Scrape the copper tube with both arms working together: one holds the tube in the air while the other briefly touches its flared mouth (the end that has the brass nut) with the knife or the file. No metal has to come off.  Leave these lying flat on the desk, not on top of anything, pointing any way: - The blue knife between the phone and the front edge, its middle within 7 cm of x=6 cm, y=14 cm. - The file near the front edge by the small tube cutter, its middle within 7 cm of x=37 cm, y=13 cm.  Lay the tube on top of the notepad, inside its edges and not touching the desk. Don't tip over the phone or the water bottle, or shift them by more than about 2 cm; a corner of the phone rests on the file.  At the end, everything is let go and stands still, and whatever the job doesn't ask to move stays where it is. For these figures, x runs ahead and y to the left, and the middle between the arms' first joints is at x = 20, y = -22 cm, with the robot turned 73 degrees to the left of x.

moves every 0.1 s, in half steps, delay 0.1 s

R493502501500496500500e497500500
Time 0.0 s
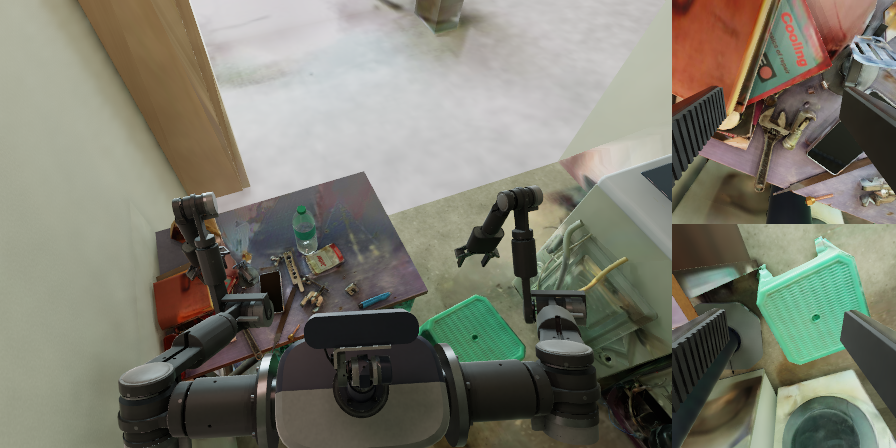C557 R610792397499600496600501502073e636758345 L397781384499600493570505571074e422756342

R474506505500488506500e490502504
R447512508500476508500e479502506
R417518511500462511500e467502511
R391522511501450516500e456502514
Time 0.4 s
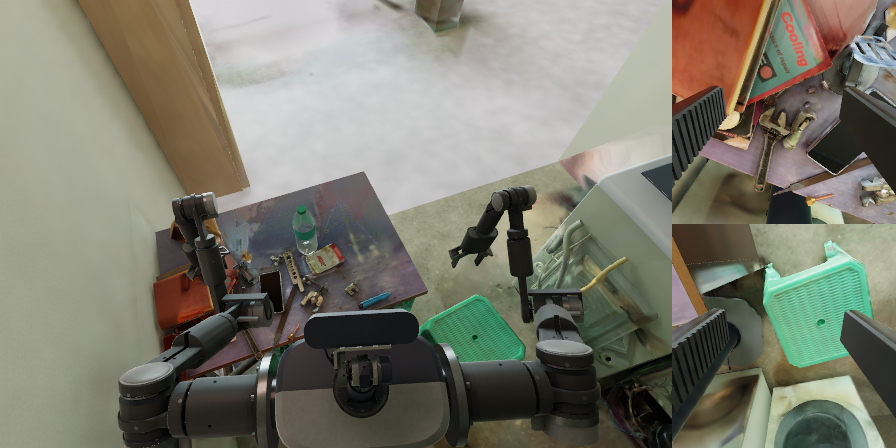C557 R602794398496600495599505515073e633758346 L397781383499600493570505571074e422756342

R365524507502442520500e447502516
R344524499501436521500e440500517
R328522490502428523500e431496520
R314518481505424526500e426494520
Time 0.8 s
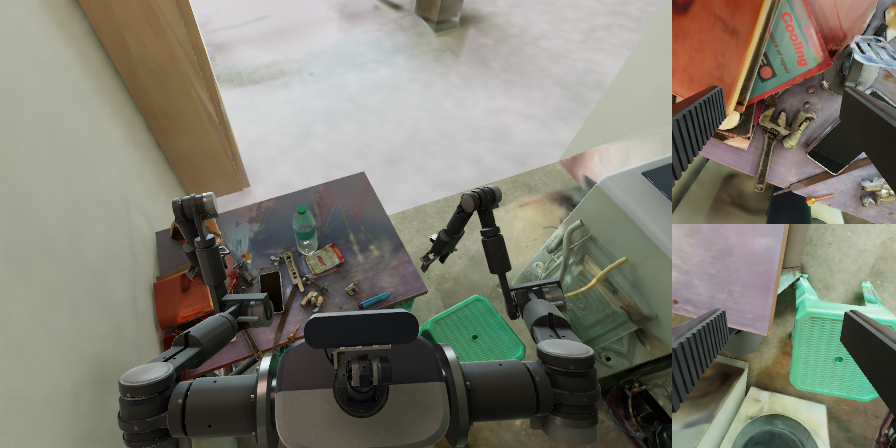C557 R574799399485599492581517556073e622758349 L397781383499600493570505571074e422756342

R306514467506420527500e423490517
R302510451509418527500e420486517
R303506440510418526500e417482516
R308506427510418526500e416478515
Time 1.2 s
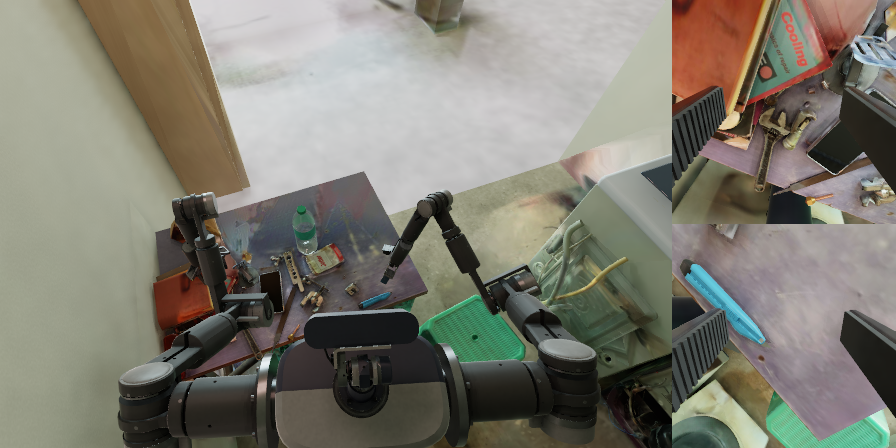C557 R539802394474596486539524589073e609756352 L397781383499600493570505571074e422756342

R318504418513420526500e417476511
R332504413515424525500e420474508
R348504409513428523500e422472507
R363506411515432522500e425470504
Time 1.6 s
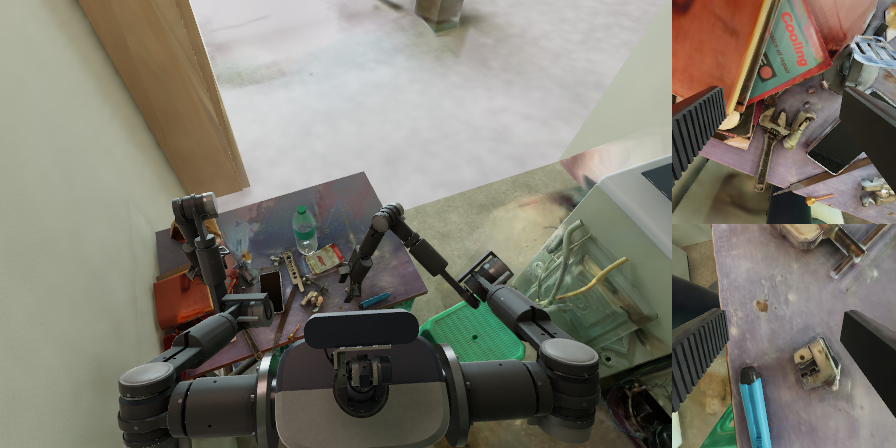C557 R497804375467591476471514595073e591751355 L397781383499600493570505571074e422756342

R382508416518438519500e431470501
R397510421518444516500e436470499
R414510430516448515500e442470499
R429510441514454512500e449472498
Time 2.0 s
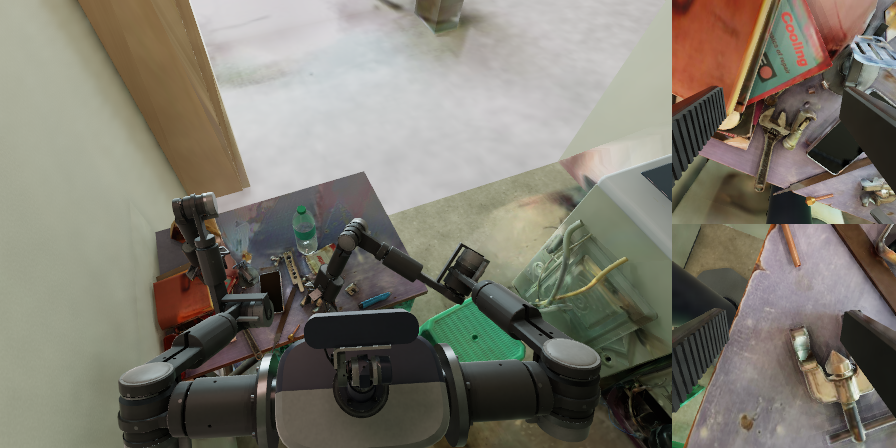C557 R474807359467590472432497573073e578745355 L397781383499600493570505571074e422756342

R442510452512464510500e456476497
R455506463511472509500e466482496
R470506473508480506500e476486498
R481502485504488504500e485492498
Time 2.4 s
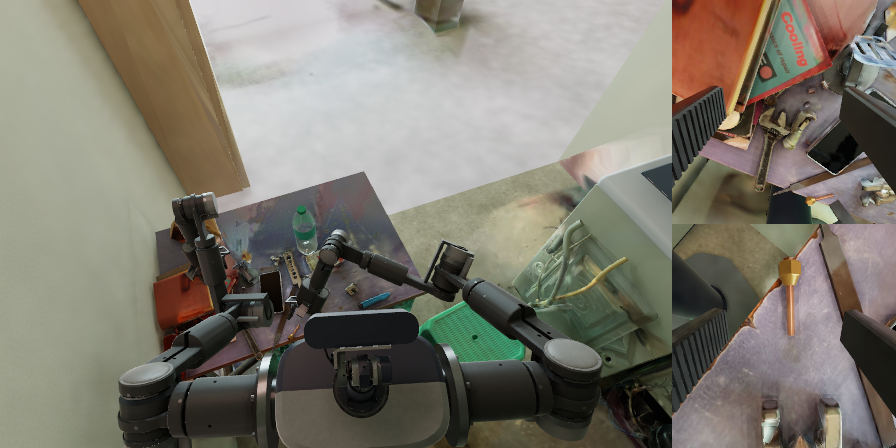C557 R464809350467590472416486553073e570740355 L397781383499600493570505571074e422756342

R492500494e493498498
R496498498
R496498498
R496498498
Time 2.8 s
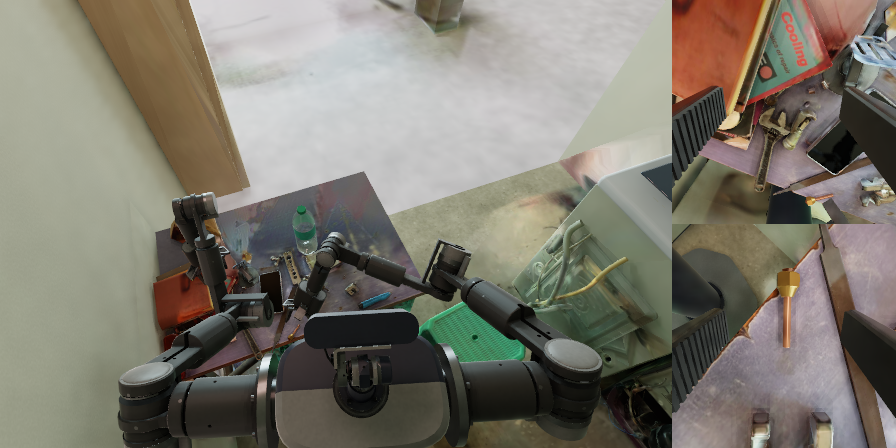C557 R462810349468590472415485550073e568739355 L397781383499600493570505571074e422756342

R497496500
R497496500
R496498498
R497498497
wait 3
R497498500
hold
R497500500500500500460
R496502498500502500460
R496502498500502500460
R496502498500502500476
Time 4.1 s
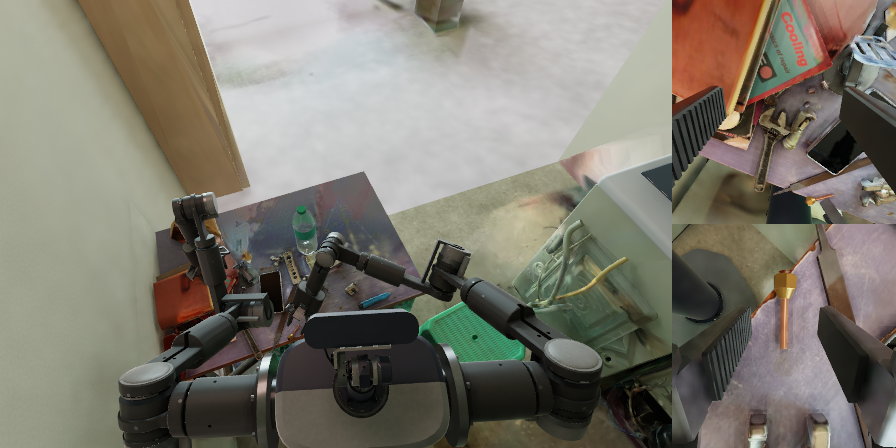C557 R462810349467590472415484550037e568739355 L397781383499600493570505571074e422756342

R496502498499502501495
R496504498
R497502497500502500500
R499502499
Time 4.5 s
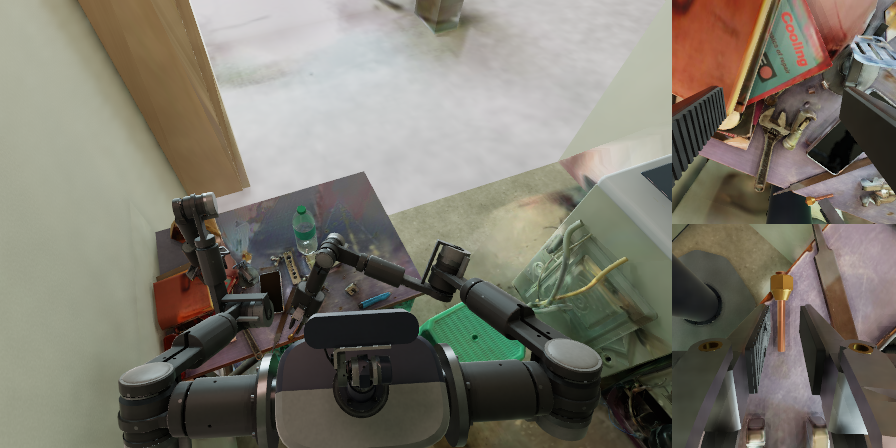C557 R461810349467590473416484551021e568740354 L397781383499600493570505571074e422756342

R499502499
R499504499
hold
R500504500
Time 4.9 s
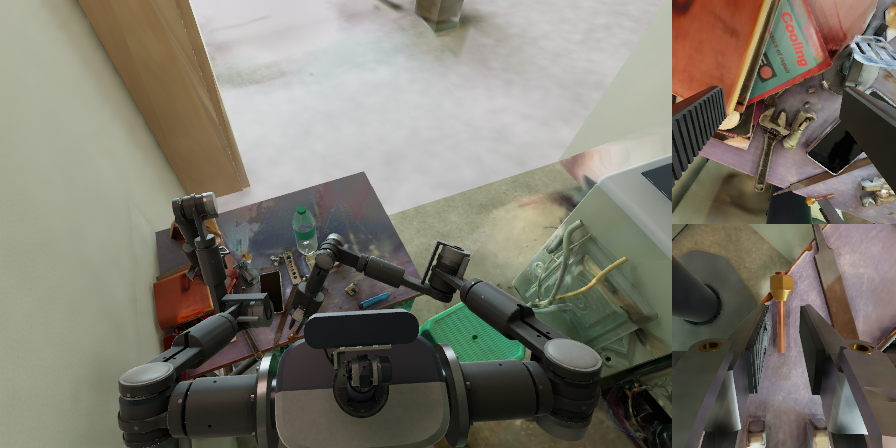C557 R461811349467590473416484552021e568740354 L397781383499600493570505571074e422756342

hold
R499502499
R499504499
hold
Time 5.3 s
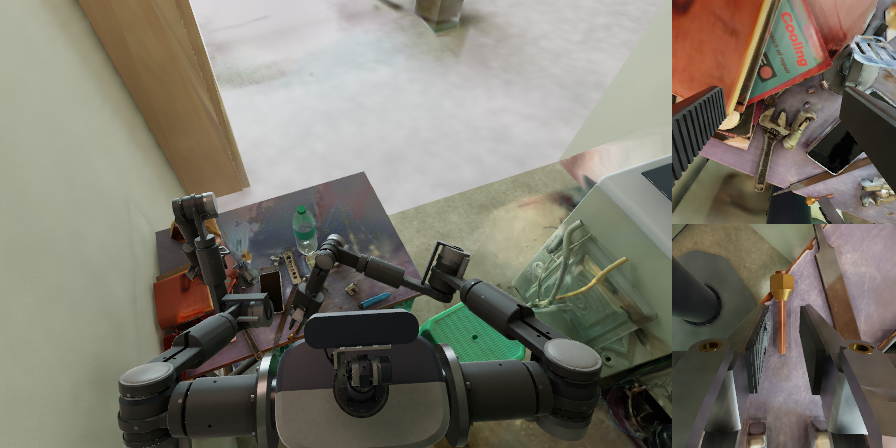C557 R461811349467590473416484552021e568740354 L397781383499600493570505571074e422756342

R500504500e503494506
Re503492506
R500504503
hold
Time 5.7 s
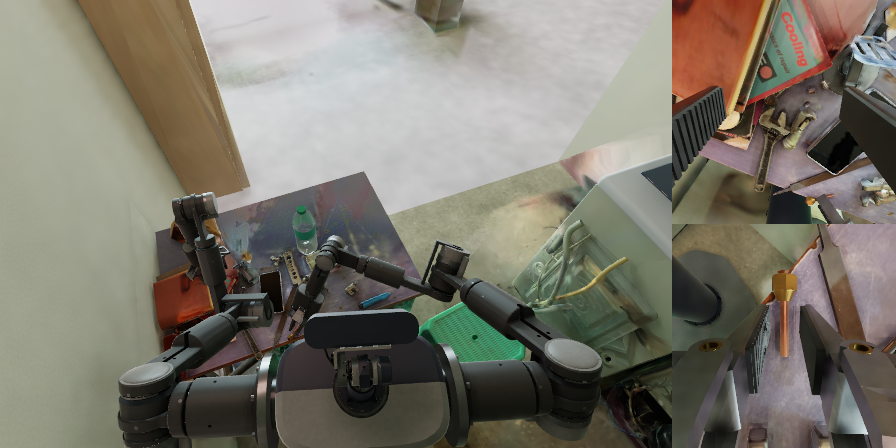C557 R461813348467590473416484552021e568740354 L397781383499600493570505571074e422756342

R500502500
R500504500
R500504500
R499504499
hold
R499502499
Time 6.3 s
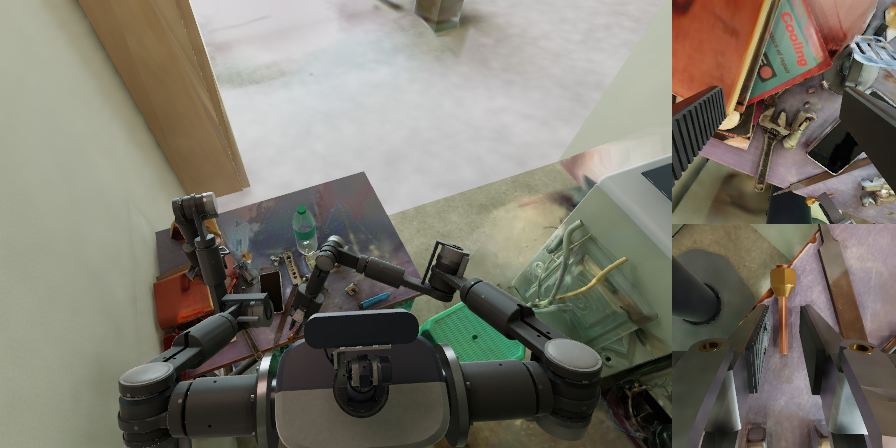C557 R461813349467590473416484552021e568740354 L397781383499600493570505571074e422756342

R500504500
R500504500
R499504499
R500500500
R500500500
R500500500
R501498499
R503496500
hold
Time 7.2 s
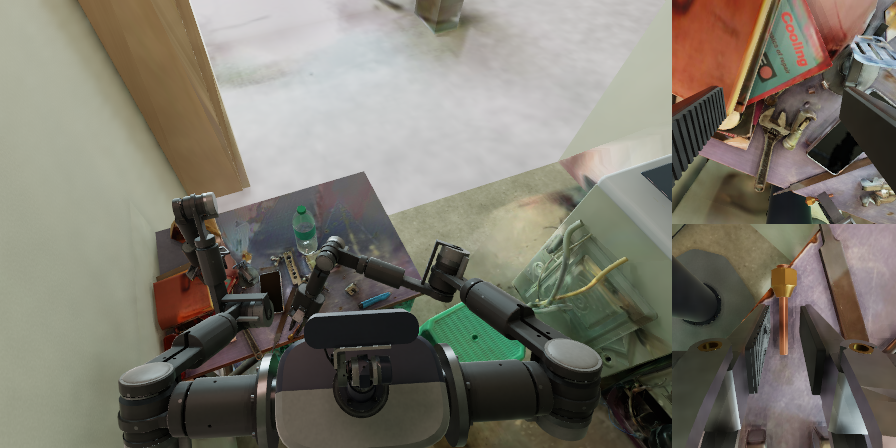C557 R461814348466590473416484552021e568740354 L397781383499600493570505571074e422756342

R499498501500500500491
R497498500500500500491
R499498499500500500488
R500498500500500500495
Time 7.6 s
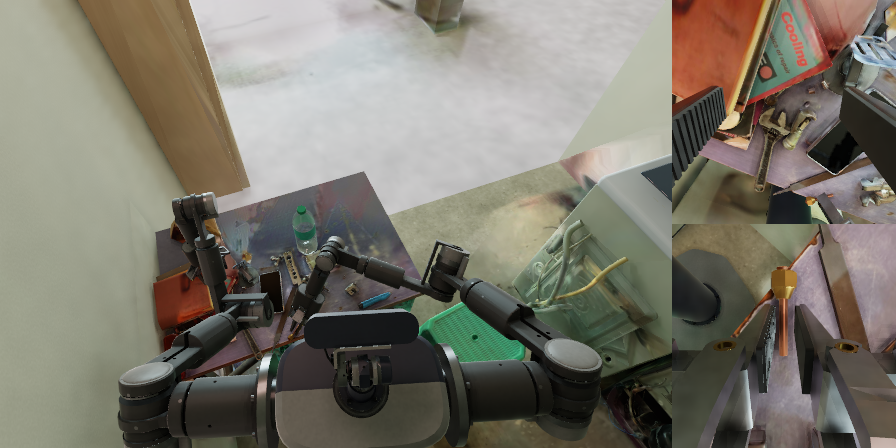C557 R461813348466590473416484552014e568740354 L397781383499600493570505571074e422756342

hold
hold
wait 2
R499500499500500500493
R500500500500500500493
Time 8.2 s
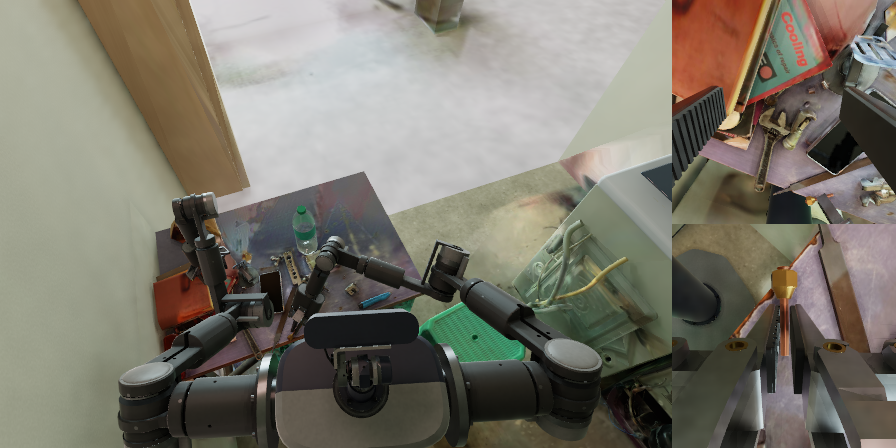C557 R461813348466590473416484552007e568740354 L397781383499600493570505571074e422756342

R499500499500500500495
R500500500500500500495
R500500500500500500495
R500480500
R500460500
R512432508
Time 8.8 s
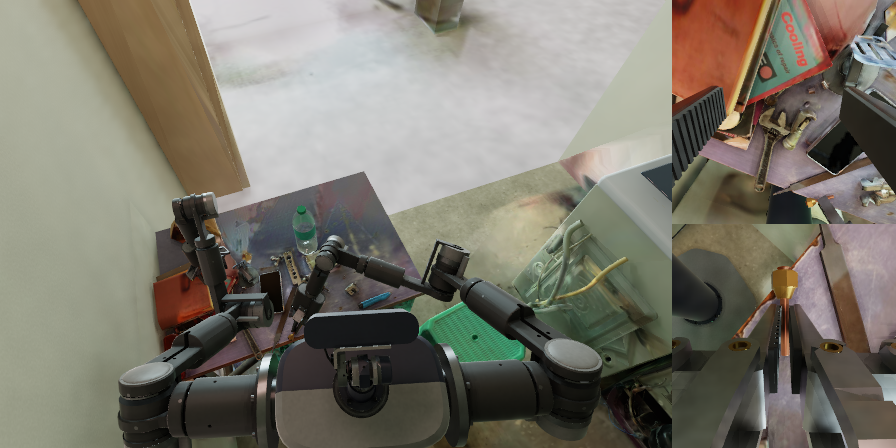C557 R461811348467591473416485552006e569739355 L397781383499600493570505571074e422756342

R525410512
R518444513
R505484509
hold
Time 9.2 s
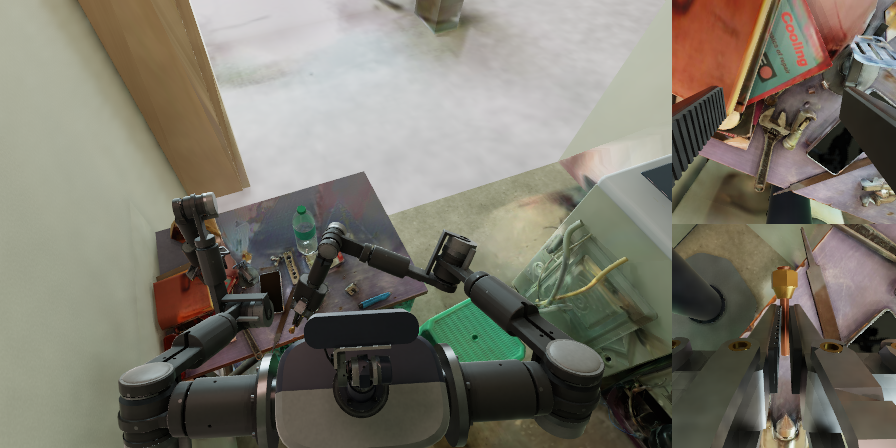C557 R464798350467590473416484551006e571734359 L397781383499600493570505571074e422756342

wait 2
R503498503500504500495e504502502
R509496513499512499495e514504503
R520496528497520497495e525506507
R529494541494530497495e536508510
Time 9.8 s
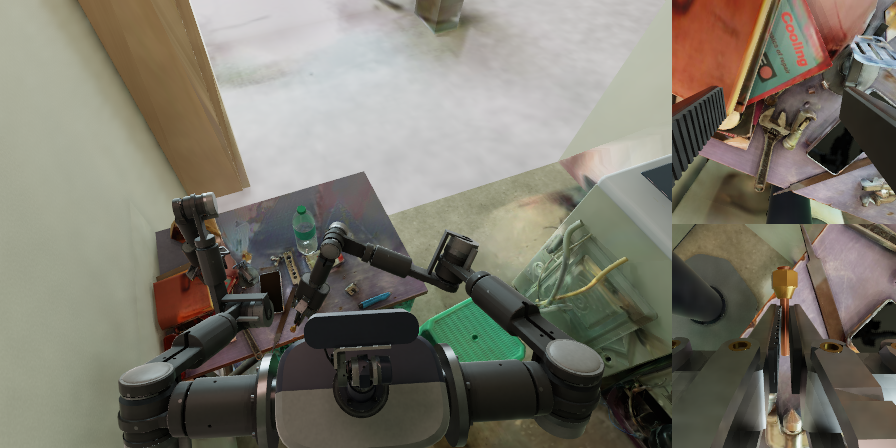C557 R465798351466591475419485556006e573735360 L397781383499600493570505571074e422756342

R539490551493540495495e546510512
R548490561493546493495e552512512
R554488567495550494495e558510512
R558486569493552495495e565510511
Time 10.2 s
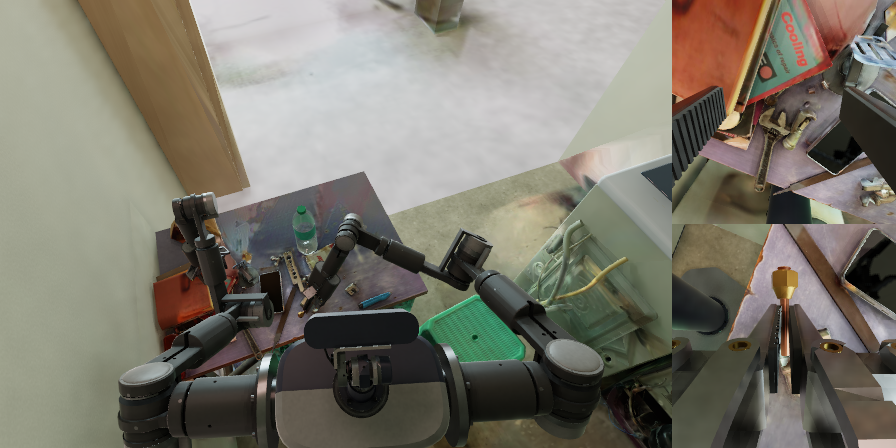C557 R473796362463591481440492579006e582737362 L397781383499600493570505571074e422756342

R564484569494552497495e566510510
R564484566494552497495e563508507
R563484562496548498495e559506505
R557486556496542498495e552506504
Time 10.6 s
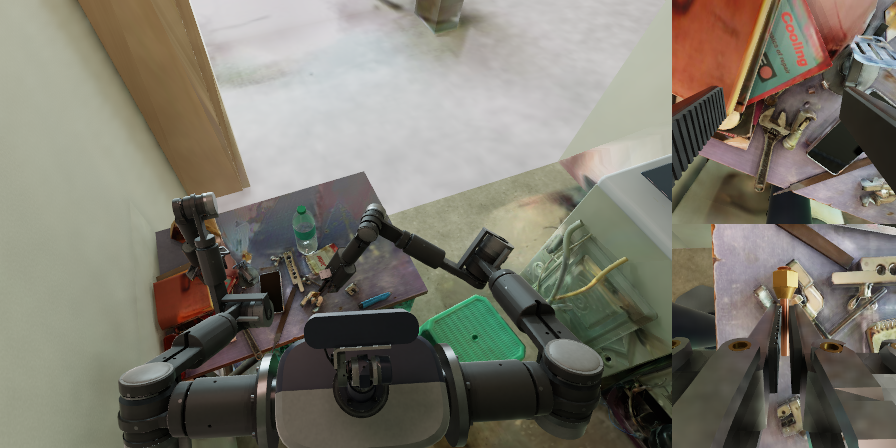C557 R485792376460591492475497597006e594738364 L397781383499600493570505571074e422756342

R551488546497536500495e544504503
R537490534499528501495e534502501
R525494521500516500495e520500501
R511498509e506500500
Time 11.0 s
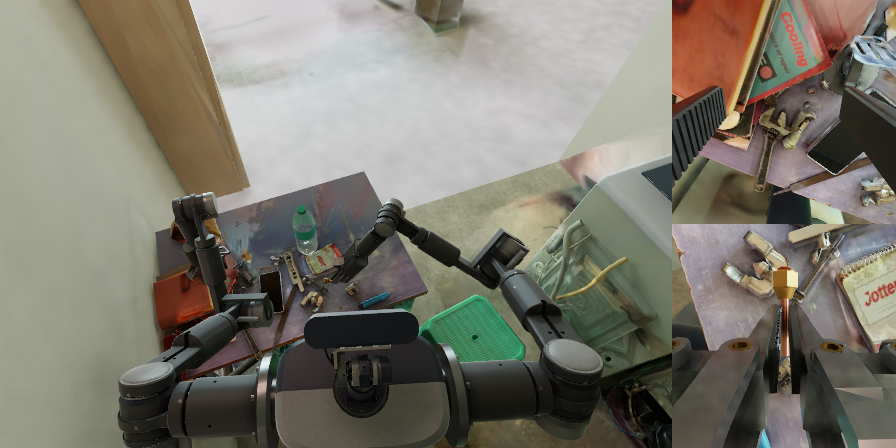C557 R494790384459591500498499600006e603739364 L397781383499600493570505571074e422756342

hold
hold
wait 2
L507506499500504500500e502504496
L523520495497516503500e505516485
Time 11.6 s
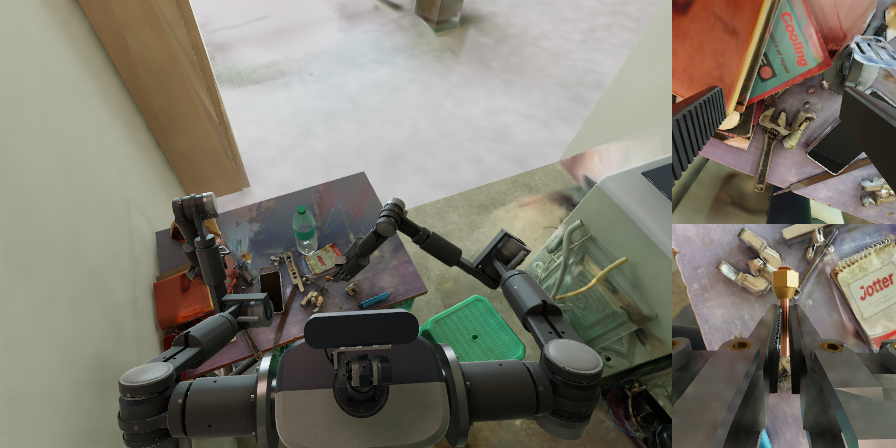C557 R495789385459591501500499600006e603739364 L397781383499600493570505571074e423757341

L547538486493534504500e510532469
L572556475491548502500e515544454
L592570461489558500500e519552441
L611580444485566498500e524556432
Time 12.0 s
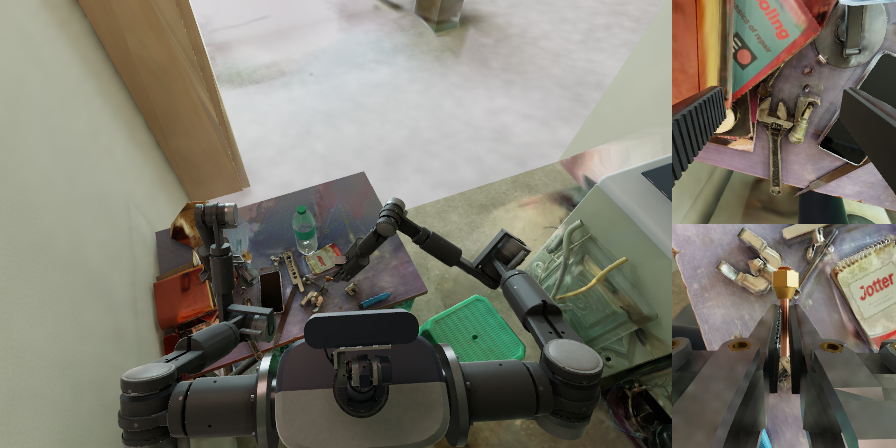C557 R495789385459591501500499600006e603739364 L408789380495599489587510549074e424763335

L622582426483568496500e527554426
L625580412482568492500e527550423
L621572404483564488500e526544425
L606556408483554488500e523534433
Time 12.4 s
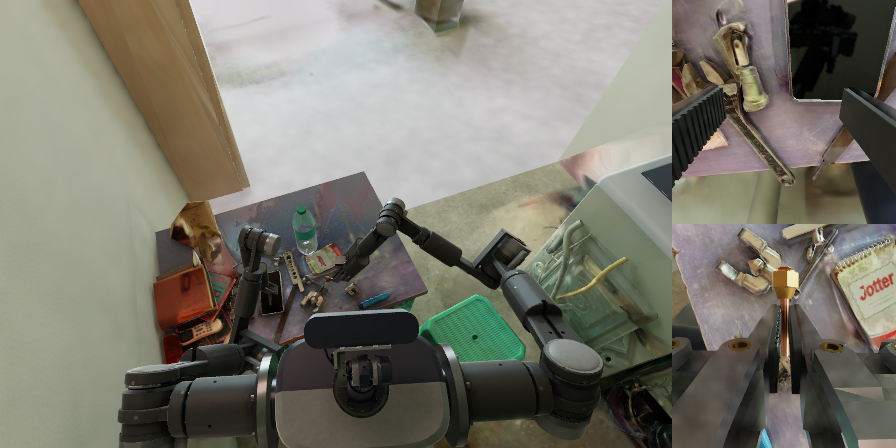C557 R495789385459591501500499600006e603739364 L430803368492598482599509507074e429772323

L582540421486542491500e518524448
L549524450492524494500e513514467
L518510478497508497500e505506485
L505502493
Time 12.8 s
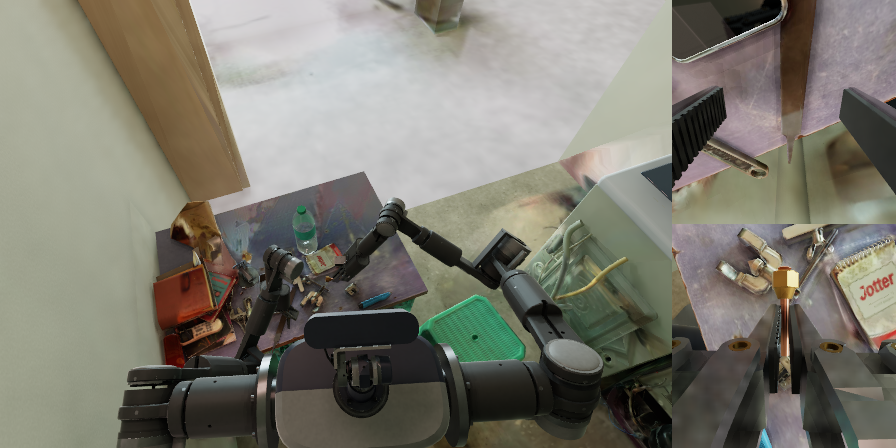C557 R495789385459591501500499600006e603739364 L447812353492597476597502476074e433777312

hold
hold
hold
L501502501500502500460
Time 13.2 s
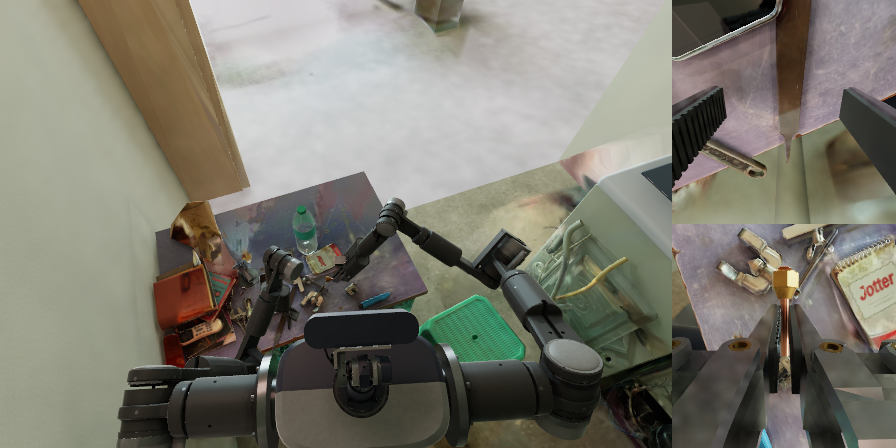C557 R495789385459591501500499600006e603739364 L447812352493597476597501475074e433778312

L503502500500502500460
L504504499499500501465
L503504500499500501485e474500513
L503502500e467500514
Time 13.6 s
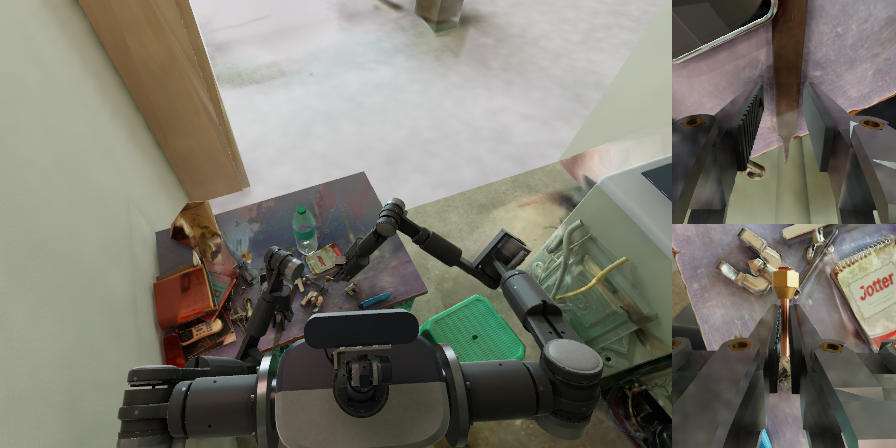C557 R495789385459591501500499600006e603739364 L449813352493597475597500475027e432778312

L494502503
L501504501499502501500
L503504500
Le473500512
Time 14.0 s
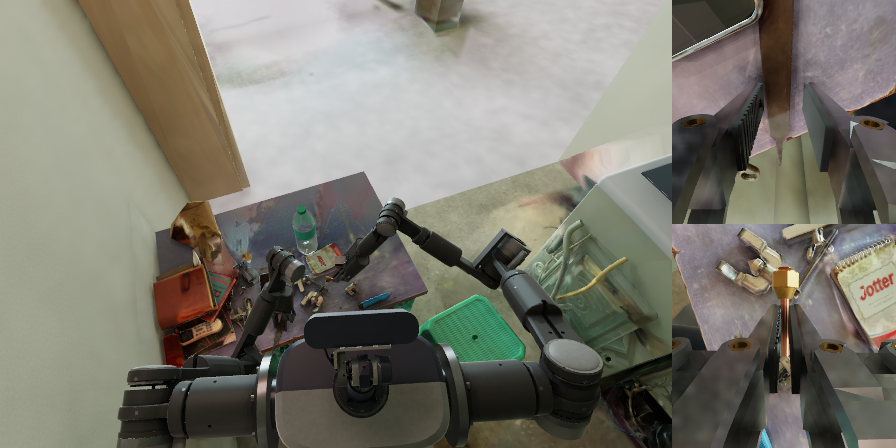C557 R495789385459591501500499600006e603739364 L449813352493597475597501474028e430777313

L500502500e466500513
L494504503
L497504503
L500500500
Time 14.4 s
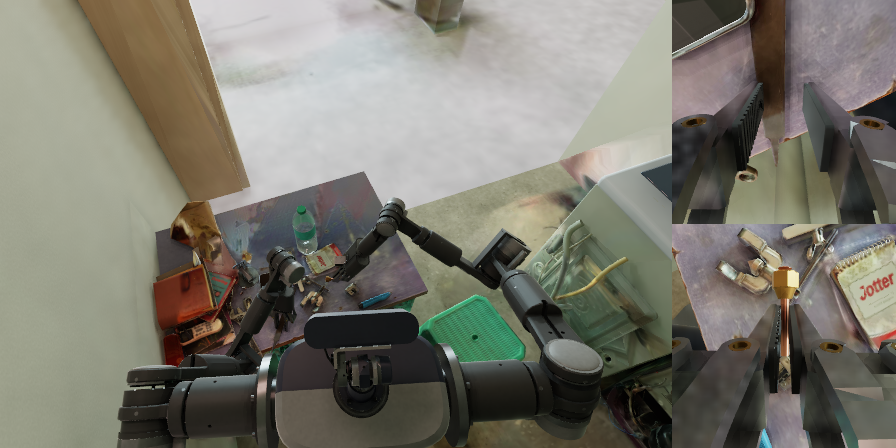C557 R495789385459591501500499600006e603739364 L450814352493596474596500473028e426777315

hold
hold
hold
L500500500500500500472
L500500500500500500472
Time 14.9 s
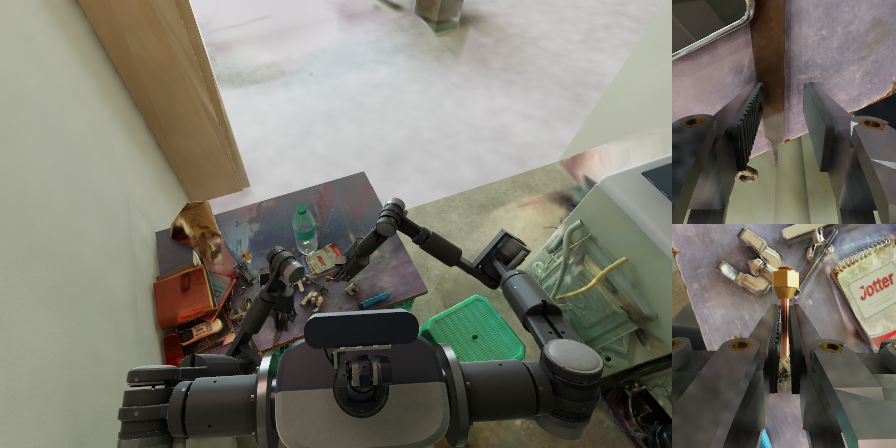C557 R495789385459591501500499600006e603739364 L450814352493596475597501474024e425777315

L500500500500500500482
hold
hold
hold
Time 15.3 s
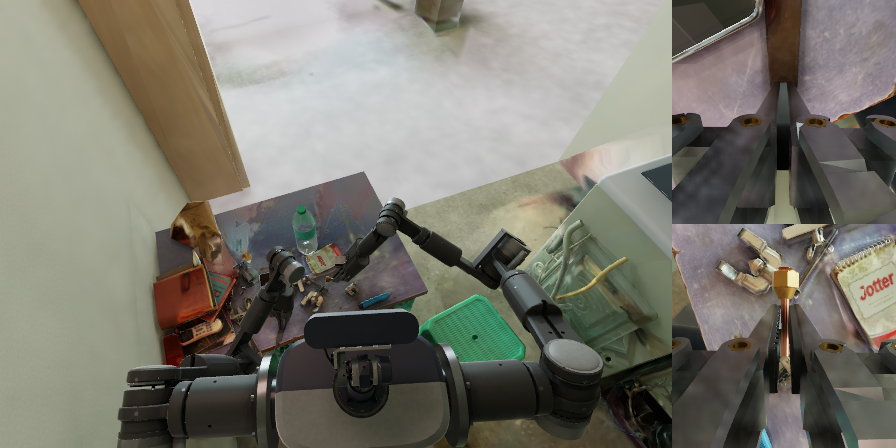C557 R495789385459591501500499600005e603739364 L450813352493597475597501474000e426777315

L507498490500492500500
L512496481500486500500
L517496477499484499500
L511498485500490497500e513504485
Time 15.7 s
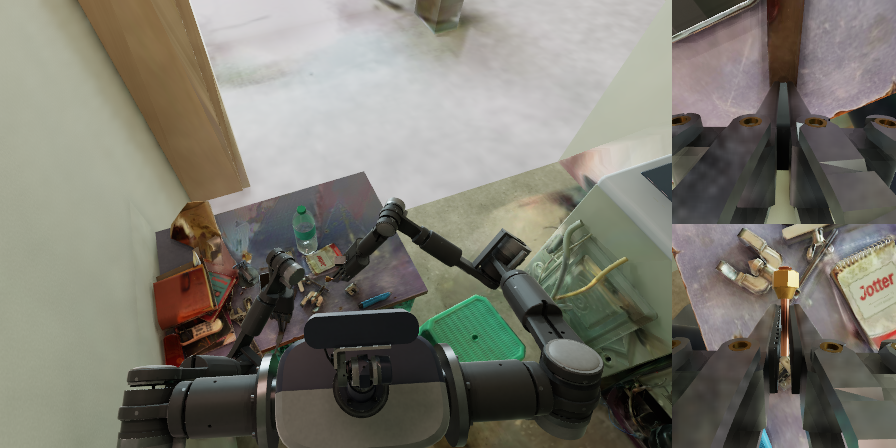C557 R495789385459591501500499600005e603739364 L451813350493596474598501480000e427778314

L507484493497498500500
L507466496494500500500e499486528
L508444500492500500500e499474550
L501430504491500502500
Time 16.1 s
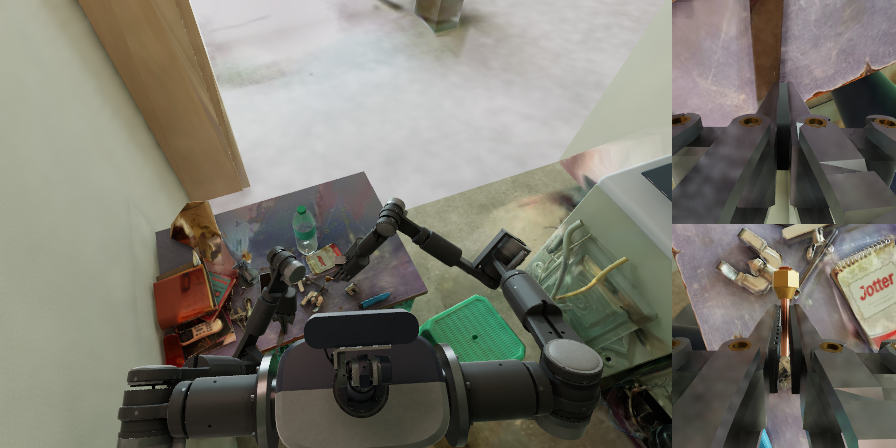C557 R495789385459591501500499600005e603739364 L453809347495595470599500483000e431777314

L503456506
L505484506
hold
hold
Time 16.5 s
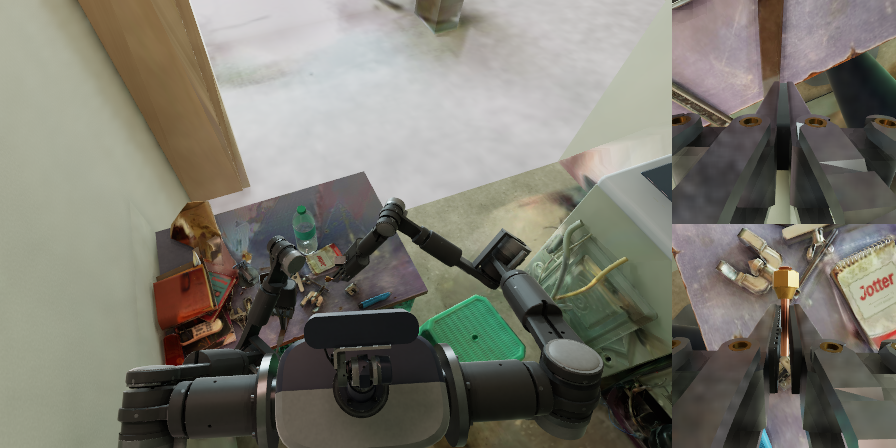C557 R495789385459591501500499600005e603739364 L453801348495595468599500483000e434773320

hold
L500502500500500500517
L499504501500500500517
L499504501500502500516
L499504501e463500513
L497504503e455500517
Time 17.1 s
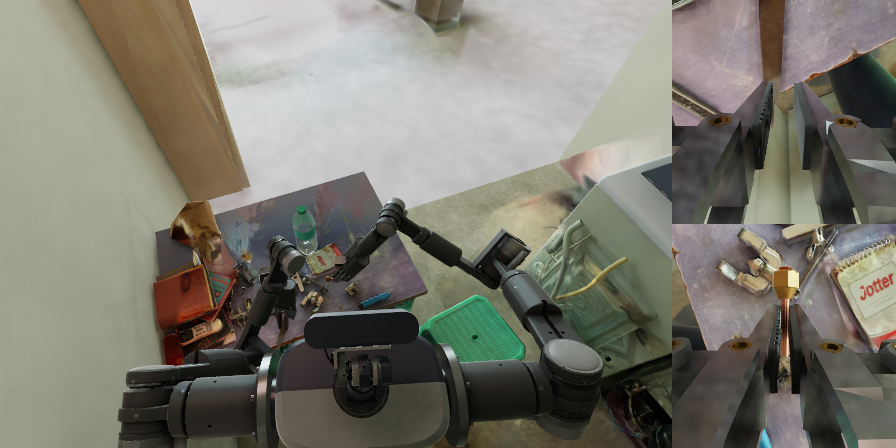C557 R495789385459591501500499600005e603739364 L453801348494595468598500483015e434773320

L488504505503502503500
L494504503
L499506501e483502502
L497506503501500499500e486502502
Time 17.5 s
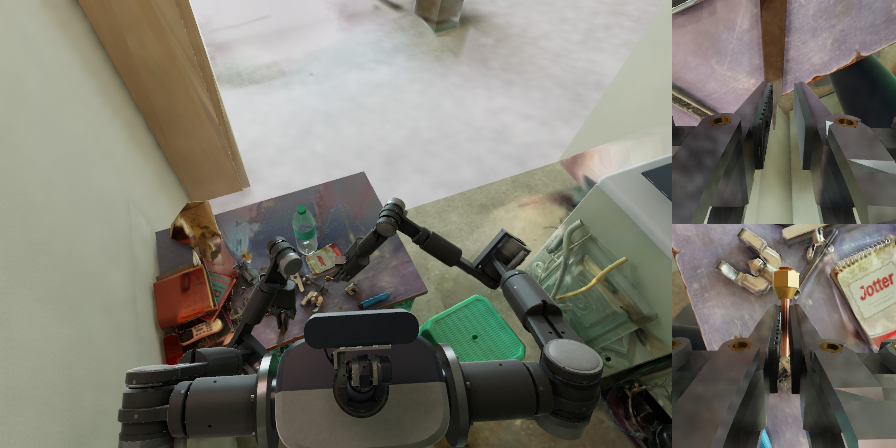C557 R495789385459591501500499600005e603739364 L453803348494595468598500482015e428773322

L494504503
L499504501
L499504501503502500500
L496504501
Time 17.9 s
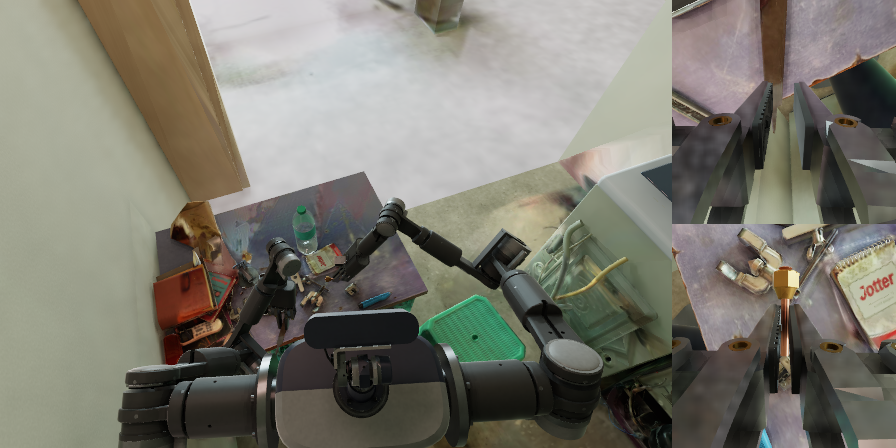C557 R495789385459591501500499600005e603739364 L452804349494595470598500481015e426774322

L500504497
L500504500e497502497
L499504501
L499504501503500500518
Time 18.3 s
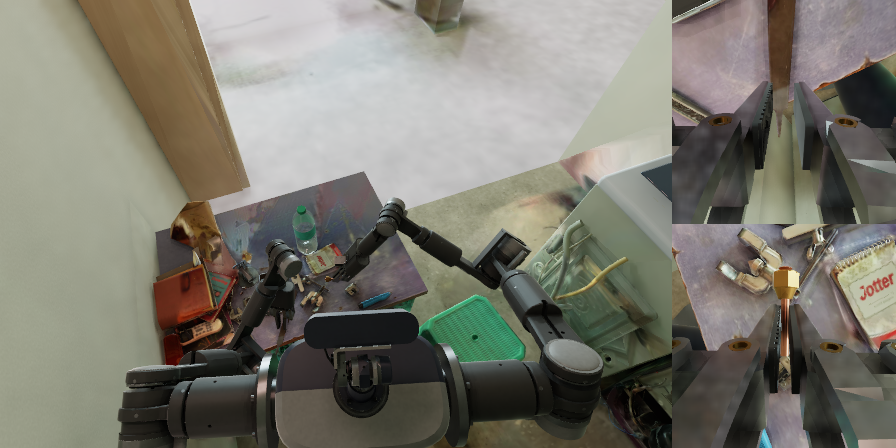C557 R495789385459591501500499600005e603739364 L452804349494595470598501481015e428774320

L499504501503500500518
L504504499500500497513e496502498
L499504501e489500502
L497504503
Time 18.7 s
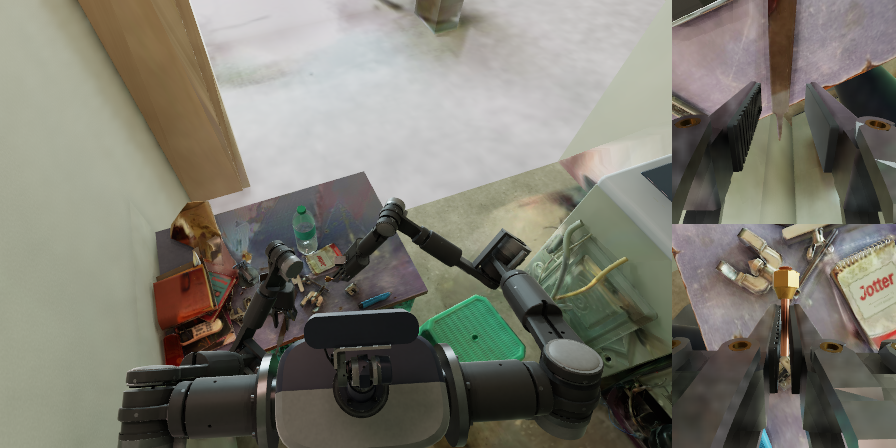C557 R495789385459591501500499600005e603739364 L452805349494596471598500481031e429775319

L499504501501502501500
L499504501
L497504503
L497506503501500499500
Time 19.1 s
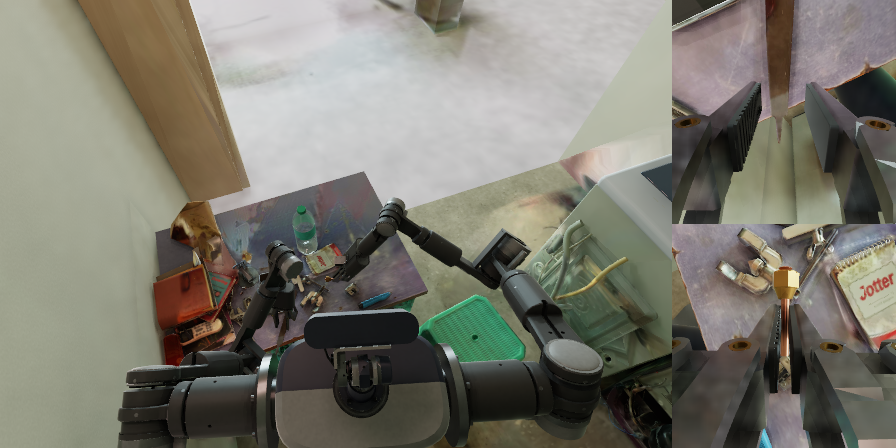C557 R495789385459591501500499600005e603739364 L452806350494596472598500480031e429775318

L497506503e509504489
L499504499
L501504499501500499500
L499504501
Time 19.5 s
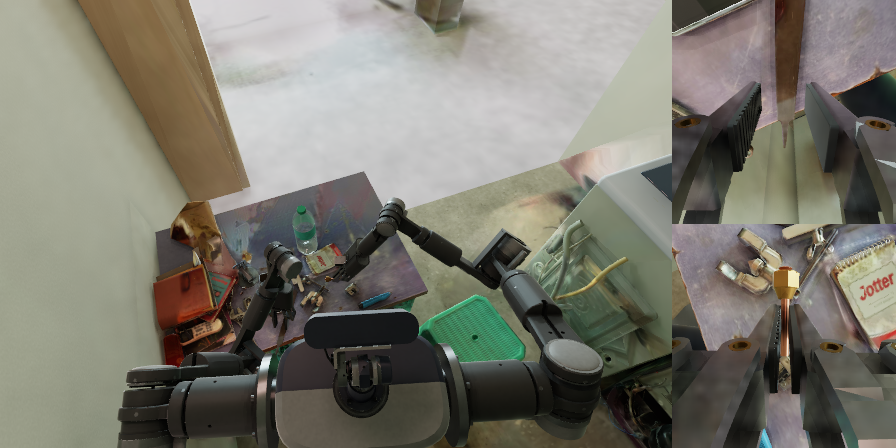C557 R495789385459591501500499600005e603739364 L450807350494596473598501480031e429776317

L500504500
L499504501501502501500
L499504501
L500504500
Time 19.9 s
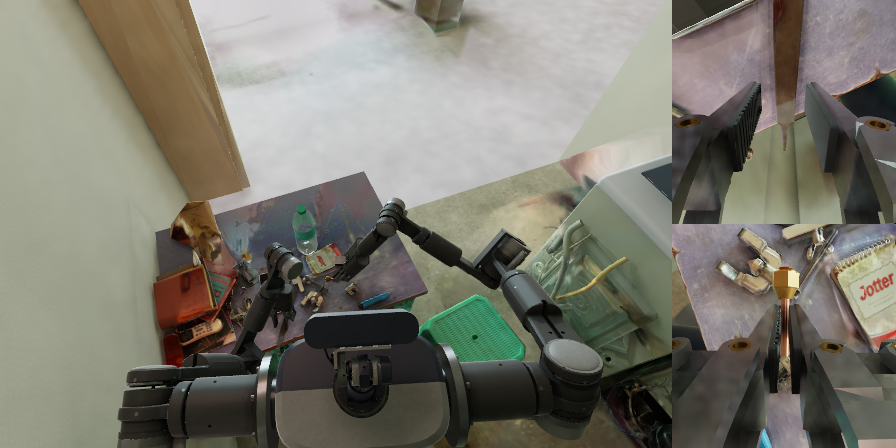C557 R495789385459591501500499600005e603739364 L450808351494596474598500479031e430776316

L500504500
L499506499
L500506500
L500506500
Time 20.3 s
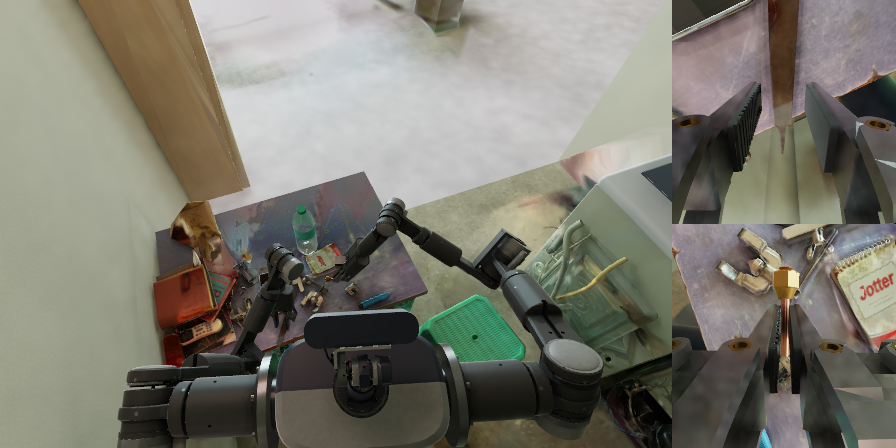C557 R495789385459591501500499600005e603739364 L451809351494596474598500479031e430776316

L499504499e480502505
L499504499e476502506
L494506503
L497506503
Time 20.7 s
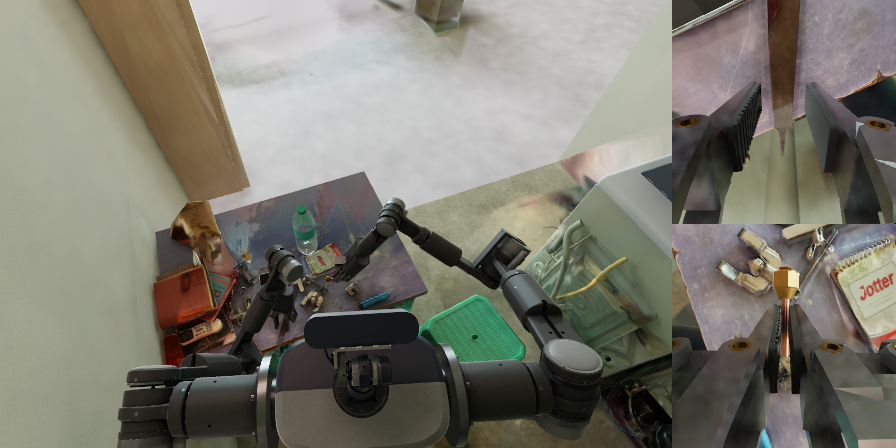C557 R495789385459591501500499600006e603739364 L451810350494596474598500479031e427777316

L500504500
L499504499
L499504499e474500507
L500504500e470500509
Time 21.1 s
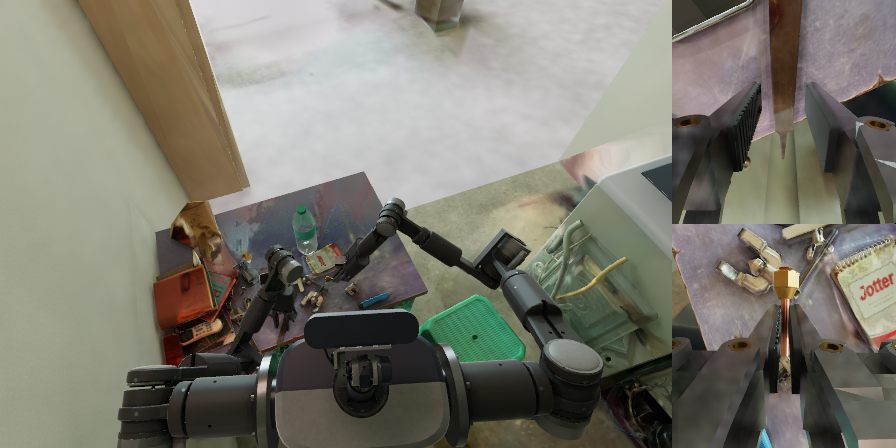C557 R495789385459591501500499600006e603739364 L451811350494596474598500479031e426777316

L493506504
L497506503
L500504500
L500504500e476498506
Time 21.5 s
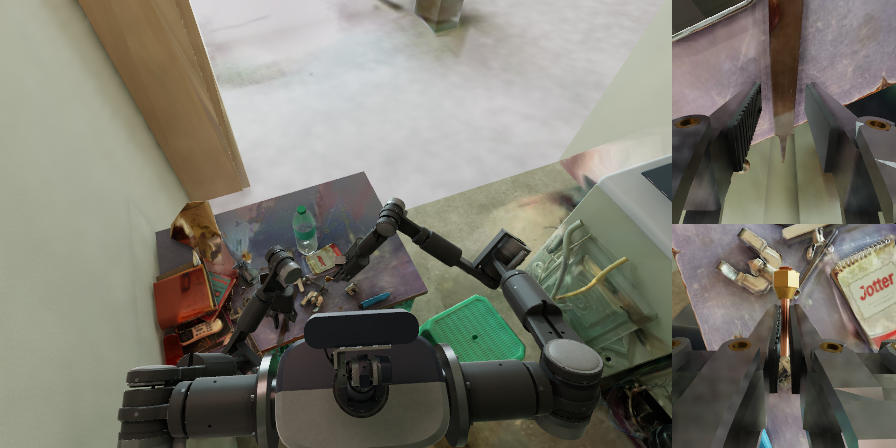C557 R495789385459591501500499600006e603739364 L451812351494596474598500479031e422777317

L499506499e468498510
L493504501
L496504501
L499504501
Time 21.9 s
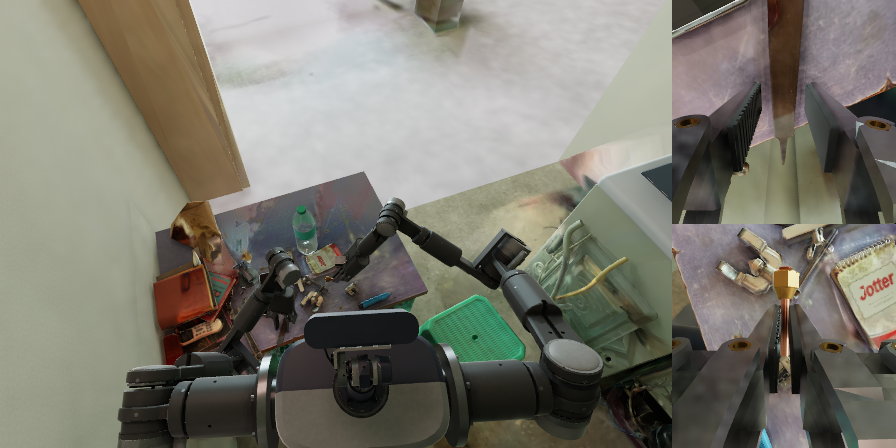C557 R495789385459591501500499600006e603739364 L451813350494596474598500479031e418776319

Le477496508
L500502500e473496512
L494504503
L497504503
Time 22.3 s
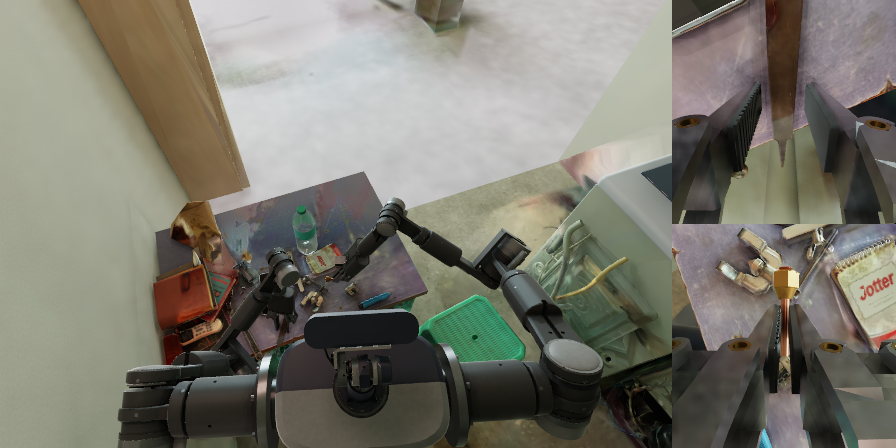C557 R495789385459591501500499600006e603739364 L451814350494596474598500479031e416776320

L499504501
hold
L500504500e479496506
L500504500e476496509
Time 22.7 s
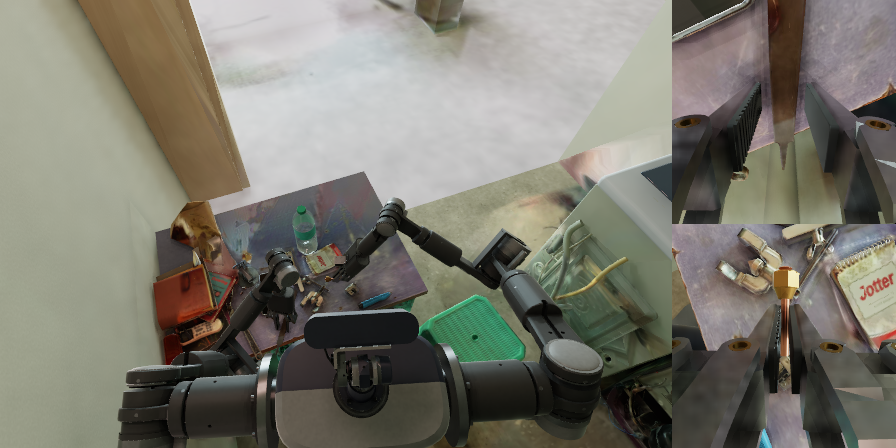C557 R495789385459591501500499600006e603739364 L451814351494596474598500479031e414776320

L494504503
L499504501
hold
hold
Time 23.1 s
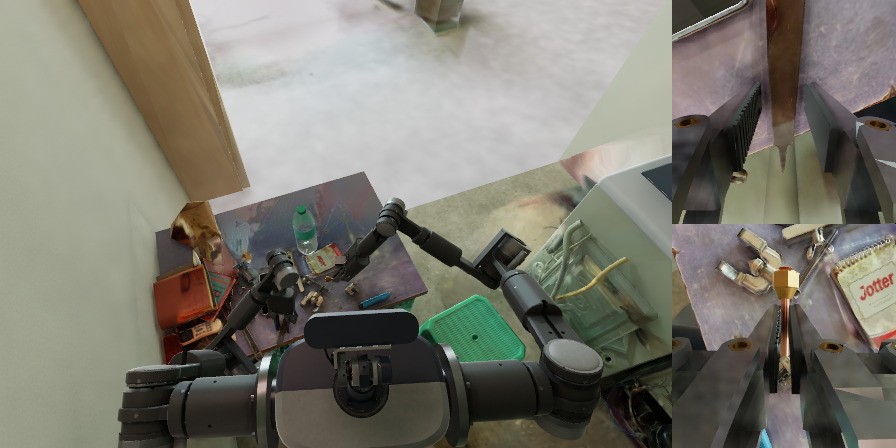C557 R495789385459591501500499600006e603739364 L451815351494596474598500479031e412775321

hold
L500498500
L500496500
hold
L500498500500500500469
L500500500500500500469
L500500500500500500479
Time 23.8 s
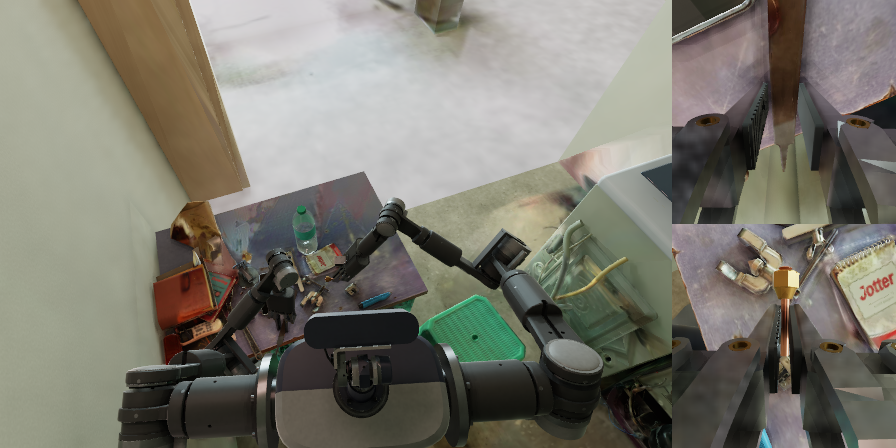C557 R495789385459591501500499600006e603739364 L451814351494596474598500479020e412775321

L500500500500500500482
L500500500500500500482
L500500500500500500482
L504496496500496500490
L509490492500492500490
L509476495499494499490
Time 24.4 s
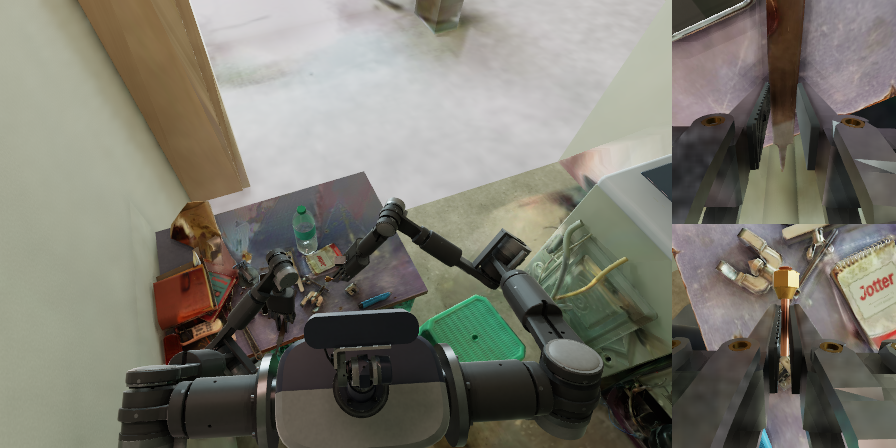C557 R495789385459591501500499600006e603739364 L450814350494596474598501481019e413775321

L510464496496498498490e565500491
L513444496493498498490
L510430499492500500490
L510454505
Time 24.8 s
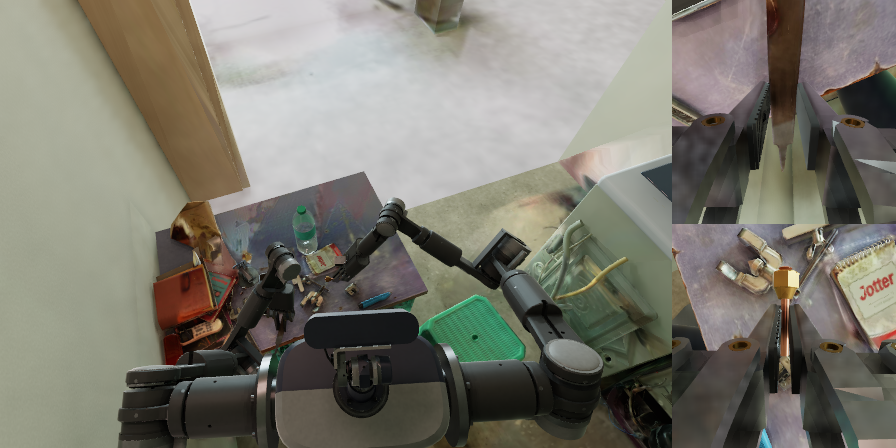C557 R495789385459591501500499600006e603739364 L451807349493595470598501483019e423775320

L507484505e497492514
Le487498507
L497500503
hold
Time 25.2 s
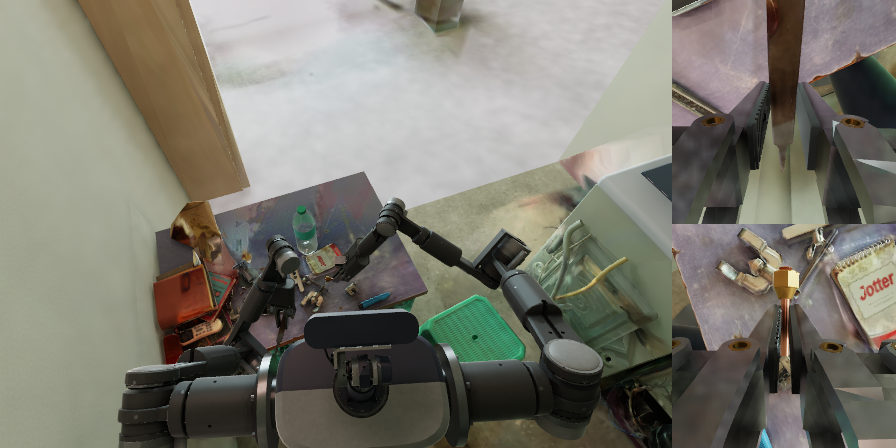C557 R495789385459591501500499600006e603739364 L452801349494595468598500483019e426772324

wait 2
L499500501501502499490e497500500
L493500507501508499490e493498504
L487498515503514497490e485496511
L479494525506522497490e480492516
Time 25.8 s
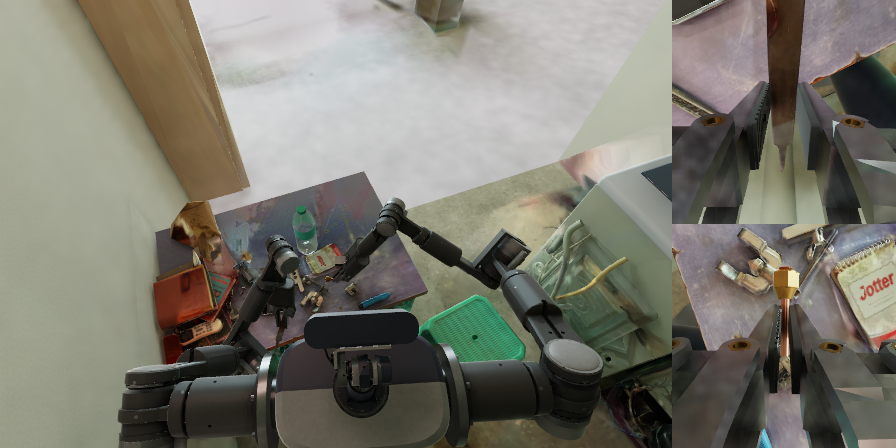C557 R495789385459591501500499600006e603739364 L452801350494595469598499478019e425772325

L473492530506528497490e472490520
L467492535506532497490e468486524
L462490541506538497490e462484527
L457486545506542497490e459480529
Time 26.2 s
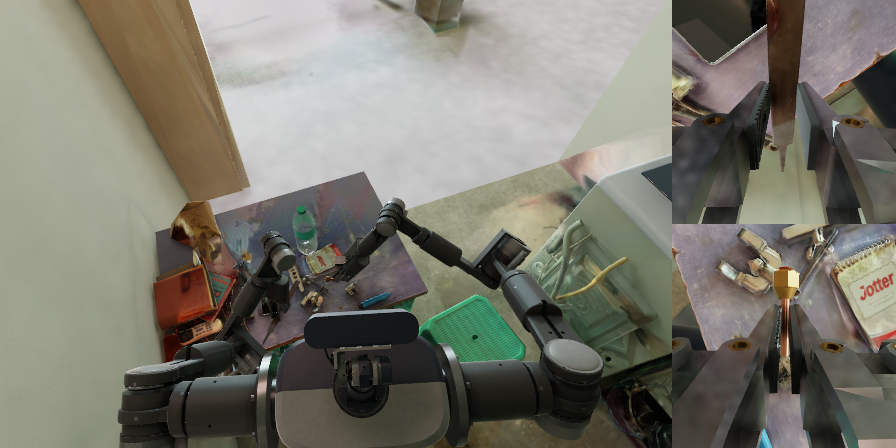C557 R495789385459591501500499600006e603739364 L446800357491596475590497456019e419770329

L453482549507544499490e456478529
L451480550507546499490e455476531
L450478552506548500490e452472531
L447476552504548502490e452470531
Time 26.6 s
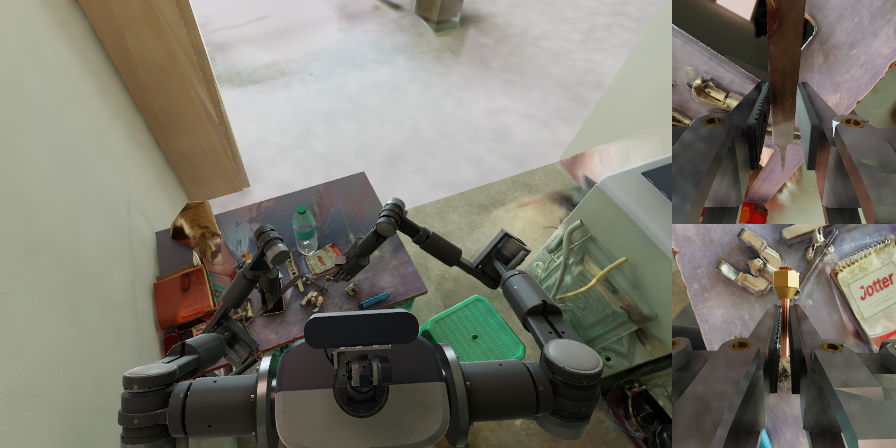C557 R495789385459591501500499600006e603739364 L437796366486598483569498427019e411766334

L446472550503546503490e451468529
L449472547503546503490e452468528
L450470546503544503490e454468524
L452470542501540504490e458468522
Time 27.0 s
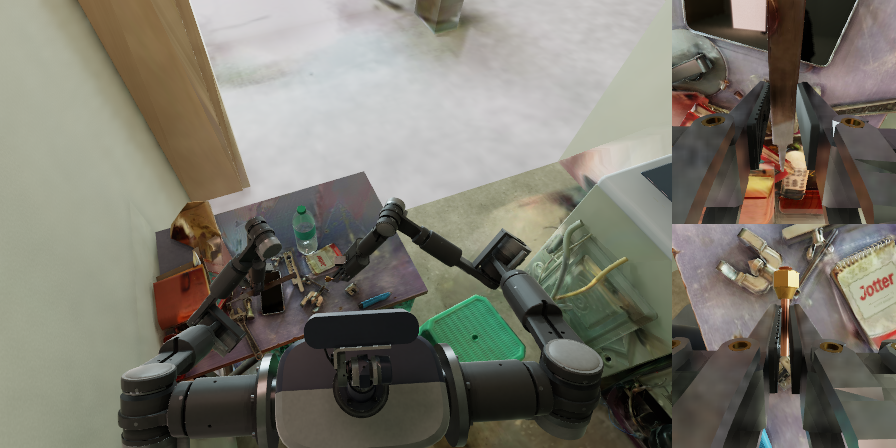C557 R495789385459591501500499600006e603739364 L427791376480598491538499407019e401759340

L455472536501538504490e461470520
L459474532501534504490e465472516
L463476528500528506490e470474514
L472480523500522506490e475478512
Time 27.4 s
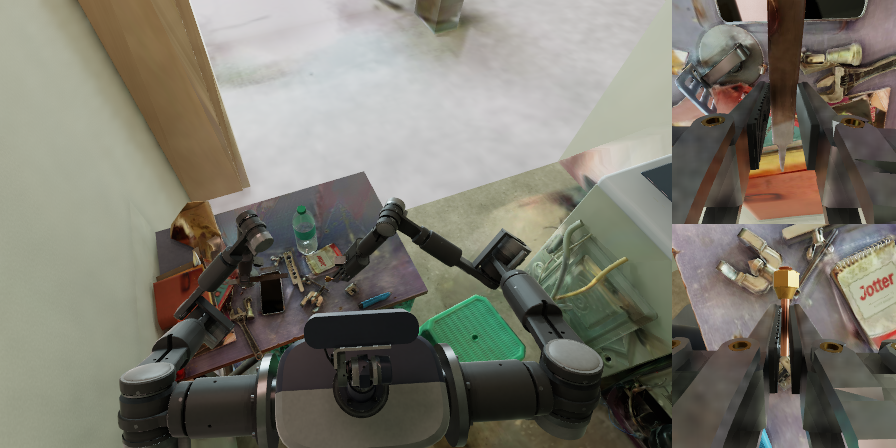C557 R495789385459591501500499600006e603739364 L419786383476597497511500401019e394754344

L480484516500516503490e483484508
L487490509501508501490e490492504
L496496504e496498501
hold
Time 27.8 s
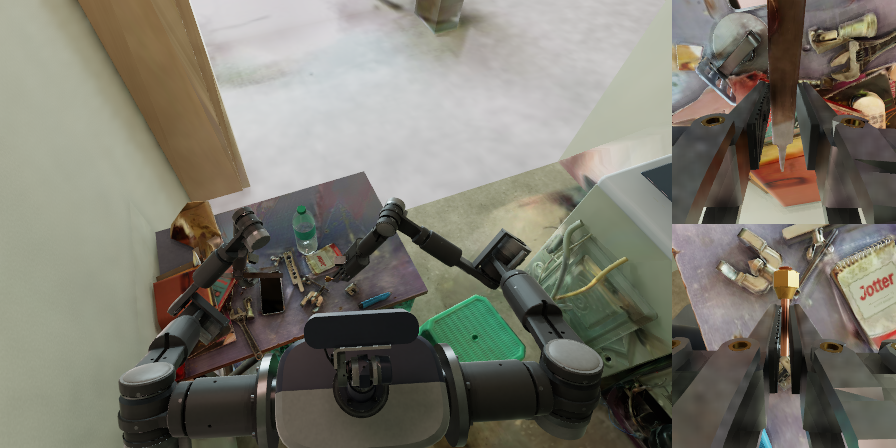C557 R495789385459591501500499600006e603739364 L415784386474596499501499400019e391751345

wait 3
R483496502e484492504
R443490506499498501495e451474512
R398484507497498503495e414452516
R374480508e388434514
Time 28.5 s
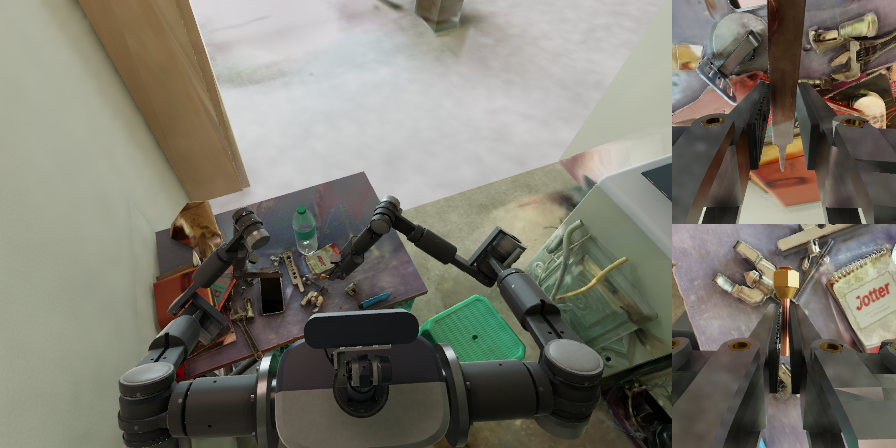C557 R488789386459591500501501600006e597736365 L415783386474596499501500400019e391751345

R372478506e382428508
R392482504503498497495e395432499
R431488501e429454494
R469492499e469478496
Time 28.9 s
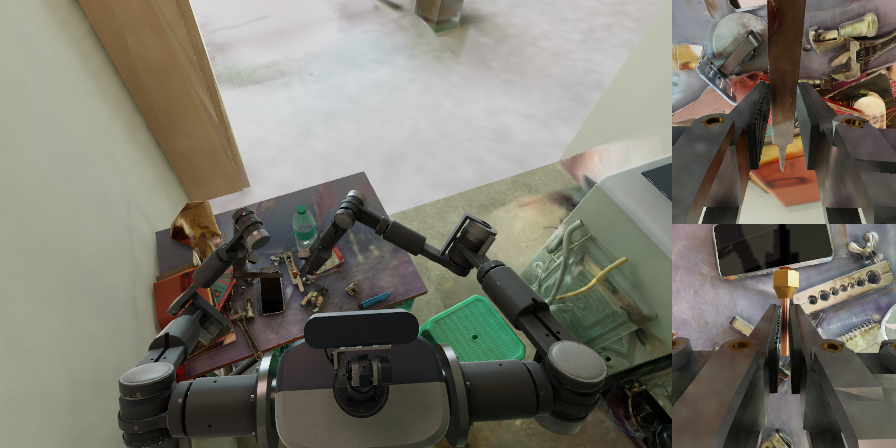C557 R468786388459591500501501600006e579725367 L415783386474596499501500400019e391751345

R492496497
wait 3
L500500503
L501500504
L503500503
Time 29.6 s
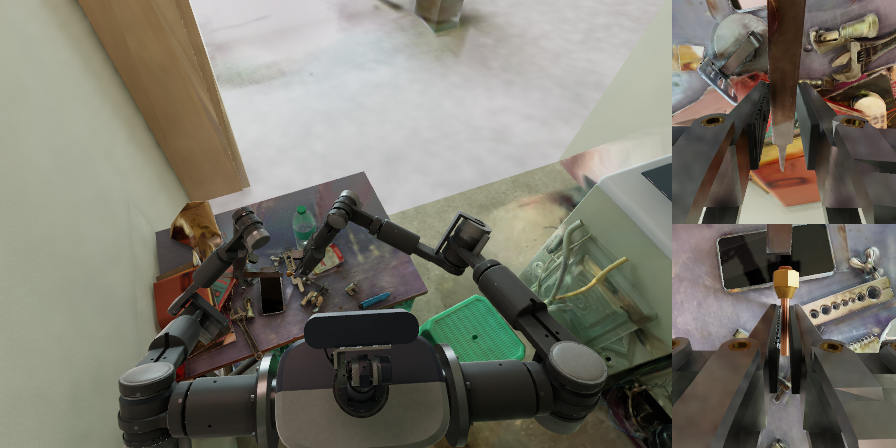C557 R463785387459591500500500600006e575722366 L415783386474597500501500400019e391751345

L503500503
L503500503
L503500503
L503500503e491490505
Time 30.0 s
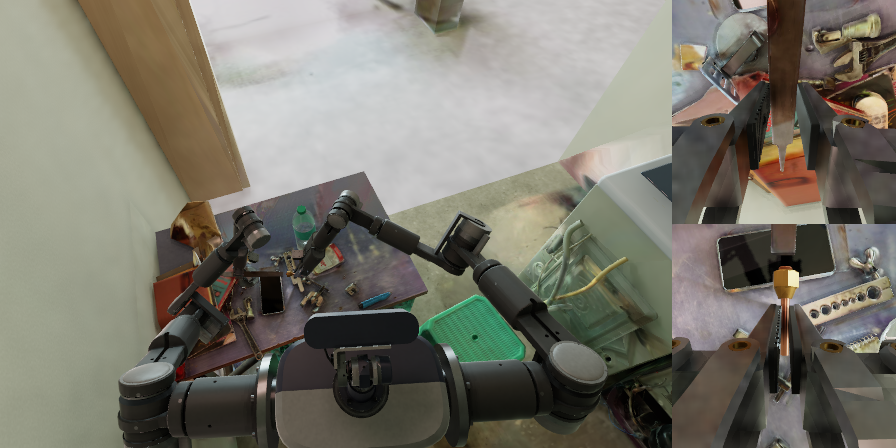C557 R463785387459591500500500600006e575722366 L415783387474596500501500400019e390750346

L504500502e491490505
L501498501
L503500500
L506500500
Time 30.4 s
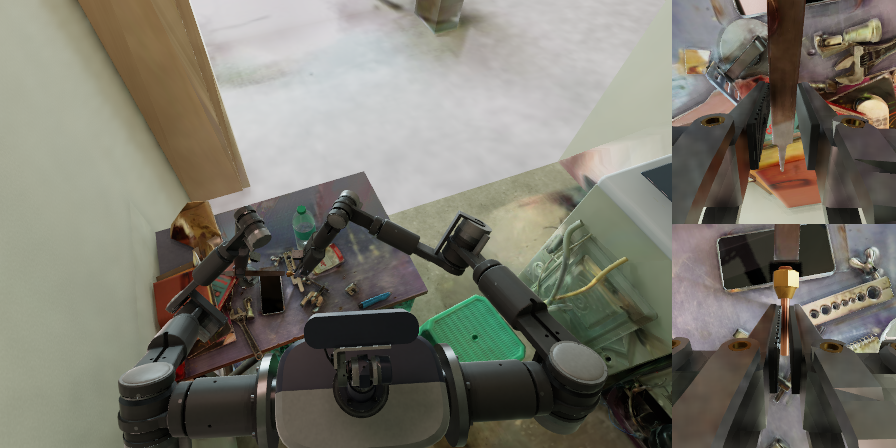C557 R463785387459591500500500600006e575722366 L417783388474597500501500400019e390749346

L506500500
L506500500
L504500499
L504500499
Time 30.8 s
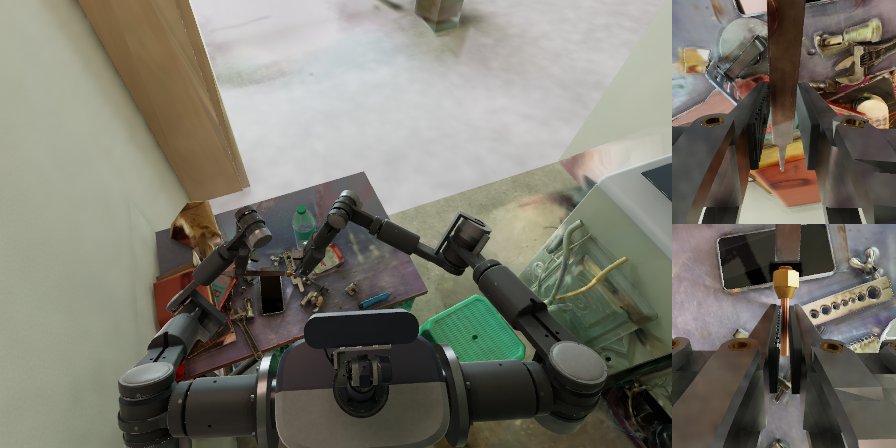C557 R463785387459591500500500600006e575722366 L417783388474596500501500400019e390749347

L506502500
L506502500e494490505
L506500500e491490505
L503498500
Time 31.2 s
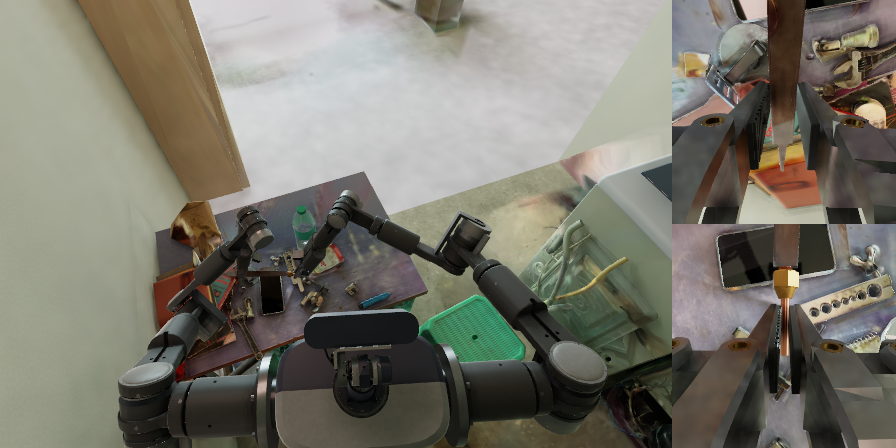C557 R464786387460592500500500600006e575722366 L418783387474596500501500400019e390748347

L503500500
L506500500
L506500500
L506500500
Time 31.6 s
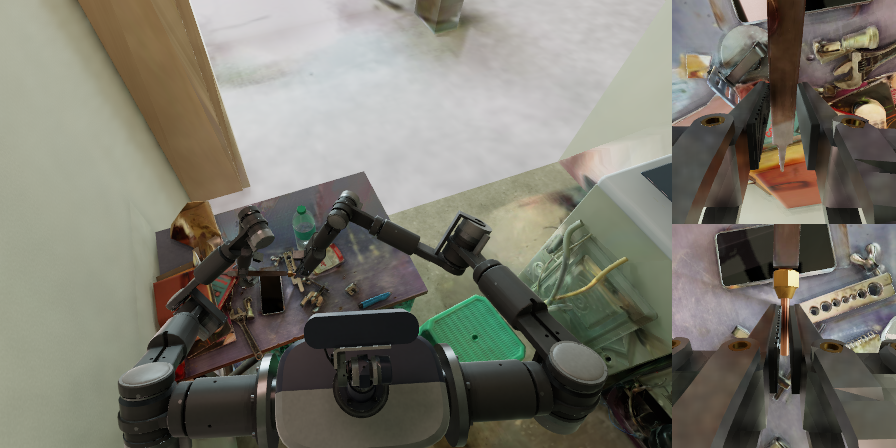C557 R464786387460592500500500600006e575722366 L419783388473596500501500400019e390748348

L504500499
L504500499
L506500500
L500500500
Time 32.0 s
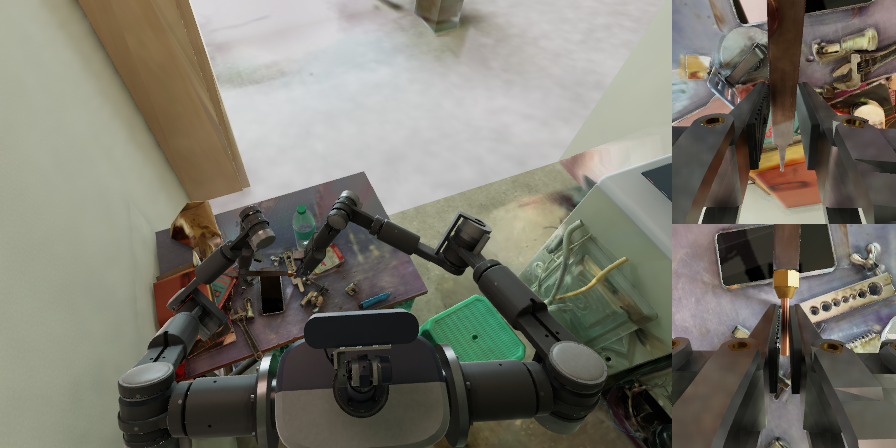C557 R464786387460592500500500600006e575722366 L419783387473596500501500400019e391748348

L500500500
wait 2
L501502501
L500504503
L498504504
L497504503
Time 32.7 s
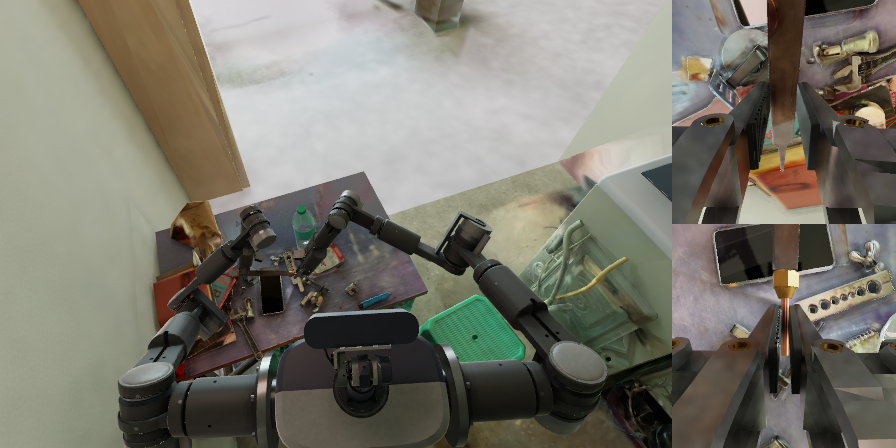C557 R464786388460592500500500600006e575722366 L420784388473596500501500400019e391748348

L494504503
L494504503
L490502501
L487500501
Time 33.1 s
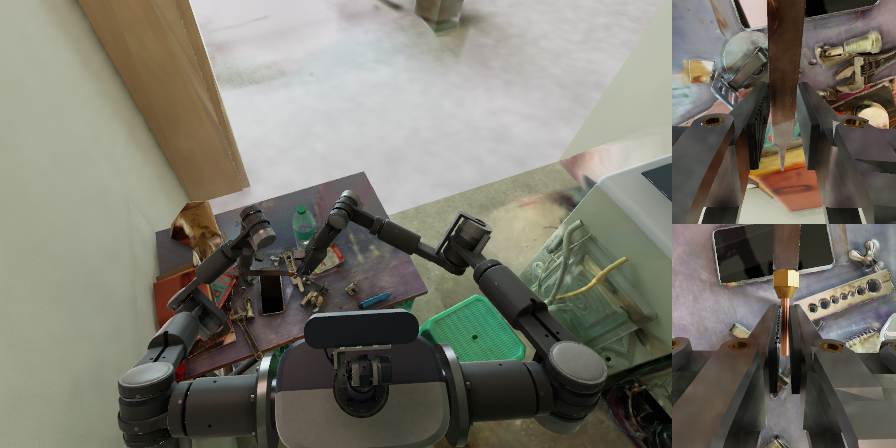C557 R464786388460592500500500600006e575722366 L420784388474597500500500400019e391748348

L486500499
L487502498
L489500500
L492500500e486492499
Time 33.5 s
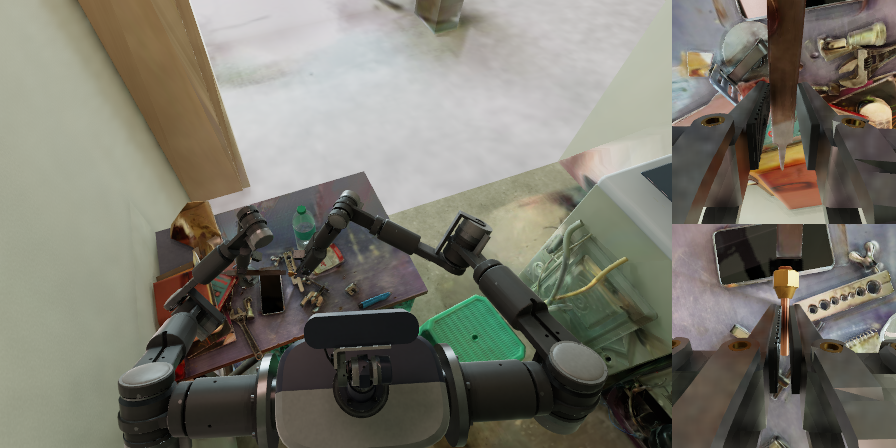C557 R464786388460592500500500600006e575722366 L417784389473596500501500400019e389747347

L487486501e484486504
L479472501
L487480501
L496494501
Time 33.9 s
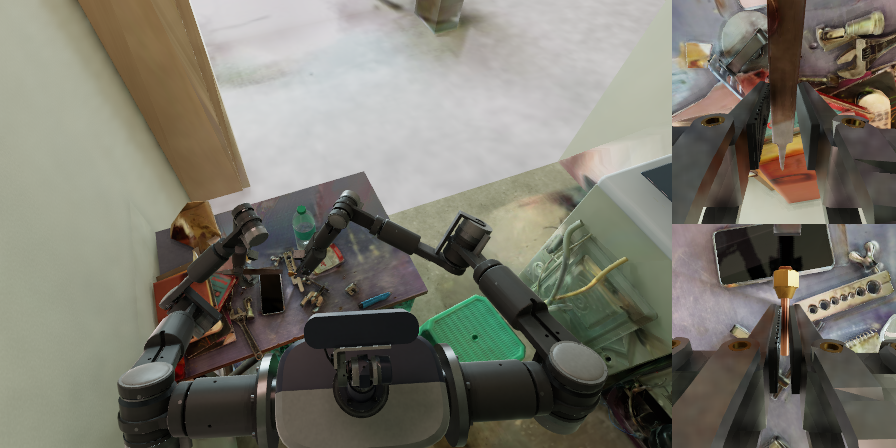C557 R464786388460592500500500600006e575722366 L415782388474596500501500400019e386746348

hold
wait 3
R530538559500518500495e524516502
R602614661500550500495e573546506
R640640678499556499495e588554504
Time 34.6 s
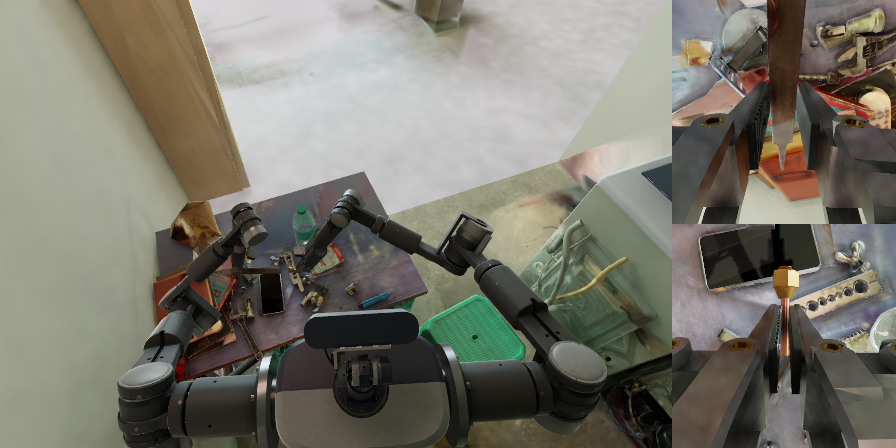C557 R467790397458591505510499600006e578724366 L414781389474596500501500400019e386745348

R591584590497528497495e551532499
R526524519499506499495
hold
hold
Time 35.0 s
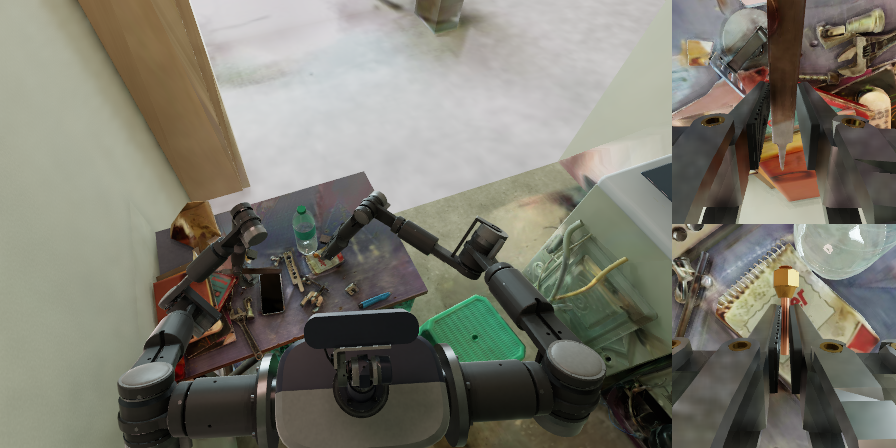C557 R483806414462592511528500596006e588730367 L414781389474596500501500400019e386745348

hold
R499512501
R497524500
R497526500
R497520500
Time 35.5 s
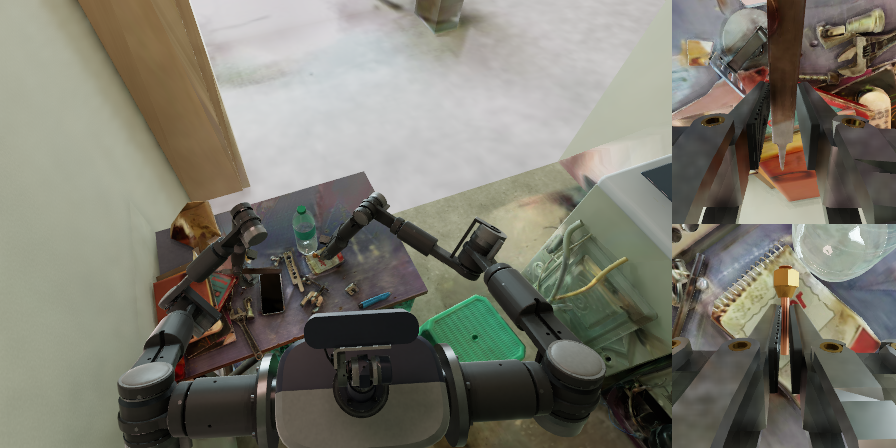C557 R482807415461591512528500596006e587730366 L414781389474596500501500400019e386745348

R500514500
R500510500
R500508500
R499504499500500500519
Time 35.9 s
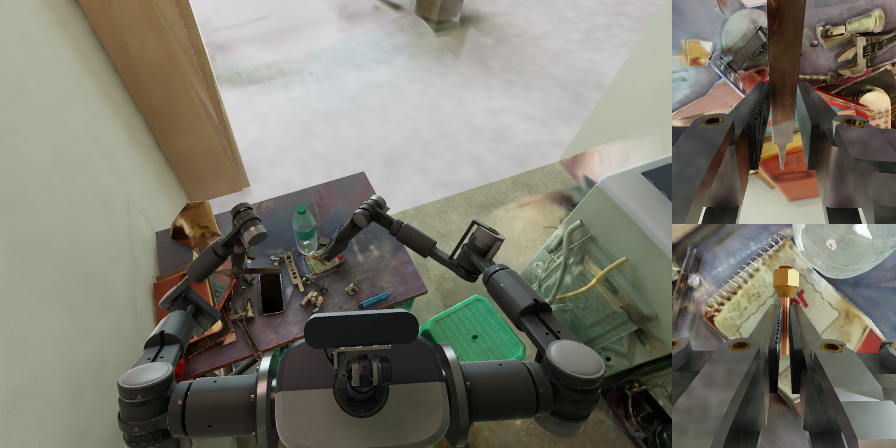C557 R482810415461591512528500596006e586732366 L414781389474596500501500400019e386745348

R500502500500500500519
R500500500500500500517
R501500499500500500507
hold
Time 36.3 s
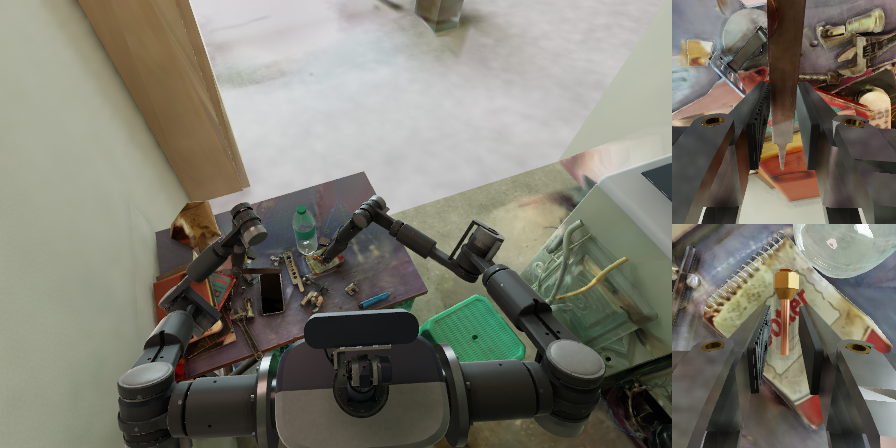C557 R482810415461591512528500596020e586732366 L414781389474596500501500400019e386745348

hold
hold
R500478500
R500456500
R511448500500500500513
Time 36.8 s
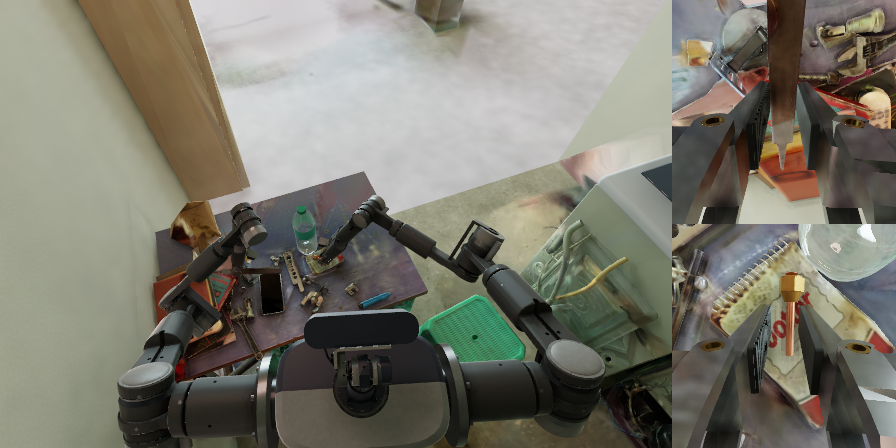C557 R481810414461591511528500596020e586732366 L414781389474596500501500400019e386745348

R524450497501500499513
R530454497503500500520
R530454497501500501514
R521474499500500500510
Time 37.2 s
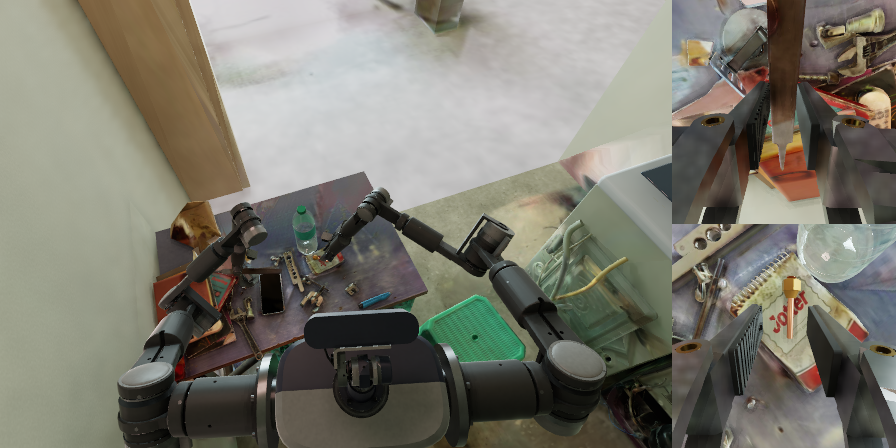C557 R485798413461591512528500596034e591728368 L414781389474596500501500400019e386745348

R508492503500500500505
hold
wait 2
R509502495501496499500e508502500
R531510480501484499500e535510500
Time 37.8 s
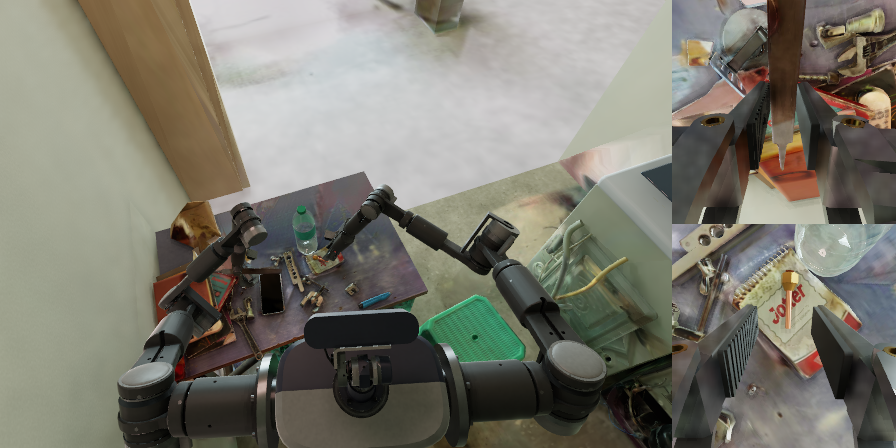C557 R487796412461591512527500596038e595728369 L414781389474596500501500400019e386745348

R561520460500470500500e571520497
R592530440500460500500e601526491
R611536420501454499500e620528482
R621538402500450500500e627526475
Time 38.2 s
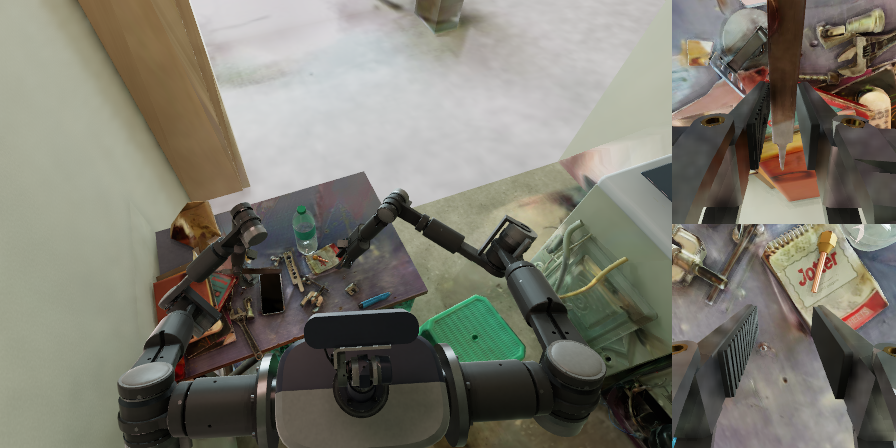C557 R499799402458591502502498600038e609731368 L414781389474596500501500400019e386745348

R622532390497450503500e626520468
R612526394497456503500e612514465
R589518410497466503500e588508468
R556512443499480501500e553504478
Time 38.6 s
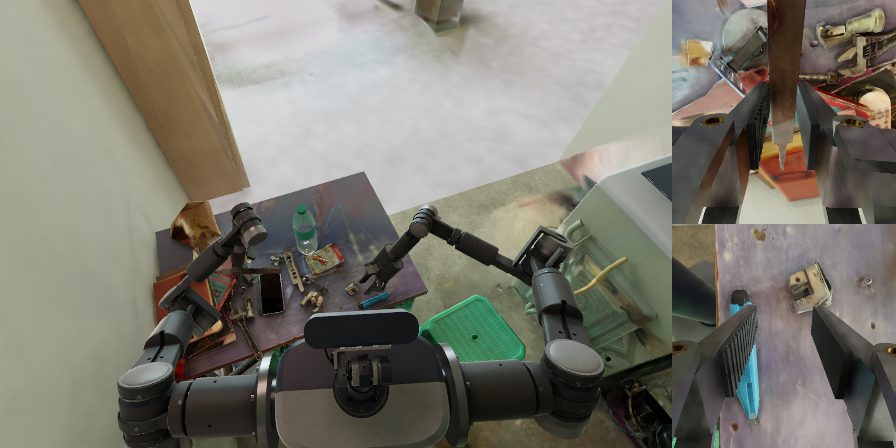C557 R521804380458590487467499594038e631735363 L414781389474596500501500400019e386745348

R526506478499494499500e522502491
R506502495
hold
hold
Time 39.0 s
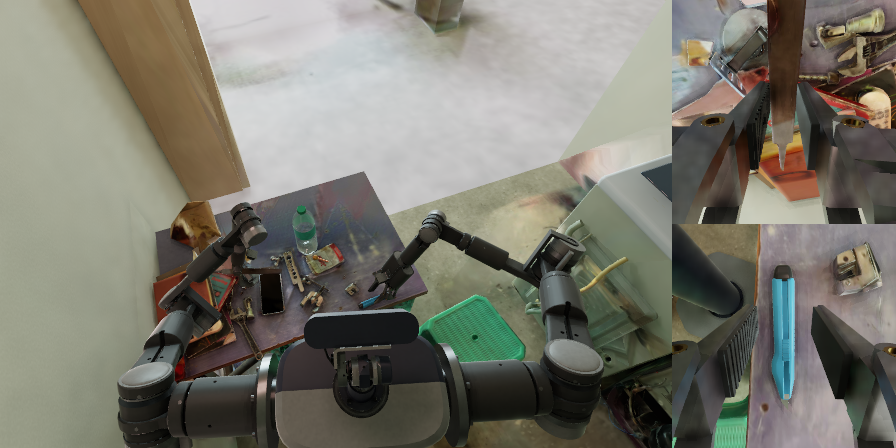C557 R527805375460590484462499592038e637735360 L414781389474596500501500400019e386745348

hold
R500512500500498500496
R501524499
R501516499
R501516499
R500524500
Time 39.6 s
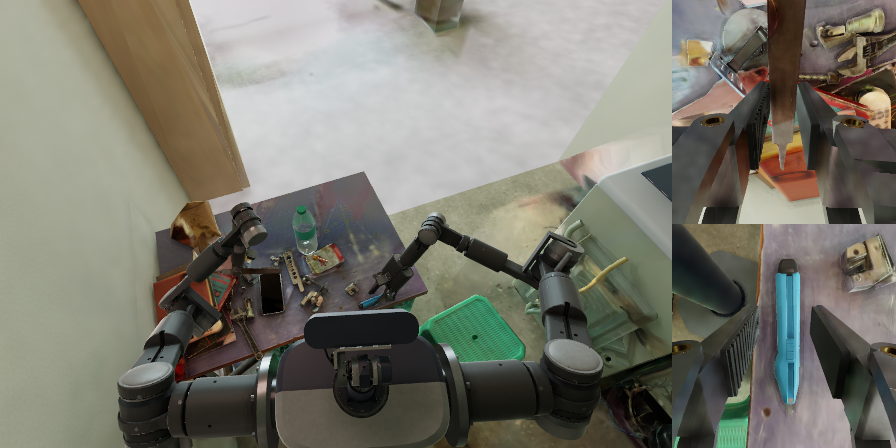C557 R527808375460590483461500592036e637736359 L414781389474596500501500400019e386745348

R499522499
R499514499
R500510500
R500508500
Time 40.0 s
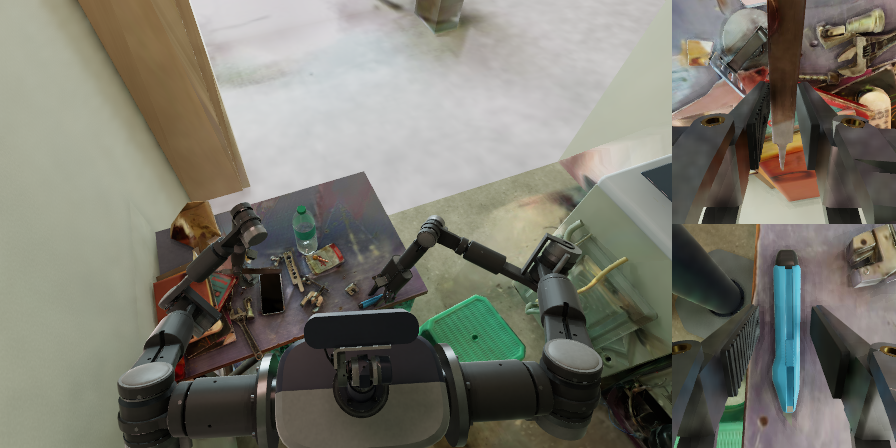C557 R527812375460590483461500592036e636738359 L414781389474596500501500400019e386745348

R501504499500500500464
R501500499500500500464
R501500501500500500476
R500500500500500500482
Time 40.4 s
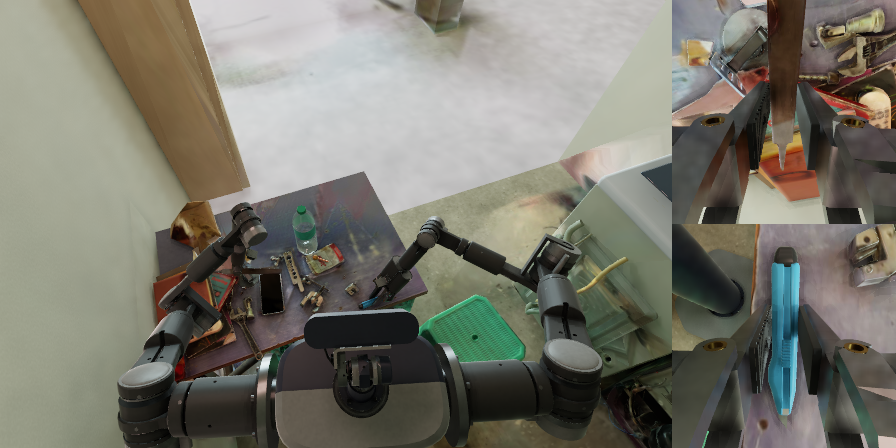C557 R527813374460590483461500592018e636738359 L414781389474596500501500400019e386745348

R500500500500500500482
R500500500500500500482
R503472500
R503444500
R503436500
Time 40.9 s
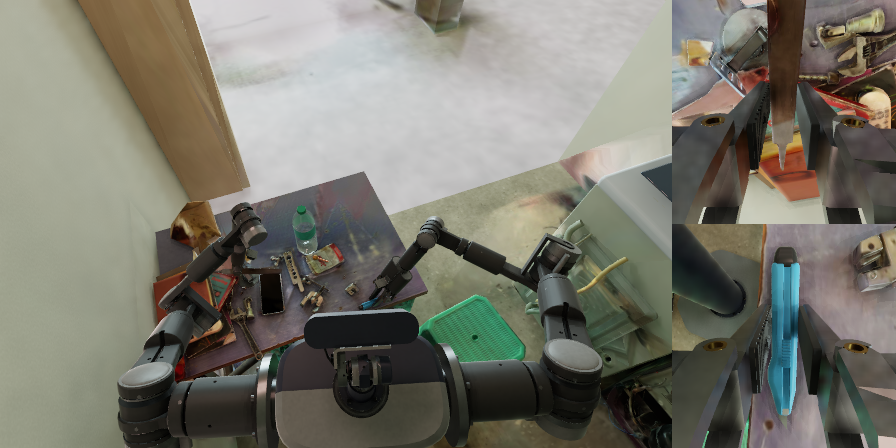C557 R527810373460590482460501592018e636737359 L414781389474596500501500400019e386745348

R503436503
R504436502
R503434503
R501462504
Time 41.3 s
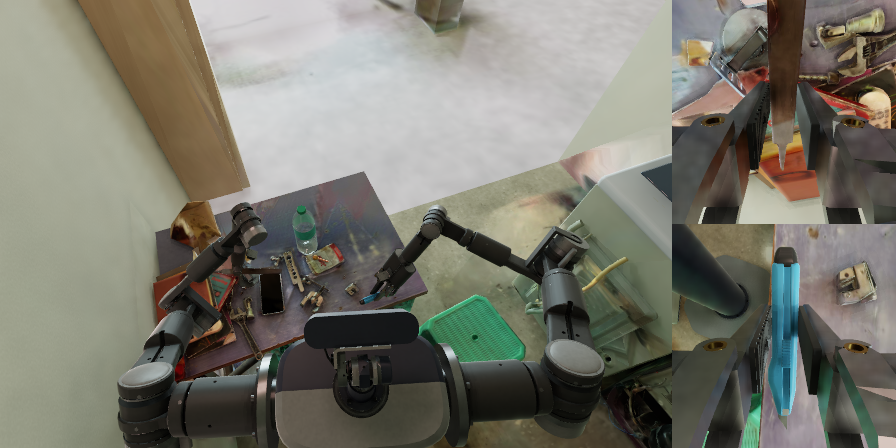C557 R528797373460590482460501592018e637732362 L414781389474596500501500400019e386745348

R501488504
hold
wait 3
R489504502e491504502
R459512503500504500490e466510507
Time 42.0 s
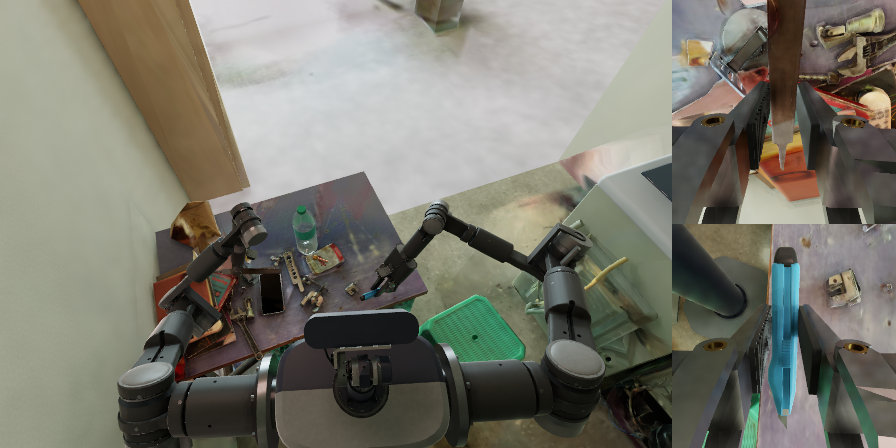C557 R528793374460590483461500592018e636730363 L414781389474596500501500400019e386745348

R418524500497510500490e431520514
R381532492497512500490e397528516
R349536481497512500490e368530513
R327536466497512500490e347528505
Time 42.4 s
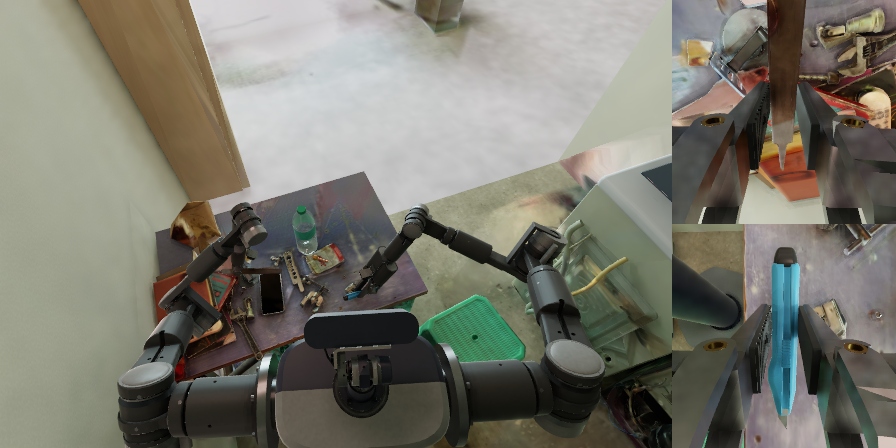C557 R510799375459590486469501595018e622733365 L414781389474596500501500400019e386745348

R317532452499512499490e336522493
R316524436500512500490e334516479
R322512425501512501490e343508468
R339504423503510503490e359500462
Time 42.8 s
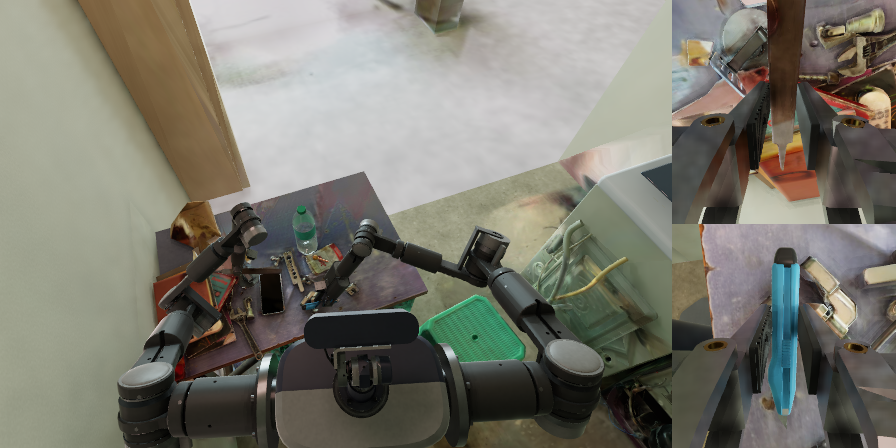C557 R475805367459591490481502598018e591737363 L414781389474596500501500400019e386745348

R364496427501506504490e381496460
R401494439500504503490e411494465
R439494461e446494477
R474496481e476496489
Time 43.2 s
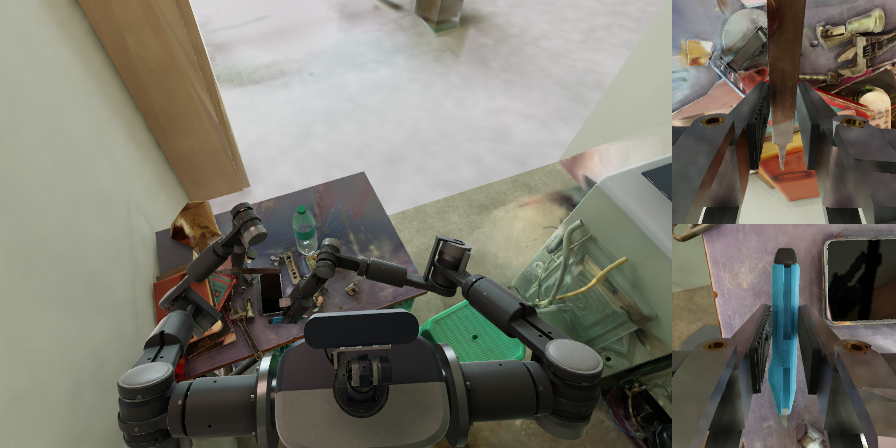C557 R451805355457590494486500599018e569737357 L414781389474596500501500400019e386745348

R495498494
hold
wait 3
R500512500
R500524500
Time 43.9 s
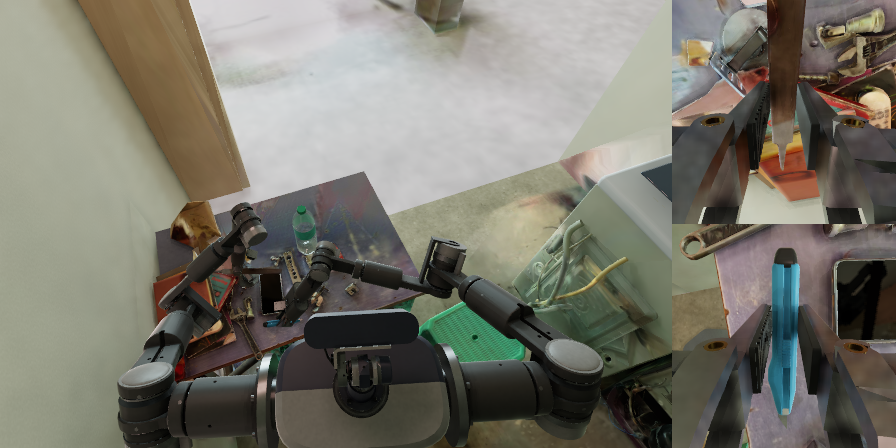C557 R448805353456590493486500599018e567737355 L414781389474596500501500400019e386745348

R500530500
R500528500
R500522497
R500516497
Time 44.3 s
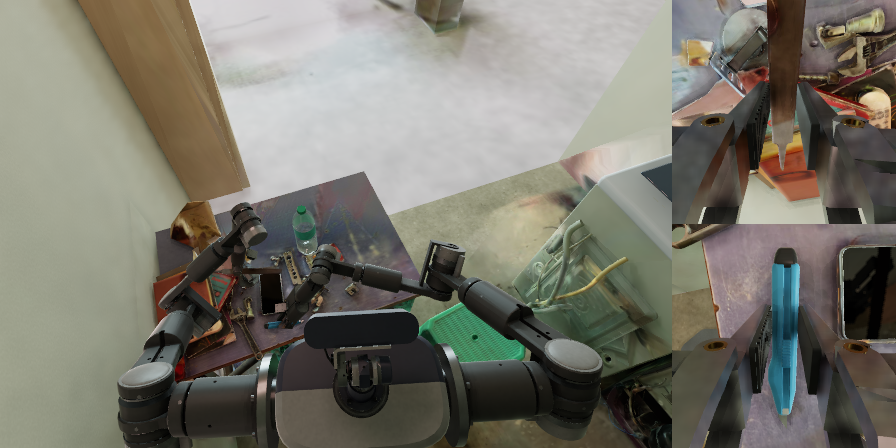C557 R448810354456590494486500599018e567739354 L414781389474596500501500400019e386745348

R501510499
R500506500
R500504500501500499516
R500502500500500500516
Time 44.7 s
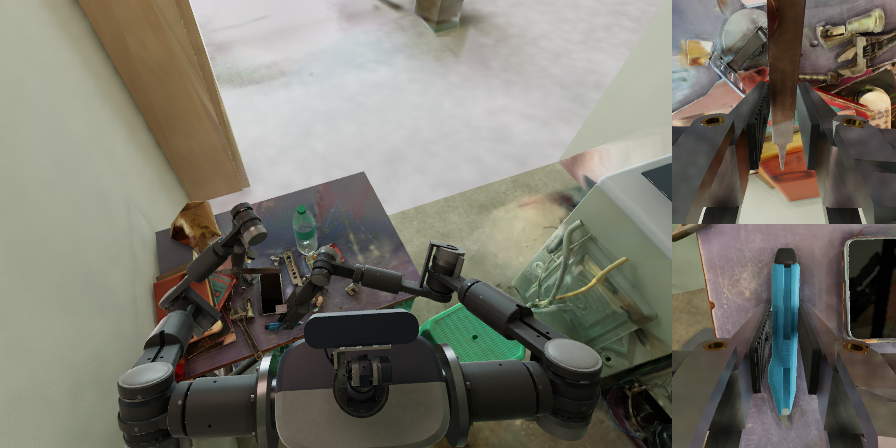C557 R449812353456590493486501599018e567739354 L414781389474596500501500400019e386745348

R500500500500500500515
R501500501500500500507
hold
hold
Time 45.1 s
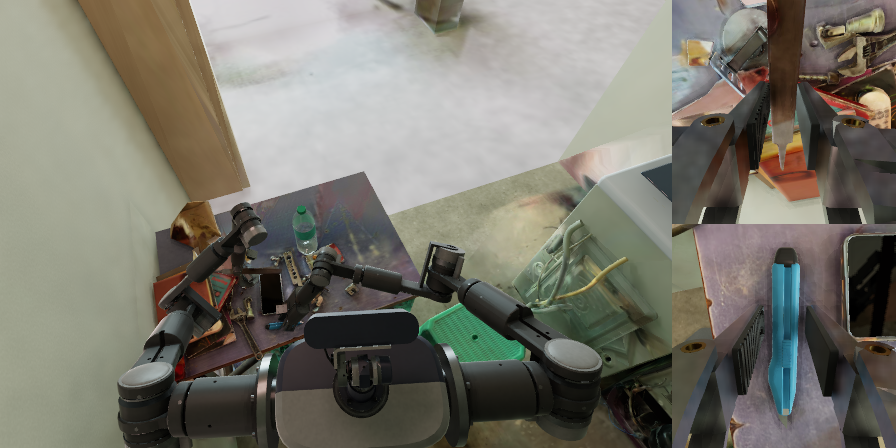C557 R449813354457590494486500599029e567739354 L414781389474596500501500400019e386745348

hold
R503478500
R508456500
R514446503501500501523
R520442506501500501523
R529442508501500499540
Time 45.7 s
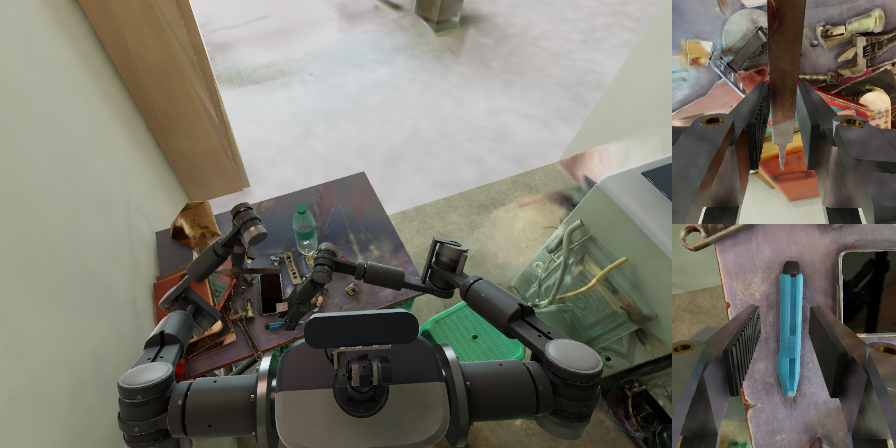C557 R451804353456590494486500599040e569737356 L414781389474596500501500400019e386745348

R536442510501500499529
R522464509501500501520
R507490507501500501507
hold
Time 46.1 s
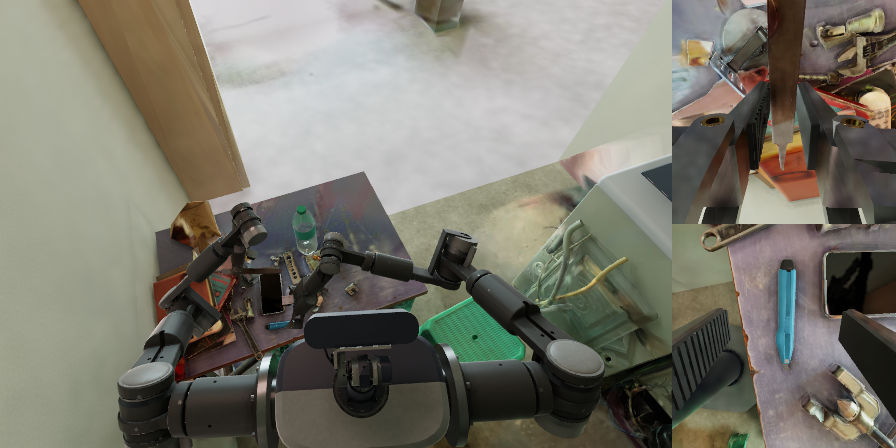C557 R456795354456590494486499599071e573733360 L414781389474596500501500400019e386745348

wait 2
R512500510499502499500e510498505
R548504540499508496500e536496516
R596506577499514490500e574492530
R644504609499520487500e607482540
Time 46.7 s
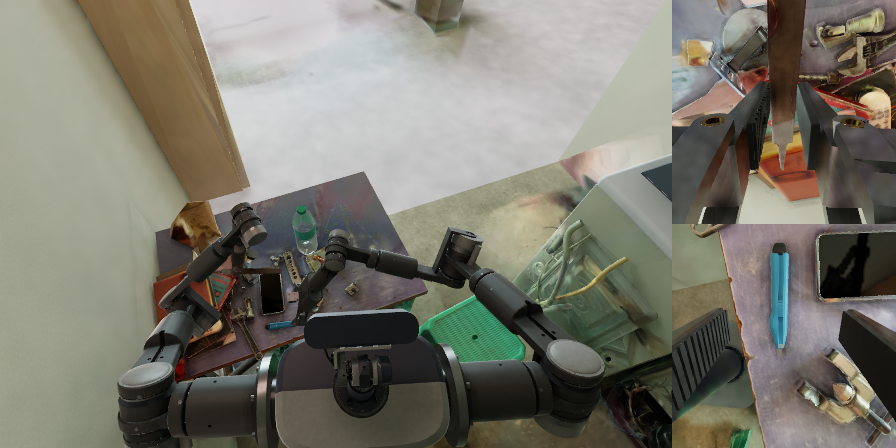C557 R463796359459591495489501599071e579733363 L414781389474596500501500400019e386745348

R679494629501526486500e638472541
R710482636499530484500e658460536
R726468627499532484500e669450524
R733456611502532485500e671444508
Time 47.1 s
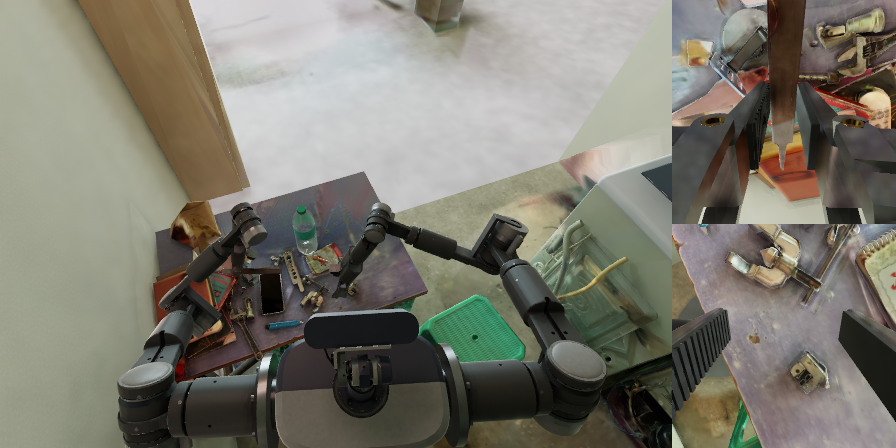C557 R500794382468595500507503600071e606727369 L414781389474596500501500400019e386745348

R724448590502530485500e662442492
R707444568502530487500e647444479
R674448547502526490500e626450471
R632458528502518493500e595460473
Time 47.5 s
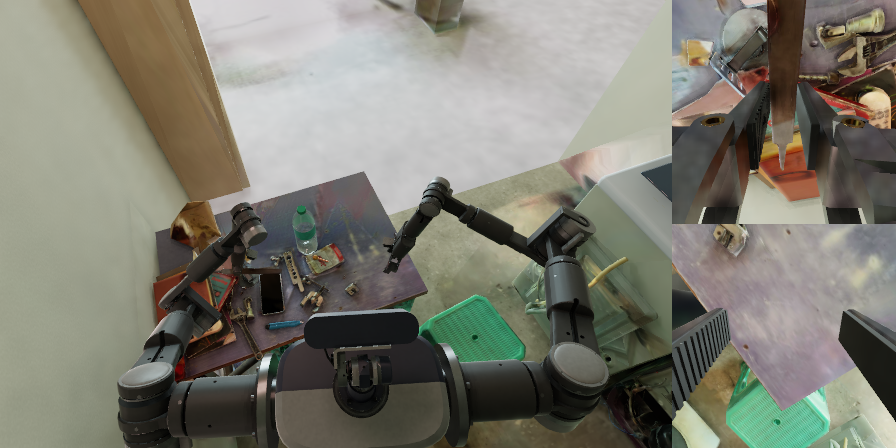C557 R543784398478597505528501596071e635716368 L414781389474596500501500400019e386745348

R580472516502512496500e557476480
R534488507e524492491
R507498502
hold
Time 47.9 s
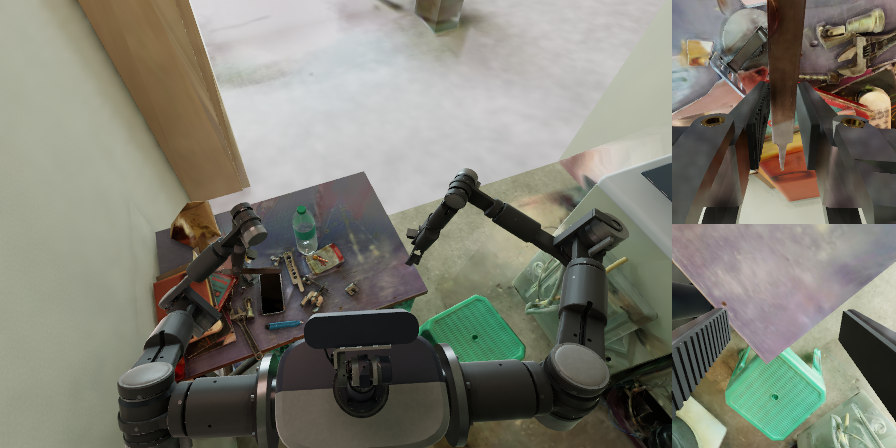C557 R557779401481598508535500594071e647711365 L414781389474596500501500400019e386745348

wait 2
L513506499e507502502
L547522498500494497490e528508504
L591540495499488493490e556516505
L635556487498484491490e583522508
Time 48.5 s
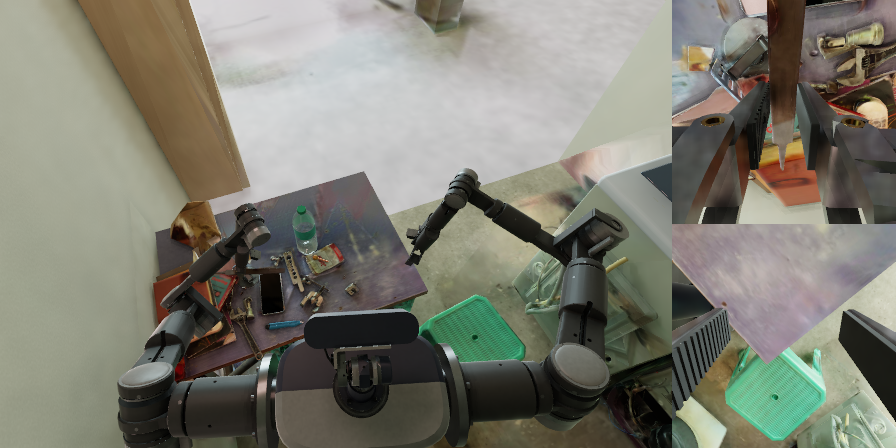C557 R557779401481598508535500594071e647711365 L420784388475597499505501400019e390746348

L668564476498482491490e603522506
L690564464498482491490e619520502
L701560453500480492490e626516495
L700550443500478492490e628510488
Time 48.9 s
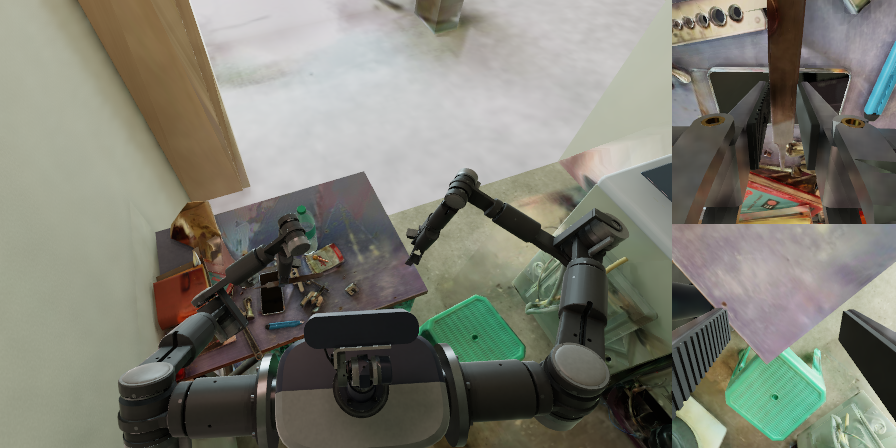C557 R557779401481598508535500594071e647711365 L454797383481598495521499402019e410750349

L691538435500480492490e624504484
L674526438503482492490e613498480
L645516442505484493490e594494481
L611508452503488494490e573492485
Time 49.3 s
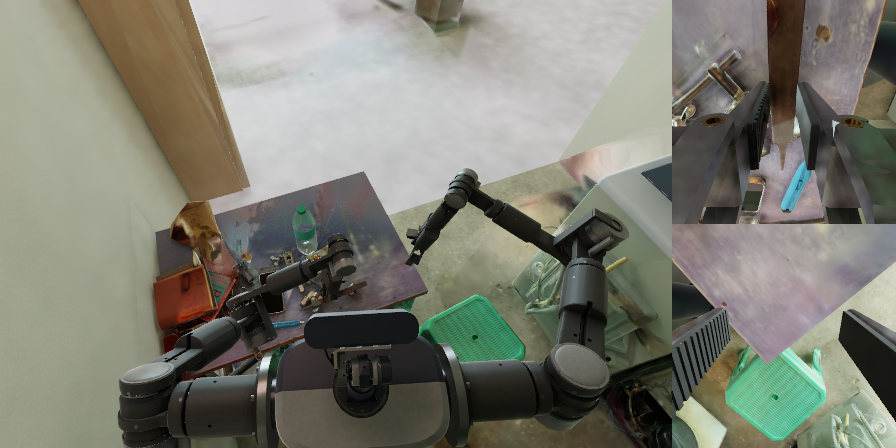C557 R557779401481598508535500594071e647711365 L491805372488599495537500407019e433751346

L566502472500494497490e544494489
L527500488e520496495
L506500497
hold
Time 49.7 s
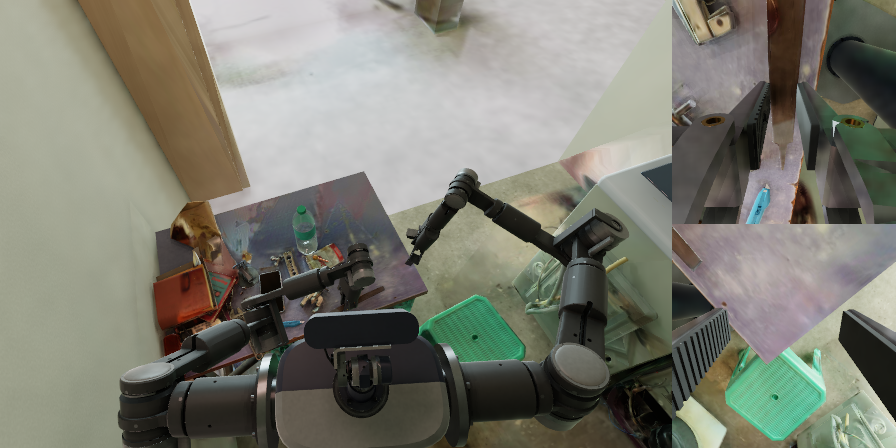C557 R557779401481598508535500594071e647711365 L503805367490599495541500409019e442750344

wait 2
L500512500
L500524500
L499524499
L499518499e506518483
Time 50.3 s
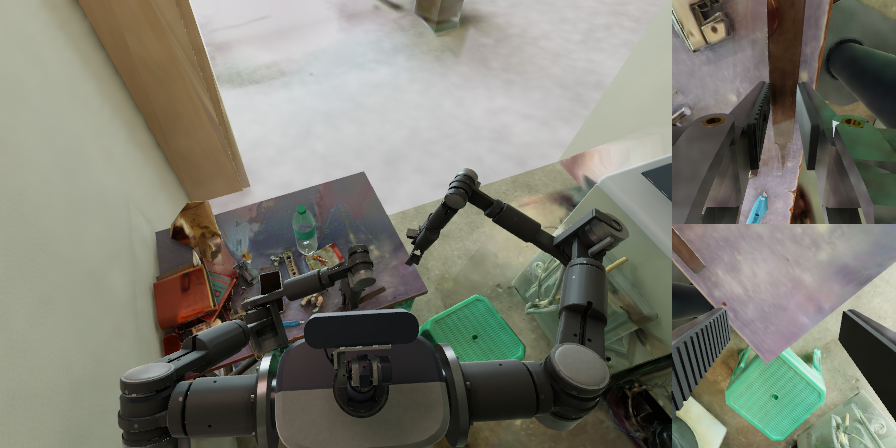C557 R557779401481598508535500594071e647711365 L504807367490599495541500409019e442750344

L500516500e508518482
L503516494
L500514497
L499514499
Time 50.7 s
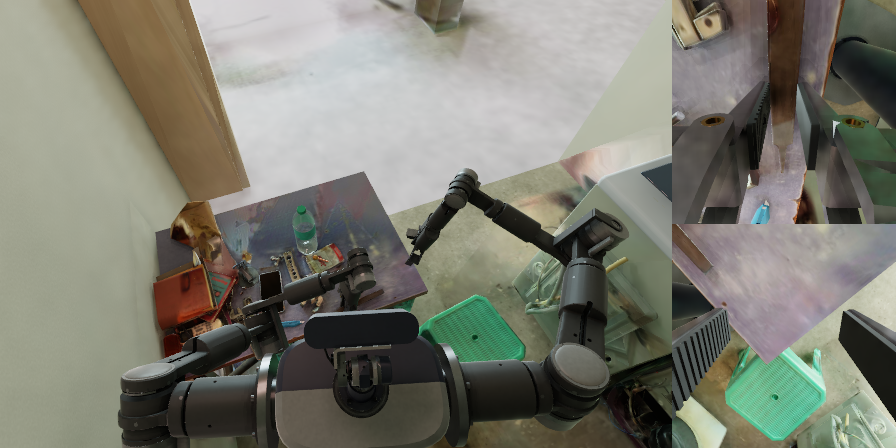C557 R557779401481598508535500594071e647711365 L503811367490599495541500409019e442753341

L500514500
L500512500e505512487
L500508500e505510487
L502504496500500500516
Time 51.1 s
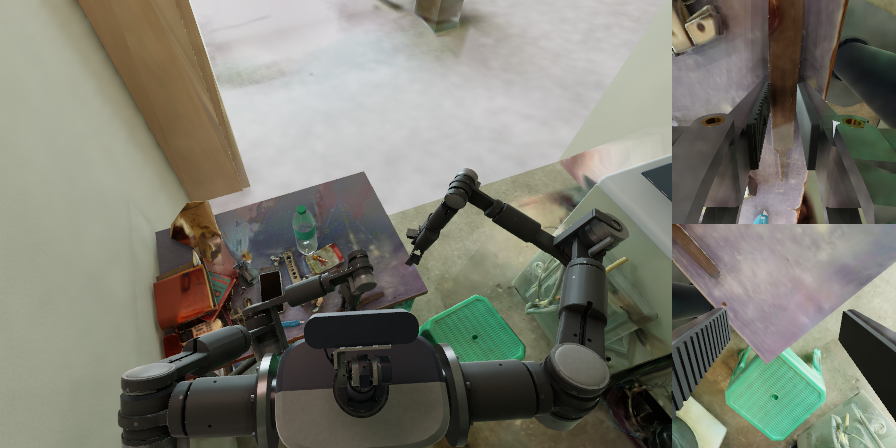C557 R557779401481598508535500594071e647711365 L503814367490599496541500409019e442754340

L500500497500500500516
L500500500500500500515
L500500500500500500506
hold
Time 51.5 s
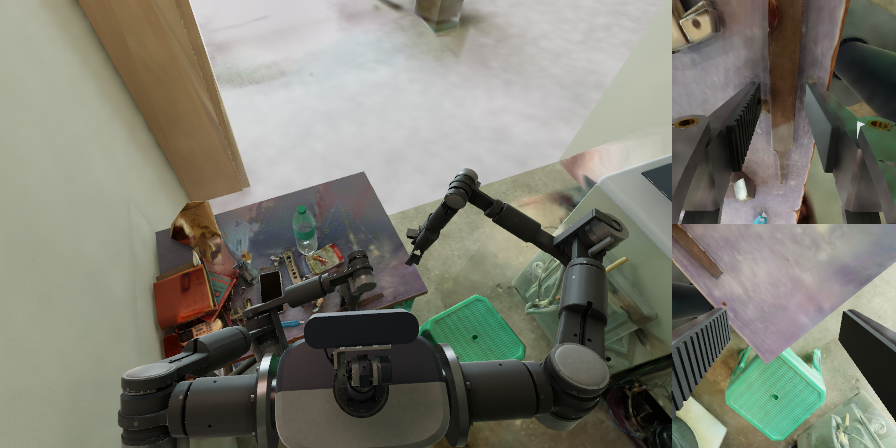C557 R557779401481598508535500594071e647711365 L503814367490599495541500409032e442755340

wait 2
L500490500
L500480500
L501466501502500496500
L500456503
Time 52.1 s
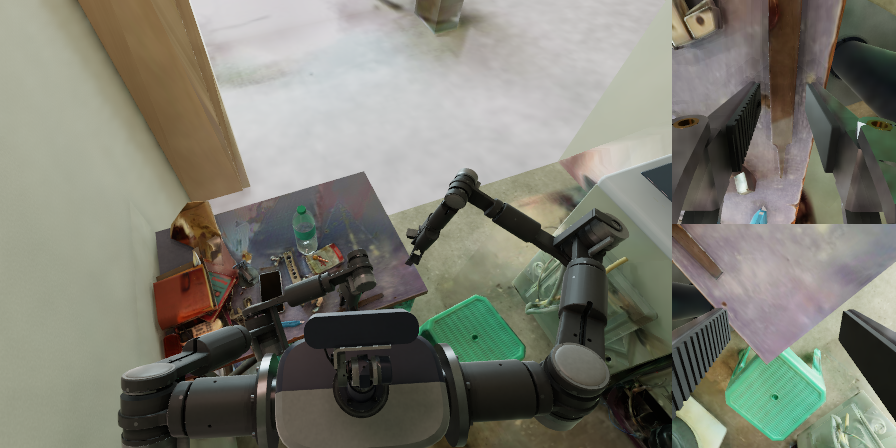C557 R557779401481598508535500594071e647711365 L503812367490599496541500409032e442754341

L487446507501500499516
L474442510500500500516
L468442513500500500526
L468444513501500501517
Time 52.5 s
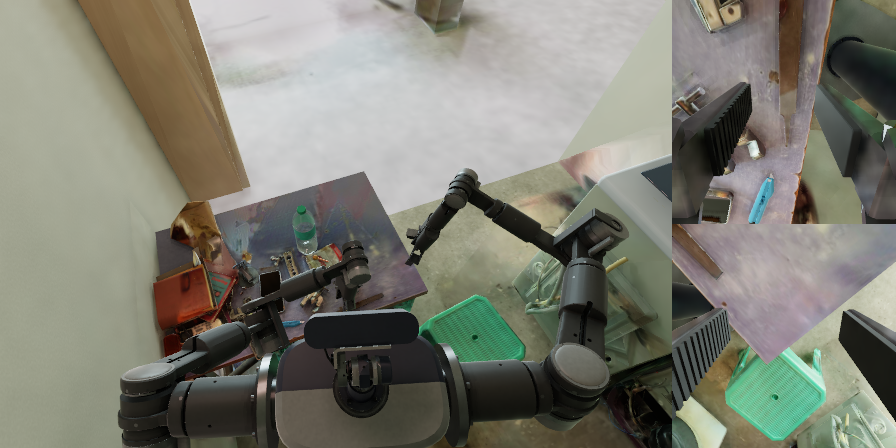C557 R557779401481598508535500594071e647711365 L500801367491599496541500409047e441751343

L470444512501500501525
L470444512500500500517
L483466508500500500512e488480519
L496490504e490488512
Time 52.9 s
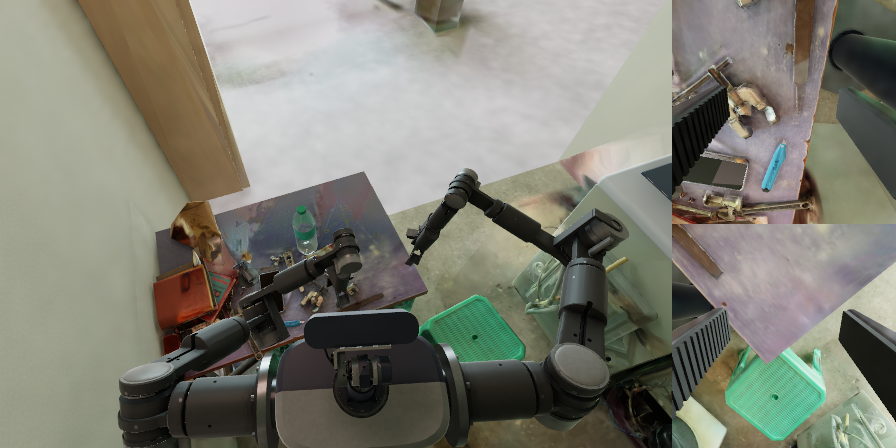C557 R557779401481598508535500594071e647711365 L494790369490599495541500409072e440748346

L497498503
hold
hold
hold
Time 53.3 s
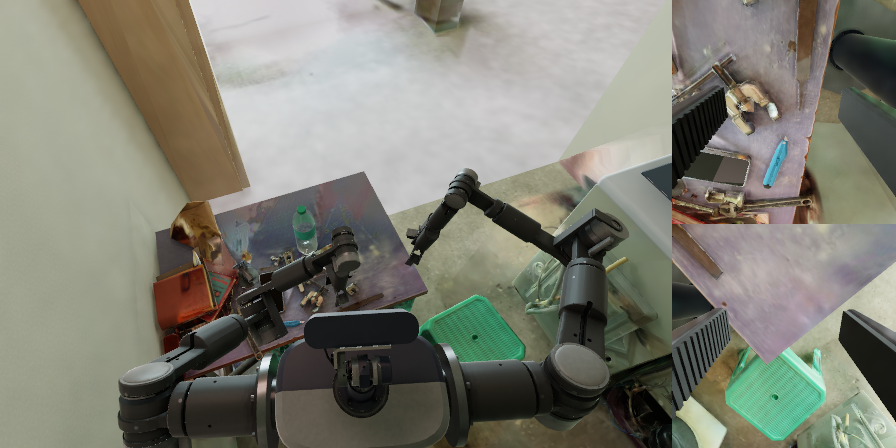C557 R557779401481598508535500594071e647711365 L493789369490599495541500409073e439747348

hold
hold
hold
hold
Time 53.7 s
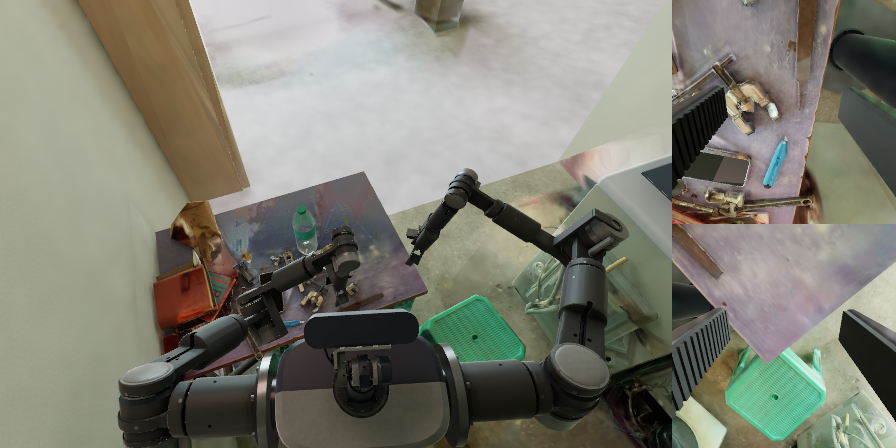C557 R557779401481598508535500594071e647711365 L493789370490599495541500409073e439747348

hold
hold
hold
hold
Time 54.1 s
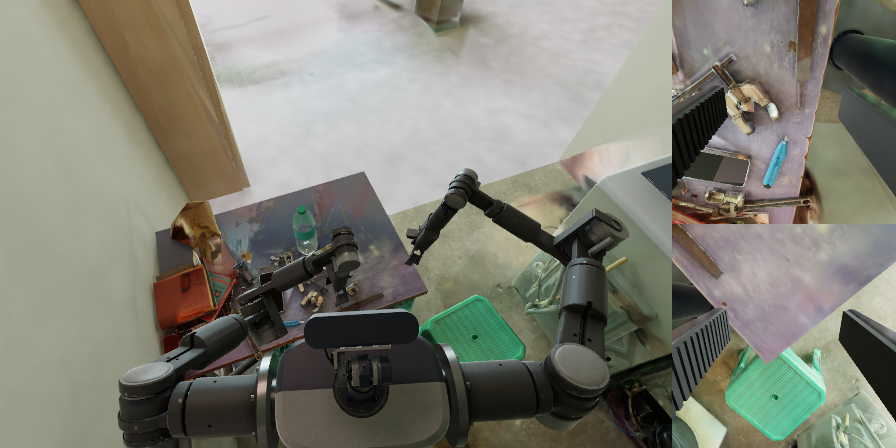C557 R557779401481598508535500594071e647711365 L493789370490599495541500409073e439747348

hold
hold
hold
hold
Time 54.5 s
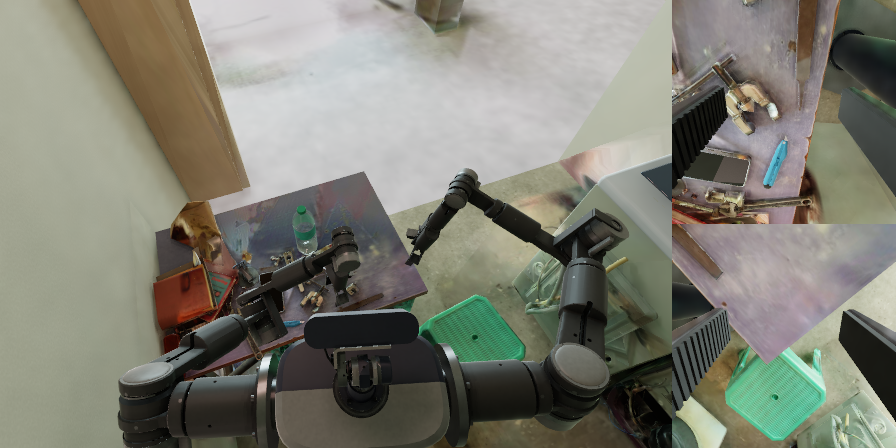C557 R557779401481598508535500594071e647711365 L493789370490599495541500409073e439747348

done
